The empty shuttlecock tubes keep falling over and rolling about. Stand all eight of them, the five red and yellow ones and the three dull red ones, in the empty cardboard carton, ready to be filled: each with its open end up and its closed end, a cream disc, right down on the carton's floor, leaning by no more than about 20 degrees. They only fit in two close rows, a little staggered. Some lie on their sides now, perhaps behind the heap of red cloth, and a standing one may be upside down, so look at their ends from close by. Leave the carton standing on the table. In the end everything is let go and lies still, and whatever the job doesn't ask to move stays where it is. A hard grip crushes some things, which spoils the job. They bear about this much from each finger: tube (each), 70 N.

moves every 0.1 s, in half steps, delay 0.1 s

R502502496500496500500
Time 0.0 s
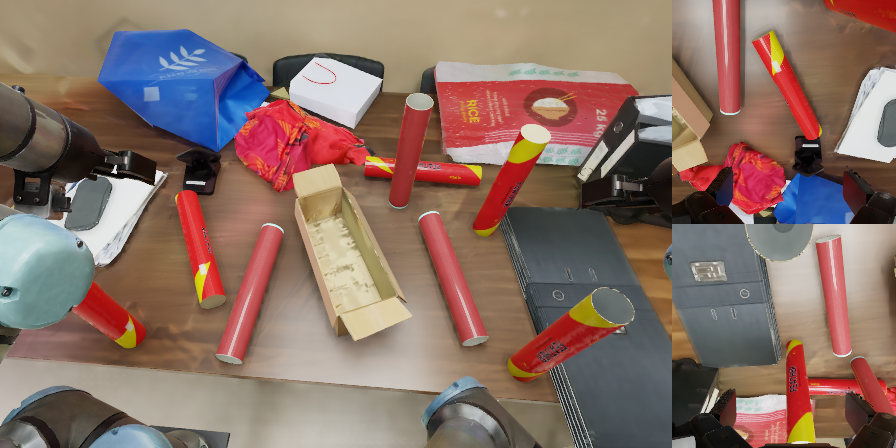C555 R605608335507587548401502511087 L421611351503588548400499507087

R502504490498492500500
R505508476496480500500
R504510466494472500500
R510512451494460498500
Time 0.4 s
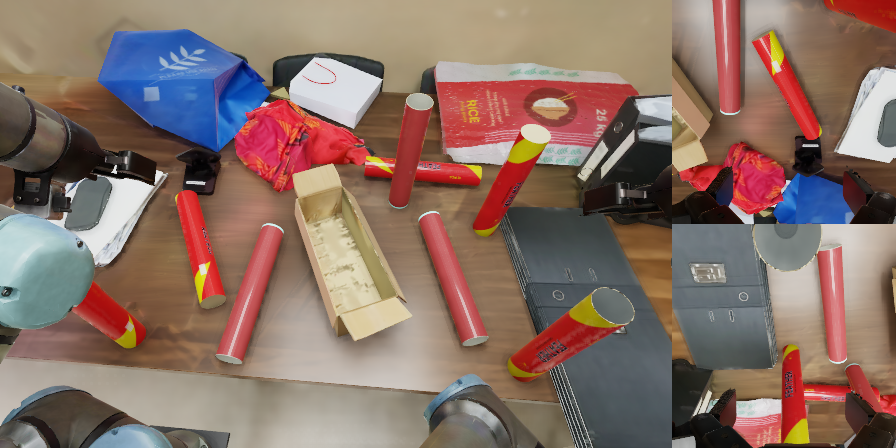C555 R606610332502589546400501501087 L421611351503588548400499507087

R511516443494454498500
R513518435494450500500
R513518435496448502500
R513518433498448502500
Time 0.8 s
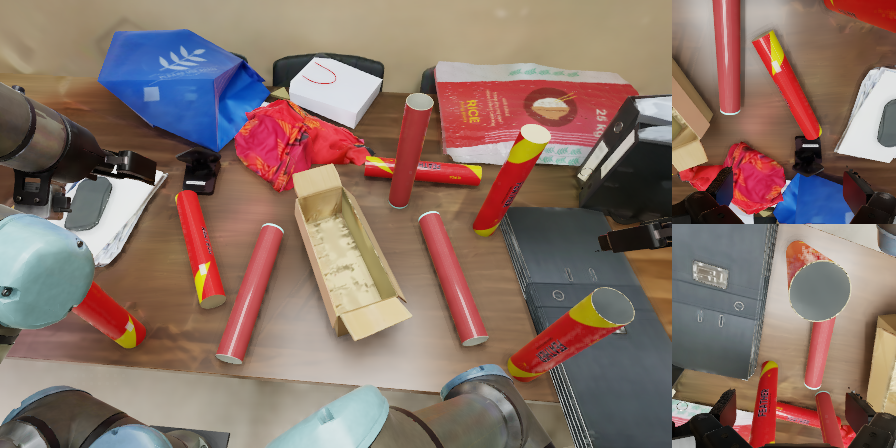C555 R608614319486590541406500467087 L421611351503588548400499507087

R515518431500446502500
R513518425504446504500
R512518423506444506500
R511516431508450506500
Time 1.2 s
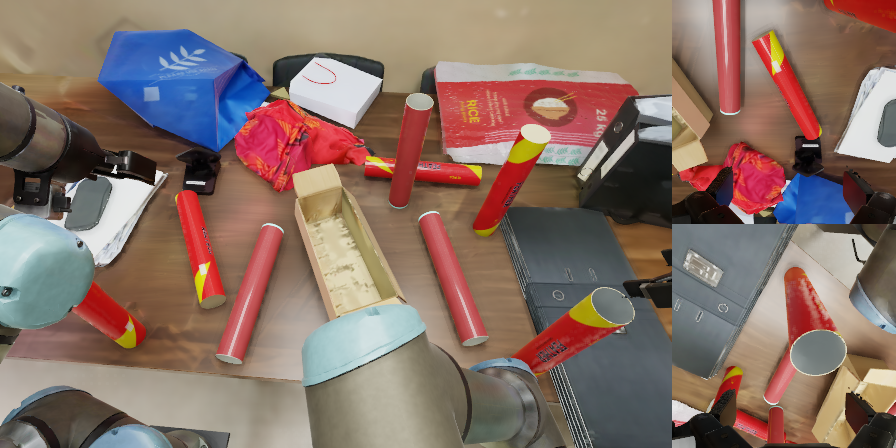C555 R610618306470589535423499437087 L421611351503588548400499507087

R511514441506456506500
R508508460506470504500
R507506472504480502500
R503502486502492500500
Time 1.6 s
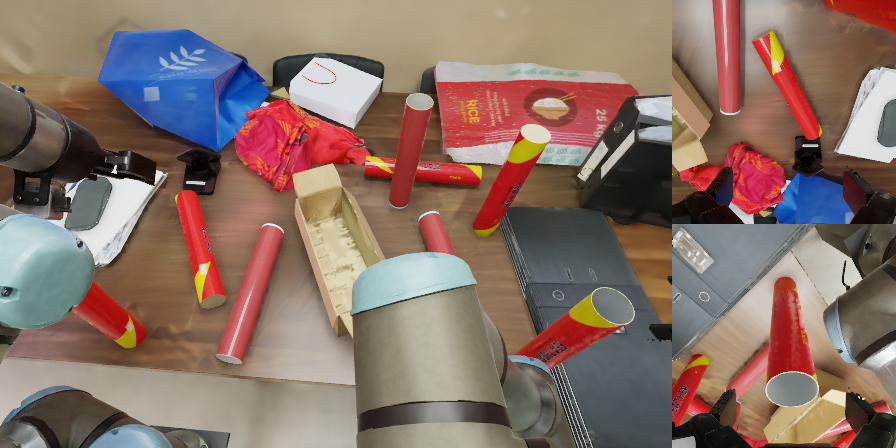C555 R611619299462587532436500423087 L421611351503588548400499507087

R502500494
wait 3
R496508504
R492518508
R481540517
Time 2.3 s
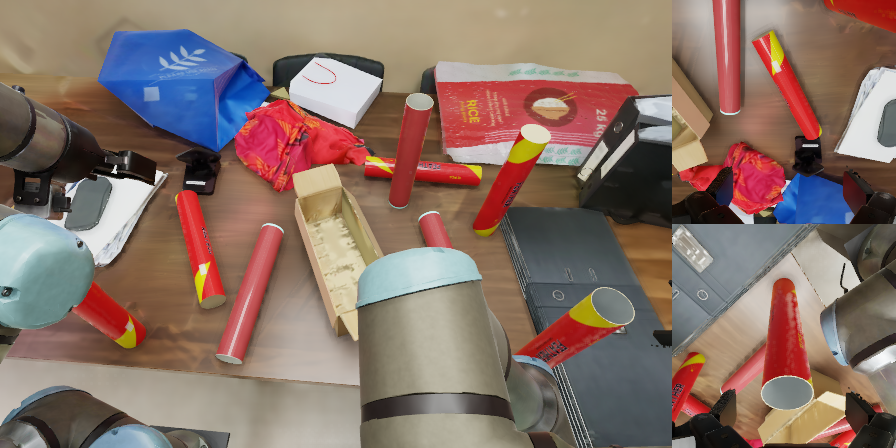C555 R611621299462587532436500423087 L421611351503588548400499507087

R473554523
R469564527
R471564525
R475556521
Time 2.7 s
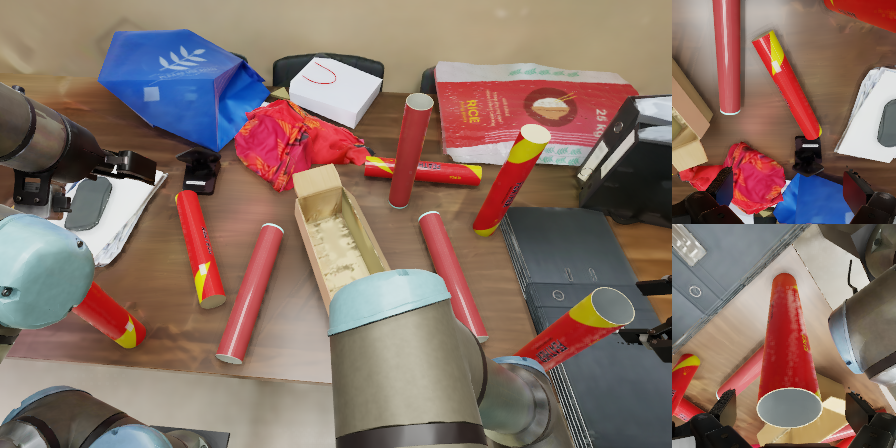C555 R606631303462587532436500423087 L421611351503588548400499507087

R479548517
R485534513
R488526509
R494514504
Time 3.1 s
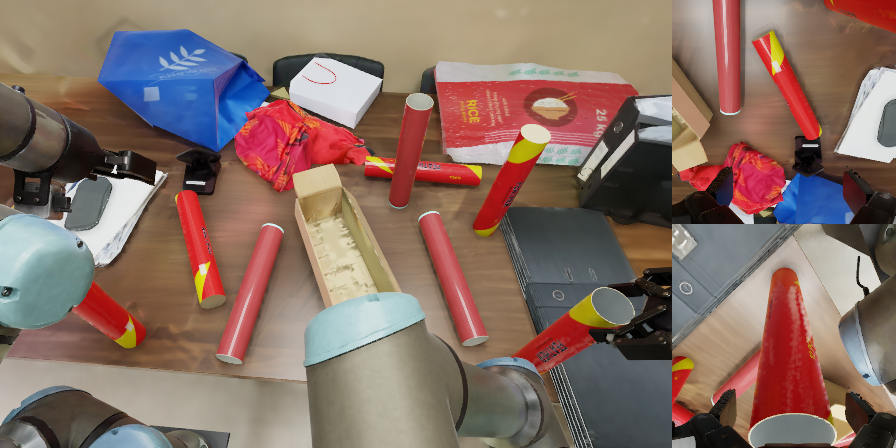C555 R603638305462587532436500423087 L421611351503588548400499507087

R498506502
hold
hold
R500500502502500500460 L504512498496500500500
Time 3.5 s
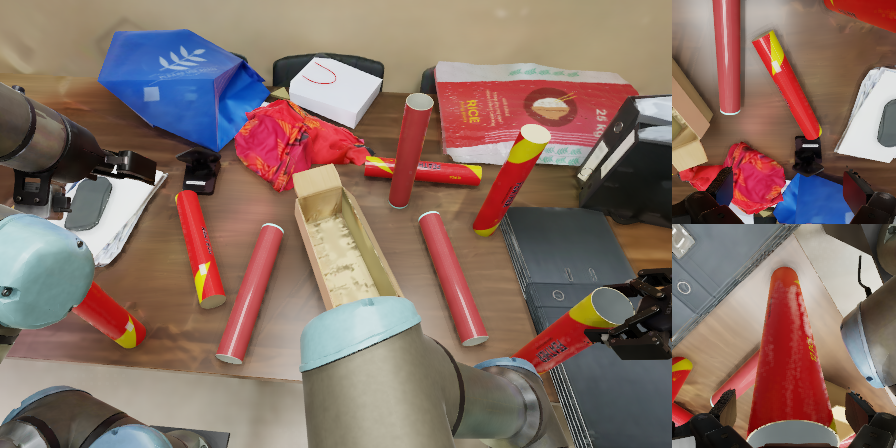C555 R603639306462587532436500423087 L421611351503588548400499507087

R500500502502500500460 L510524494494502500500
R500500500500500500460 L523558487486504501500
R498502500500500500460 L535582480480504499500
R500490498500500500460 L547616472470504501500
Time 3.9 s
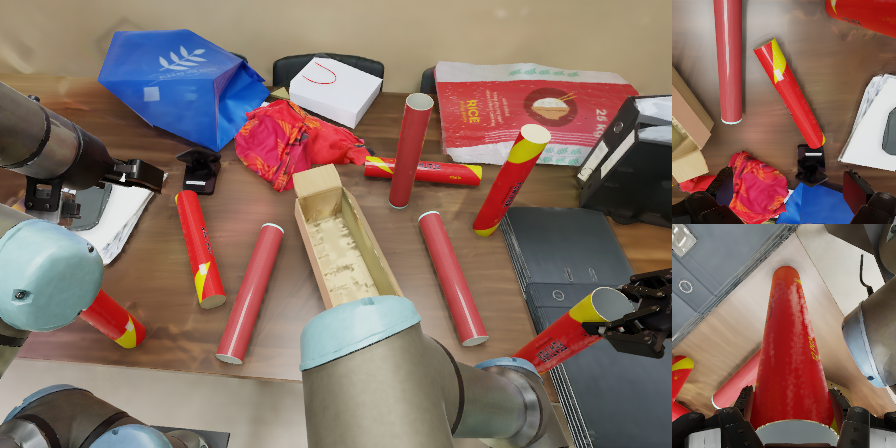C555 R603638306462587532436500423063 L425622348503592540400500509087

R500476500500500500460 L555634467464506502500
R500448500500500500460 L560648463462508504500
R500430502 L560646463462506502500
R485428517500494502490 L560646461462506504500
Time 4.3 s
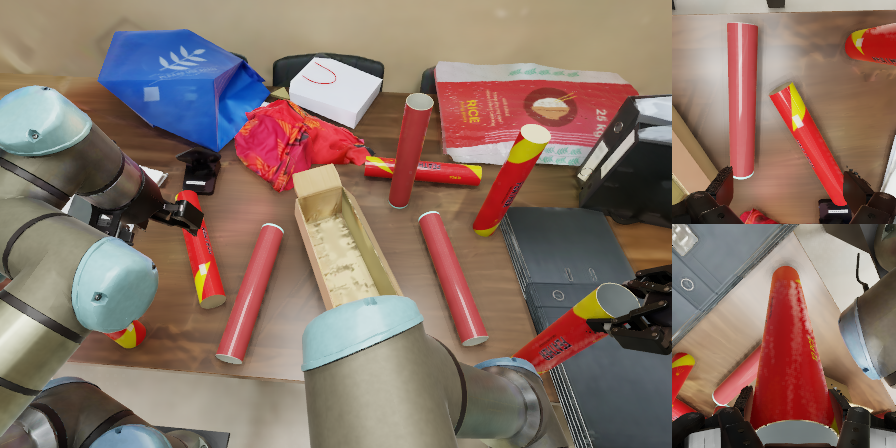C555 R602629306461587532436500423063 L435648342502598518401500513087

R470438535500490504490 L560646461462506504500
R439448561498482506490 L560646459462506506500
R423450572498478506490 L560644457464504506500
R406454581498474506490 L552624462468504505500
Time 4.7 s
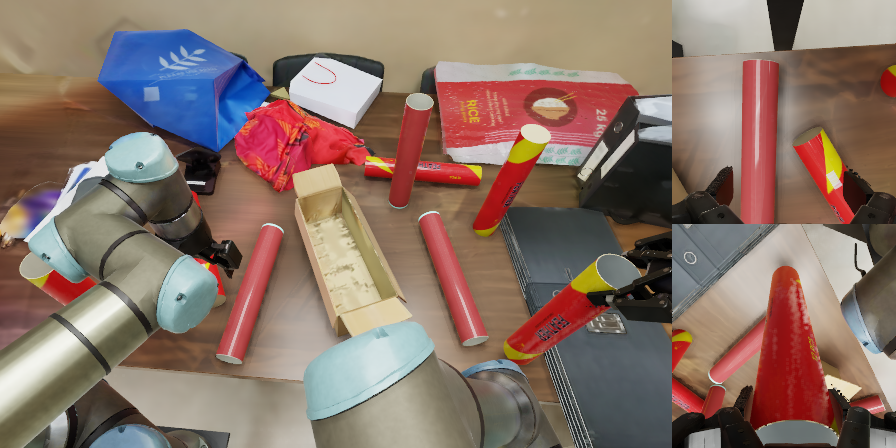C555 R591620316455585526445497416063 L446674335499600494401500516087

R400454583498474508490 L544608466474504505500
R392454589498476506490 L531572479482504503500
R388452593496476504490 L521550483488502503500
R388454597498478502490 L510520494494500500500
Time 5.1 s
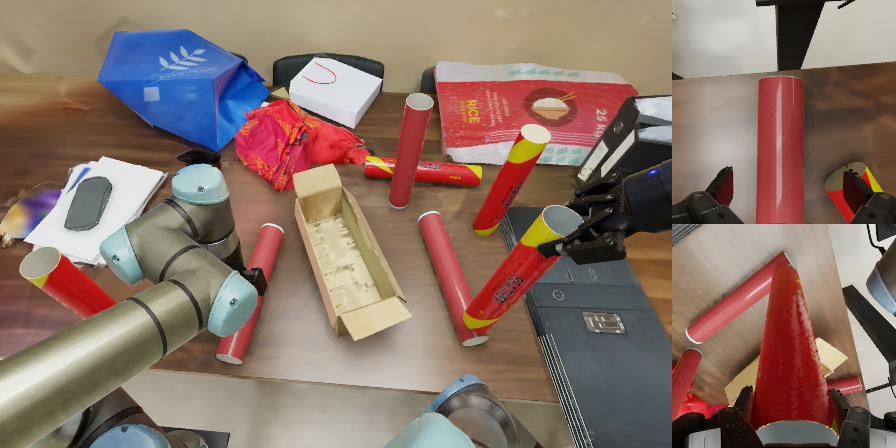C555 R572612332449584517459493409063 L451686331497599484402500518087

R391456601498480502490 L504510496
R393458603500484500490
R391458605500486498490
R391462603502488496490
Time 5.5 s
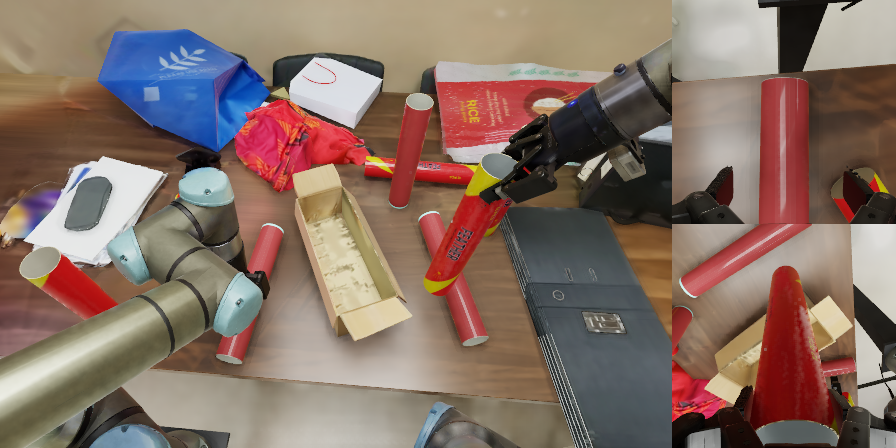C555 R552604351448585511469493405063 L451687331497598483402500518087

R389464601502488496490
R385468600502492496490
R385472600502494496490
R383482600
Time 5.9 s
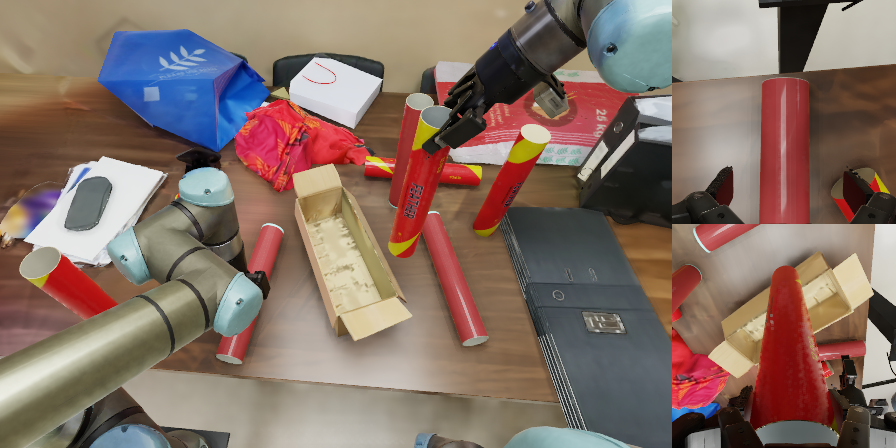C555 R534599367449586509473494404063 L451687331497598483402500518087

R383486600504498498490
R380498598506502498490
R382504596506504496490
R398514581506506496490
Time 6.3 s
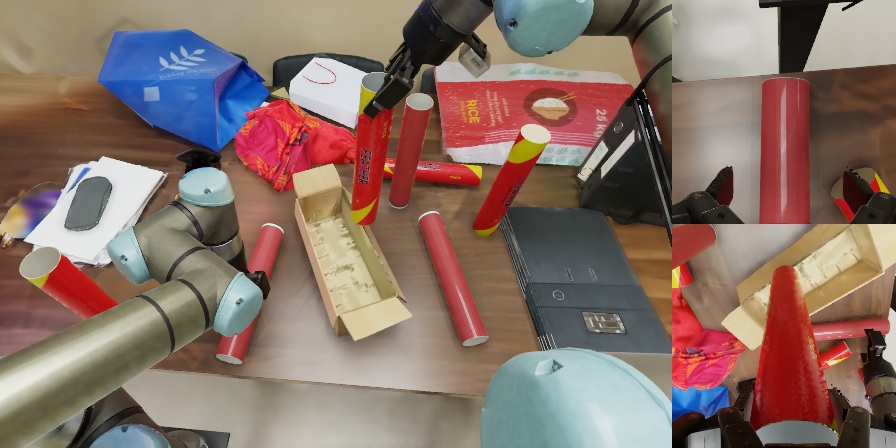C555 R510599386451587512472498404063 L451687331497598483402500518087

R413516570504506498490
R442516547504506500490
R462510534
R485504515
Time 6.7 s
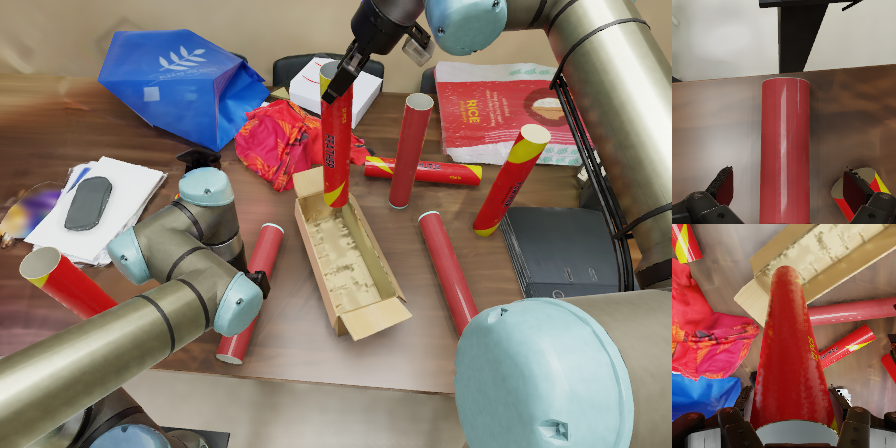C555 R500602395452587515469500405063 L451687331497598483402500518087

R494500506
hold
hold
R500510502 L500510498
R498524504 L500522496
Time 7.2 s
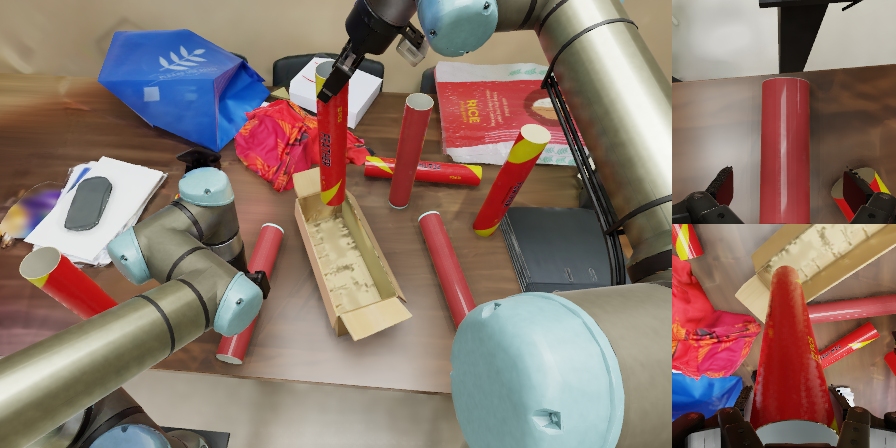C555 R499603395452587515469500405063 L451688331497599483402500518087

R498548504 L500546490
R498560502 L499562486
R502576502 L497574484
R504582504 L497574486
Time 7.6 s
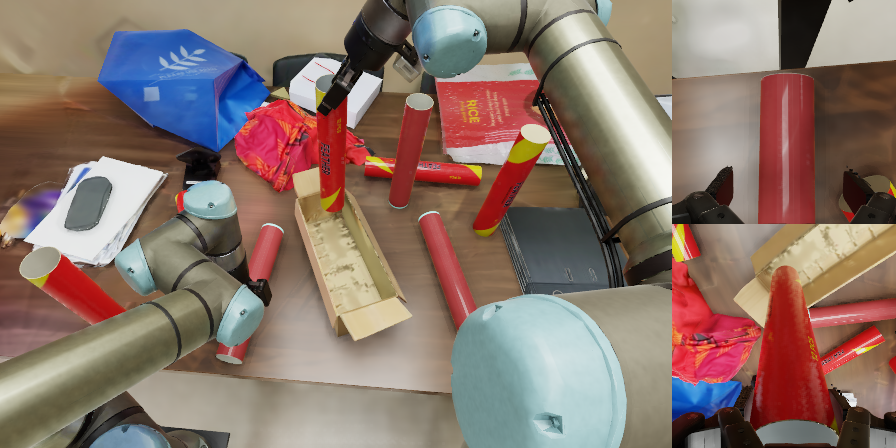C555 R499614396452587515469500405063 L451699329497599483402500518087

R506592508 L497564488
R507596512 L497552488
R506592510 L498538490
R504584506 L498530492
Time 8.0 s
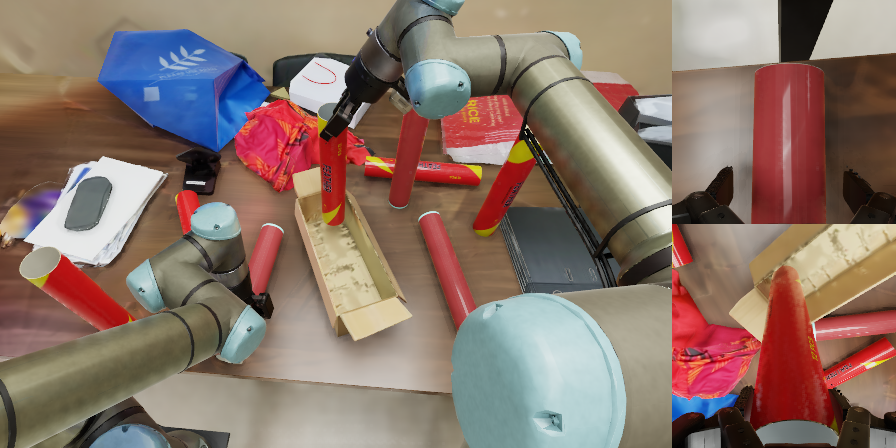C555 R500629397452587516469500405063 L451707327497599483402500518087

R502558502 L500516496
R500540502 L500506496
R500516502
R502508500
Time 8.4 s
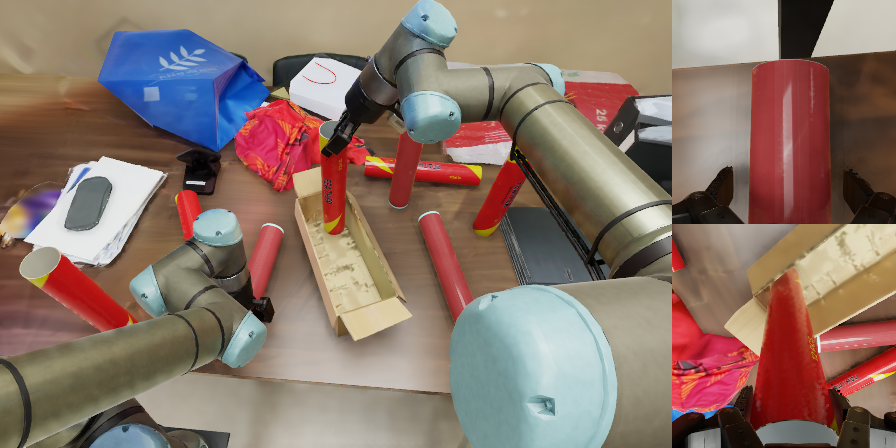C555 R500637398452587516469500405063 L451709327497599483402500518087

R502502500
hold
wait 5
R500500500500500500514 L500500500500500500460
R500498500500500500511 L500500500500500500460
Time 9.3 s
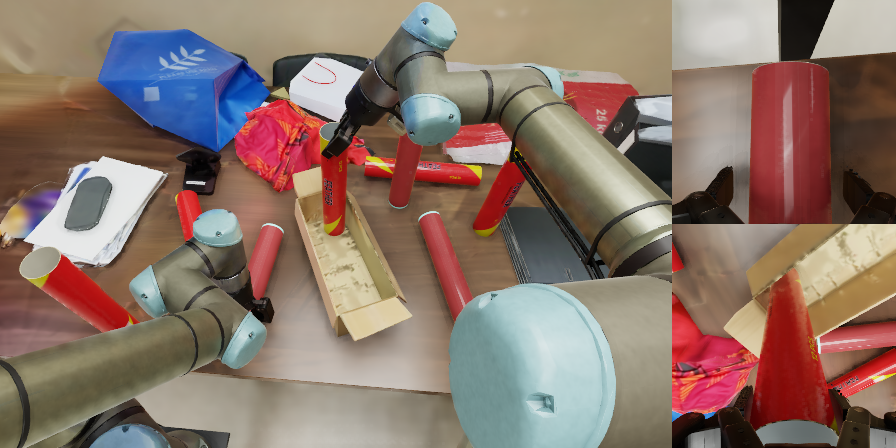C555 R500638398452587515469500405063 L451709327497598483402500518086

R506488498500500500511 L500500500500500500460
R512478497500500500507 L500500500500500500460
R520460495 L500488500500500500460
R524450493 L500476502500500500460
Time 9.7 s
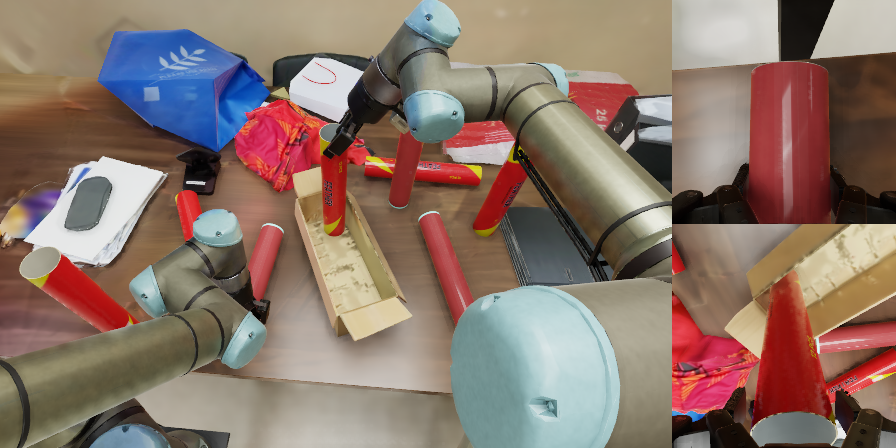C555 R502635397452587515469500405074 L451709326497598483402500518061

R533456486502494498500 L502446504500500500460
R539470480504488496500 L502428504
R552506466508470490500 L518424509504484490490
R562530455509456488500 L533438514507470482490
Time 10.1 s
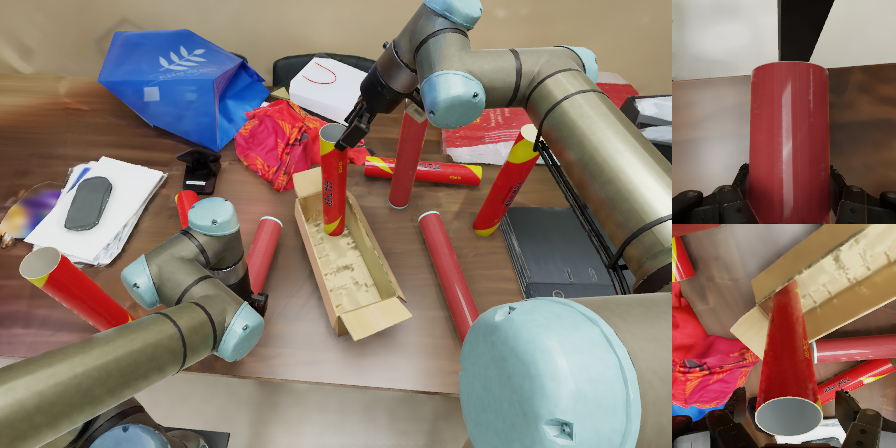C555 R508629394453587514476502403074 L451698327498599483401501516061

R577564434511438483500 L553440528508450468490
R585574424513428483500 L562432535508442462490
R594586411515420483500 L570420545506434454490
R598586411513418483500 L570412547506434452490
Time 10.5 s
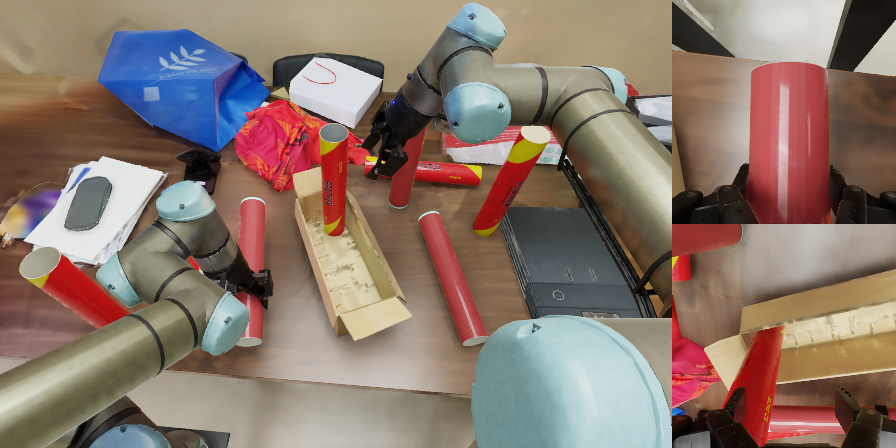C555 R523642381459591502520511403074 L462686332525596492404523483061

R602588409513420483500 L569402553504434450490
R602588411513420481500 L565396555504434448490
R604588411511420483500 L563392559501436446490
R604586411509418482500 L561390561501438444490
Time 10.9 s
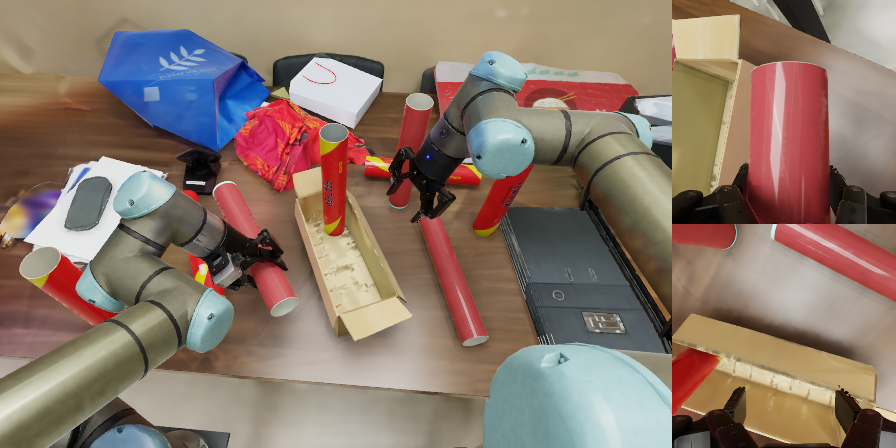C555 R542658364471595492566513426074 L474668342555583511432552448061

R604586411507418484500 L559388563499440442490
R602584411507416484500 L557390565497440442490
R604584413505416486500 L553386566495442440490
R602582413503416486500 L549384566493444438490
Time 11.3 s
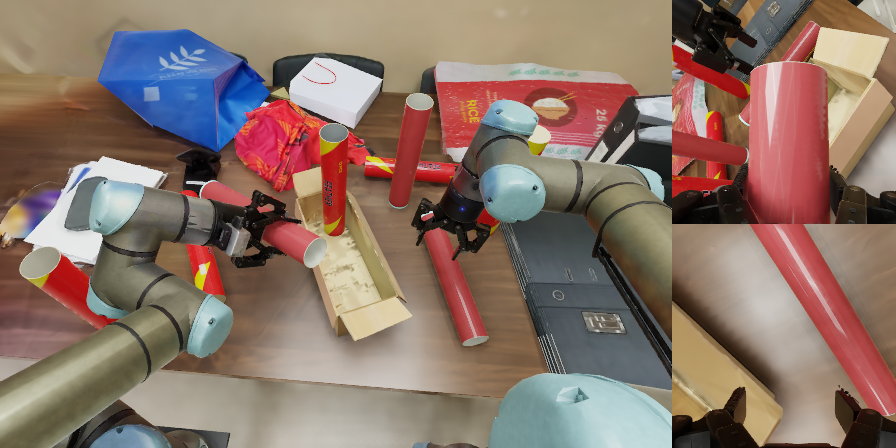C555 R560673348487598485595508470074 L485647354573559535478568430061

R591572424501428488500 L541386566491448434490
R579562434500438490500 L537388568491452432490
R554540457500458492500 L531394569491454430490
R537528470500472494500 L529398569491456430490
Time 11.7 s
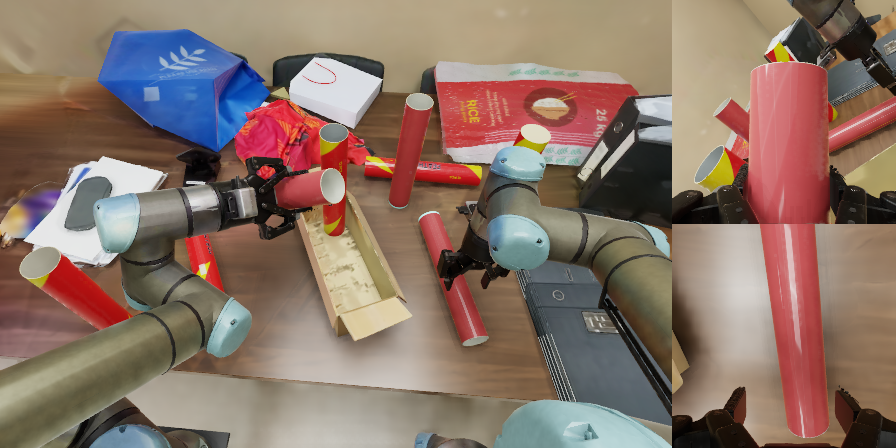C555 R575685336501598483599501511074 L492626365578529556529562428061

R513510487500488498500 L527414567489458428490
R506504494 L527424567489462426490
L523448559489466430490
L519462553487472435490
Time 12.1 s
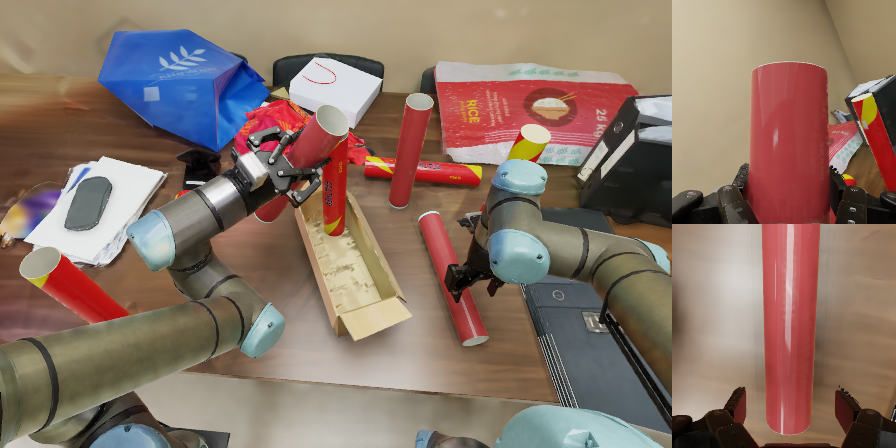C555 R577687334502598483599500516074 L498611378566497575572530437061

L516482543487478445490
L514490539490482448490
L509500528492488464490
L505502520495492474490
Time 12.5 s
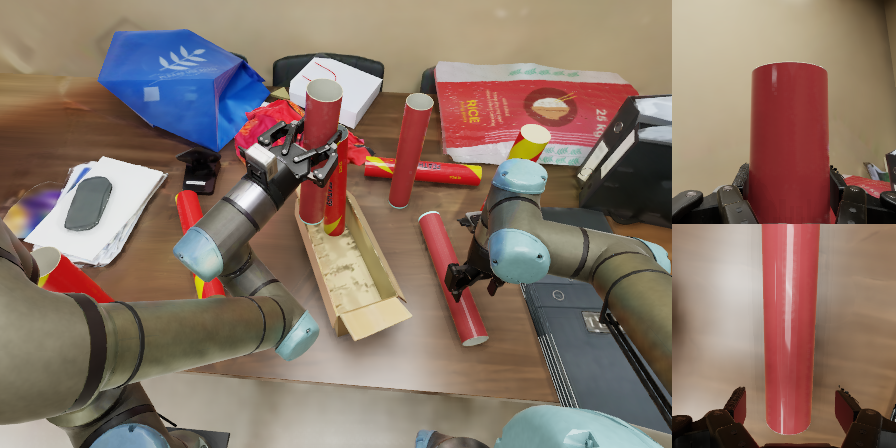C555 R577686334502598483599500516074 L500609384556485581583505444061

L500502510497496488490
L500500504500498494490
hold
hold
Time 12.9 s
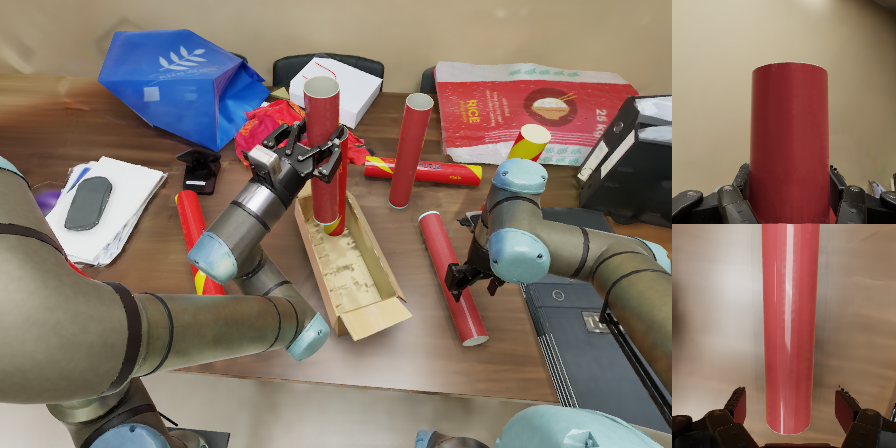C555 R577686334502598483599500516074 L500610385554483582583500445061

hold
R502512498500500500510 L498512502
R502524496500500500510 L496524502498498500490
R502548492500500500510 L496550502
R501564488 L496562500
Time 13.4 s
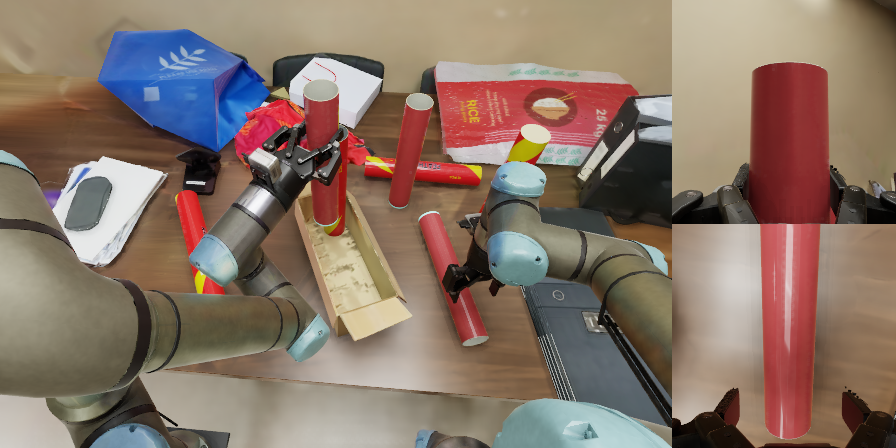C555 R577690334502598483599500516083 L500613385554483583584500445061

R503574486 L494582504
R503574486 L490588508
R503562488 L487598515
R501554488 L485598515
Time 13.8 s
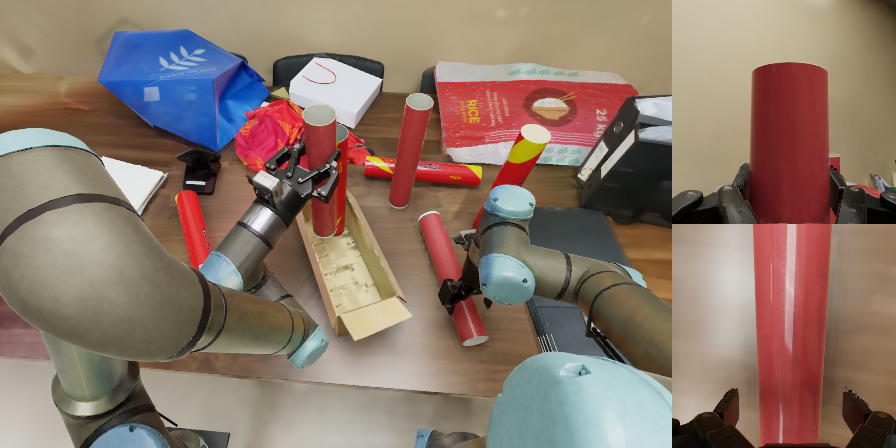C555 R577703332502598483599500516084 L498628386554483583584500446061

R502538492 L489594513
R502532492 L494584506
R502516496 L500560502
R500508496 L500540502
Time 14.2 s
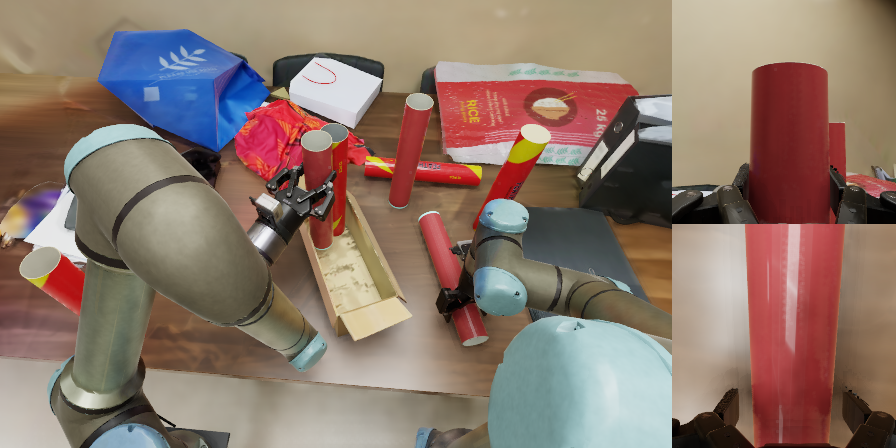C555 R578709331502598483599500516084 L497644387554483583584500446061

L500516502
L500508502
hold
hold
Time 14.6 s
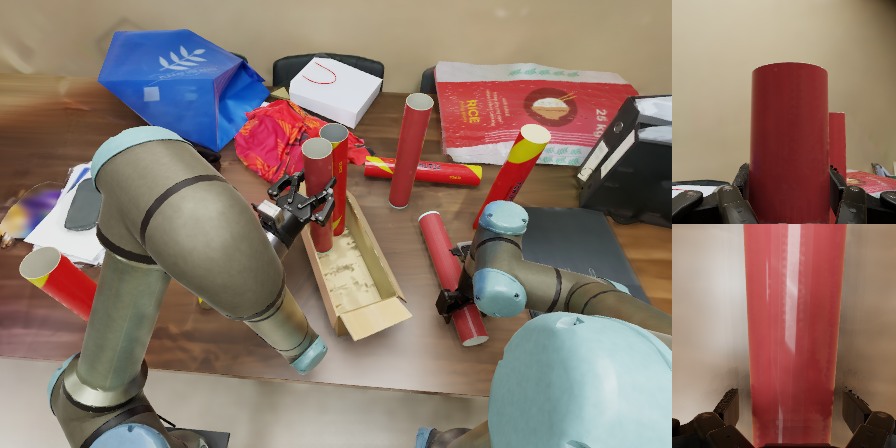C555 R578709331502598483599500516084 L497645388554483583584500446061

R500500498500500498460 L500500500500500502514
R500500500500500498460 L500500500500500502513
R500500500500500500460 L494502490500500500513
R500500500500500500460 L487504481500500500508
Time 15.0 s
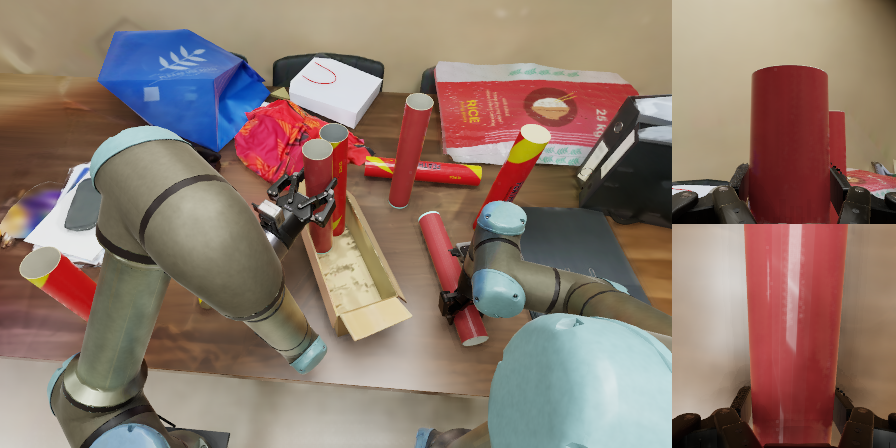C555 R578709331503598483599500516061 L496646387554484583584500445074

R500488500500500500460 L476508465
R500476500500500500460 L470512455
R500446502502500500460 L466512460500500506500
R500426504 L469512469503500512500
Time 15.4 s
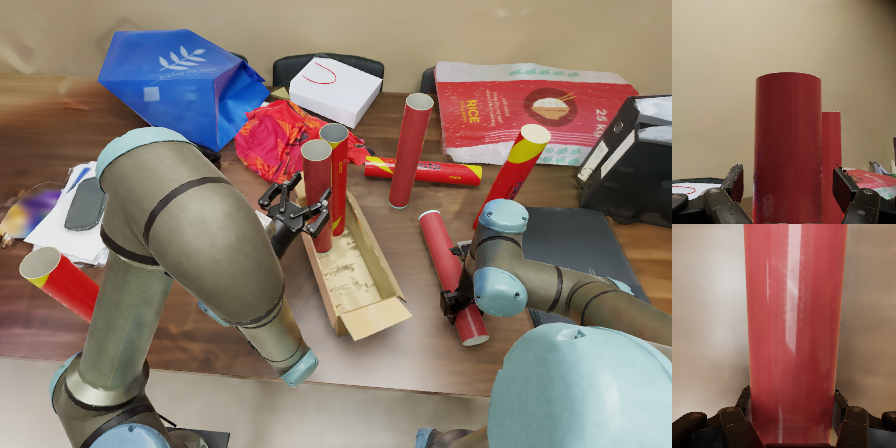C555 R578705330503598482599500516061 L492647380554484583584501445073

R479410517512514505490 L466514492503500530500
R457412528523528511490 L464516502506500542500
R428402541537544522490 L453522516507502558500
R414392546543552528490 L449530518505506564500
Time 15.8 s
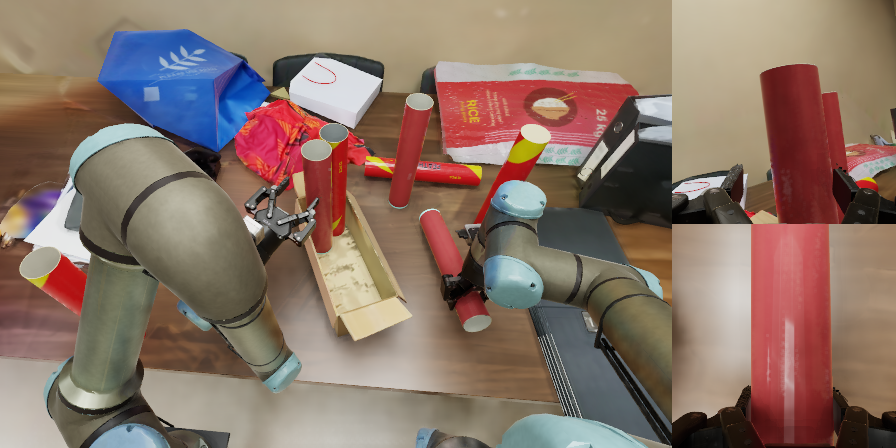C555 R571689334495600495600505502061 L486650380557495582581522445073

R402386547544556538490 L433538521503510572500
R398388545540556540490 L425546520502512576500
R396390543534554546490 L415552522500516578500
R394394541528552551490 L413554524496518580500
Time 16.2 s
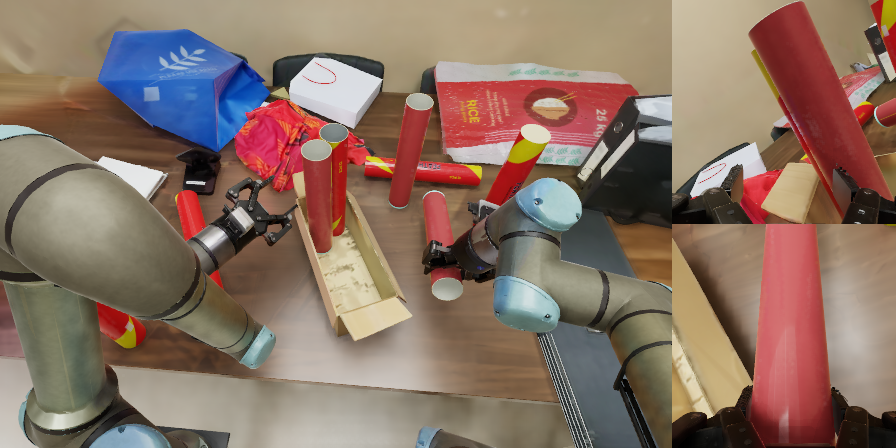C555 R553668343475593526591532472061 L473659384559522578558556441073

R392402539521550559490 L413550532494520578500
R392408539513548563490 L418544536494522578500
R396414541503546568490 L418542540493526574500
R402416541499544568490 L416540540491528574500
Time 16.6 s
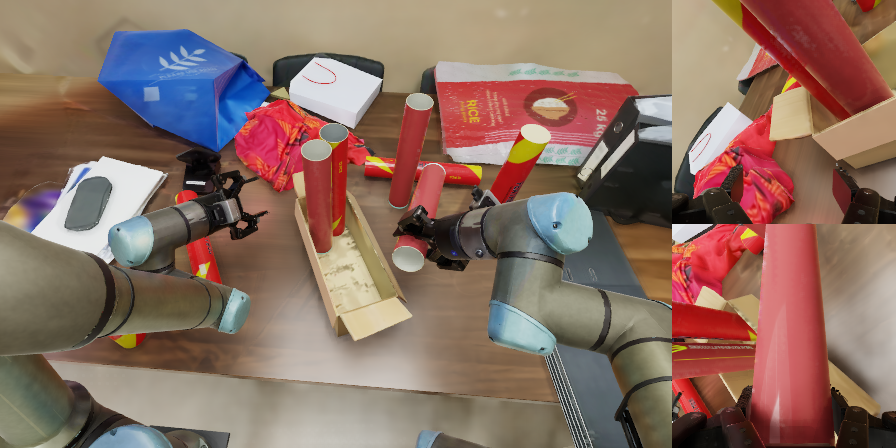C555 R533651350453575546559566453061 L457668390550553568516572432073

R414420542491542570490 L408540540489534573500
R422420542489538573490 L404538537487538573500
R436416543485534573490 L396538535483544569500
R444416541485530573490 L393538531481546567500
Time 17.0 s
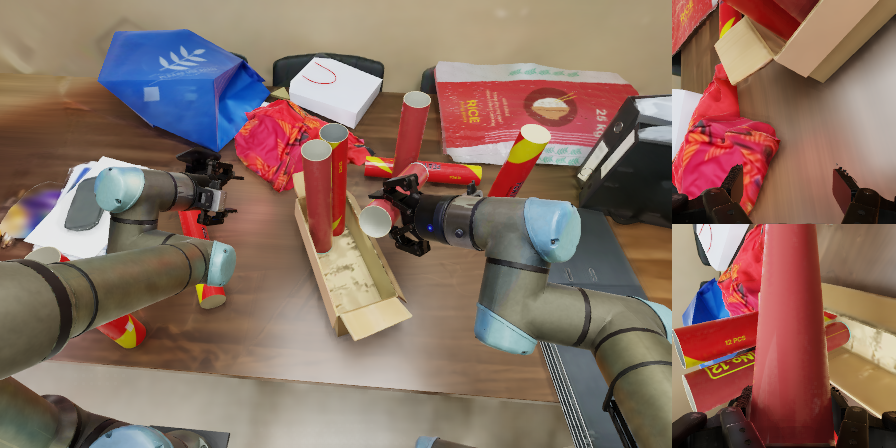C555 R519636358437553557512579440061 L440676397535578553468562429073

R456416538481524569490 L389536531479548563500
R462418538481520567490 L389538527479550561500
R470422535481516563490 L389534527475552557500
R474426533481514561490 L389534527473552557500
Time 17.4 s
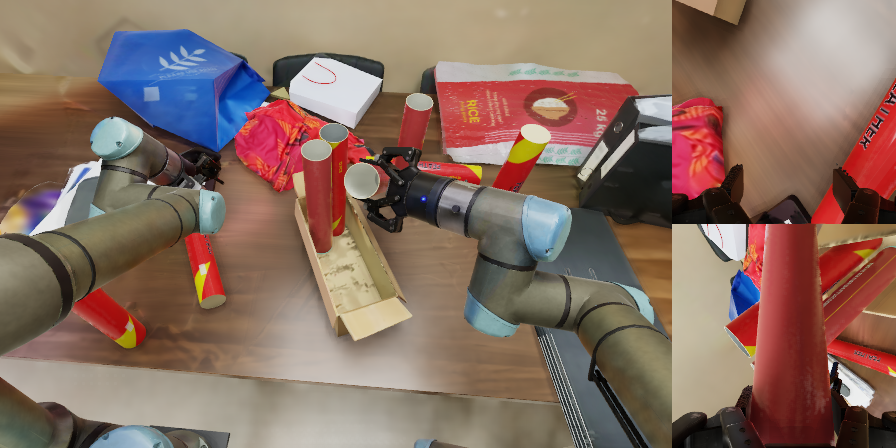C555 R512621365427530562471567432061 L421682402515593533428533439073

R477434529481510559490 L405528522474546547500
R477438529479508559490 L419524518478540541500
R481448529479506557490 L447514513485526527500
R483452529479504557490 L462510510491518518500
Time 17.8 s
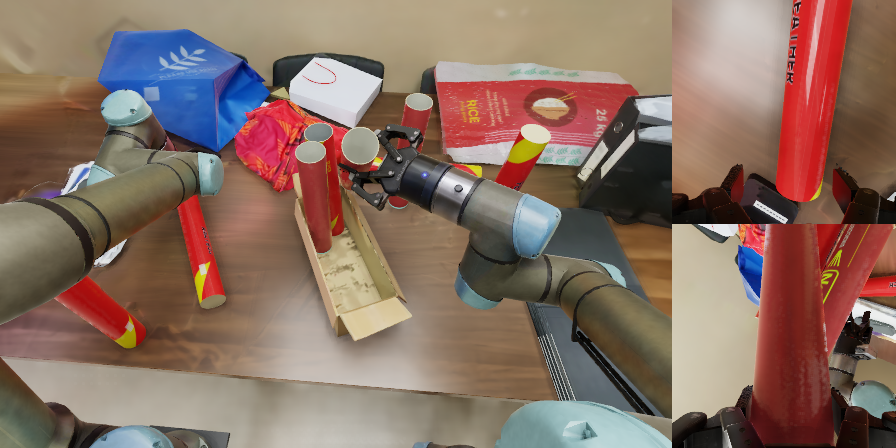C555 R508609371423508564444539427061 L405686406495598517409502458073

R485464527483502555490 L482504503496508508500
R487472525482502553490 L490502500
R491484522484500547490
R493488520486498543490
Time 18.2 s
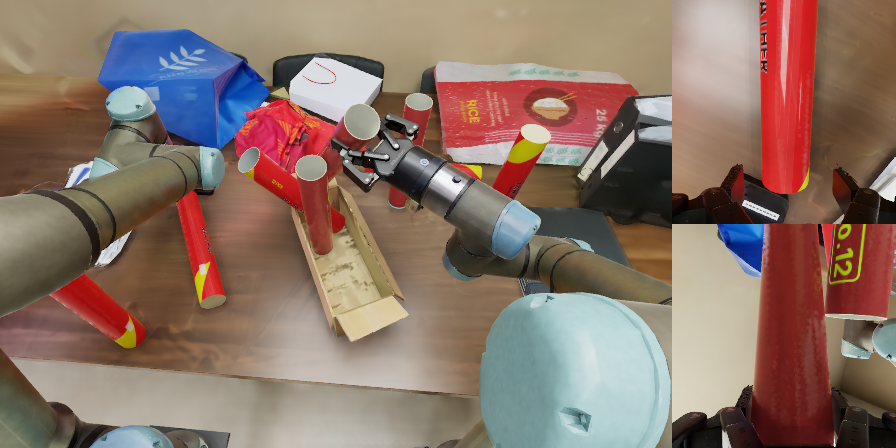C555 R506604375424492564435514425061 L404687406493598516408500460073

R495494514491498530490
R496496510495498522490
R498500504496498510490
hold
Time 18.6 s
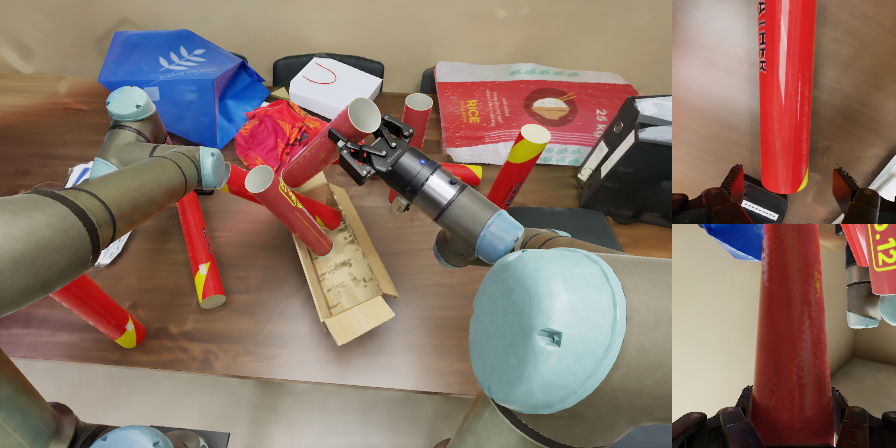C555 R505604377425482564435500424061 L403687406493598516408500461073

hold
hold
hold
R506498502
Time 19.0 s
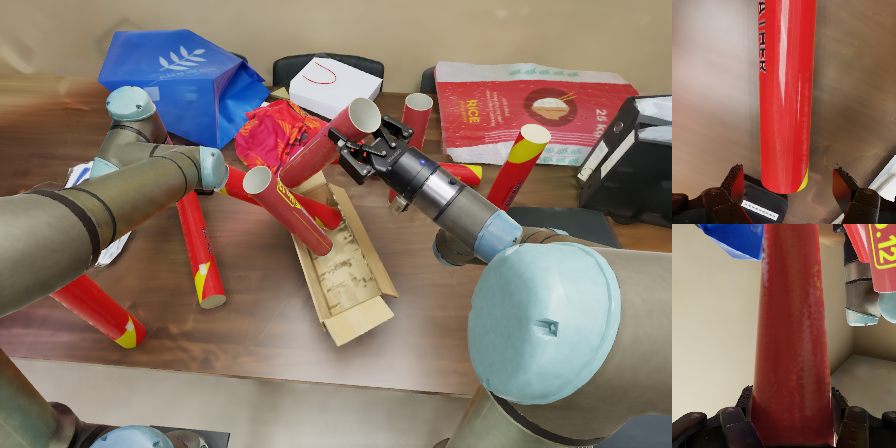C555 R505604377425483564435500424061 L403687406493598516408500461073

R510498504
R518498507
R520498507
R522500509
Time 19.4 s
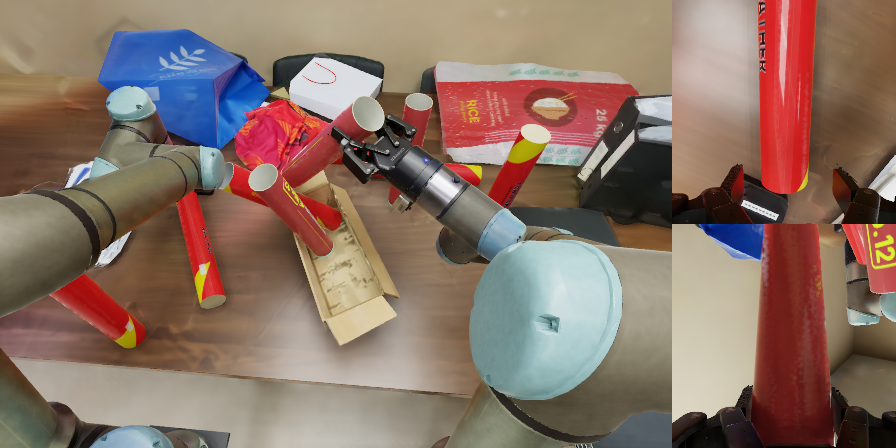C555 R508603378425483564435500424061 L403687406493598516408500461073

R520502509
R520502509
R522500509
R522500509
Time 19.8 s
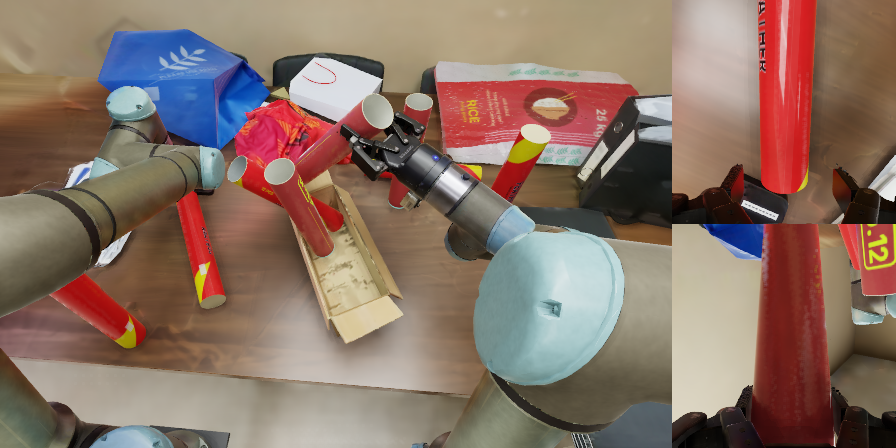C555 R511603379425483564435500424061 L403687406493598516408500461073

R522500509
R520502507
R522502507
R522502509
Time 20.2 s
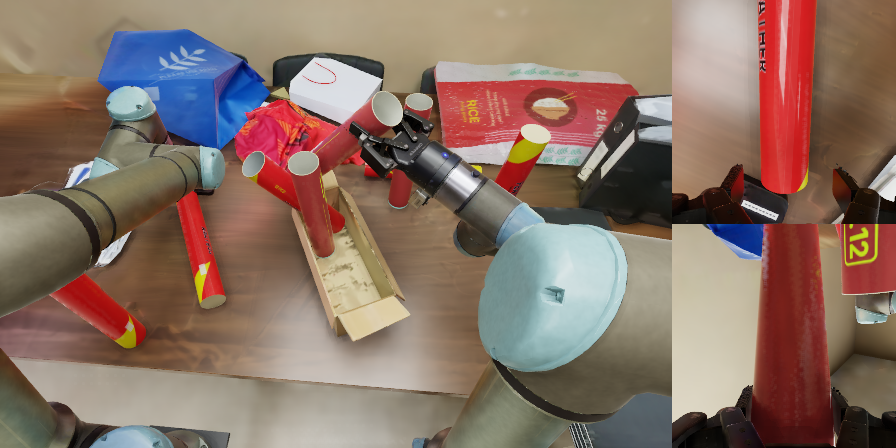C555 R515603381425483564435500424061 L403687406493598516408500461073

R522500509
R520500509
R520500509500502498490
R521498513
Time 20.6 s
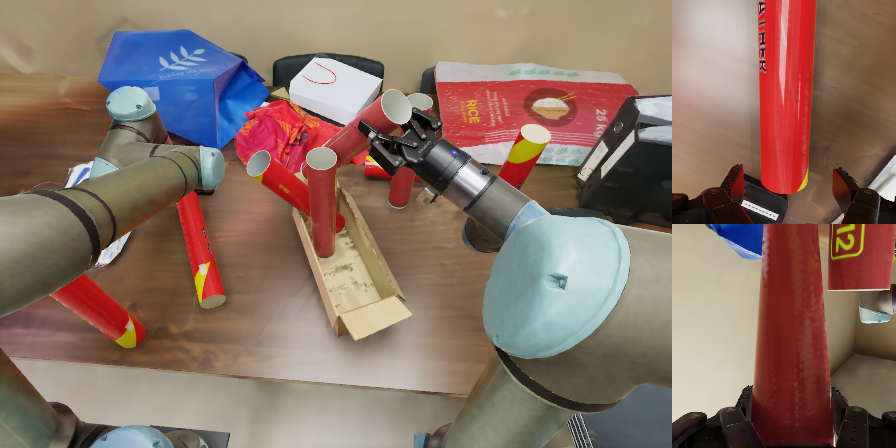C555 R518603382425483564435500424061 L403687406493598516408500461073

R519496515498500496490
R523490521496500494490
R527490529492500490490
R529482531487500485490
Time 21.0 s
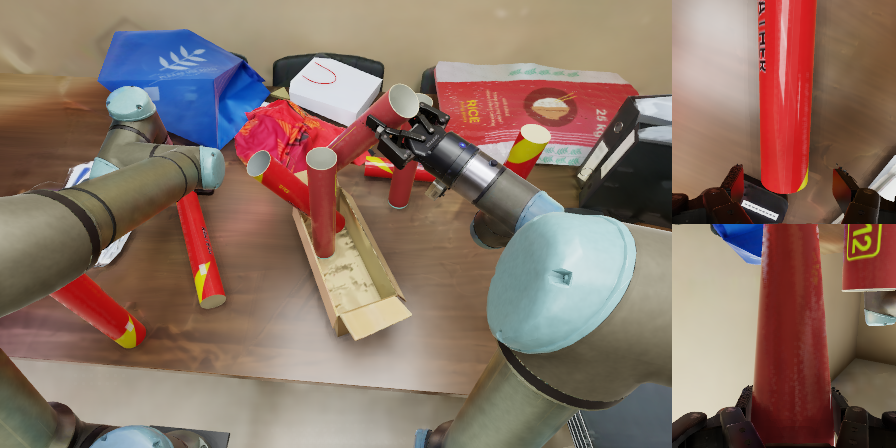C555 R523602386425487565435500424061 L403687406493598516408500461073

R525480531485500479490
R513480521483500477490
R505484516483500475490
R490488504481500475490
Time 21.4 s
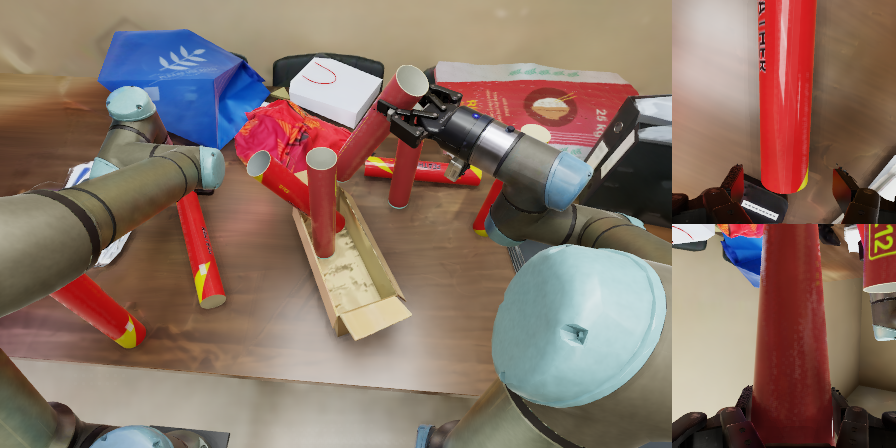C555 R526599390424504565435500424061 L403687406493598516408500461073

R482492499479500473490
R465498490477500471490
R459500486474500467490
R452510466477500469490
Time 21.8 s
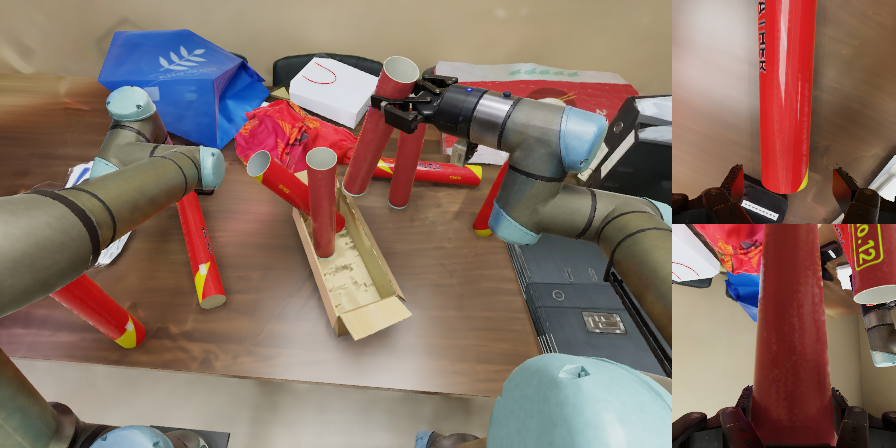C555 R520599389428531562435501424061 L403687406493598516408500461073

R454516452479500473490
R466518448487500483490
R480514455494500490490
R495508474
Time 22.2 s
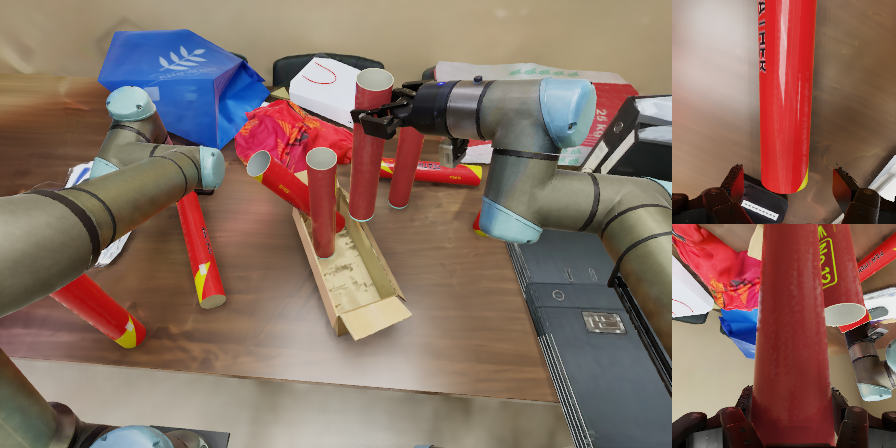C555 R514601381432543559435502424061 L403687406493598516408500461073

R497506488
hold
hold
L508490498498500496500
L518480495496502492500
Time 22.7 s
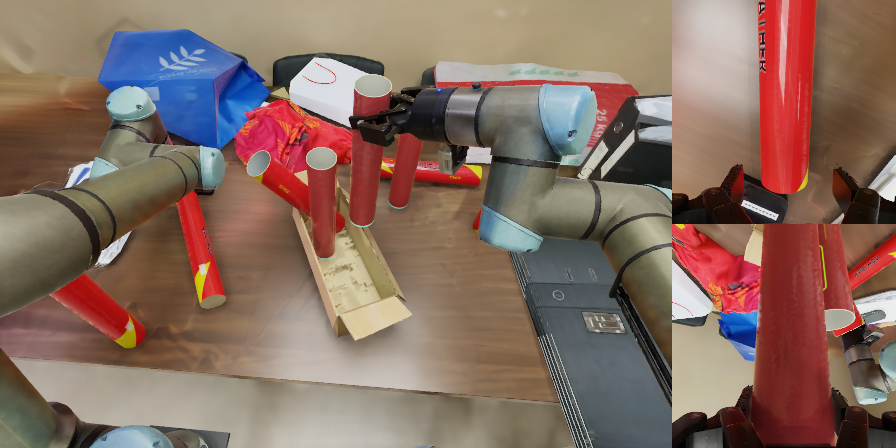C555 R514602380432543559435502424061 L404686406494599515408500461073

L541454488493504484500
L555434481491506478500
L579404474487506471500
L593390470484508465500
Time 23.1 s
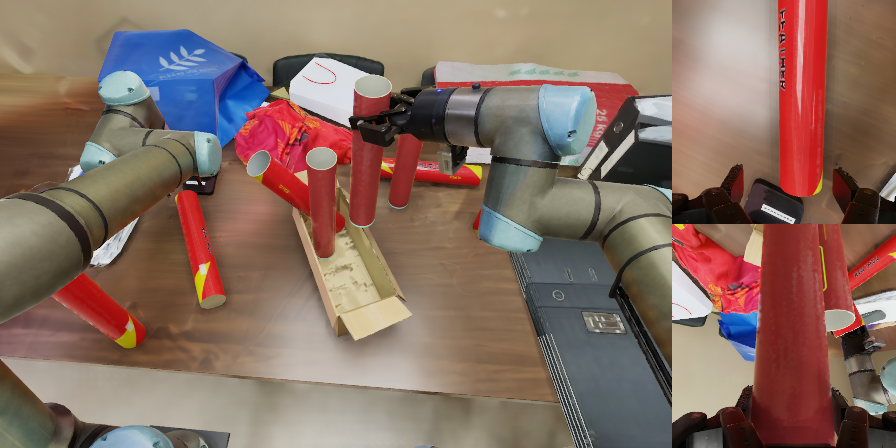C555 R514602380432543559435502424061 L412676403505599510407508463073

L603378467484508461500
L604376465484510461500
L604376465484508461500
L604376465484508461500
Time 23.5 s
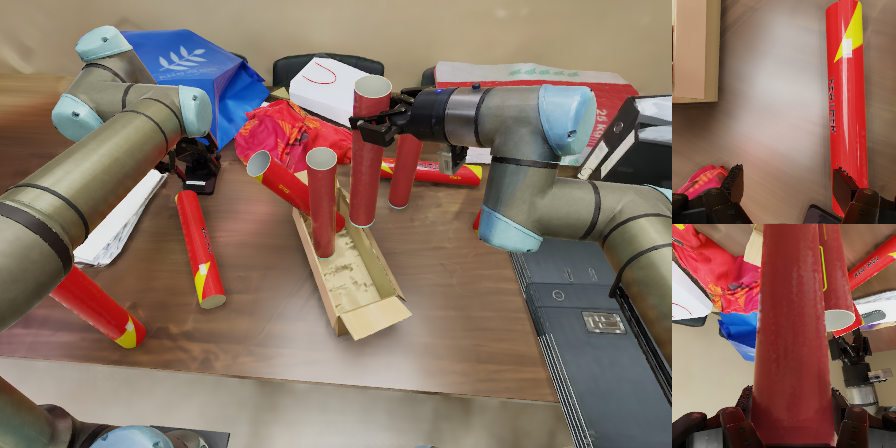C555 R514602380432543559435502424061 L431654397529596498410527466073

L604382463484508463500
L606382461484510463500
L596400461487510469500
L584416466489508472500
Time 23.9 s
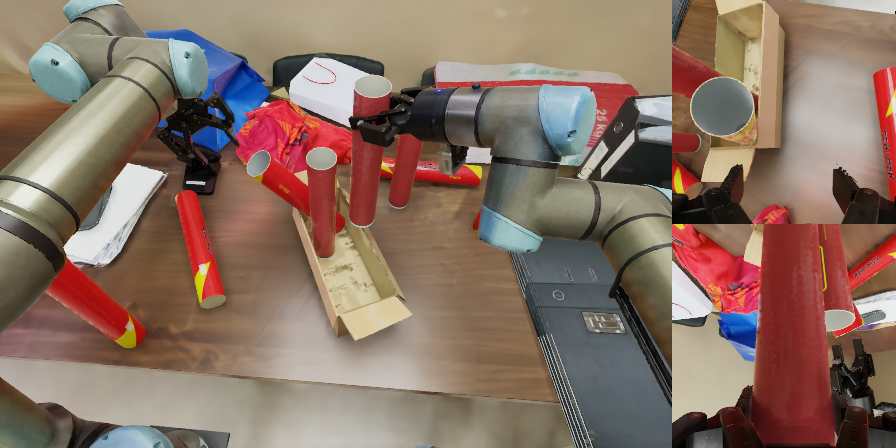C555 R514602380432543559435502424061 L451632389551585486417545468073

L559446475491506482500
L541462484493504488500
L518484493
L510494498
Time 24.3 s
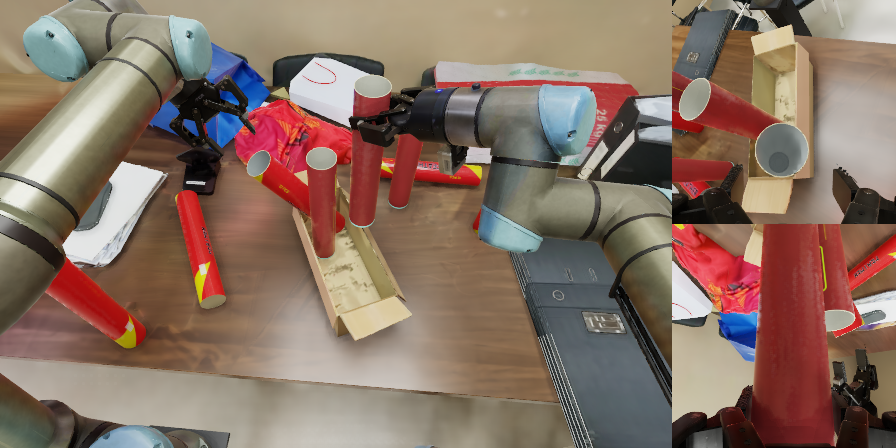C555 R514602380432543559435502424061 L458626387556581482419549468073

hold
hold
L508510498500500500510
L514518497500500500510
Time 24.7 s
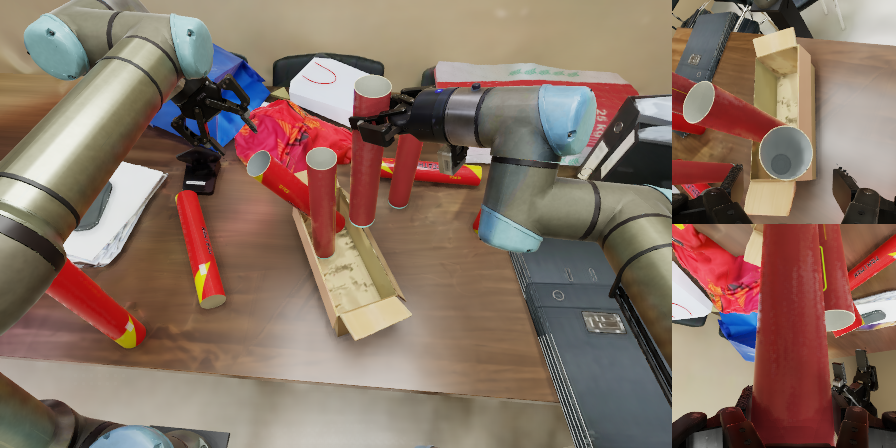C555 R514602380432543559435502424061 L459627387556581482419549468078

L530538493500500500510
L538548490
L543558486
L541556486
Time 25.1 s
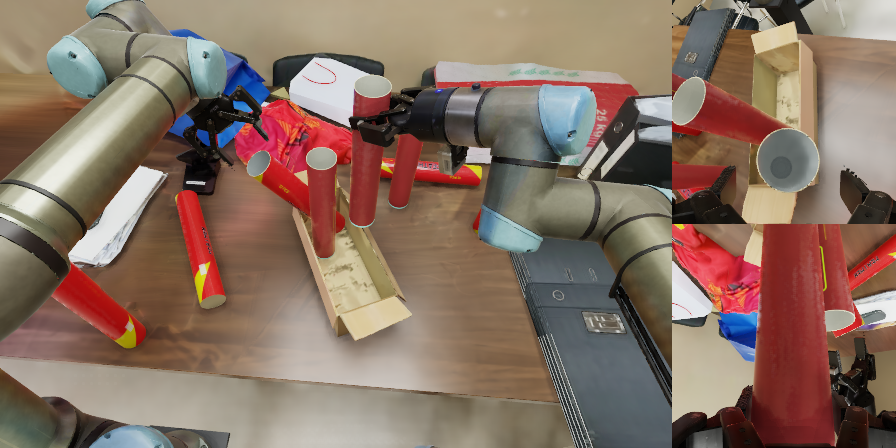C555 R514602380432543559435502424061 L464635385556581482419549468083

L537548486
L531540489
L522528491
L516522493
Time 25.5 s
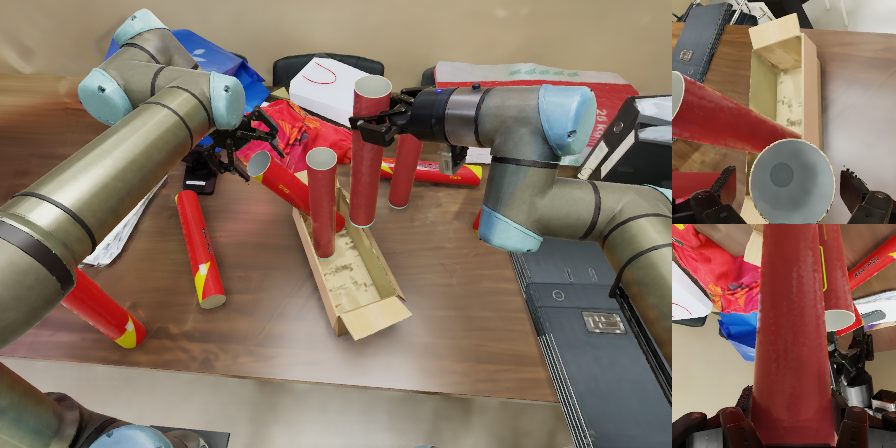C555 R514602380432543559435502424061 L470643383556581482419549468083

L510510496
L506504498
hold
hold
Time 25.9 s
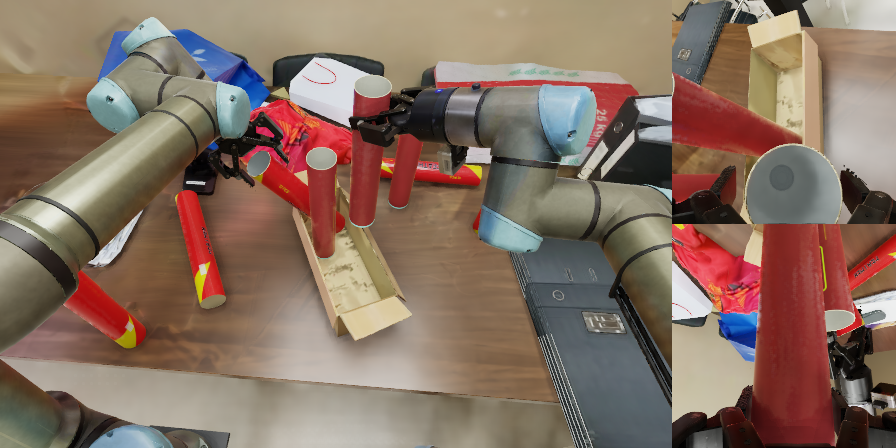C555 R514602380432543559435502424061 L471644383556581482419549468083

hold
L500498498500500500460
L500498500500500500460
L500498500500500500460
L500500500500500500460
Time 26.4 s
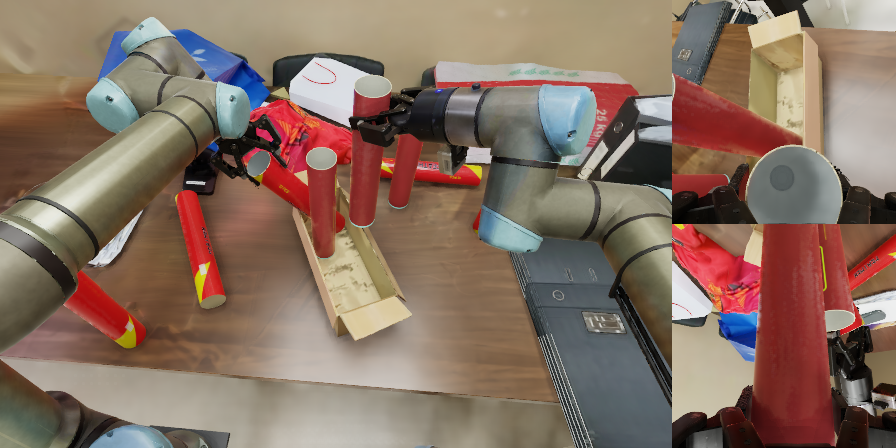C555 R514602380432543559435502424061 L471644383556581482419549468061

L508494504498500504460
L516486507496500508460
L533478514493500518460
L543476518491500522490
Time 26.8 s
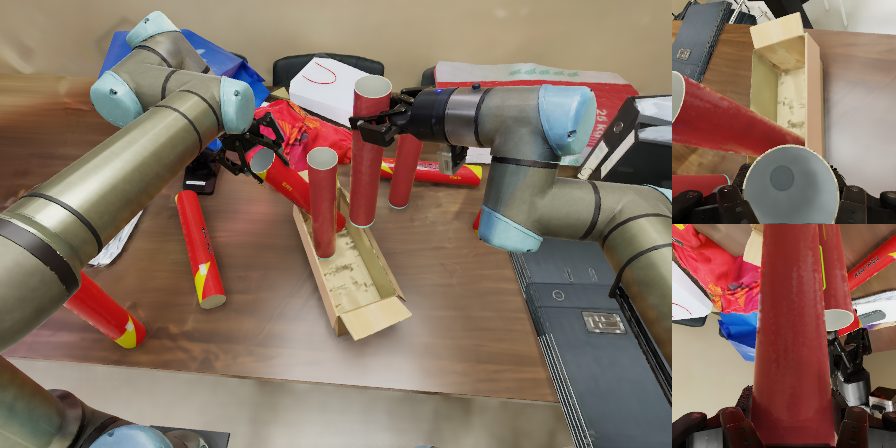C555 R514602380432543559435502424061 L475641384550584479416542467061

L555478523489500529490
L555482523489500529490
L559488525489500529490
L559490525489500527490
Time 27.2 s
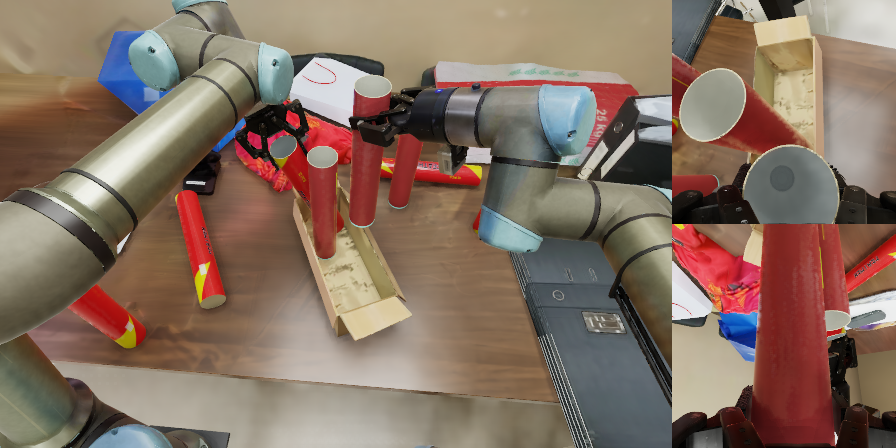C555 R514602380432543559435502424061 L484638388537589474410527465061

L561496525489500527490
L561500525491500526490
L557504523491500526490
L553506524491500524490
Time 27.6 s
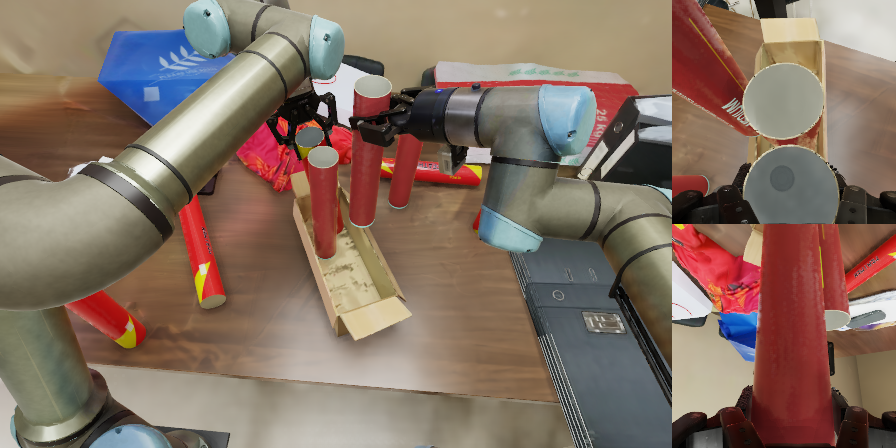C555 R514602380432543559435502424061 L495637392523592469407510463061

L541508518493500518490
L531508515495500512490
L514506507498500506490
L506504506
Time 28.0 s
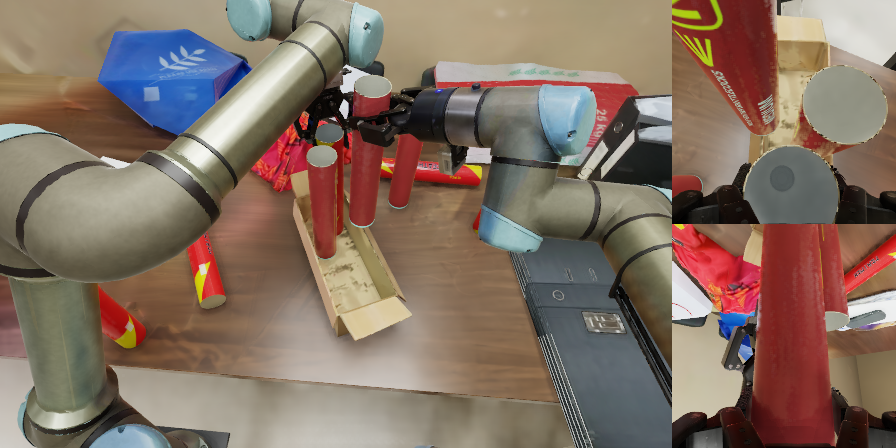C555 R514602380432543559435502424061 L502638394515592465407501463061

hold
hold
hold
L498500500500500502514
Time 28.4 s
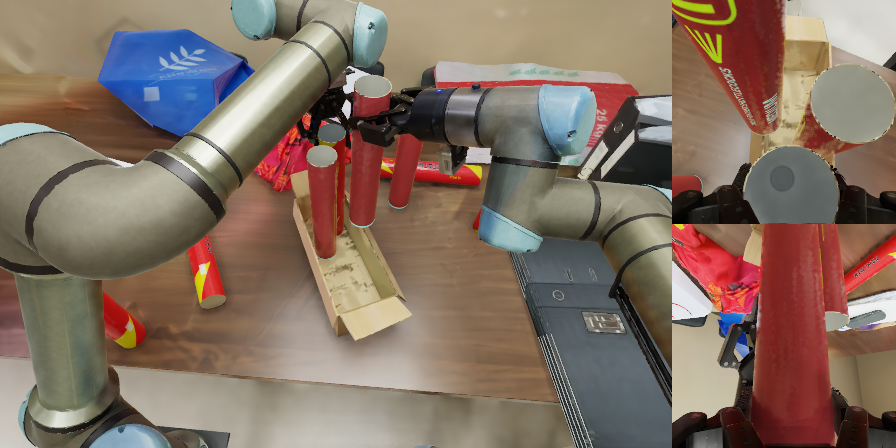C555 R514602380432543559435502424061 L502638395514593465407500463061

L498498500500500502513
L498490504500500500513
L496482508500500500508
L495470514
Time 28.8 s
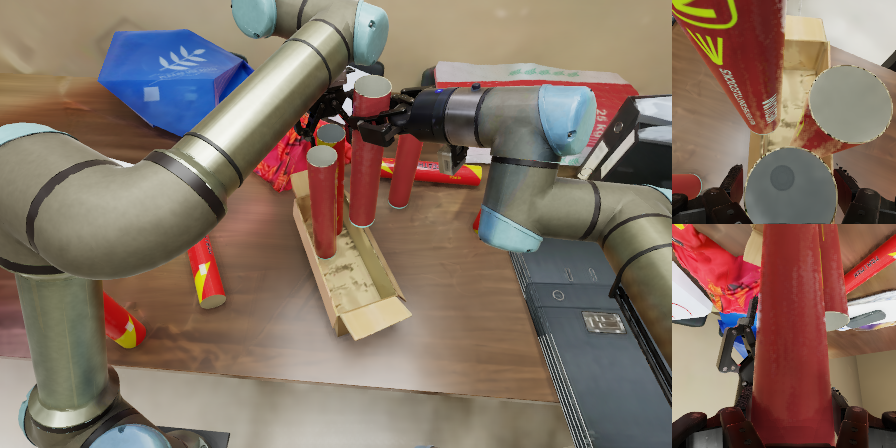C555 R514602380432543559435502424061 L501636395514593465407500463074

L493462516
L489458521
L487460521
R494502492 L473480525504498500500
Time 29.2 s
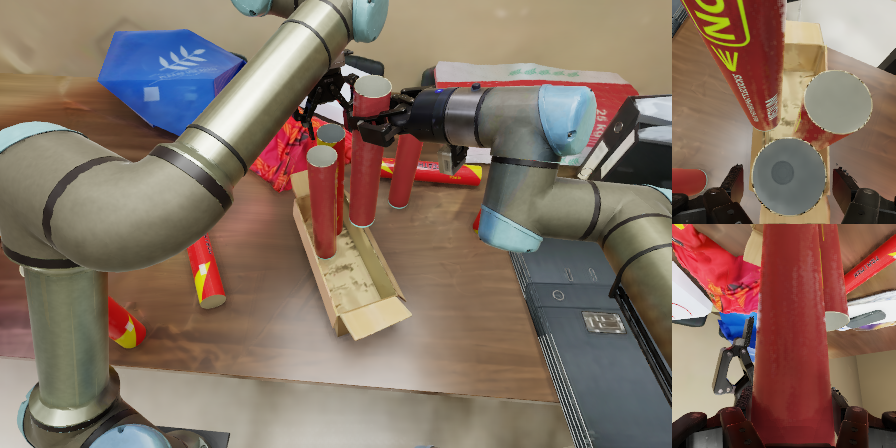C555 R514602380432543559435502424061 L500628399514593465407500463073

R487504485500498500490 L459500530506498500500
R472510465 L447520532508496500500
R462512456500496500490 L443520531508496500500
R464512458 L427536531510494500500
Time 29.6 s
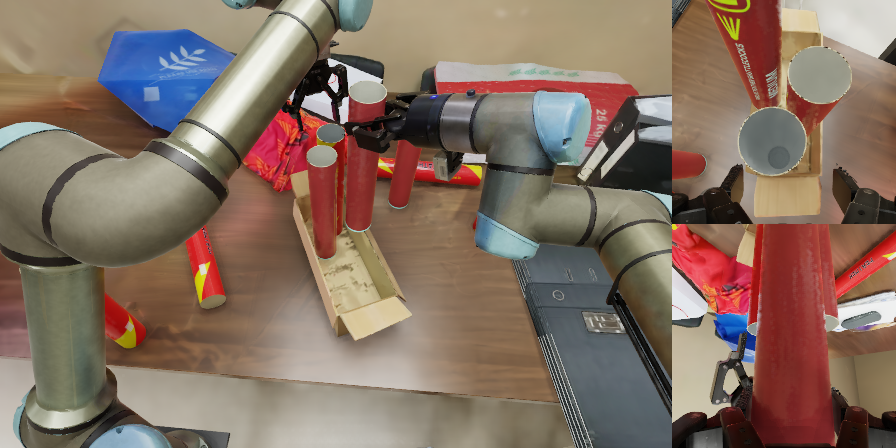C555 R509604374431543558437501423061 L491631405515594470408502461073

R475508471500500502490 L412544534514494501500
R489502486 L389562531516494503500
R494500494 L379568526518494505500
L370578512518496507500
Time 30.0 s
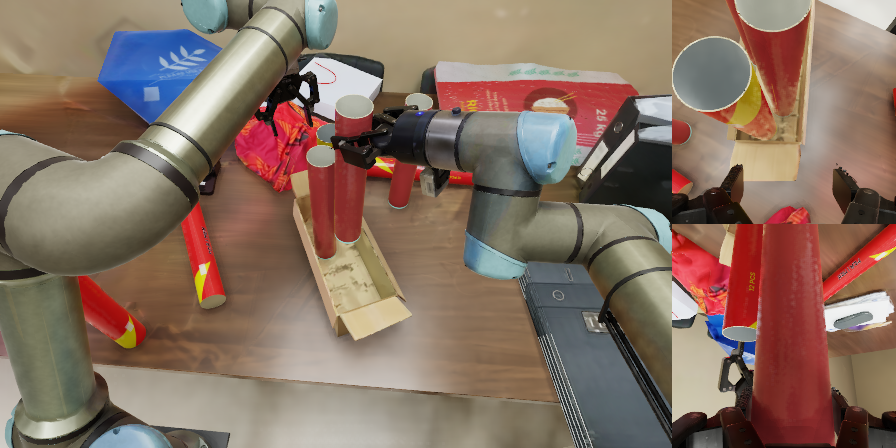C555 R507605371430543558436501423061 L474641410514597479409504458073

L372578504518500509500
L372582494517502511500
L371582492517504513500
L371582490519502511500
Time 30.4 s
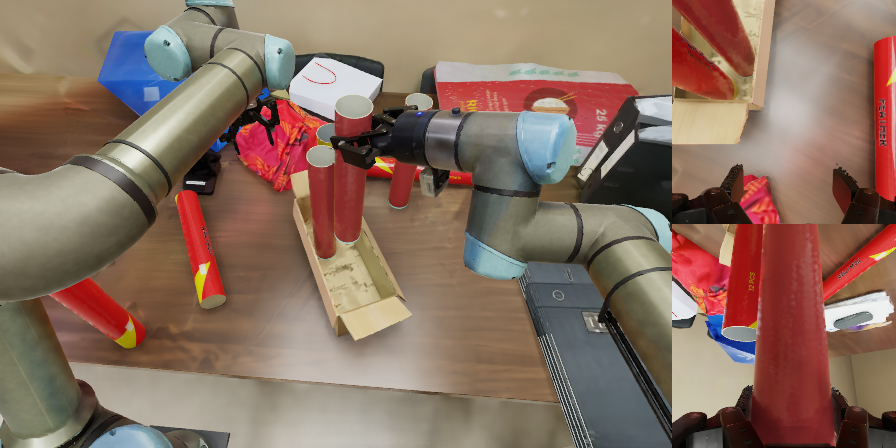C555 R506605371431543558436501423061 L451656410508599490409503459073

L371582492519502511500
L371580492520500509500
L373580492519500511500
L375580490521500511500
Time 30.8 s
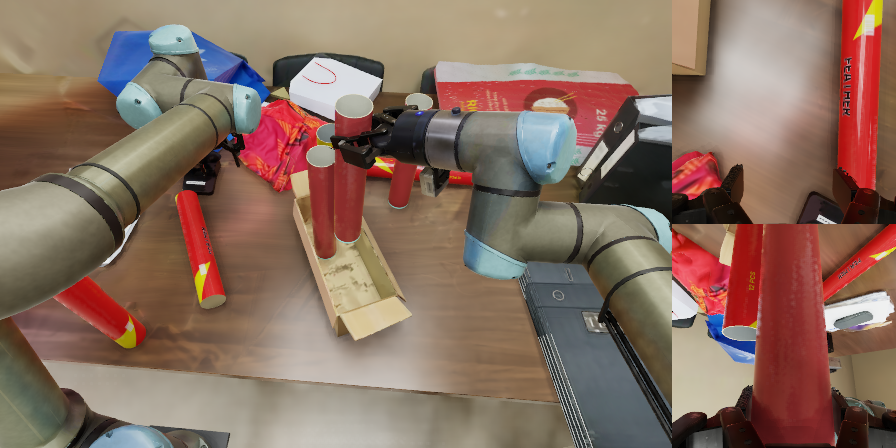C555 R506604371431543558436501423061 L428671408502600502408502460073

L375580492519500511500
L393568491517500511500
L408556492514500509500
L440540493508500506500
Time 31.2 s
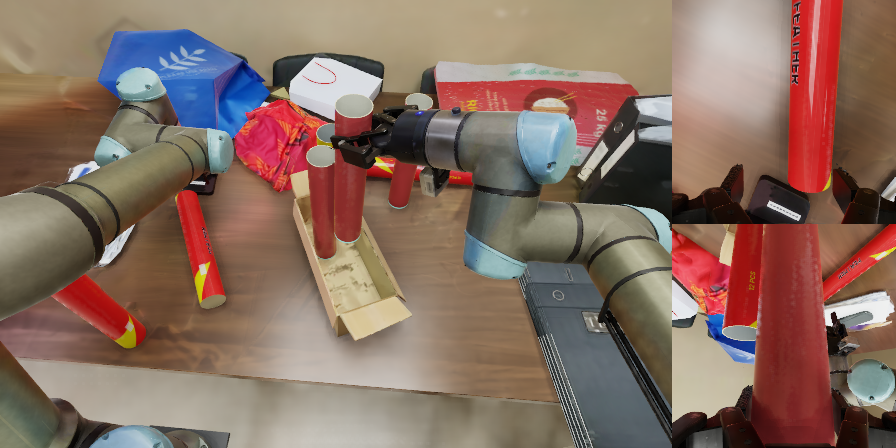C555 R506604371431543558436501423061 L407684407494599514408500460073

L458530494506500504500
L482514499
L490508498
hold
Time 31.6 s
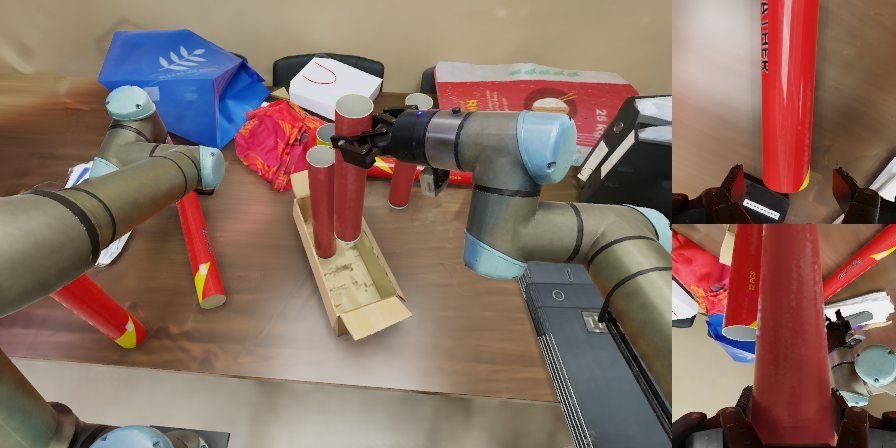C555 R506604371431543558436501423061 L404687406493598516408500460073

hold
hold
R502512500 L498512502500500500510
R502526502 L498524502500500500510
R502552502 L496548506500500500510
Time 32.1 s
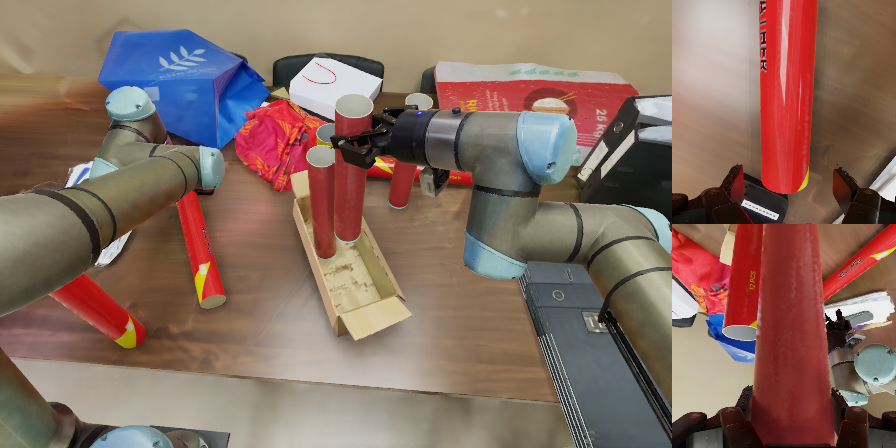C555 R507607371431542558436501423061 L403689407493598516408500460083

R502566502 L496564508
R502582506 L494574510
R503588514 L494574510
R503596522 L494564508
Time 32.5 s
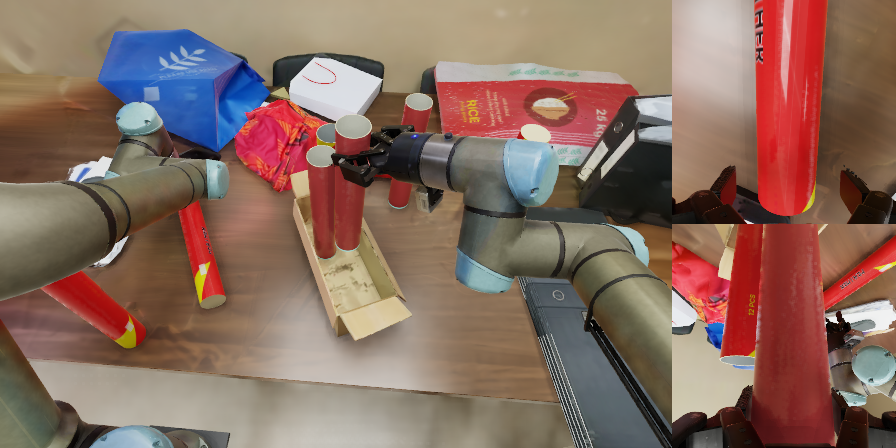C555 R507619372431542558436501423061 L402700409493598516408500460083

R503598526 L496556506
R503594520 L498538504
R502588510 L500532502
R502562502 L500516502
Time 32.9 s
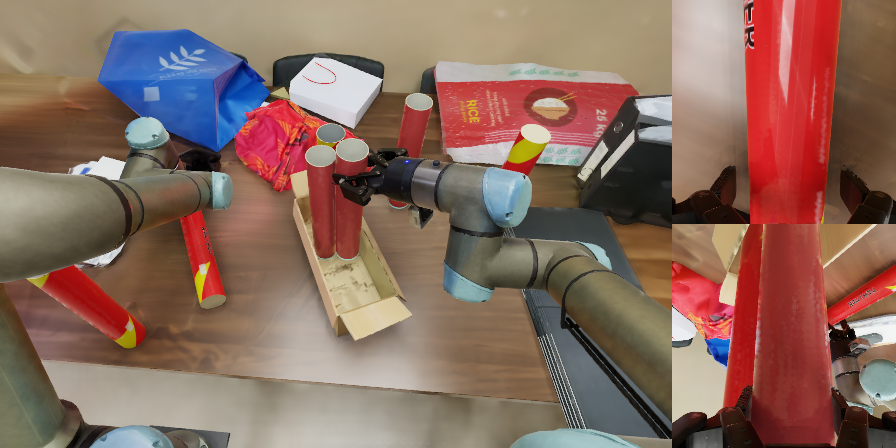C555 R507636376431542558436501423061 L402708410493598516408500460083

R502542500 L500508500
R502518500
R502510498
R500504498
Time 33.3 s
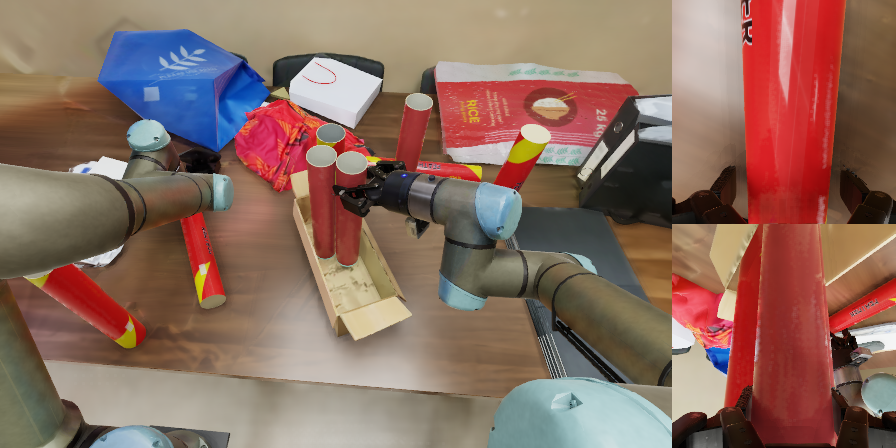C555 R507640376431542558436501423061 L402709410493598516408500460083

hold
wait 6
R500500500500500500514 L500500500500500500460
R500500500500500500513 L500500500500500500460
R510494494500500500513 L500500500500500500460
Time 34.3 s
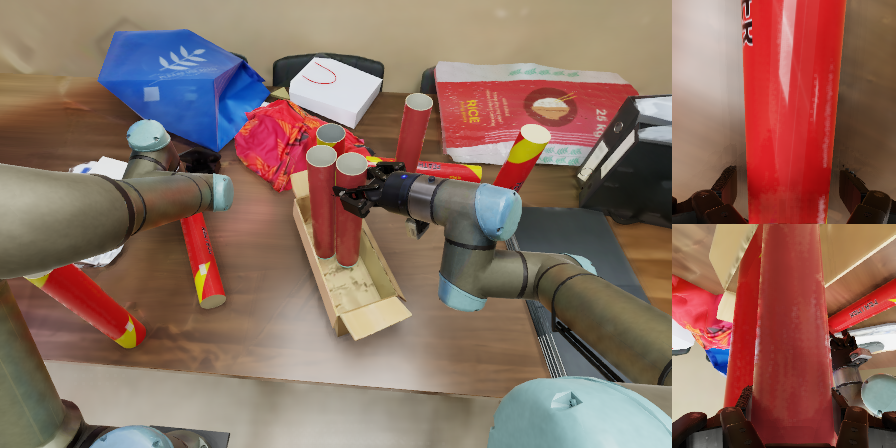C555 R507640376431543558436501423064 L402709410493598516408500460065

R517490487500500500509 L500500500500500500460
R533480474 L500488500500500500460
R541474468 L500474500500500500460
R551482472500506498500 L502442500500500500460
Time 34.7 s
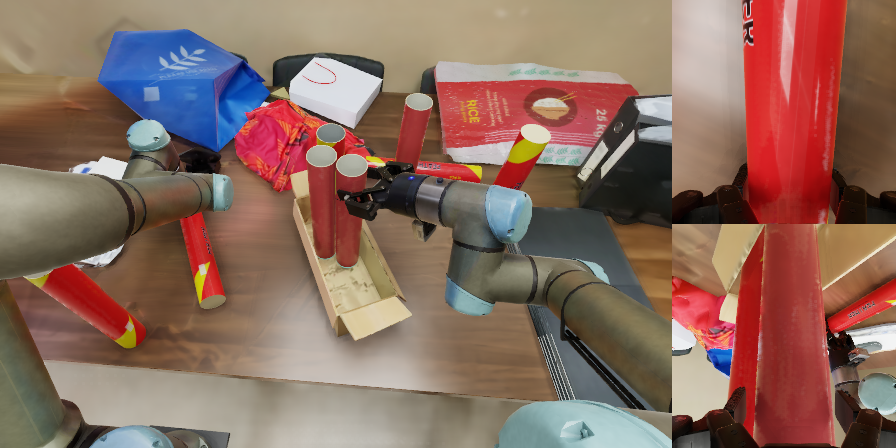C555 R512638372431543558436501423073 L402708409493599515408500460061

R555496481500510498500 L504420502
R570528499498526498500 L528398497514506503490
R583548510498536498500 L552392494524512507490
R603570521496554498500 L577382480539516512490
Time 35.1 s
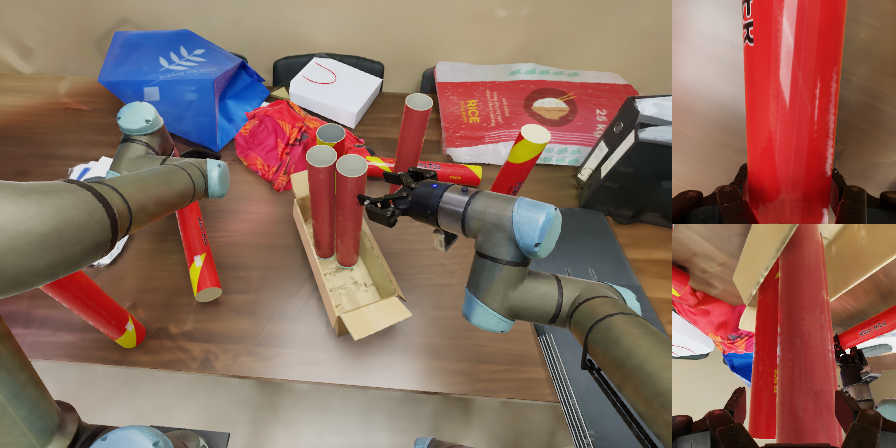C555 R524641371439544566426501432073 L406692409492597522407501463061

R617578525496560498500 L585376472543518512490
R631584524494566500500 L592372460549520512490
R633586524494566500500 L592372458551520510490
R635588526492566498500 L592374456554522507490
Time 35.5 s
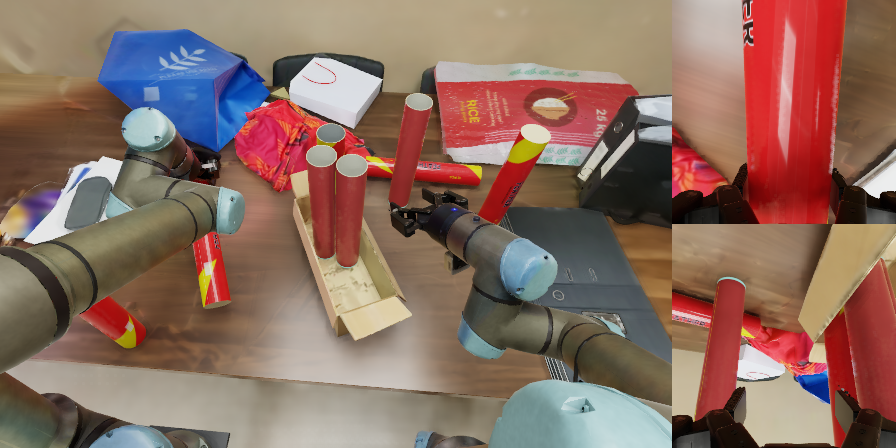C555 R549658376474547584404500471073 L424667401491584553403504477061

R633590528492566498500 L592374456556522505490
R633588526494564498500 L594374456556522505490
R633588524496564500500 L596374457554522505490
R633586524498564500500 L596374457552522504490
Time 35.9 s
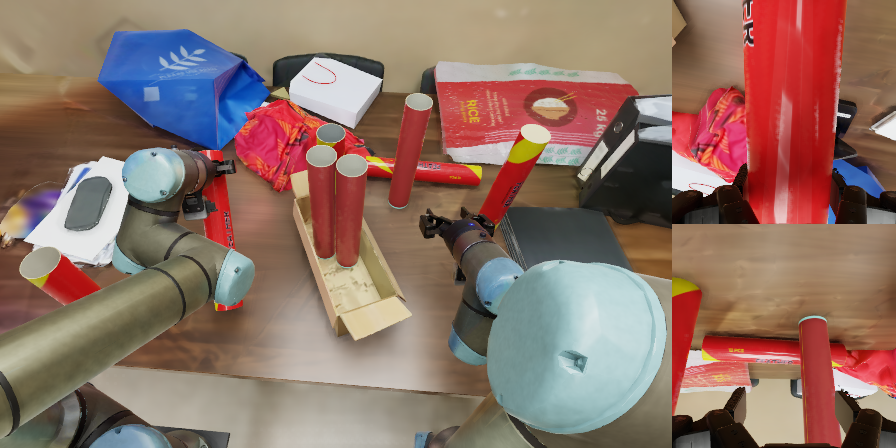C555 R571672379505551586400500506073 L439647394497564577401506491061

R631586526500564500500 L596374457550522504490
R613576523502554500500 L596374453548522502490
R597566519502546500500 L596376449548522504490
R565542513502532500500 L593380444546522502490
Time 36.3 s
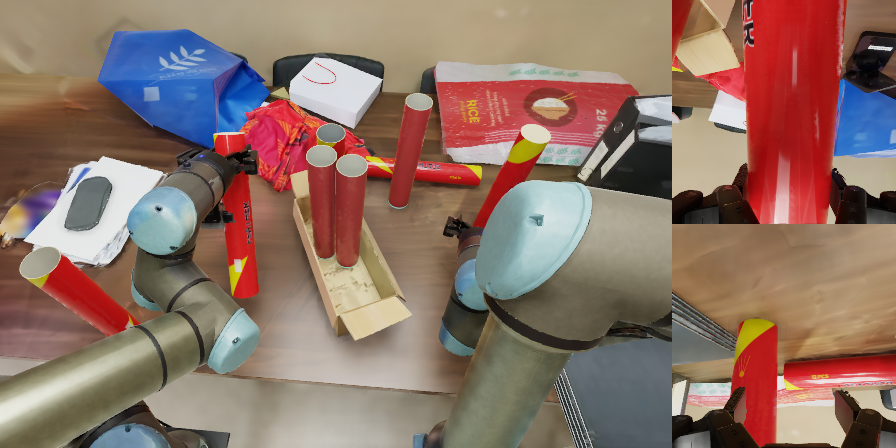C555 R592686383535551579409500541073 L457625386508537592400504507061

R545528510502522498500 L595384441544520502490
R518510505502508498500 L586400448538518500490
R506504504 L576416456532514500490
L551446472522508501490
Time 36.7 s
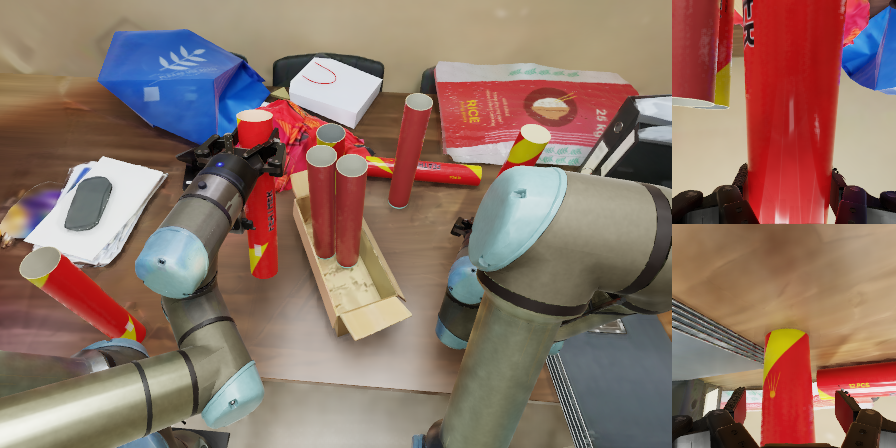C555 R597690384543550576413500549073 L473606376519513597402500520061

L537464480514504499490
L516484491506500500490
L508492496
hold
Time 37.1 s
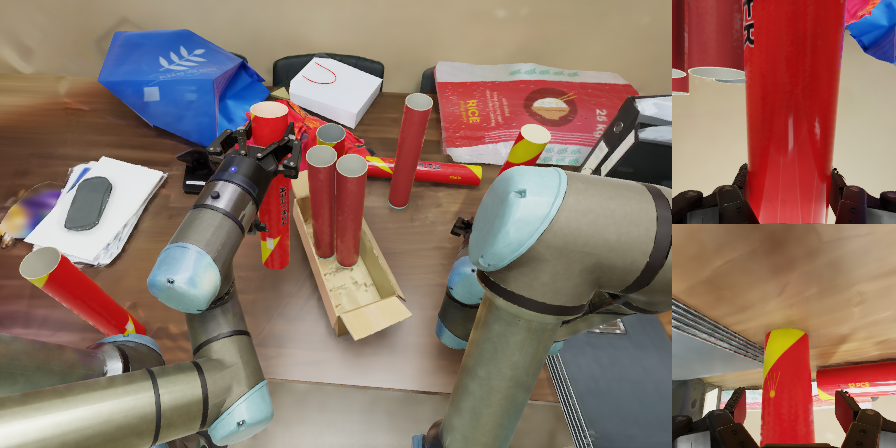C555 R597690384543550576413500549073 L478602374521508597402498521061

hold
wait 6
L508494496504502498490
L516488493506504498490
L539474482514506497490
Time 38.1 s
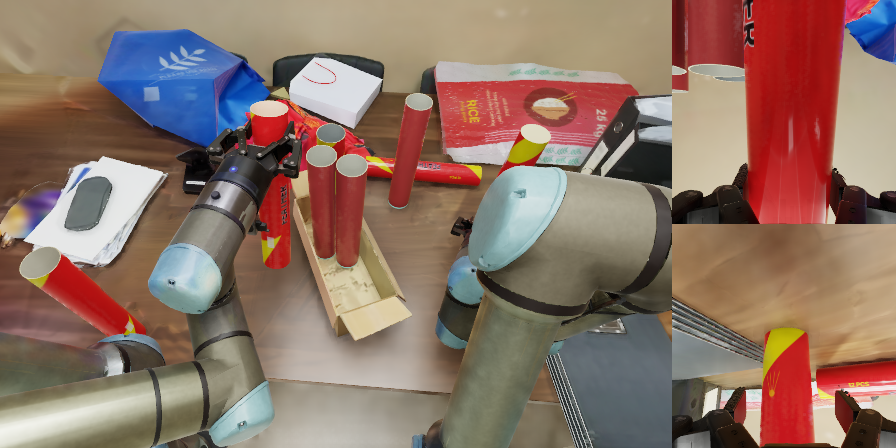C555 R597690385543550576413500549073 L479601373522506597402499522061

L557464473518506495490
L584468464522508493490
L596478463522508491490
L593500468520508493490
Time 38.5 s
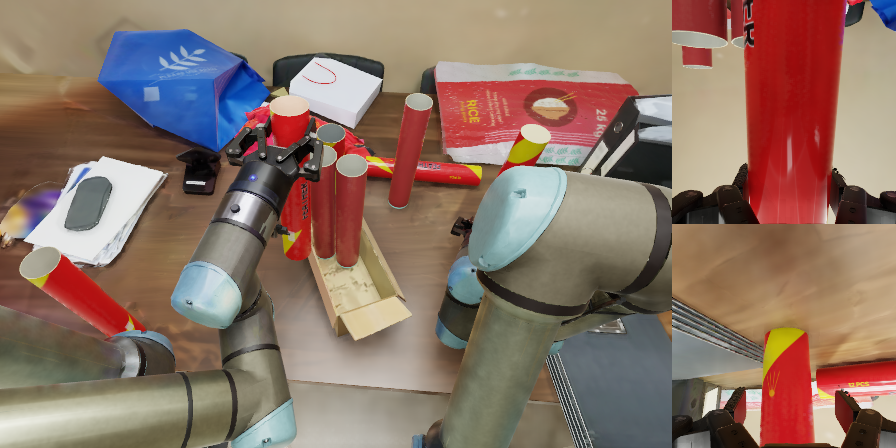C555 R597690385543550576413500549073 L494595367527491596404500527061

L581512472518506495490
L553516481512504497490
L539510486508502500490
L514504495
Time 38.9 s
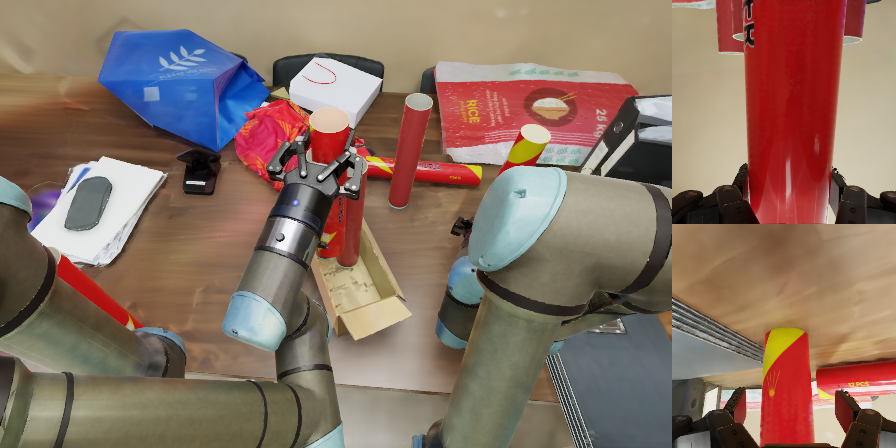C555 R597690385543550576413500549073 L503597364529484594404500529061

L508502498
hold
hold
hold
R506506508500500500510 L500514500
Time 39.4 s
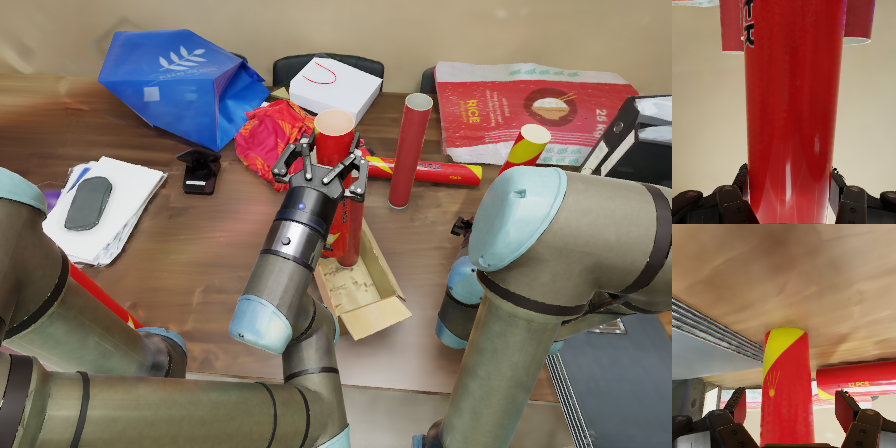C555 R597690385543550576413500549074 L504597364529483594404500529061

R511510516500500500510 L500526500
R522524535500500502510 L500550500
R528534547 L500562500
R533542555 L496580504
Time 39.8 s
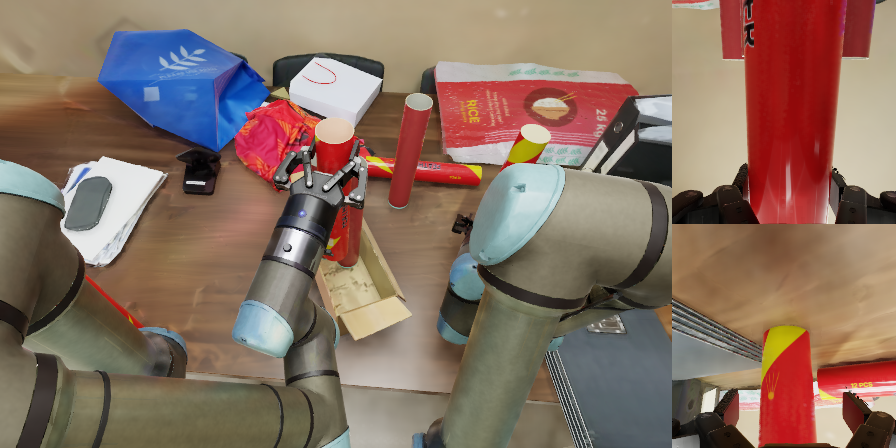C555 R601693391542549576413499549083 L504606364529483594404500529061

R532542553 L490586510
R528536547 L485594519
R524532541 L483596521
R517524527 L489592515
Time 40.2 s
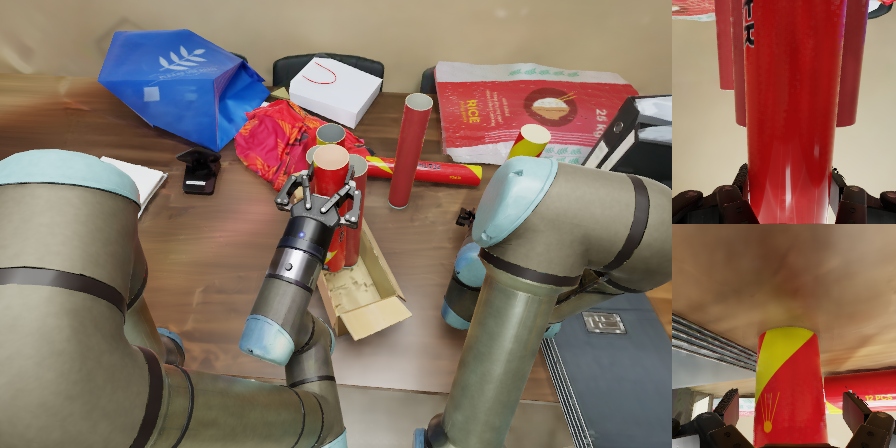C555 R606699400542549576413499549083 L502623367528483594404500529061

R513518521 L494584508
R508512510 L500558502
R504508504 L500540502
R502506498 L500516500
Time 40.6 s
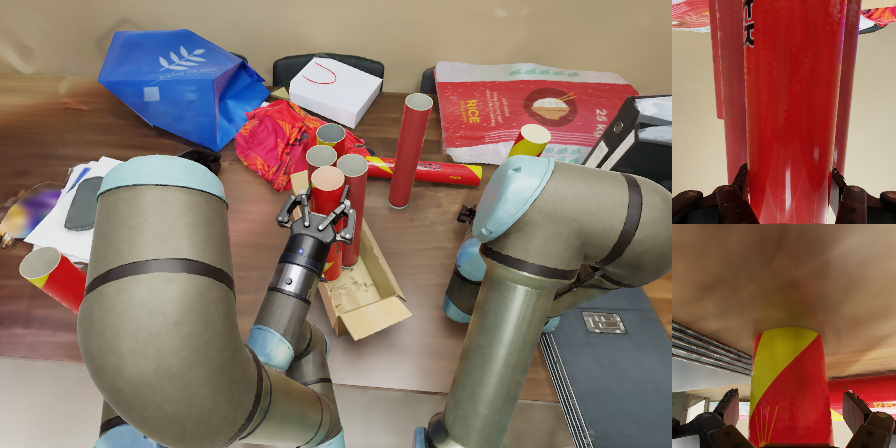C555 R607701402542550576413499549083 L501633367529483594404500529061

L500508500
hold
hold
hold
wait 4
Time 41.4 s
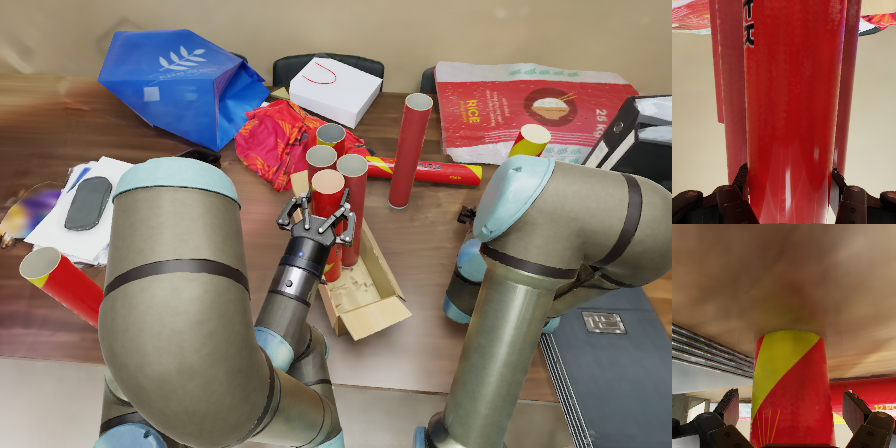C555 R607701401542550576413499549083 L501634367529483594404500529061

R500500500500500500460 L500498500500500500514
R500500500500500500460 L500498500500500500513
R500500500500500500460 L497502488500500500513
R500500500500500500460 L495504476500500500508
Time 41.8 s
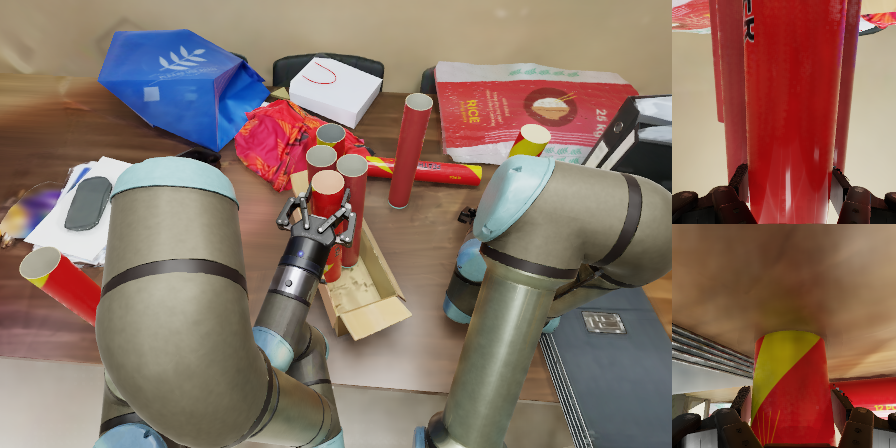C555 R607701401542550576413499549063 L501633366529483594404500529074

R500488500500500500460 L488508457
R500476500500500500460 L483510447
R498444500500500498460 L484498453500502500500
R498420500 L489484469502502502500
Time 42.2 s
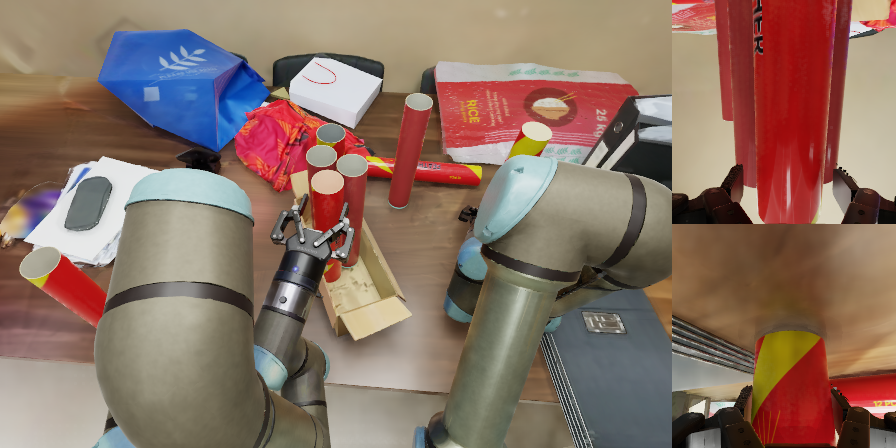C555 R607696401542550575413500549063 L499634358530483594405500530073

R480398493505488476490 L494450492504506504500
R463392488508474458490 L500428506504508506500
R443390477511466435490 L497408522502516508500
R439384471511466431490 L495406526500518510500
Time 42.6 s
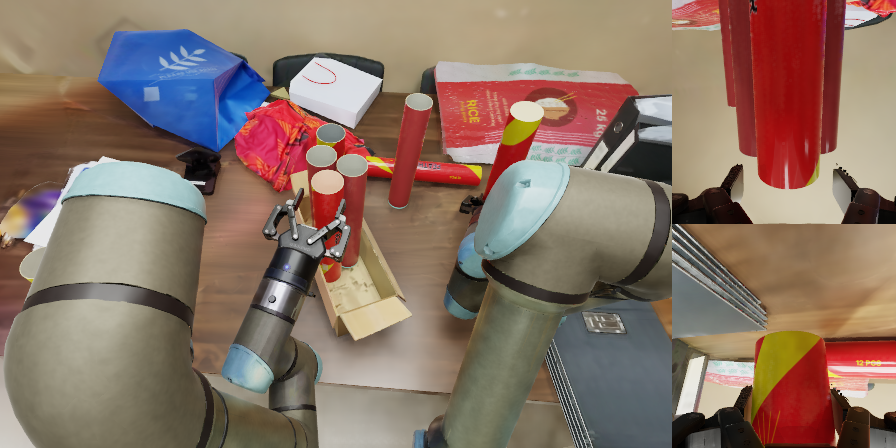C555 R600677399542535584410523536063 L498621359537482591407495536073

R432386461515468427490 L479414531495520512500
R434386457515468427490 L471422529491522514500
R430388457519470425490 L449446524483522515500
R428388457521472425490 L435464519477522517500
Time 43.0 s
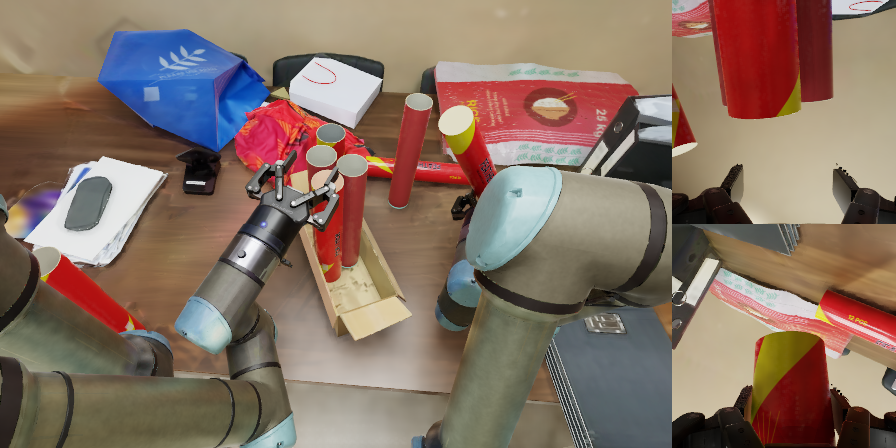C555 R588656391534507594423560523063 L492608364550493586414490549073

R424390460525474427490 L408486504471518519500
R424396460525474429490 L390496493467516522500
R432410467521480437490 L370502470469514521500
R443424471519484445490 L360504461471512523500
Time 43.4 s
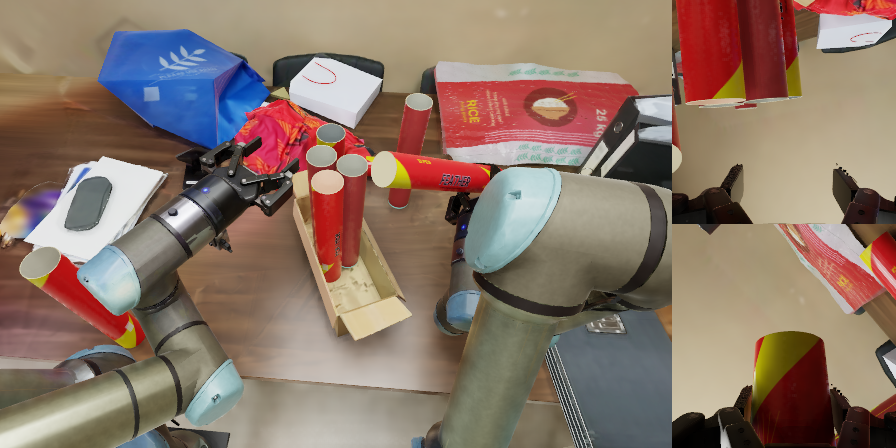C555 R577640385519484597448582523063 L475608363558514581420490559073

R461448480514490465490 L355506447475508523500
R473464485511492475490 L357506443475504523500
R488484495504496490490 L361510436475498521500
R494492498 L363512434475496519500
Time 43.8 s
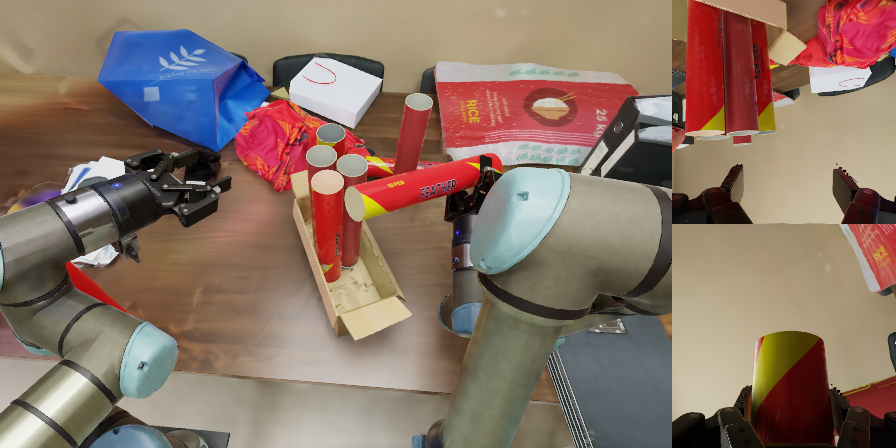C555 R571633382510475596463589527063 L449610353557535574424489564073

R500496498 L364516428475492517500
R500496498 L366516426475492513500
L368518422476488511500
L368518422476486509500
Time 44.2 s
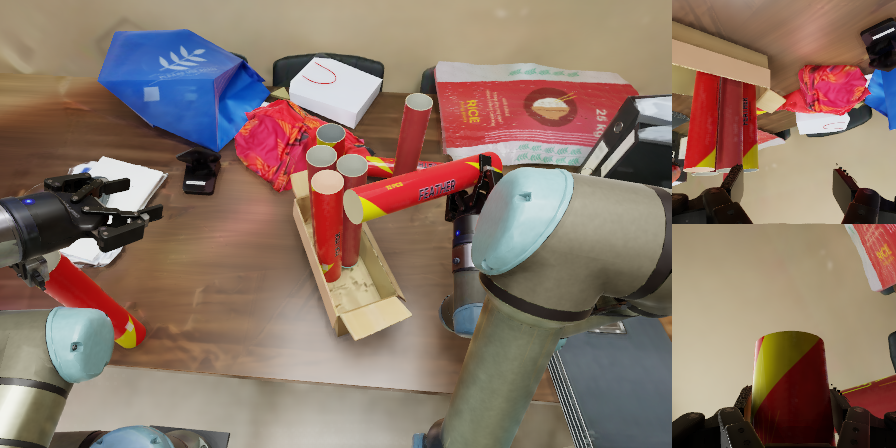C555 R571633382510475596463589526063 L424613340549552570421492561073

L370518420478484509500
L370518418478486509500
L374524418480486507500
L376526418480488505500
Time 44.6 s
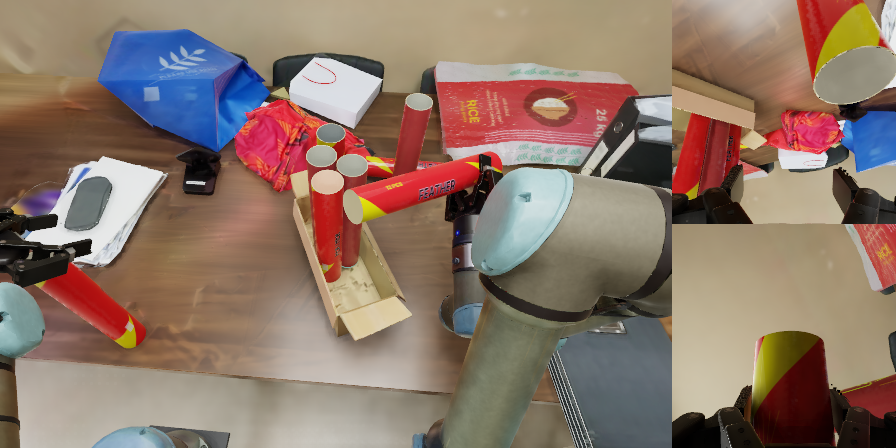C555 R571633382510475596463589527063 L398618323538565566415496553073

L395526429484490503500
L409524438486492501500
L442518459492496498500
L459514472494496498500
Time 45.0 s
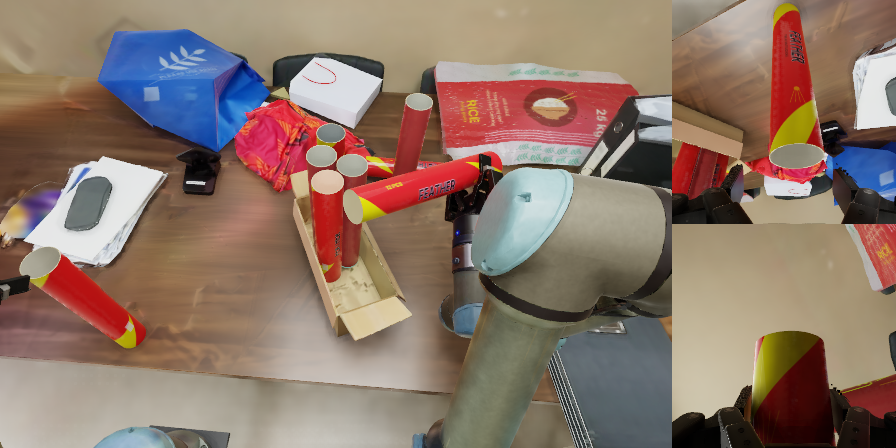C555 R571633382510475596463589527063 L384621313535570562413499549073

L483506489
L492502496
hold
hold
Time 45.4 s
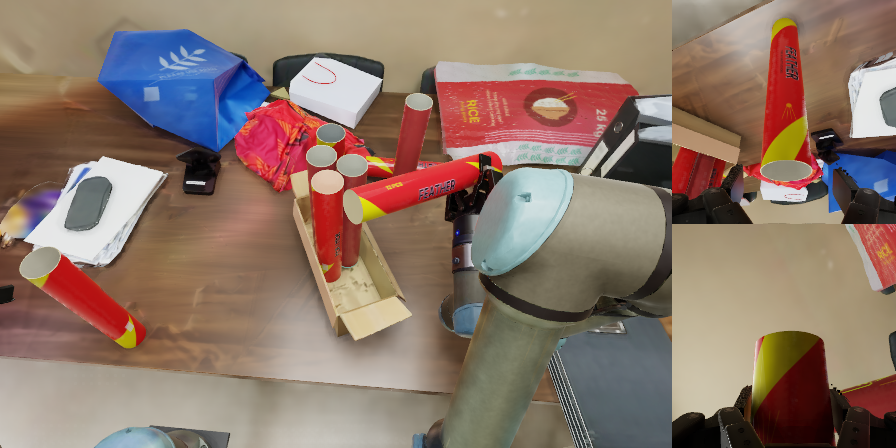C555 R571633382510475596463589527063 L382622312535570562413500549073

hold
R494494496504500494490
R488486493505498488490
R467468484513494471490
R453456476518490459490
R432438467527490441490
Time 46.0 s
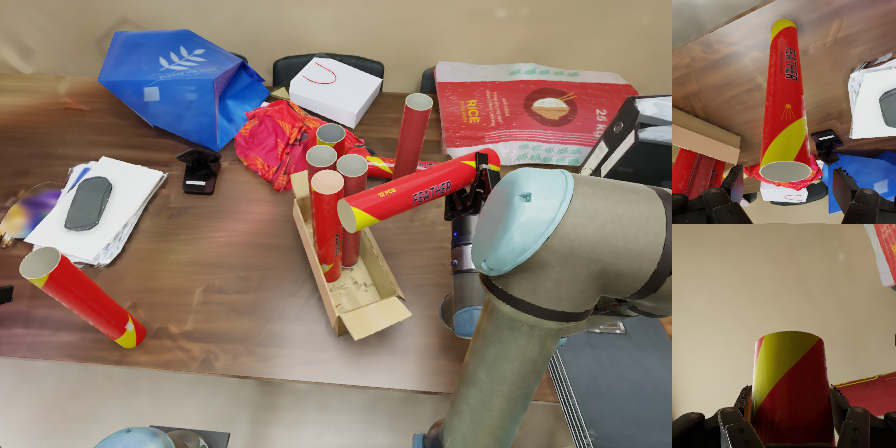C555 R566628380503468595475591532063 L382622312535571562413500549073

R422428464531492432490
R410422458537494426490
R408424456539494426490
R404428454540496424490
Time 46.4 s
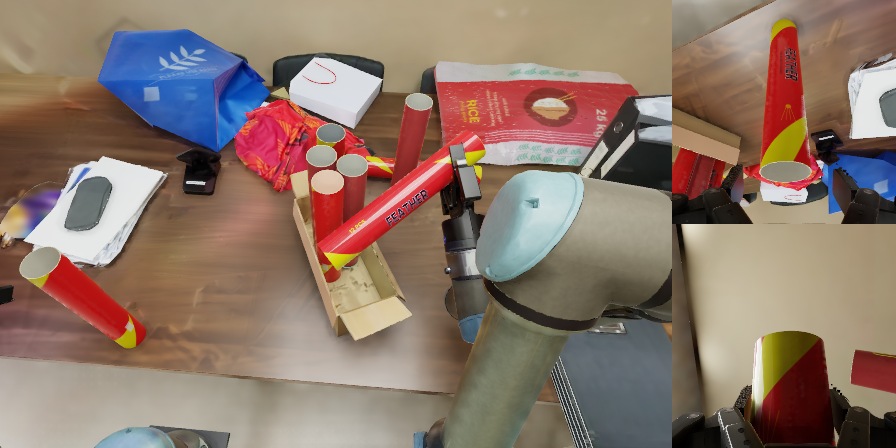C555 R548613372477451584518583554063 L382622312535571562413500549073

R404430454541496426490
R400436455545496428490
R398444457547496430490
R398460461551496432490
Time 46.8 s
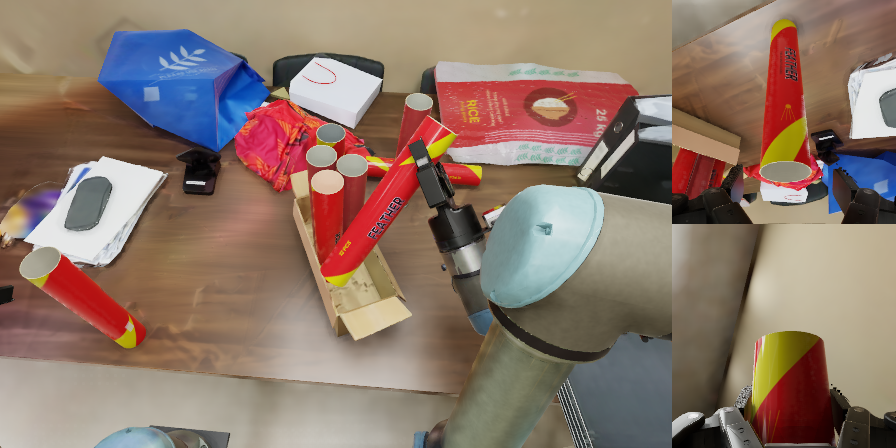C555 R530602364451446568547549573063 L382622312535571562413500549073

R398472463551498434490
R411492470547498444490
R423502476542500454490
R449510486529498471490
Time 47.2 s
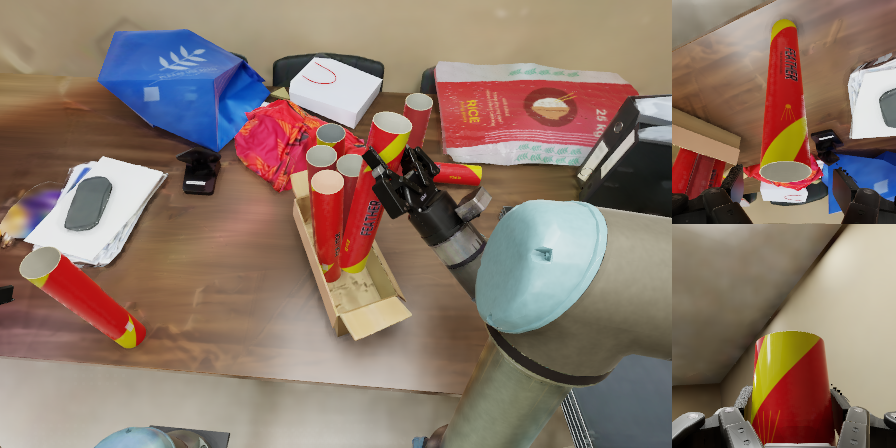C555 R515600358432448552556509582063 L382622312535571562413500549073

R466508492519500479490
R486506497508500492490
R494504498
hold
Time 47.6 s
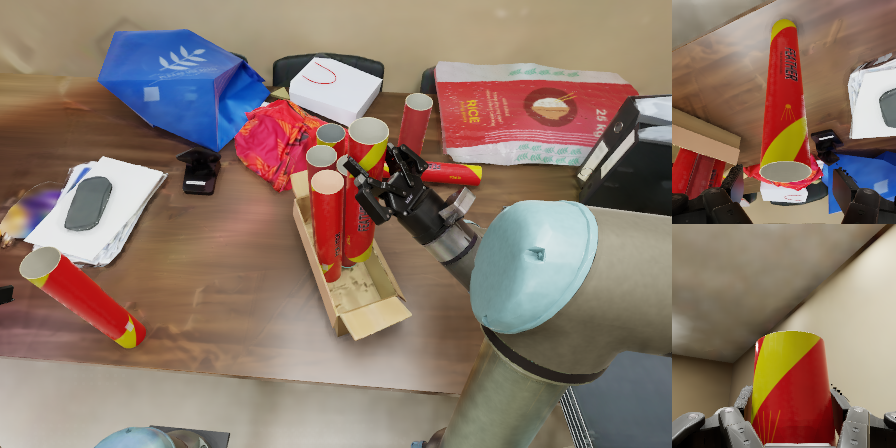C555 R511600358429450549556500583063 L382622312535571562413500549073

hold
hold
R500514500 L504508506500500500510
R500526498 L509516514500500500510
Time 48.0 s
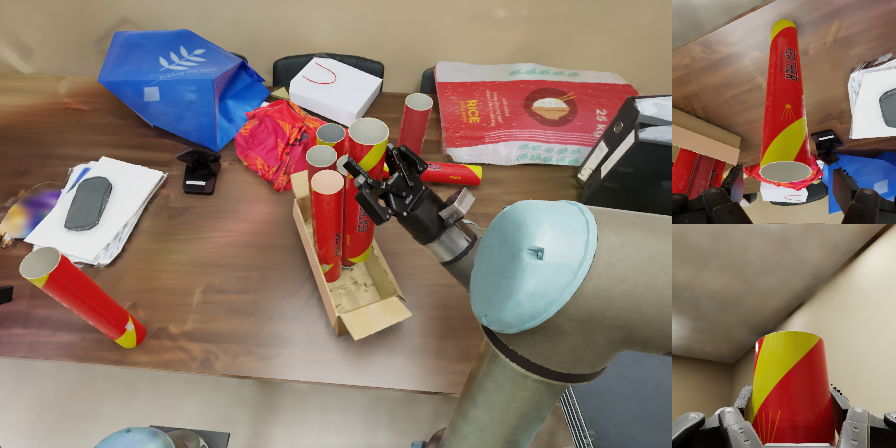C555 R511602358429450549556500583063 L382623312535571562413500549078

R500550498 L517534529500500500510
R502564498 L522546537
R502580506 L526554545
R502586510 L526554543
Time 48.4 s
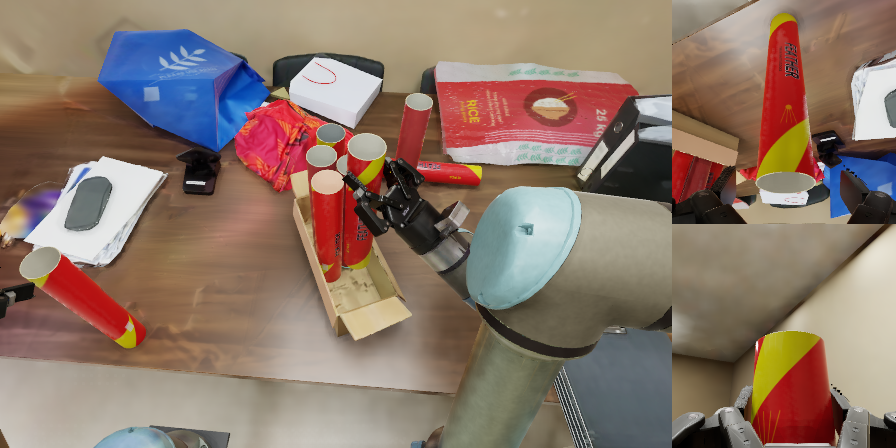C555 R512611357429450549556500583063 L385629318535571562413500549083

R503596516 L524546539
R503598518 L519538531
R503592514 L515526523
R502584508 L511522518
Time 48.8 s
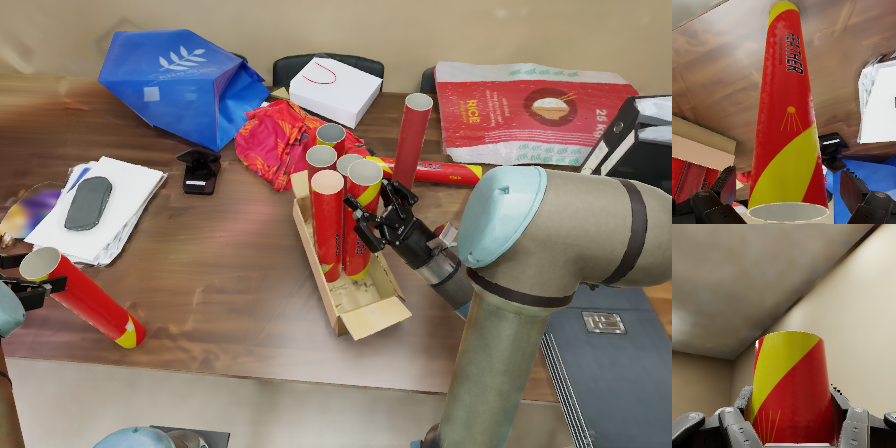C555 R512630360429450549556500583063 L389637325535571562413500549083

R500560502 L506514508
R500542502 L502508504
R500516500
R500506500
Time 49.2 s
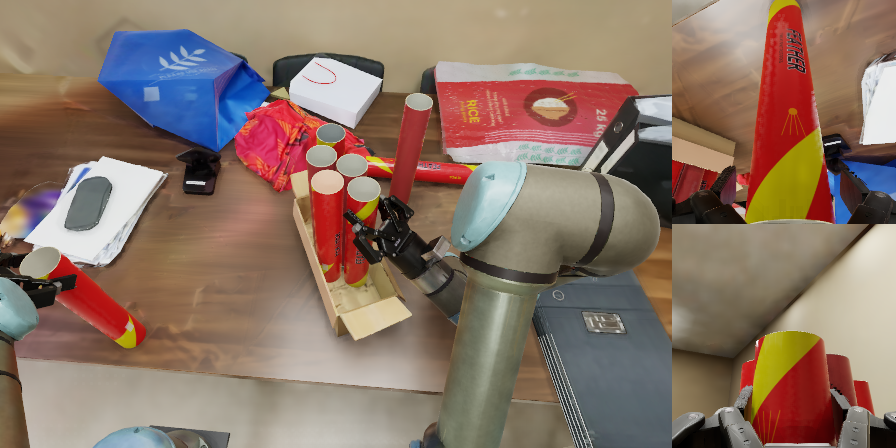C555 R512637361429450549556500583063 L390638325535571562413500549083

hold
hold
R500500500500500500514 L500500500500500500460
R500500500500500500511 L500500500500500500460
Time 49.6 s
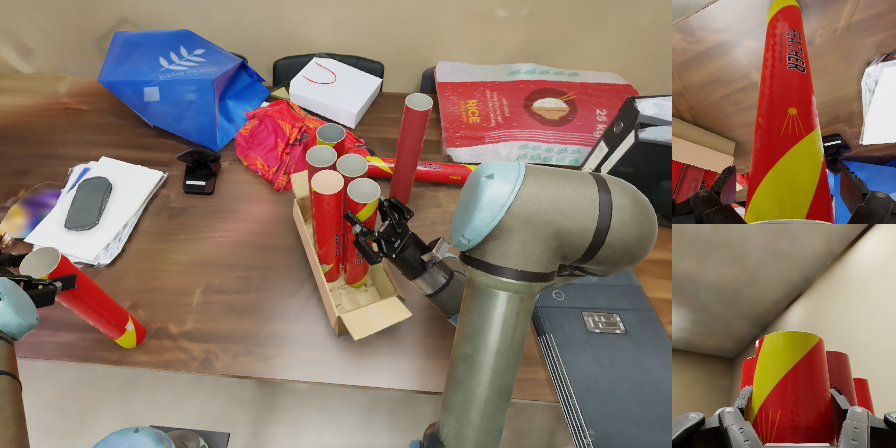C555 R512637361429450549556500583065 L390638325535571562413500549074

R508506494500500500511 L500500500500500500460
R518512489500500500507 L500500500500500500460
R531522481 L500488500500500500460
R539528474 L500478500500500500460
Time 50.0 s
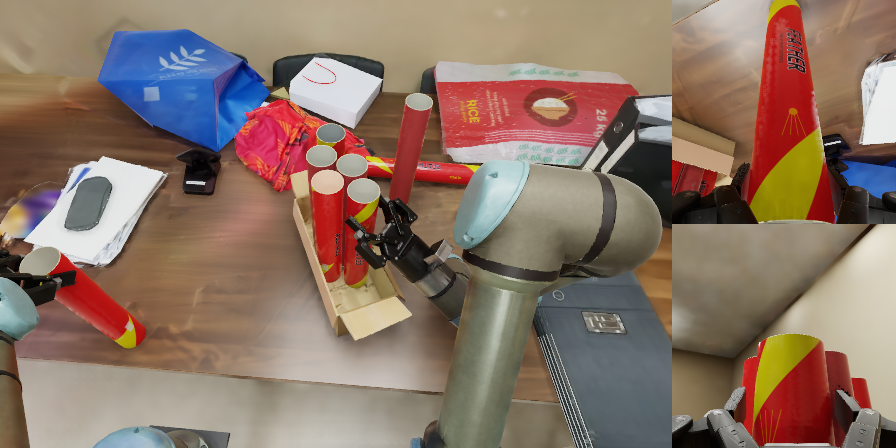C555 R516639358429449549556500583073 L390637325535571562413500549063

R543524476492500502500 L500450500500500500460
R543518484486500505500 L502432500
R544500500473500513500 L520430507496502500490
R547486510461502518500 L539446514494502500490
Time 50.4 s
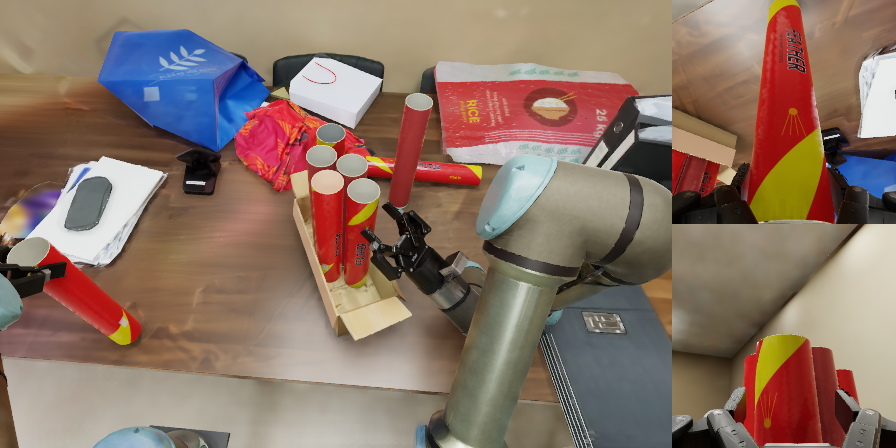C555 R524641356431452554556512582073 L392627326535572560413501549063

R551474522443502529500 L579458524490504500490
R557470527436502535500 L603458529488502501490
R560472533432504543500 L632454532488502499490
R560474535432504545500 L638450532488500499490
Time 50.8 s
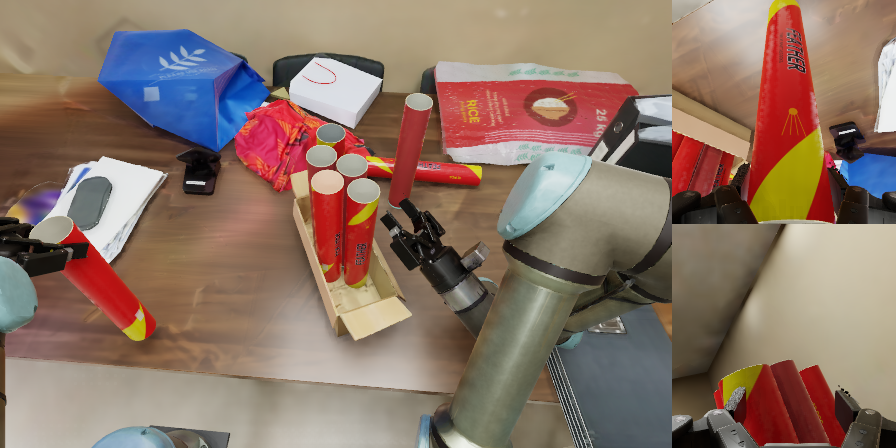C555 R532636361440461570551549571073 L407621331536575555414505550063

R556480539432506547500 L644450529492500496490
R554482542432504547500 L642448531494498496490
R546484550432506547500 L642450533498498494490
R543484554434506549500 L642450535498498496490
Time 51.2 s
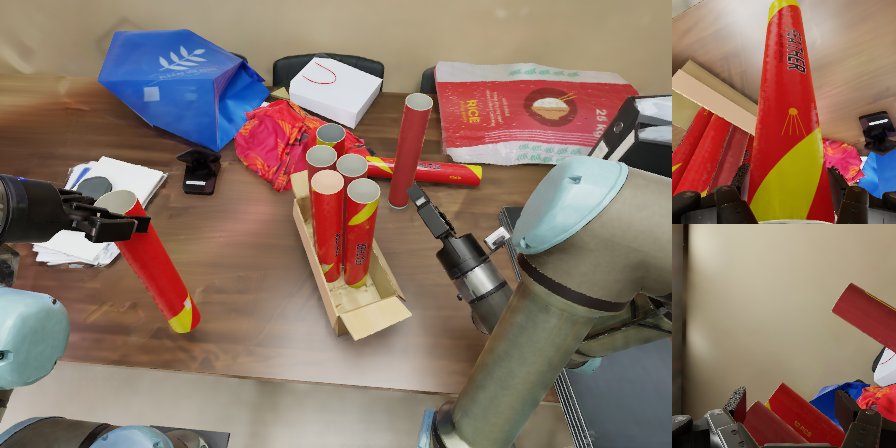C555 R542633368452479585532586539073 L433612336537577551413509549063

R531484561438506545500 L644454533498496496490
R525484561440506543500 L644454531500494498490
R515484563442504539500 L646458529502490498490
R515484563442506539500 L645460525504488500490
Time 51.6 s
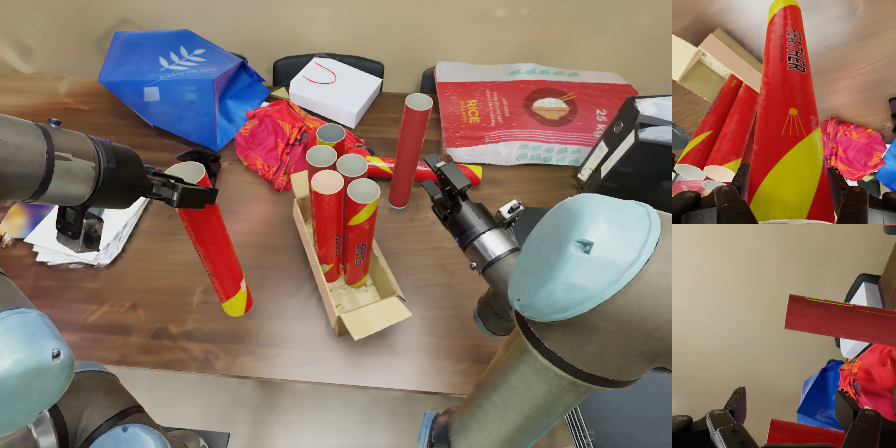C555 R548630381458505591503600496073 L462603343536577553411510545063

R513484563444508539500 L647466521506482502490
R515484561442510539500 L647470519506482504490
R517486557440510539500 L647482517510478506490
R519484555438512539500 L645492515510478506490
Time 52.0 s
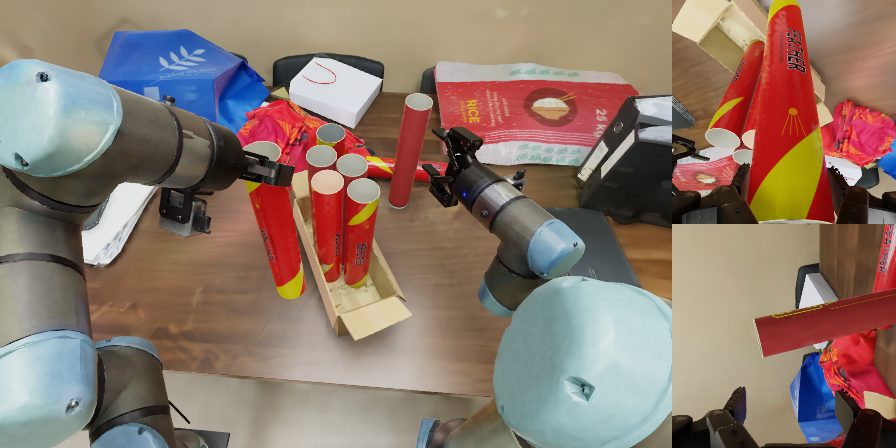C555 R550628391459525588481592465073 L486599346529575559407507536063

R521484553436514539500 L627506510512480507490
R519484553436514539500 L607510509510484508490
R519484553434514539500 L568512507508488506490
R518482551434514539500 L546508504506492502490
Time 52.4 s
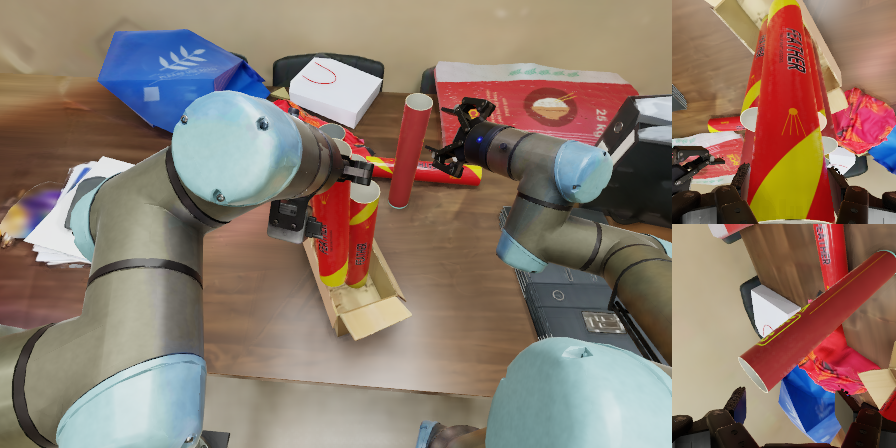C555 R554625401457549576457563435073 L506601348518572567403501526063

R518482551432516537500 L518504501
R518484551432516537500 L510500500
R516486545439514533500
R512488537447510529500
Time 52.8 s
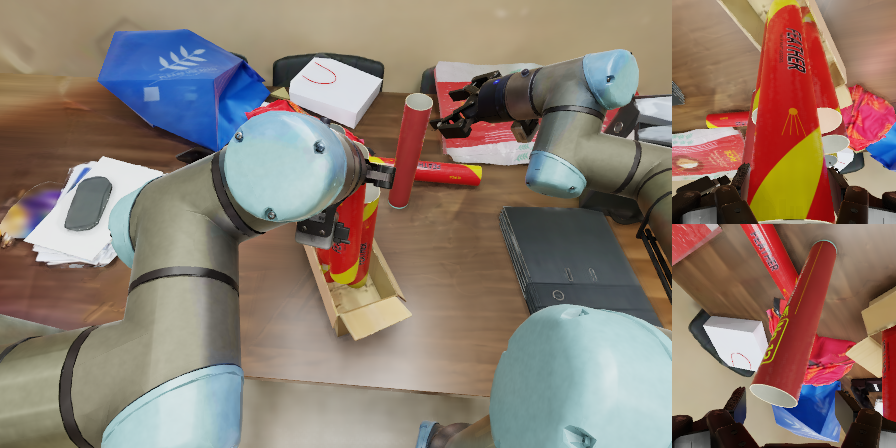C555 R557621411449568553439515422073 L509601348517571568403500525063

R509492524465508518500
R507496518476506511500
R504502506490504504500
R502502504
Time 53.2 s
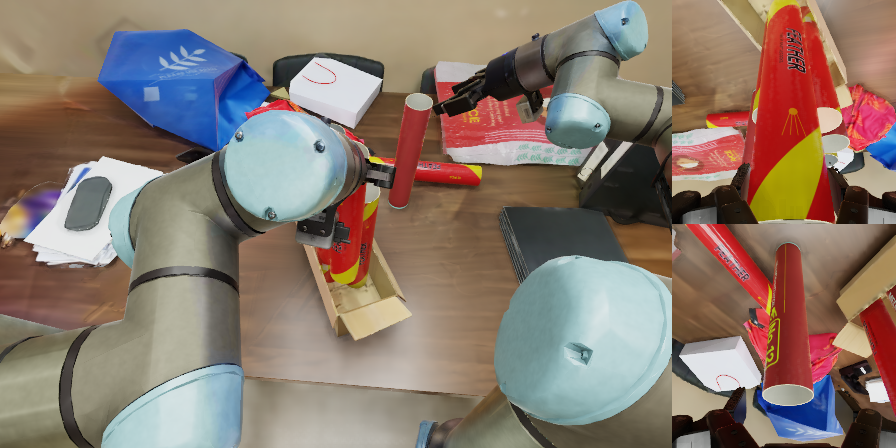C555 R558621413446571545436501423073 L509601348518571568403500525063

hold
hold
R494510506500500500510 L498512502
R486518511500500500510 L498524504
R473536521500500500510 L498550504
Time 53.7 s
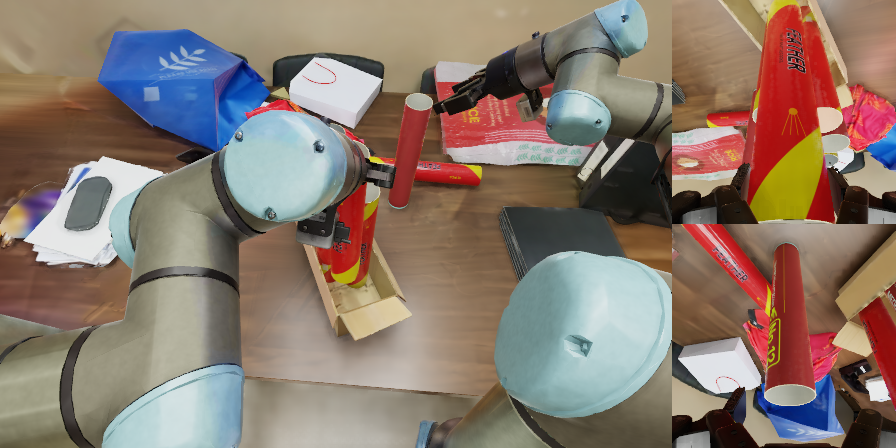C555 R557622414446571546436501423083 L509603349518571569403500524063

R463546526 L498564500
R457556532 L494582504
R459554532 L490586510
R465548530 L485596517
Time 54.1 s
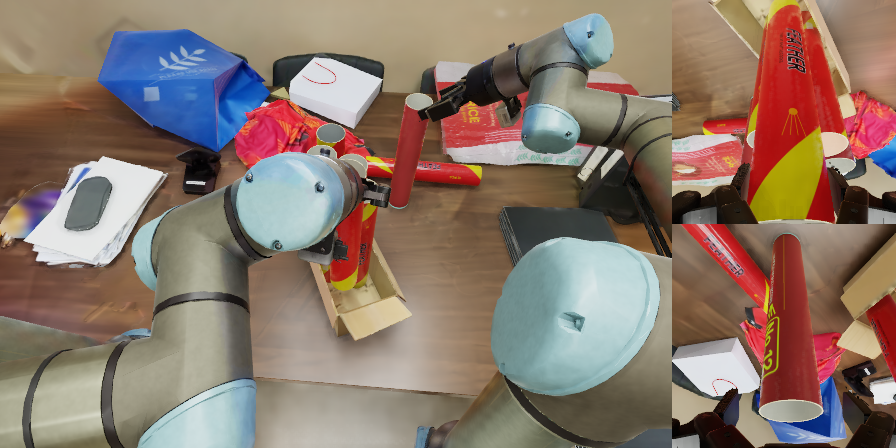C555 R550631420446571546436501423084 L507617350518570569403501524063

R469540523 L483598519
R477530517 L487594515
R483524513 L494586508
R492514506 L498564500
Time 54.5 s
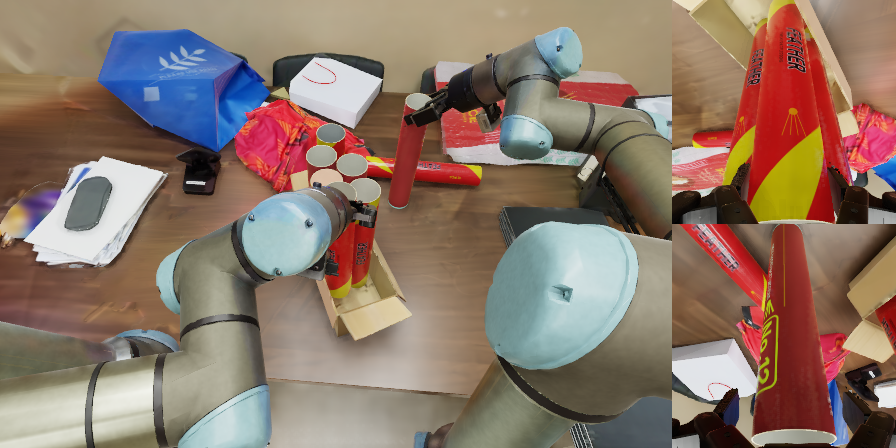C555 R546636423446571546436500423084 L506633353518570569403501524063

R496506502 L498544498
L500520498
L500510498
L500504498
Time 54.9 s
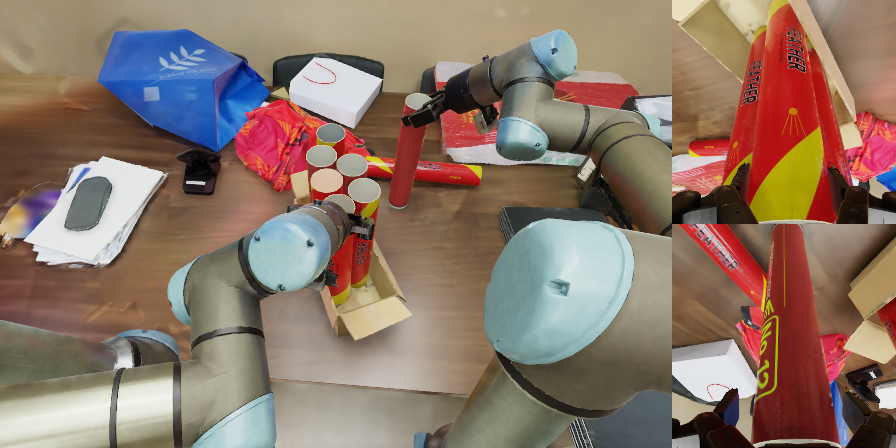C555 R546636423446571546436500423084 L505637352518571569403500524063

hold
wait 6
R500500500500500500460 L500500500500500500514
R500500500500500500460 L500500500500500500511
R500500500500500500460 L500492492500500500511
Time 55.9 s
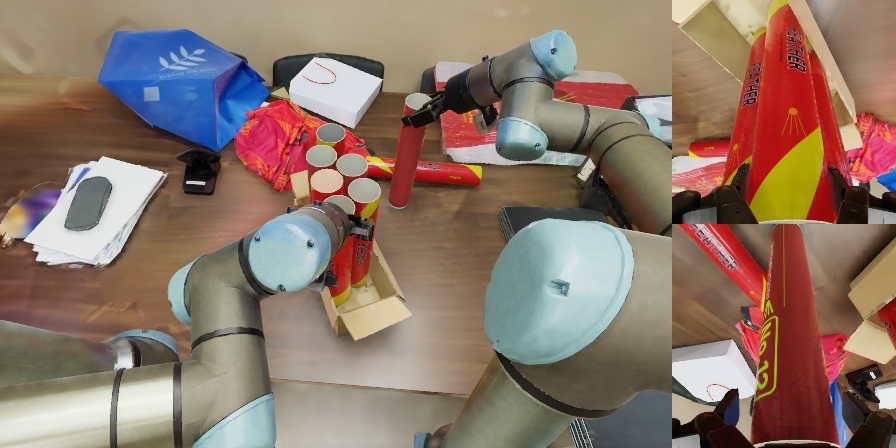C555 R546636423446571545436500423066 L505637352518571568403500524067

R500502500500500500460 L497484484500500502506
R500490500500500500460 L495470472
R500478500500500500460 L493462470
R500450500500500500460 L482456467
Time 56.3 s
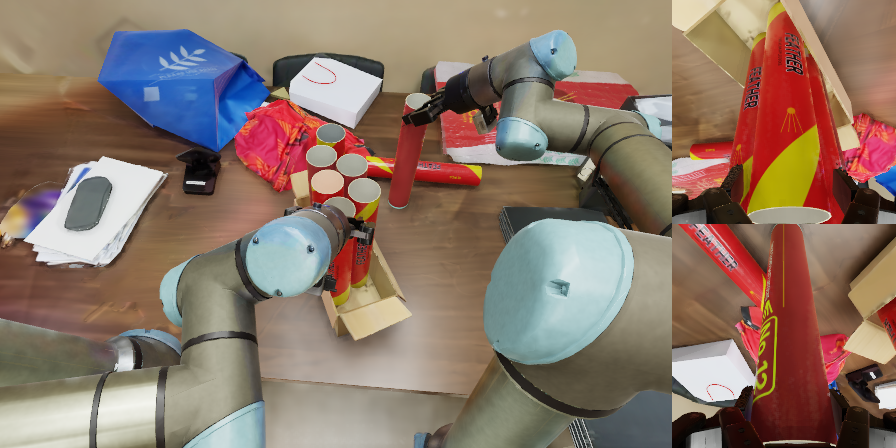C555 R546636423446571545436500423062 L505633348517571568403499525073

R500426500 L474456467500500498500
R497420480 L453462478496500496500
R492428460500500498490 L441472489494500494500
R484436421498502494490 L420482496492502494500
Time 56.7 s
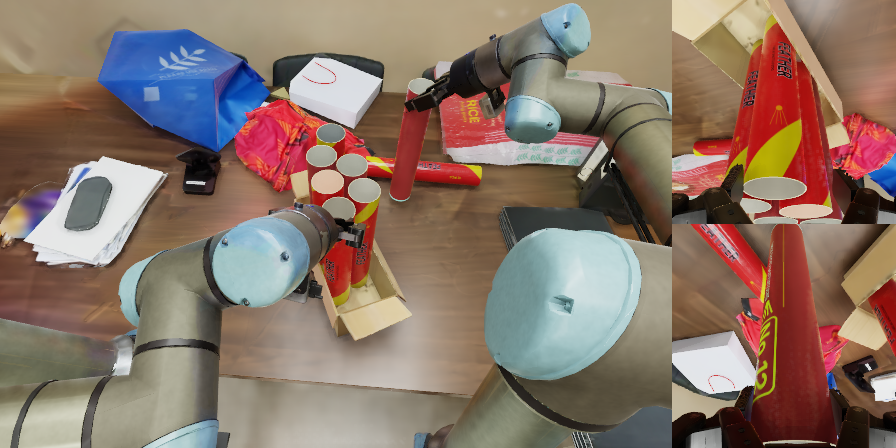C555 R545624420446571545436500423062 L497627343518572567403502525073

R481440397498504492490 L410486496492502494500
R476442371498506492490 L380488498490500496500
R478444367498506492490 L360488501488498497500
R476444363498506492490 L340490504488494501500
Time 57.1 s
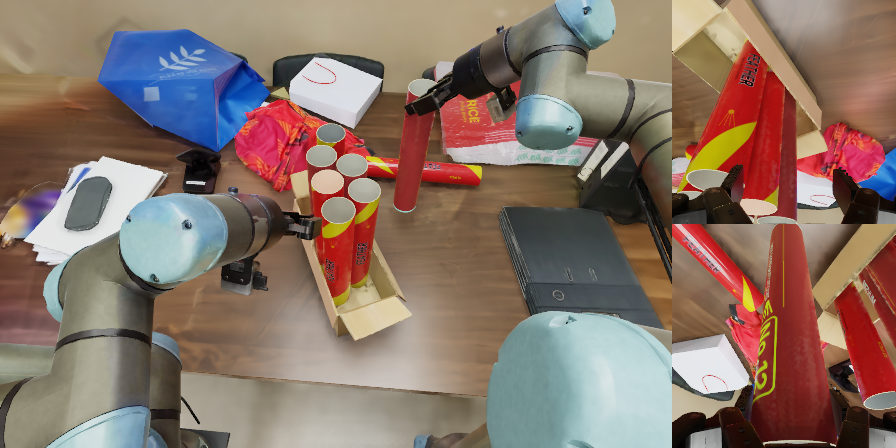C555 R541614400451575545434501425062 L477625343521576562403506525073

R476442365500504492490 L340492508490490502500
R474440365500506492490 L338492510486484509500
R474440365500506492490 L340490511484482511500
R468446363500506492490 L359492515481482513500
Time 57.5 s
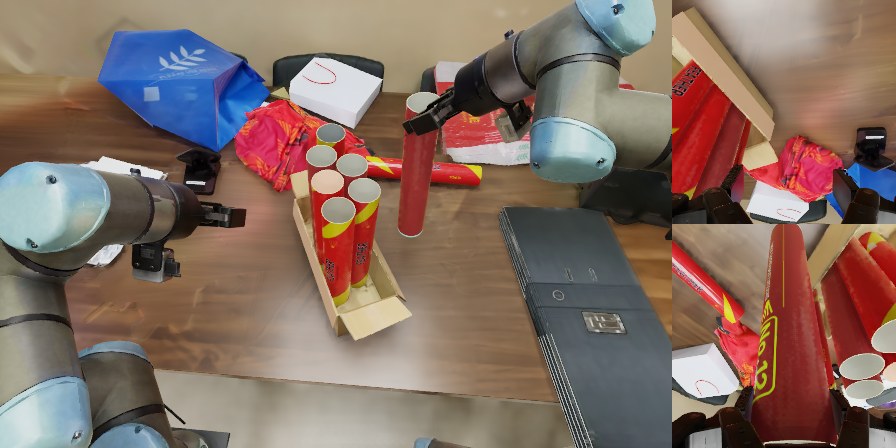C555 R537604375456577546431504427062 L448623344512582556401504516073

R462454364502504494490 L381498516480484511500
R446472376502502502490 L421498514484488509500
R437486391504500510490 L446498511490492504500
R434500419505498516490 L478498505
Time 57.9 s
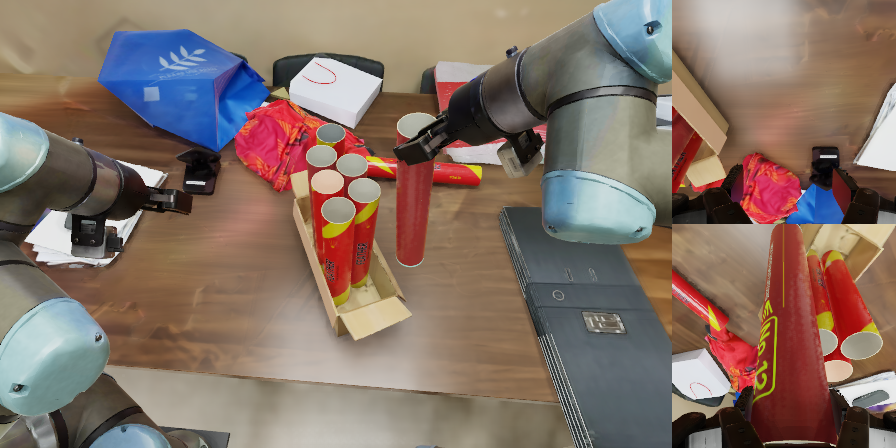C555 R527598351456576547430504428062 L431623347503587548400499508073

R437504439507498518490 L488498503
R452508466505498514490
R465506476503498512490
R484502491502498506490
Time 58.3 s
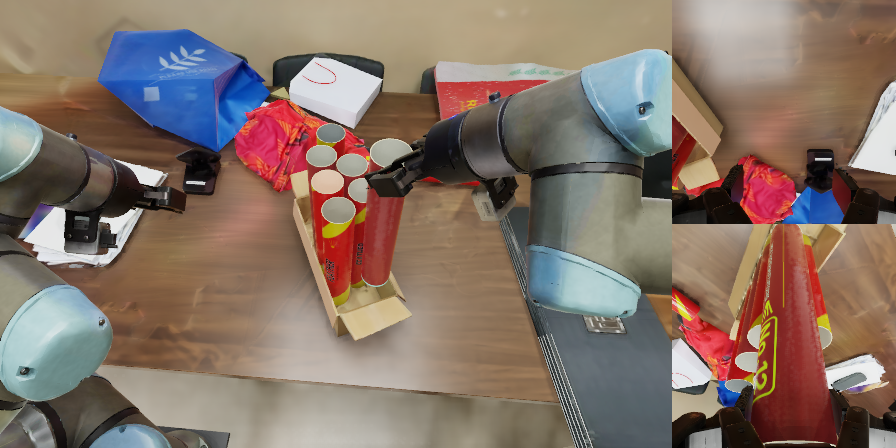C555 R519600344450572548431500428062 L430623347503588548400499507073

R492498494
hold
hold
hold
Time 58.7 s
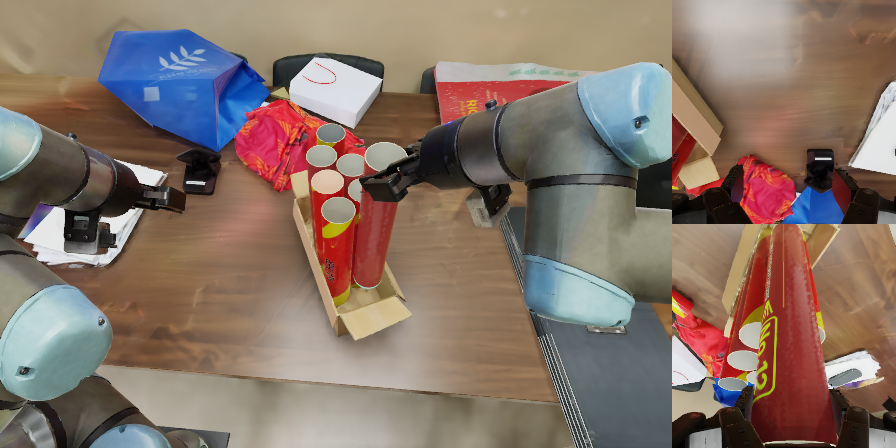C555 R518600343449571549431500427062 L430623347503588548400499507073

hold
R502510500
R504522502
R504548502
R502562502
R502580504
R504586510
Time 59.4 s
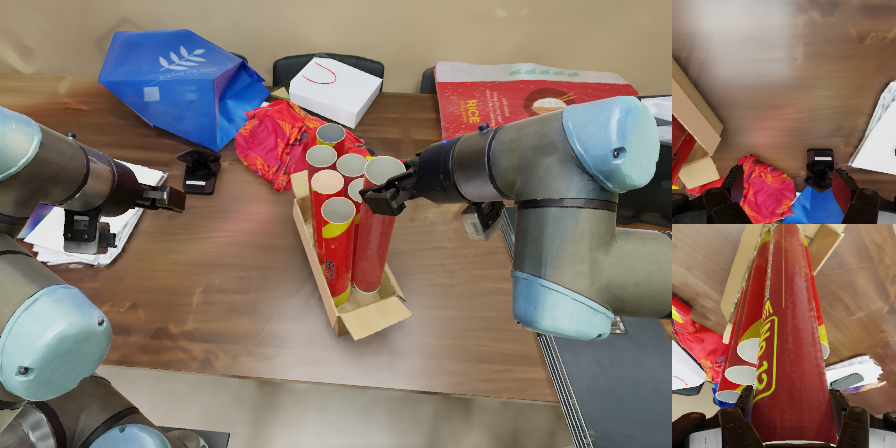C555 R518612344449570549431500427062 L430623347503588548400499507073

R507594516
R509598520
R507592514
R504586508
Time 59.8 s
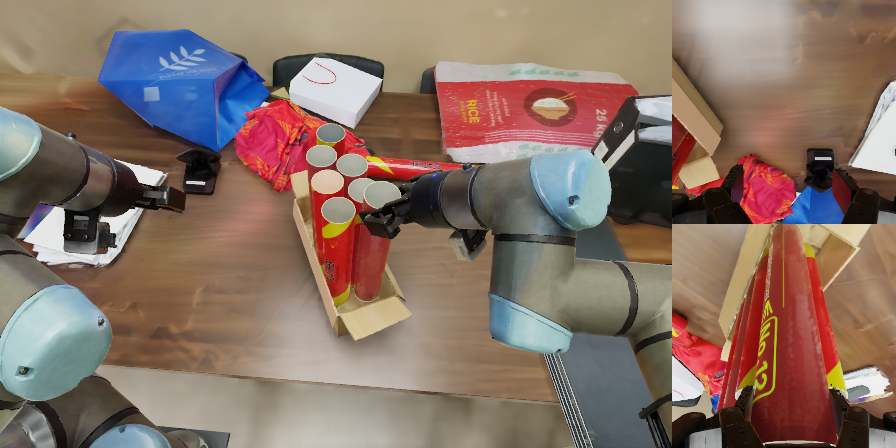C555 R520629347449570549431500427062 L430623347503588548400499507073

R500560502
R500540502
R500516500
R500508500
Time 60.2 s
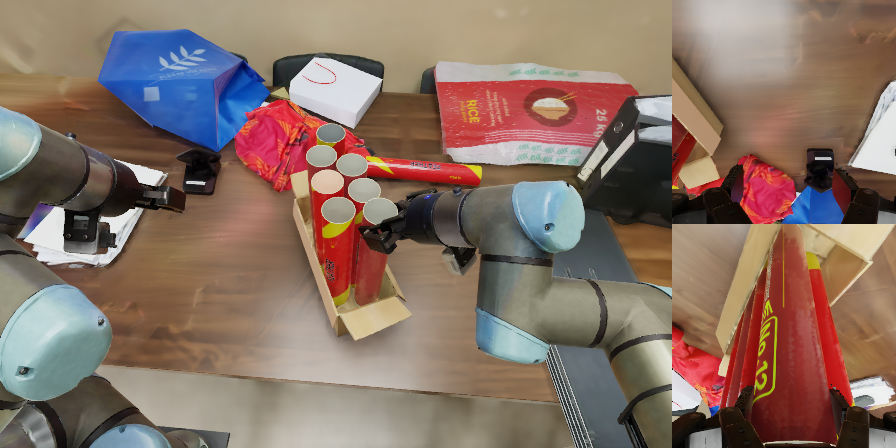C555 R520635347449570549431500427062 L430623347503588548400499507073

hold
hold
hold
R500500500500500500514
R500500500500500500512
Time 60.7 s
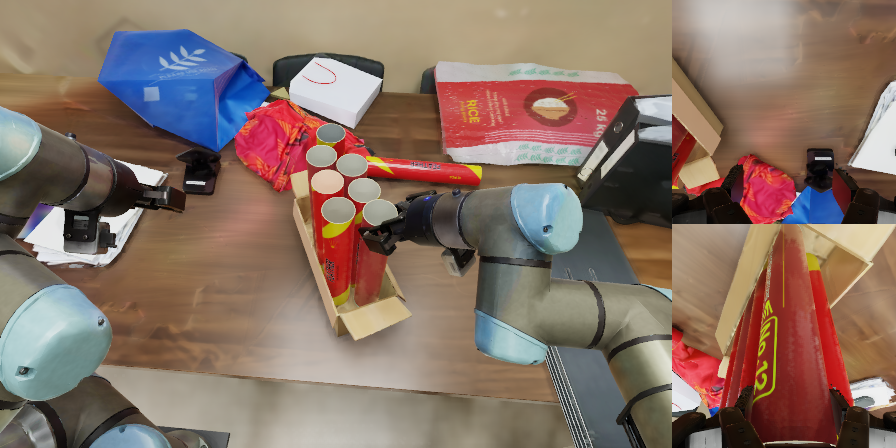C555 R520635347449570549431500427062 L430623347503588548400499507073

R508492494500500500512
R514484489500500500508
R523470479
R529460475
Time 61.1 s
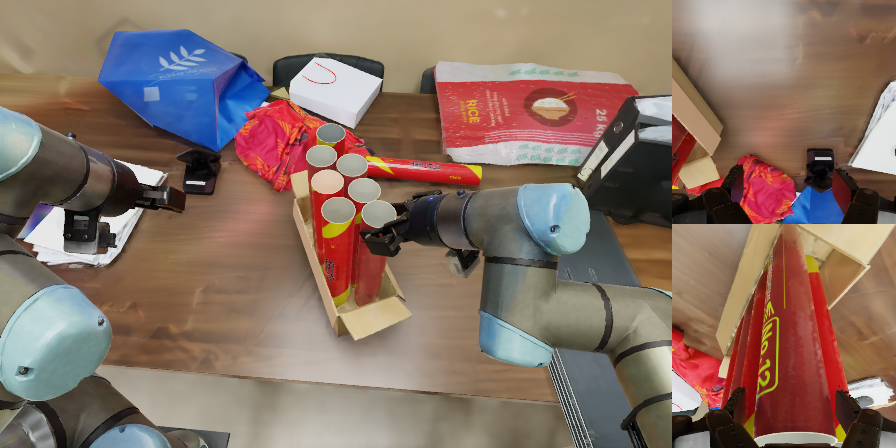C555 R521633345448571549431500427074 L430623347503588548400499507073

R533458482496504500500
R532460497492510502500
R529470521484520507500
R528474537478528509500
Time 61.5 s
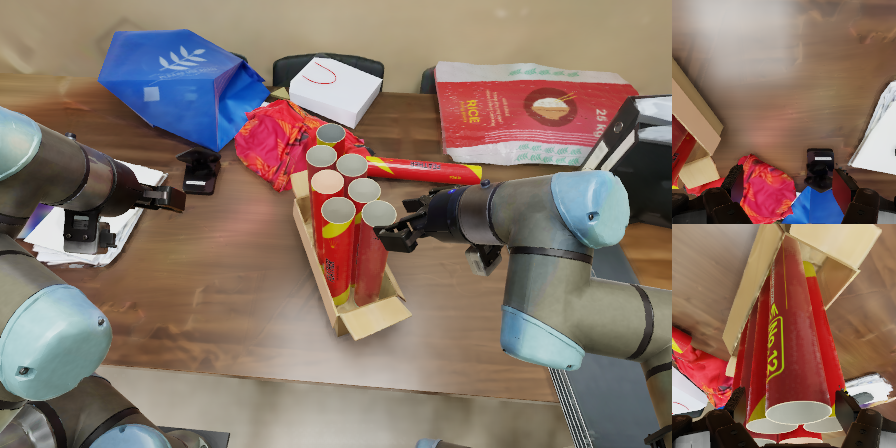C555 R528626345451572548426494433074 L430623347503588548400499507073

R529482559473536513500
R529486569469540513500
R532494587465550516500
R533498599461556516500
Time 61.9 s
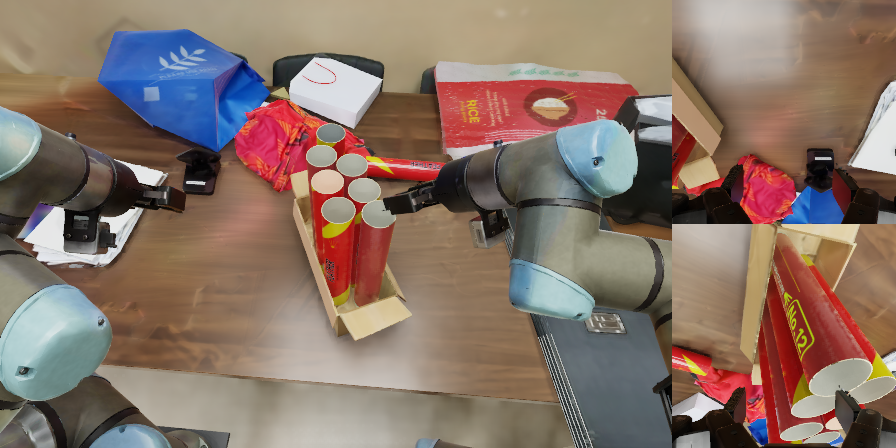C555 R533623358457578545412475459074 L430623347503588548400499507073

R531514615461564514500
R530526621461566512500
R522550625460570510500
R520564625462572508500
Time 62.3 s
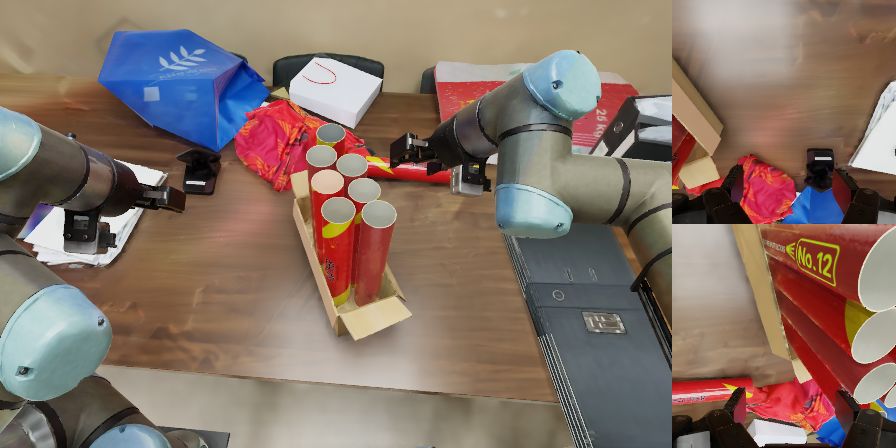C555 R538628377467585541407464500074 L430623347503588548400499507073

R510584624464572504500
R506590622466572500500
R502598620468572500500
R502598618472574499500
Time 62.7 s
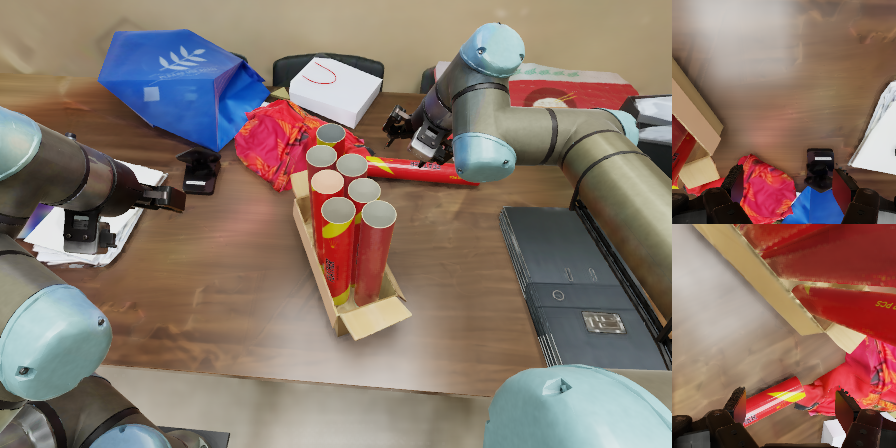C555 R539643399484593533418468548074 L430623347503588548400499507073

R499600616474576497500
R497600614476576497500
R497598606480574495500
R495596600484572495500
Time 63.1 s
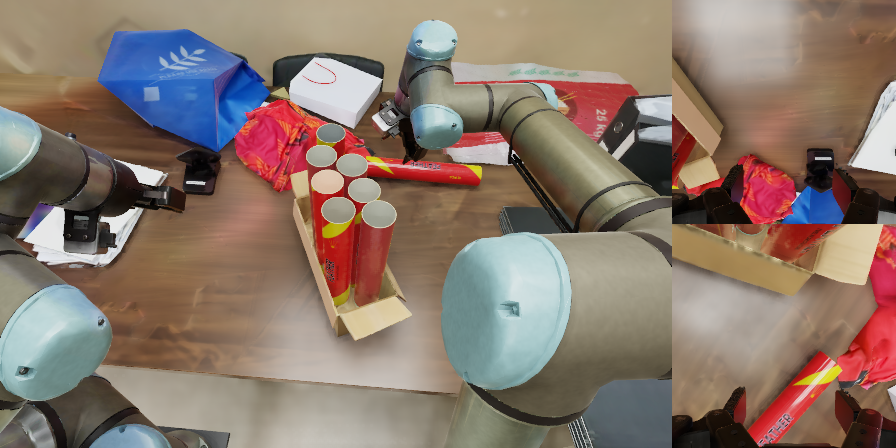C555 R539661420499597523450480584074 L430623347503588548400499507073

R491598597488572491500
R487604601490576490500
R486594589494568490500
R488582577496558490500
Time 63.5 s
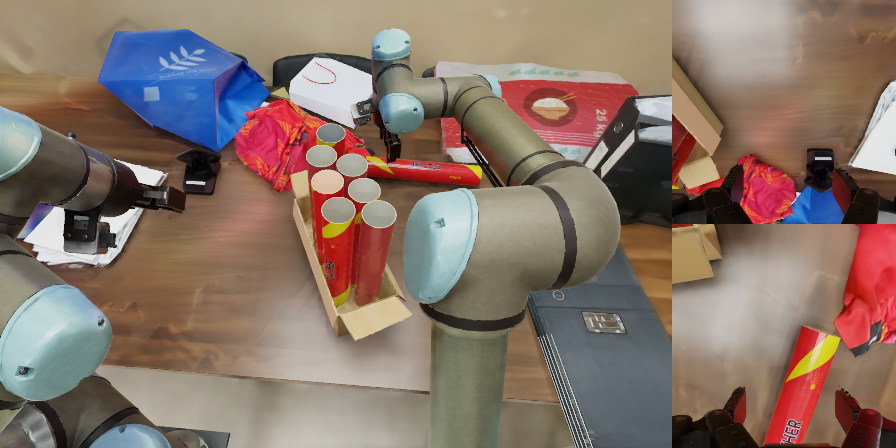C555 R537681439514598512497488599074 L430623347503588548400499507073

R492554548500538492500
R496536532500526494500
R499516512500512498500
R498506506
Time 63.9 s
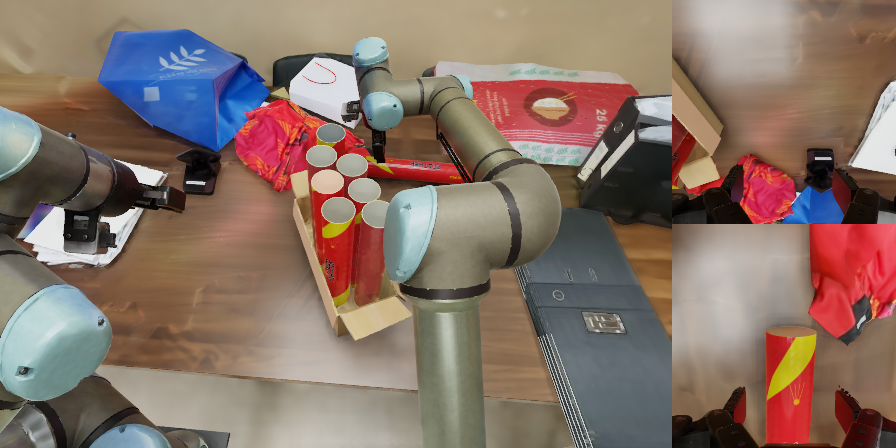C555 R536687445519598510512488599074 L430623347503588548400499507073

hold
hold
hold
R502512500500500500510
R504524502500500500510
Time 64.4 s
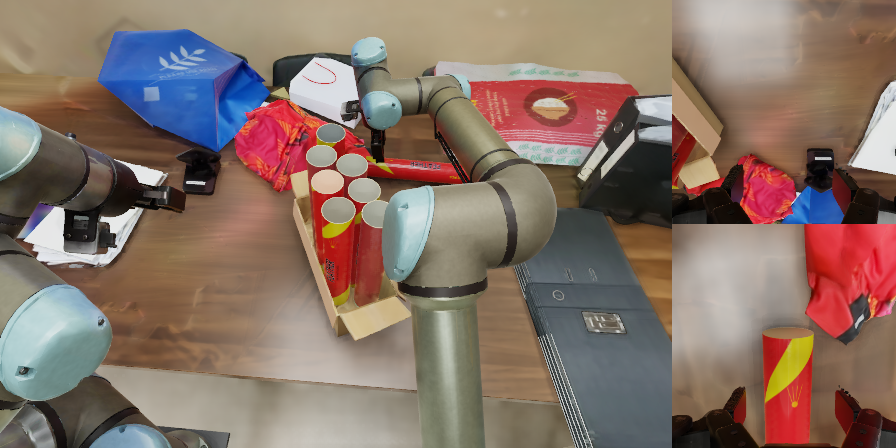C555 R536687445519598510512488599074 L430623347503588548400499507073

R510548506500498500510
R514564507
R518576507
R516574507
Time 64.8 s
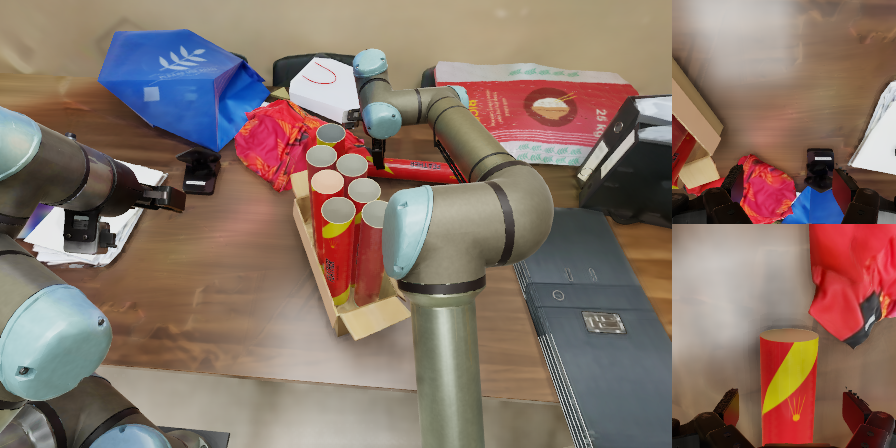C555 R538698446519598510511488599084 L430623347503588548400499507073

R514566505
R512554505
R510540504
R508532502
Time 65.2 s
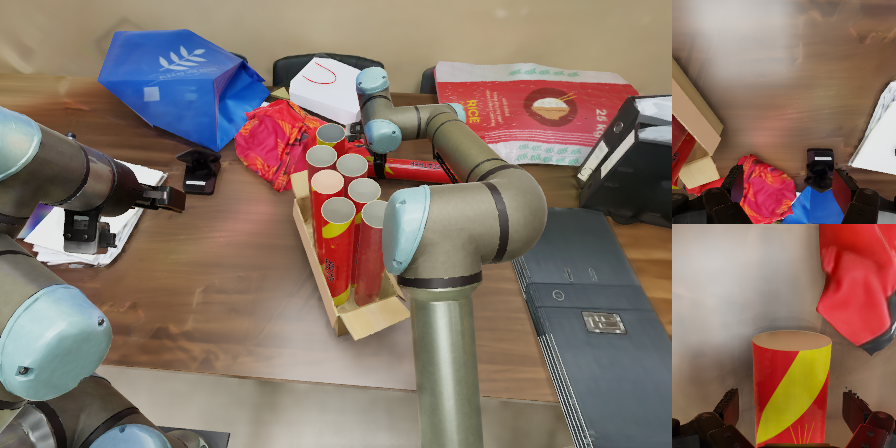C555 R539707447519598510511488599084 L430623347503588548400499507073

R504518500
R504510500
R504504500
R502502500
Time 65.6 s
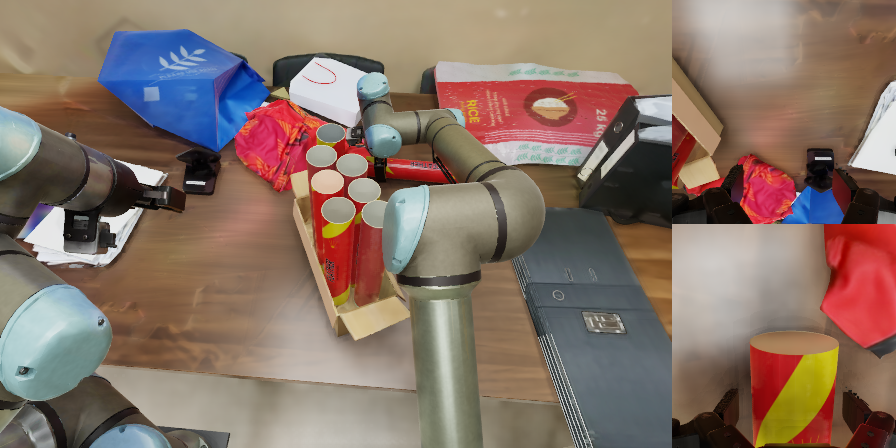C555 R540709447519598510511488599084 L430623347503588548400499507073

R500502500
hold
hold
hold
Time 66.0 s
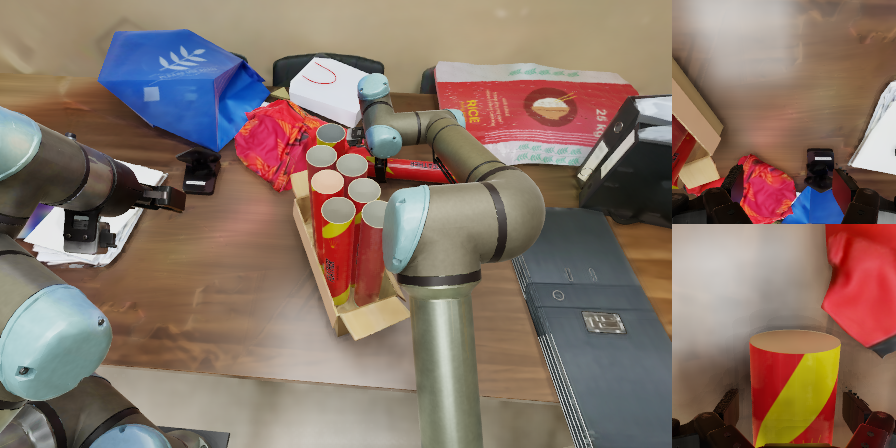C555 R540709447519598510511488599084 L430623347503588548400499507073

hold
R500498500500500500460
R500498500500500500460
R500500500500500500460
R500500500500500500460
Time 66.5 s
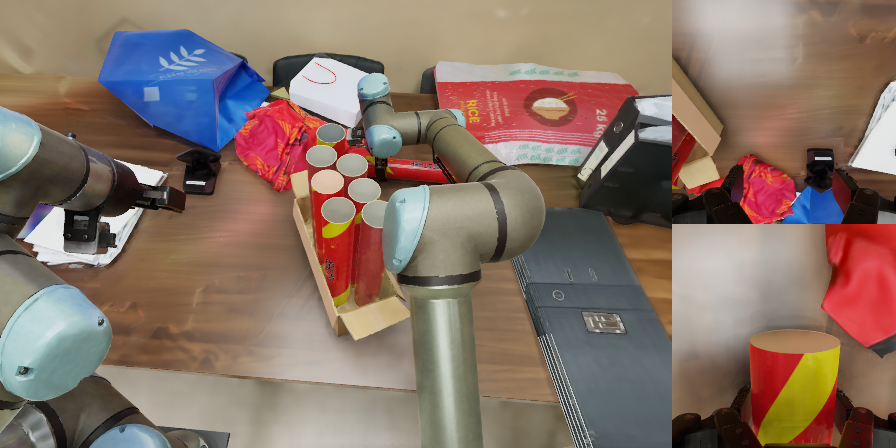C555 R540709447519598510511488599062 L430623347503588548400499507073

R500488498500500500460
R500476494500500500460
R501442482500502500460
R501416474502502502490
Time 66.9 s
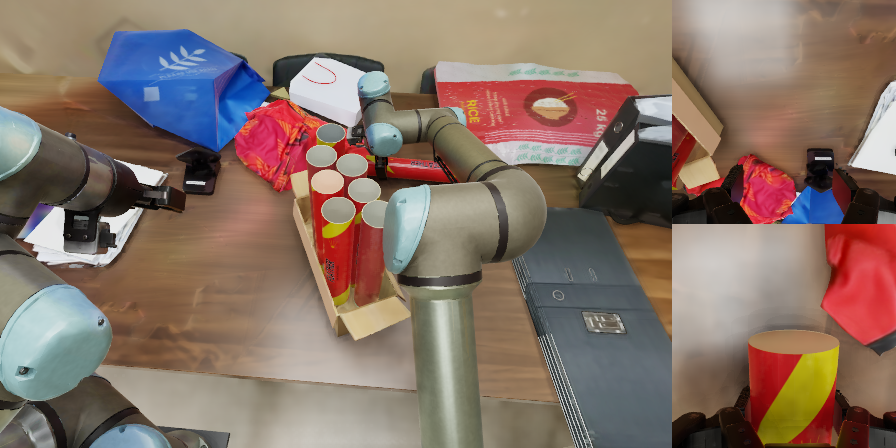C555 R540705446519598510511488599062 L430623347503588548400499507073

R500388452508512506490
R501374438514522509490
R504366420519532513490
R504370414521532515490
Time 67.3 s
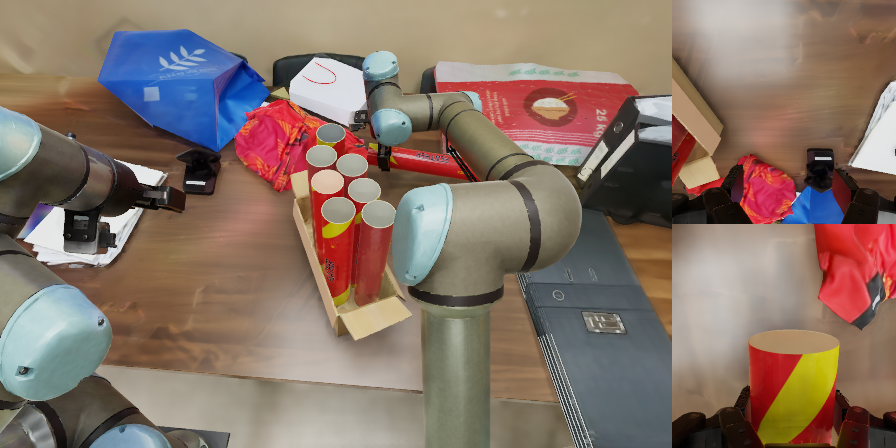C555 R540684436515598515523482596062 L430623347503588548400499507073

R503376404521532517490
R503380400523532517490
R503382394523534517490
R503386394525534517490
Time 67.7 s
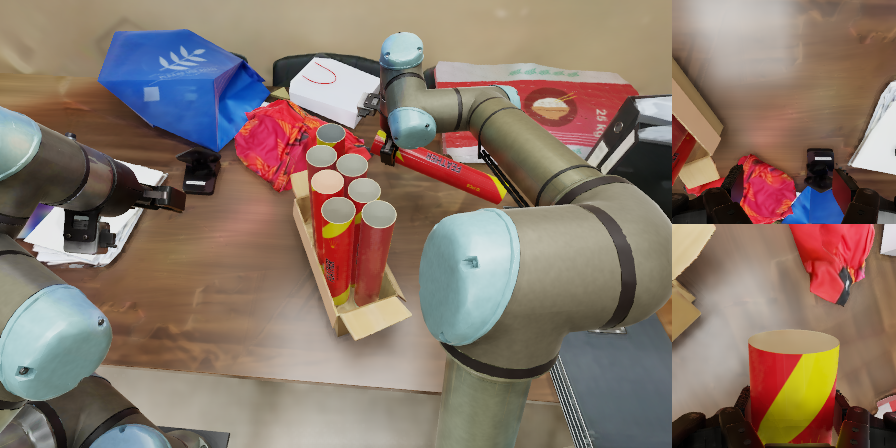C555 R540662418509596526544473585062 L430623347503588548400499507073

R503384392527532517490
R503386392531530517490
R499386390533528514490
R497388390535528514490
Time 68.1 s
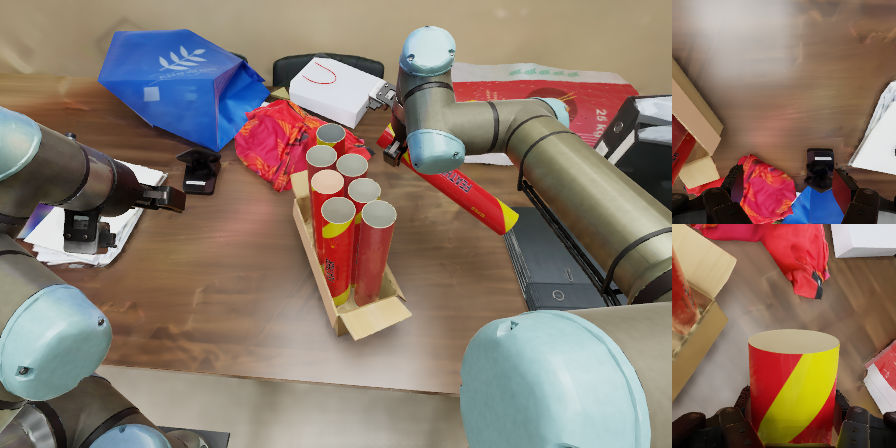C555 R541639396506590544565463567062 L430623347503588548400499507073

R491390386535528512490
R487394385535526510490
R478402381534526508490
R476406377536524508490
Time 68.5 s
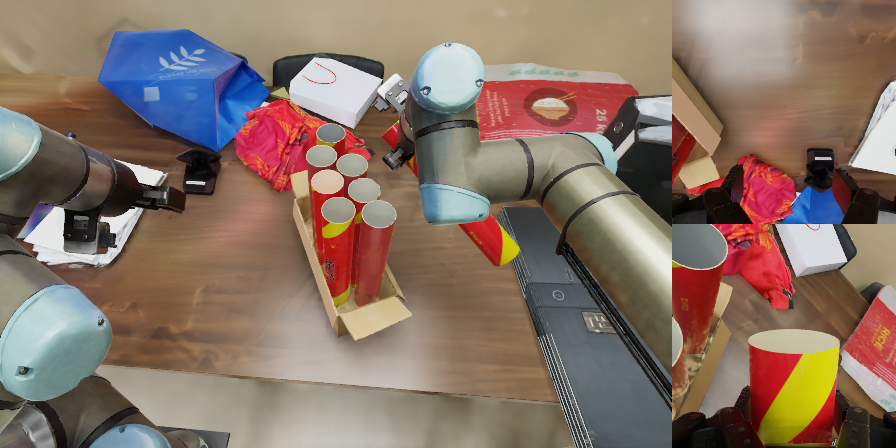C555 R538620375509579561577456546062 L430623347503588548400499507073

R472416373539526512490
R472420373541526512490
R469438387539524516490
R469448401537520516490
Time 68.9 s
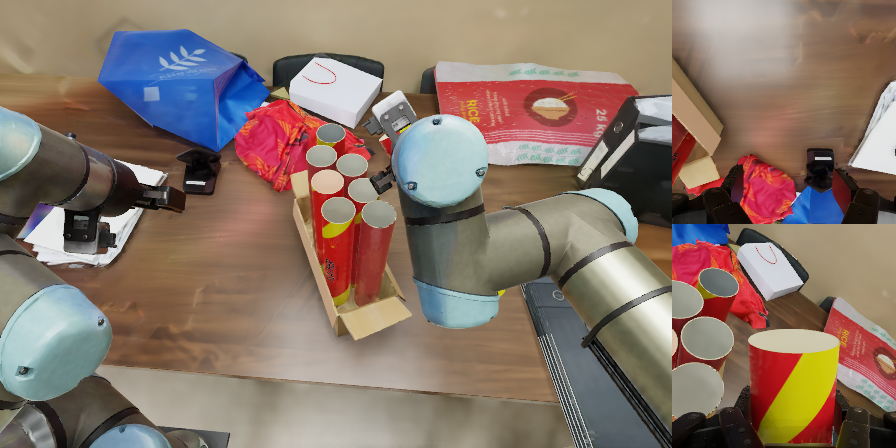C555 R533607355514564575585453524062 L430623347503588548400499507073

R477470433527514515490
R482482455519510511490
R493496480508504506490
R496498490
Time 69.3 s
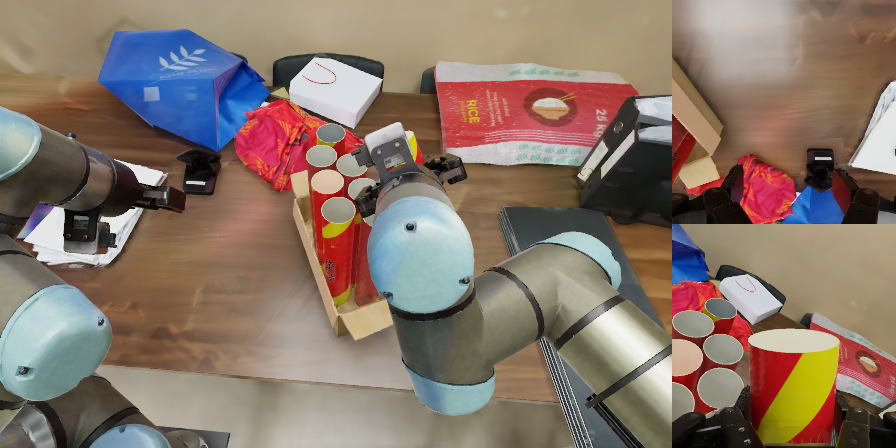C555 R530603346515555582590458512062 L430623347503588548400499507073

hold
hold
hold
R502504498496504504490 L508490498498498498500
R502506494492506508490 L514480495498496496500
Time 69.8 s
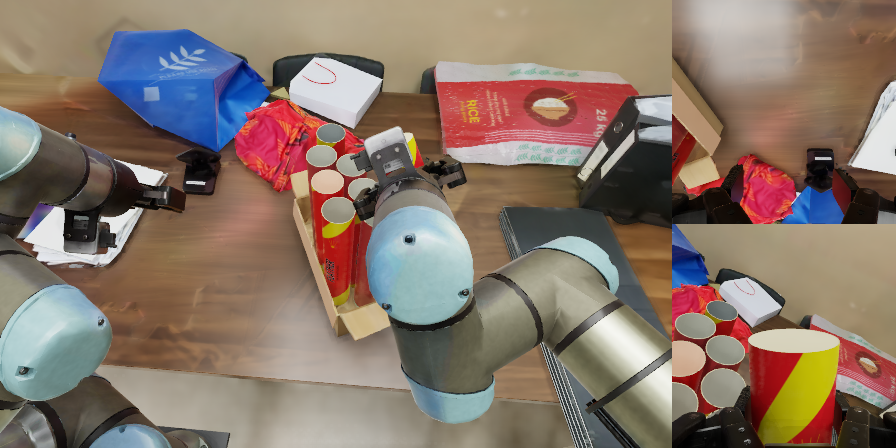C555 R530603346515555582590458512062 L430623347503588548400500507073

R501508488483514519490 L533450486495488488500
R501510482477518527490 L547430480493484484500
R501518474466530540490 L569398471491476476500
R500524468460536546490 L579386468489474474500
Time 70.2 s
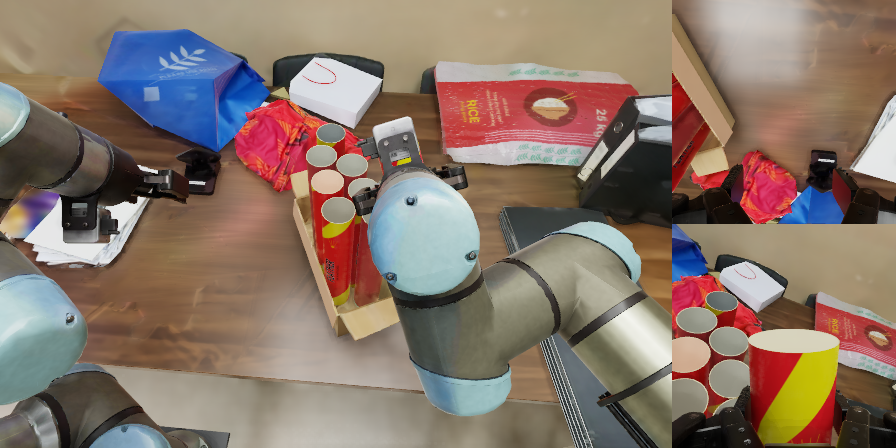C555 R530606343514568572596474506062 L437611343506589545400508497073

R496526464456544550490 L586372464489470471500
R494528464454546548490 L586372462489470471500
R490530462454548546490 L586372460489470471500
R490530462452548546490 L586374460487470471500
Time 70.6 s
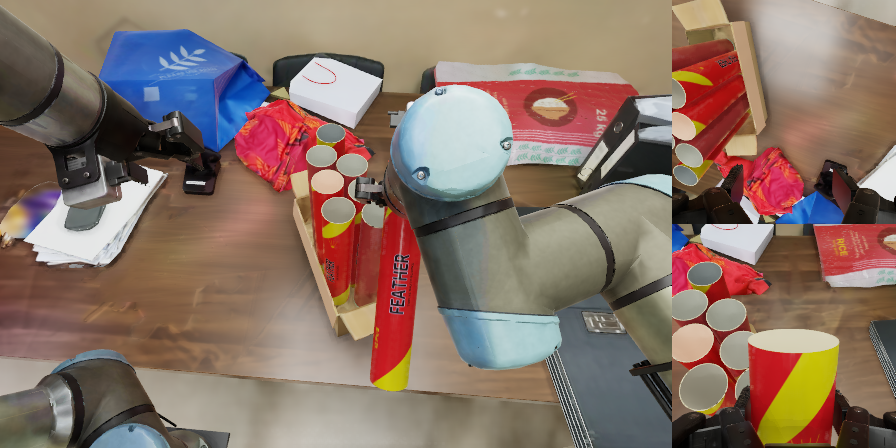C555 R529611336506589546598503481062 L452588336515590541406526478073

R488532461452548544490 L575388466489474474500
R488532461452548542490 L565404471491478478500
R484532457450550538490 L543436480493486486500
R484530457450550538490 L529456489496490490500
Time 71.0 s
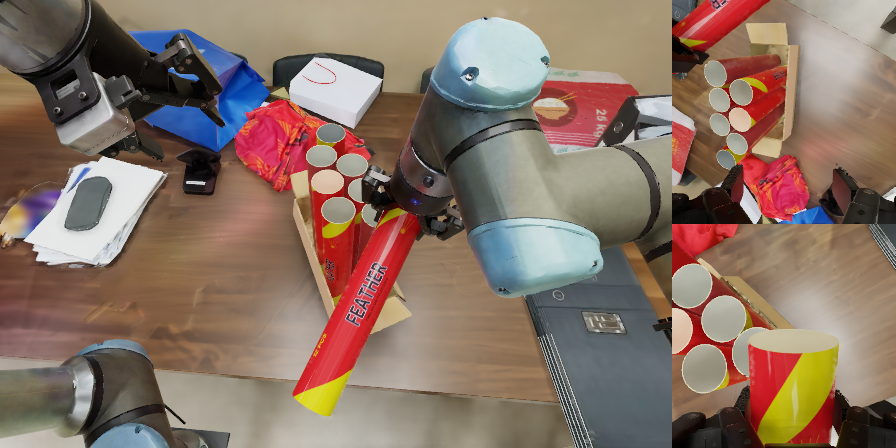C555 R526617328490598517585517449062 L464569331522590538415537463073

R480528455448550538490 L512484495498496496500
R480528455450550536490 L508494498
R476526455448550534490
R476526455448550534490
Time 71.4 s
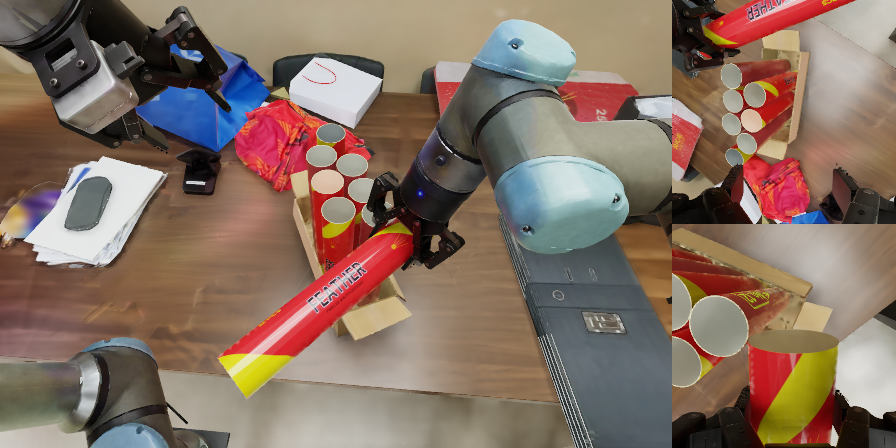C555 R523622320469595492560513421062 L466567330523590538416538461073

R472526455446550535490
R472526455446550535490
R468522455443548533490
R466522458444548535490
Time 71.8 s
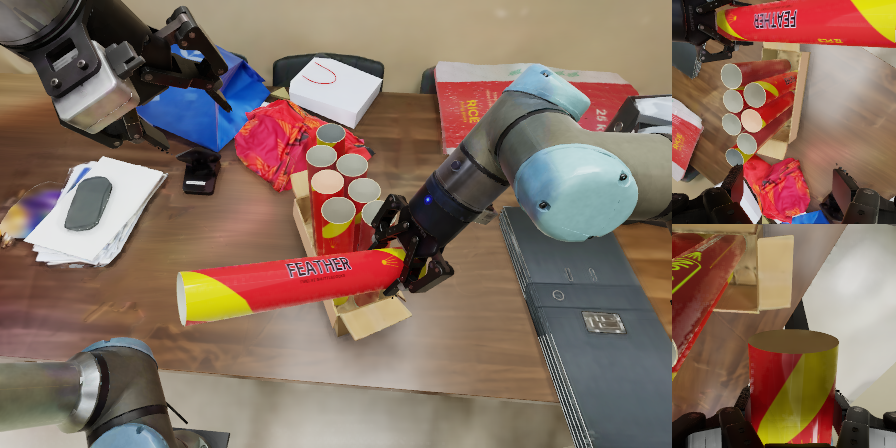C555 R516626311441576473528488405062 L466567331523590538416538461073

R460520462442546535490
R458520468442544535490
R455518476440540535490
R453518482440538535490
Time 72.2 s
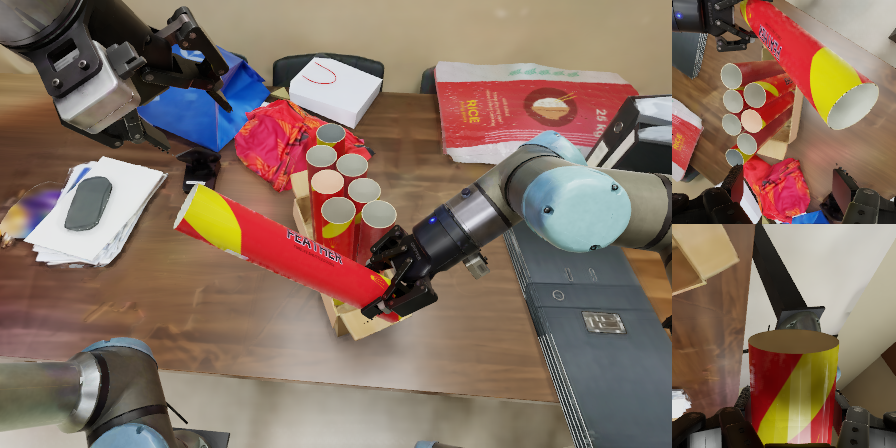C555 R510629306422554469510461408062 L466567331523590538416538461073

R457516490447532531490
R462514496455524526490
R472510499469514517490
R480508501478510511490
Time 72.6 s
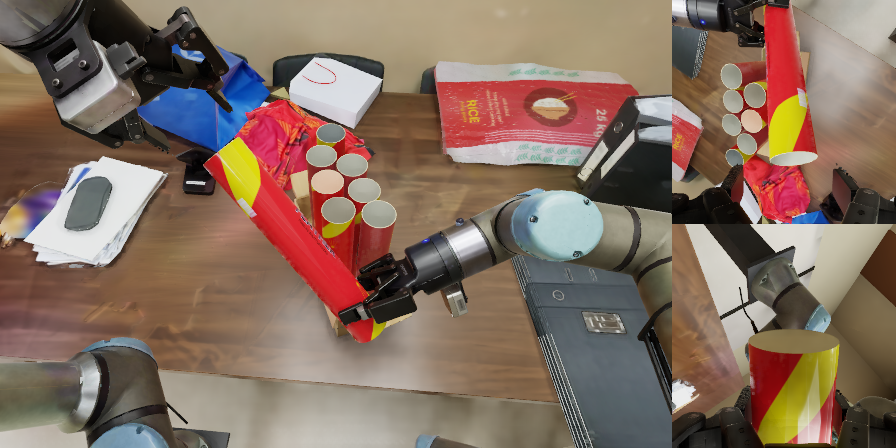C555 R503632305409529470505437423062 L466567331523590538416538461073

R492504498490504504490
R496504498
R500502500
hold
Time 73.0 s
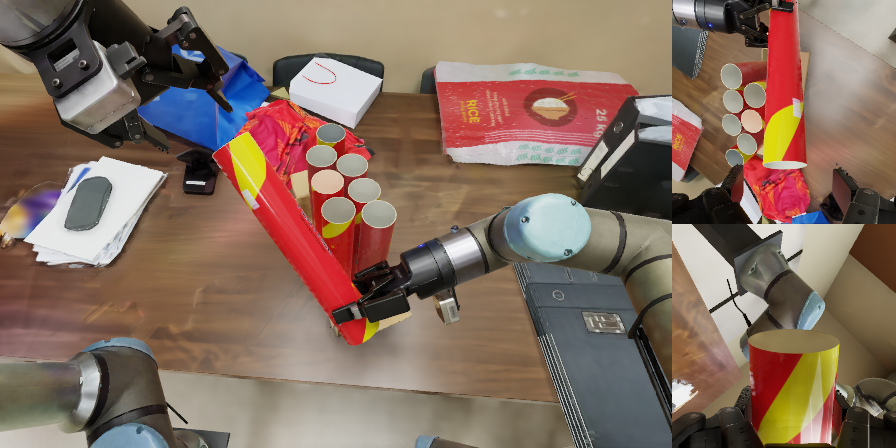C555 R502632304408527471505434425062 L466567331523590538416538461073

hold
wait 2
L502510504500500500510
L506522508500500500510
L511544518500498500510
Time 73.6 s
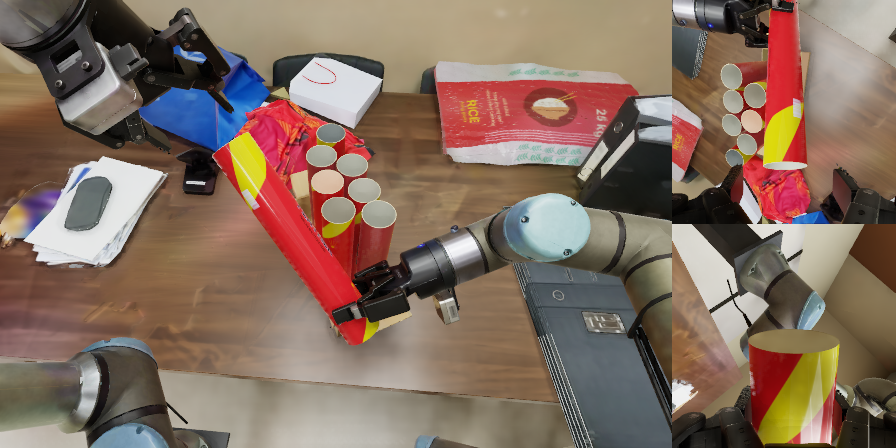C555 R502632305408526471505434425062 L467570332523590538416538461083

L513558525
L515568531
L515570529
L515568529
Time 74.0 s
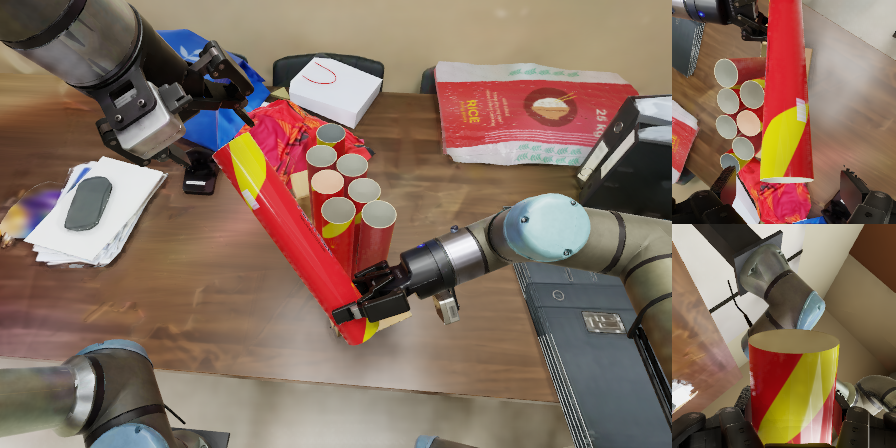C555 R502632305408526471505434425062 L470582337522590538416538460083

L515568527
L513556525
L511550522
L507534516
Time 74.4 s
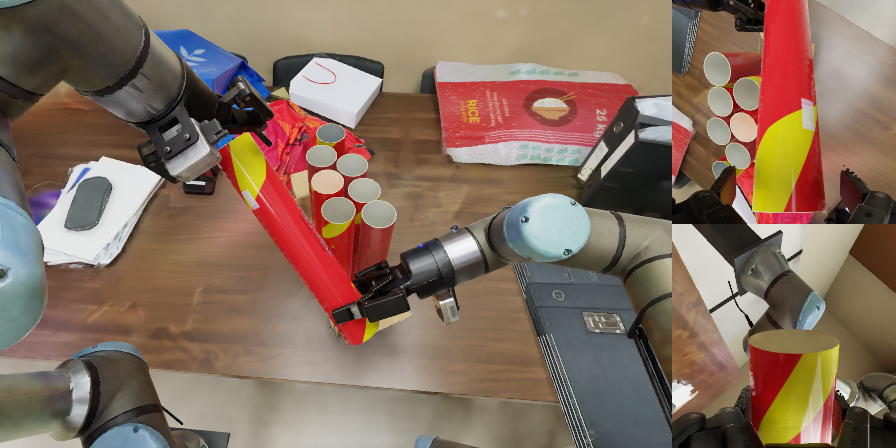C555 R502633305408526471505434425062 L472591341523590538416538460083

L507528512
L504514506
L502506502
hold
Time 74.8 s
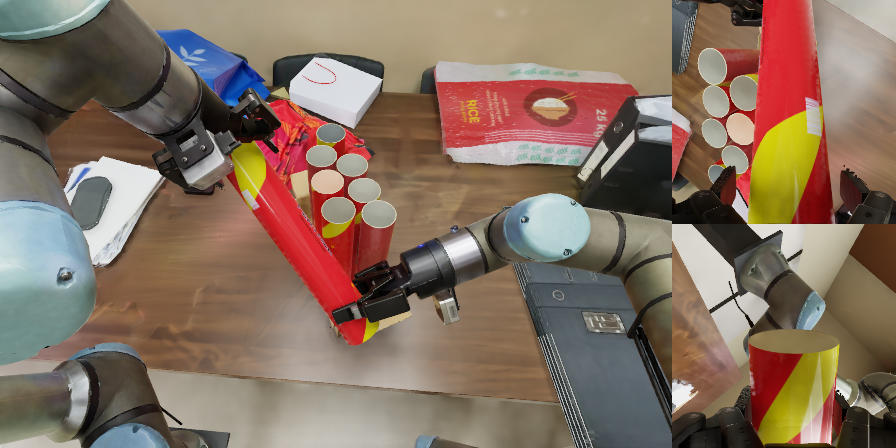C555 R502633305408526471505434425062 L473595342523590538416538460083

hold
L498498500500500500460
L498498500500500500460
L498498500500500500460
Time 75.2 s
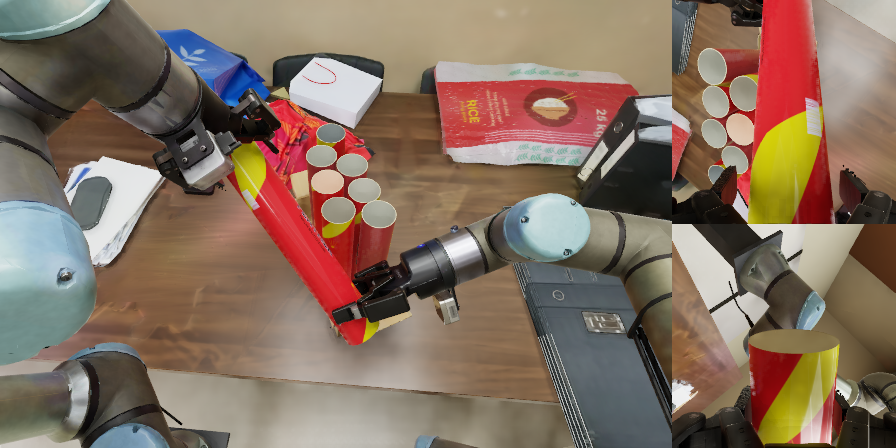C555 R502633305408526471505434425062 L473595342522590538416538460064

L500498500500500500460
L500498500502500500460
L500500500502500500460
R500498500500500500514 L500500500502500500460
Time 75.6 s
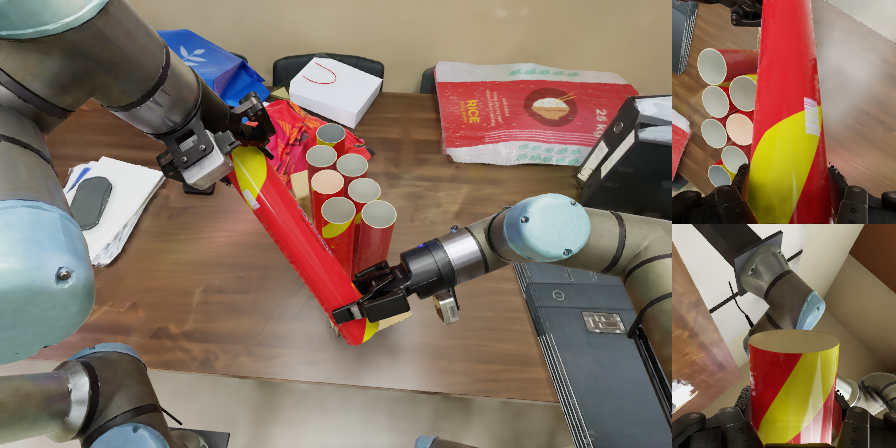C555 R502633305408526471505434425062 L473595342523590538416538460062

R500498500500500500512
R508496502500500500512
R518494507500500500508
R537488512
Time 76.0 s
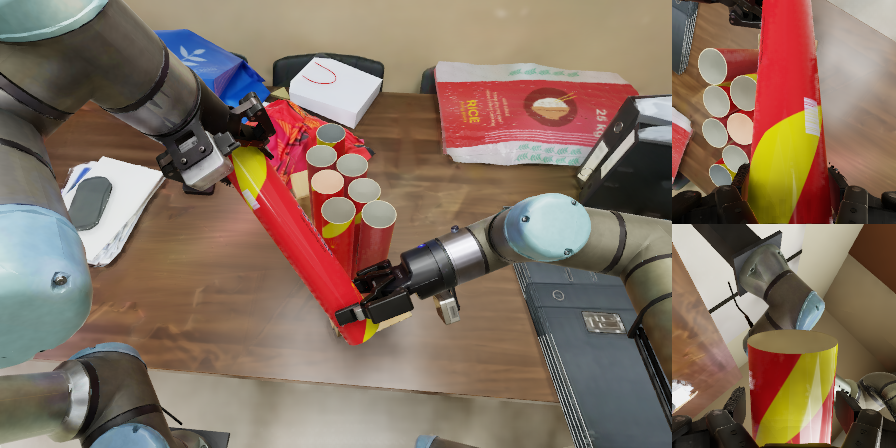C555 R504632305408526471505434425074 L473595342523590538416538460062

R549486518
R571478523
R585476528
R608468535
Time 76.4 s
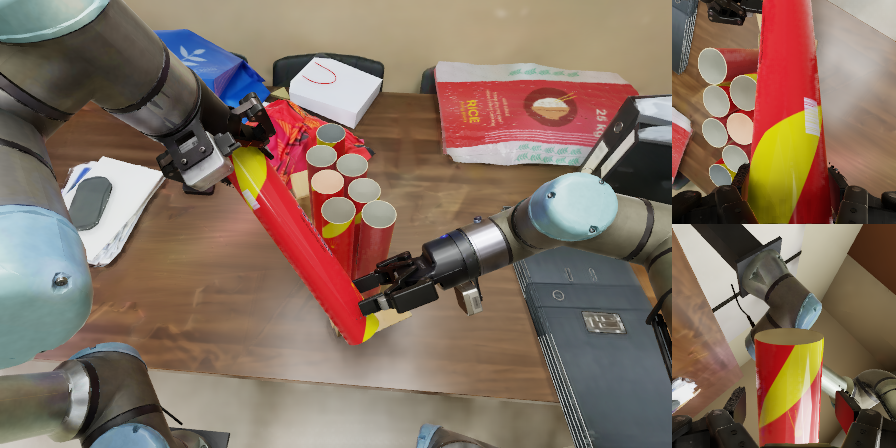C555 R514629308408526471505434425074 L473595342523590538416538460062

R620464540
R628462542 L508500500504504502490
R626462540 L518500499510506506490
R606468533 L542502494525516511490
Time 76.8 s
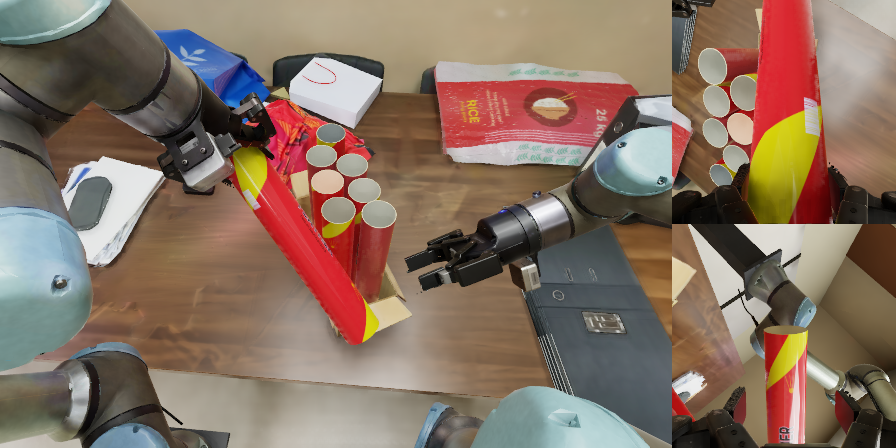C555 R536622316408526471505434425074 L474595342522589540415538463062

R589472528 L560502491537524516490
R559484517 L587504484551536524490
R541488512 L601502481559540527490
R516496505 L609506477566540531490
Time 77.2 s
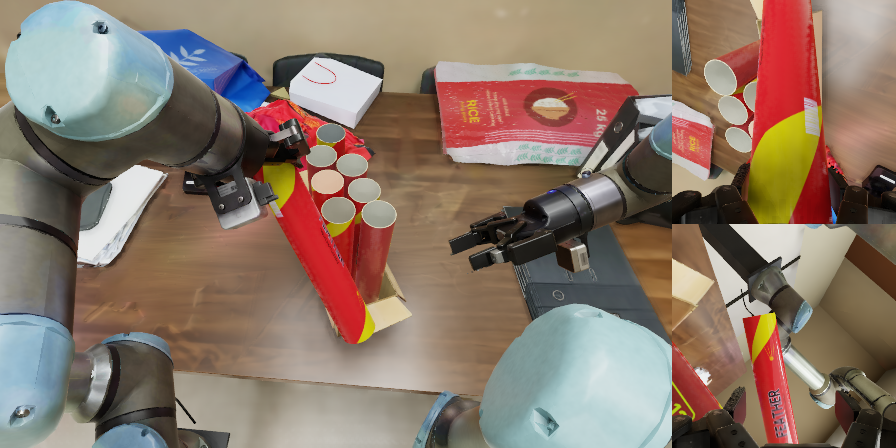C555 R549619320408526471505434425074 L491596339521574563405531495062

R508496504 L605510479568536531490
L597512483558526535490
L592512488548516536490
L566508495529504531490
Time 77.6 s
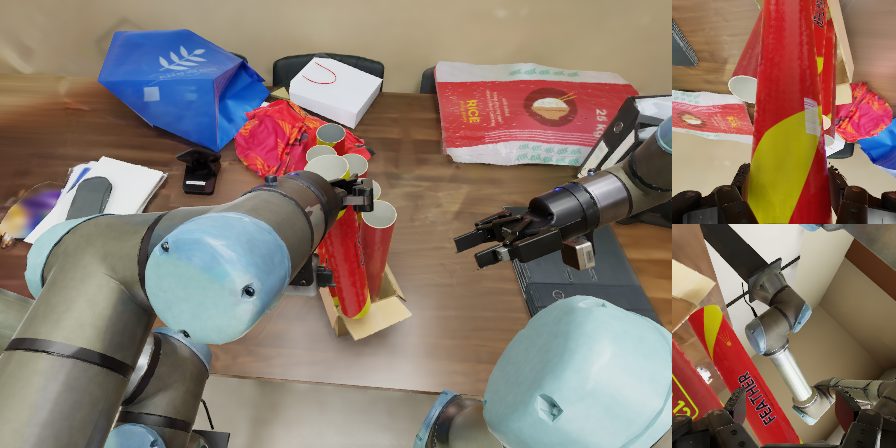C555 R550618320408526471505434425074 L506597337519555581402510517062

L546506498517498521490
L518500501505496512490
L510500500
hold
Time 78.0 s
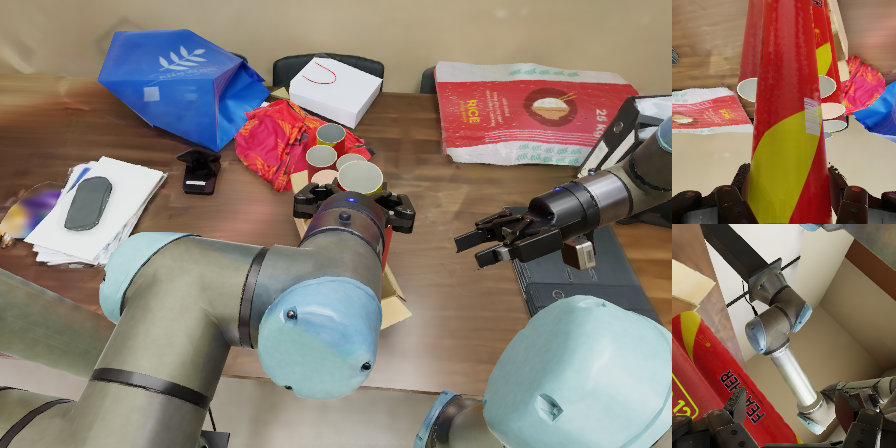C555 R550618320408526471505434425074 L512598336514550585401499516062

hold
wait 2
L498508504
L498516508
L498524510
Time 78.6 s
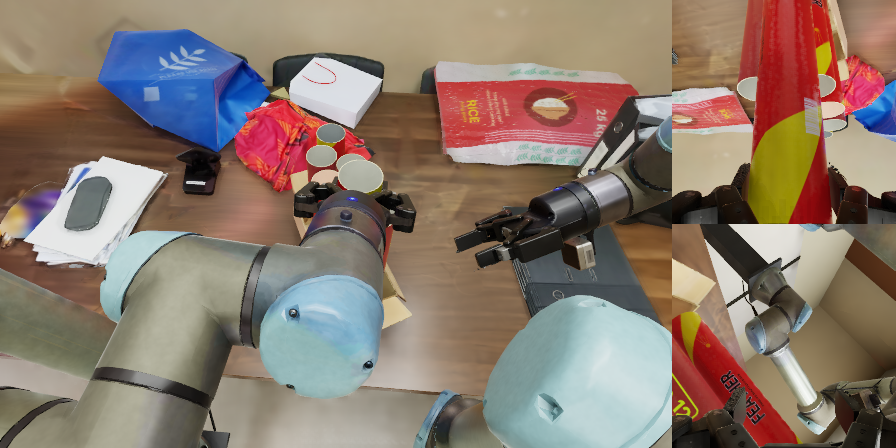C555 R550618320408526471505434425074 L512599337513550585401499516062

L498528508
L498530504
L498532502
L498532500
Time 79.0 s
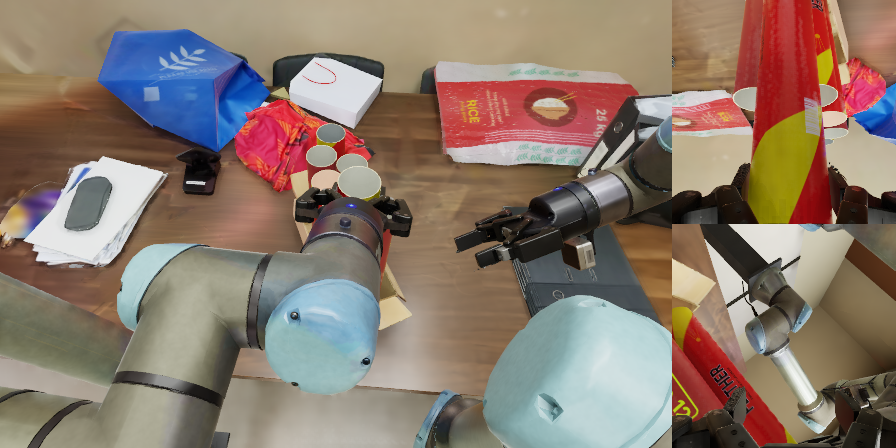C555 R550618320408526471505434425074 L512604338513550585401499516062

L500536500
L500538500
L500540500
L498556500
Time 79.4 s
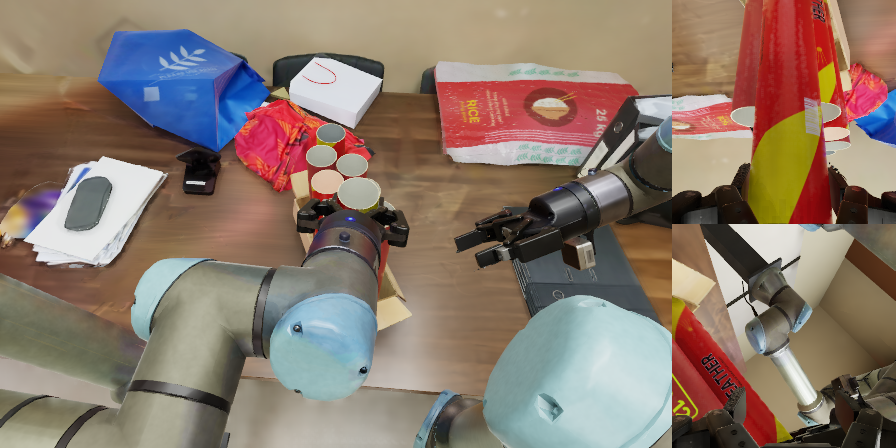C555 R550618320408526471505434425074 L512611338513550585401499516062

L498572500
L498588500
L500590500
L500584498
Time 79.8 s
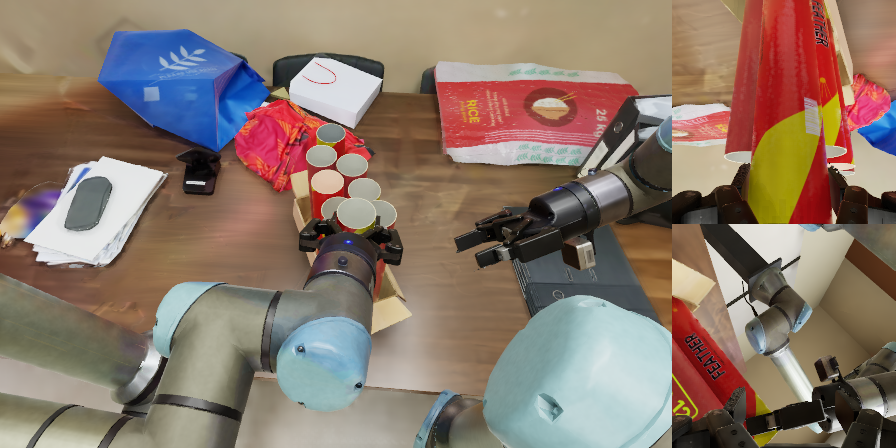C555 R550618320408526471505434425074 L512624338514550585401499516062

L500576498
L498554498
L500538500
L500516500
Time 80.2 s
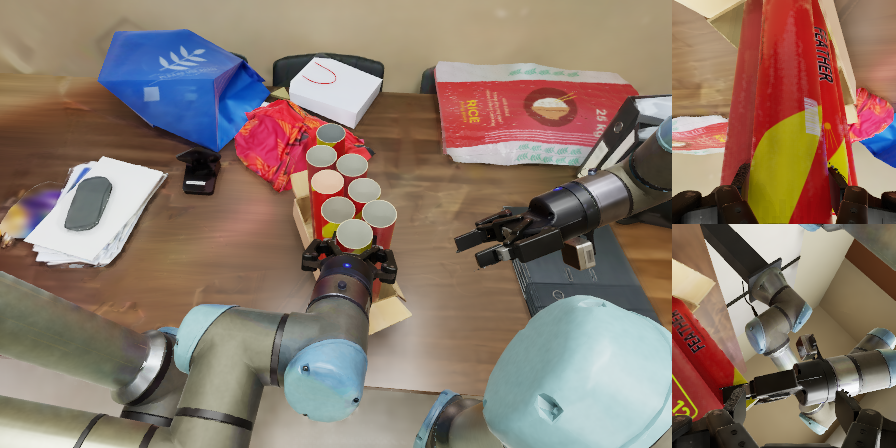C555 R550618320408526471505434425074 L512635338513550585401499516062

L500510500
hold
hold
hold
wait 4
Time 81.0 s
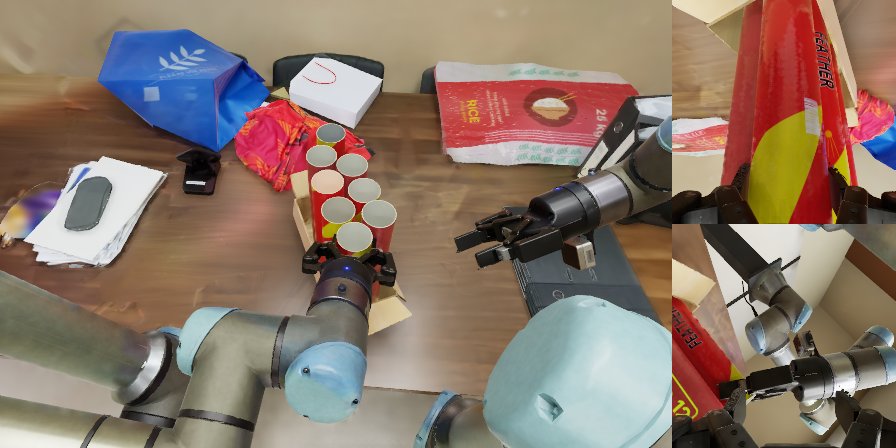C555 R550618320408526471505434425074 L512636338513550585401499516062

L500500500500500500514
L500498500500500500512
L500496492500500500512
L499492484500500500507
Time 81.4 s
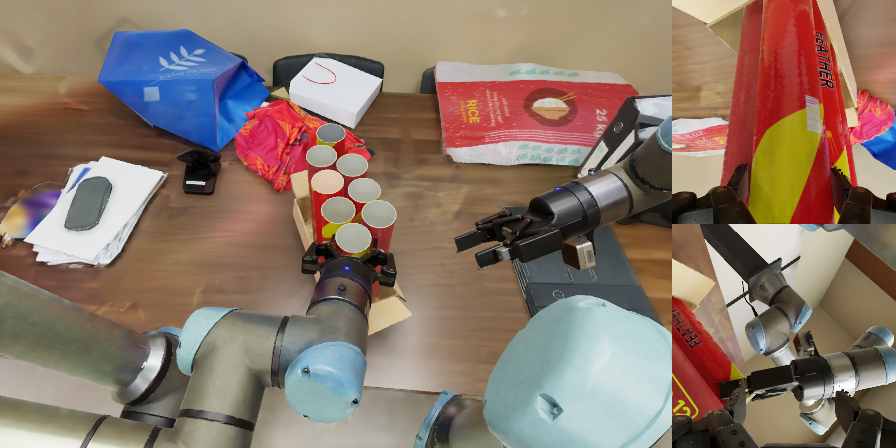C555 R550618320408526471505434425074 L511636338513551585401499516075

L498480466
L496472456
L491460436
L488454424
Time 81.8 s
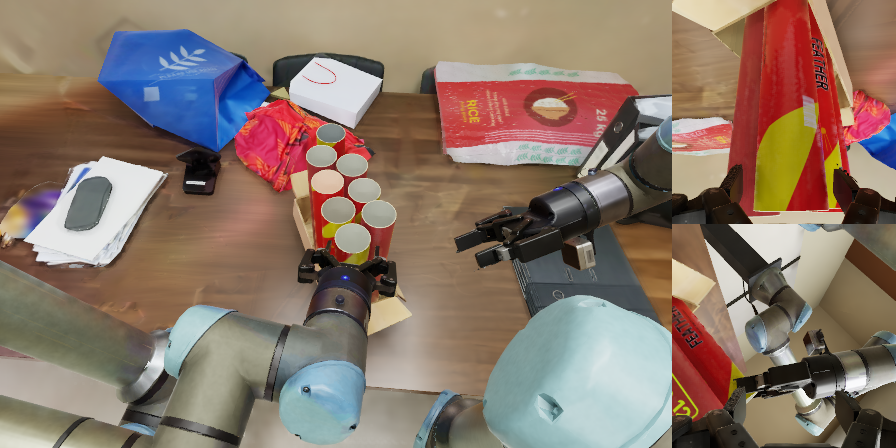C555 R550618320408526471505434425074 L510631329513550585401499516074

L488450418
L488452422
L491464442
L494474458
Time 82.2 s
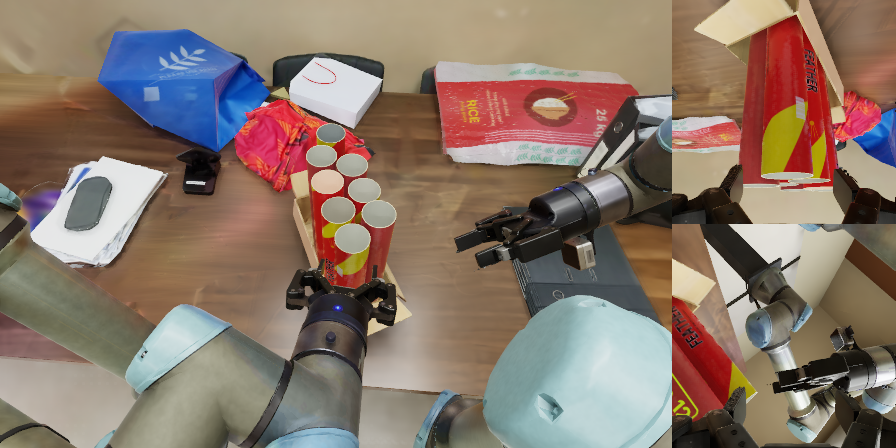C555 R550618320408526471505434425074 L508623316513550585401499516074

L499488482
L502494492
hold
hold
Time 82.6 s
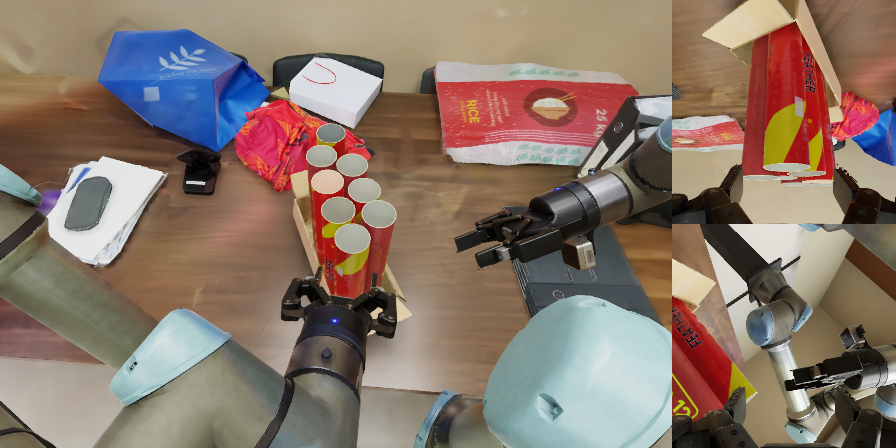C555 R550618320408526471505434425074 L508622315513551585401499516074

hold
hold
hold
hold
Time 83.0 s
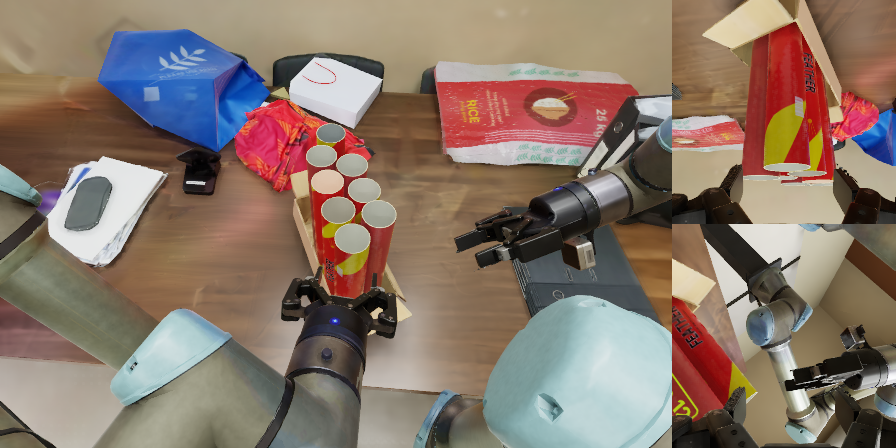C555 R550618320408526471505434425074 L508622315513551585401499516074

hold
hold
hold
hold
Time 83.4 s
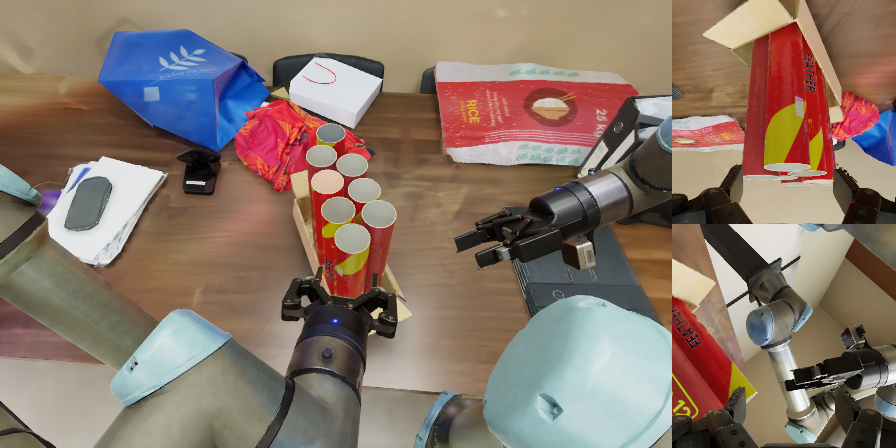C555 R550618320408526471505434425074 L508622315513551585401499516074

hold
hold
hold
hold
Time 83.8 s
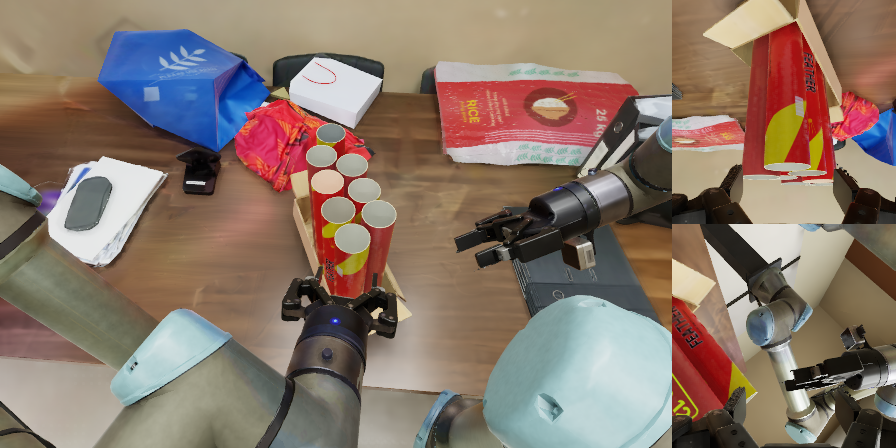C555 R550618320408526471505434425074 L508622315513551585401499516074

done
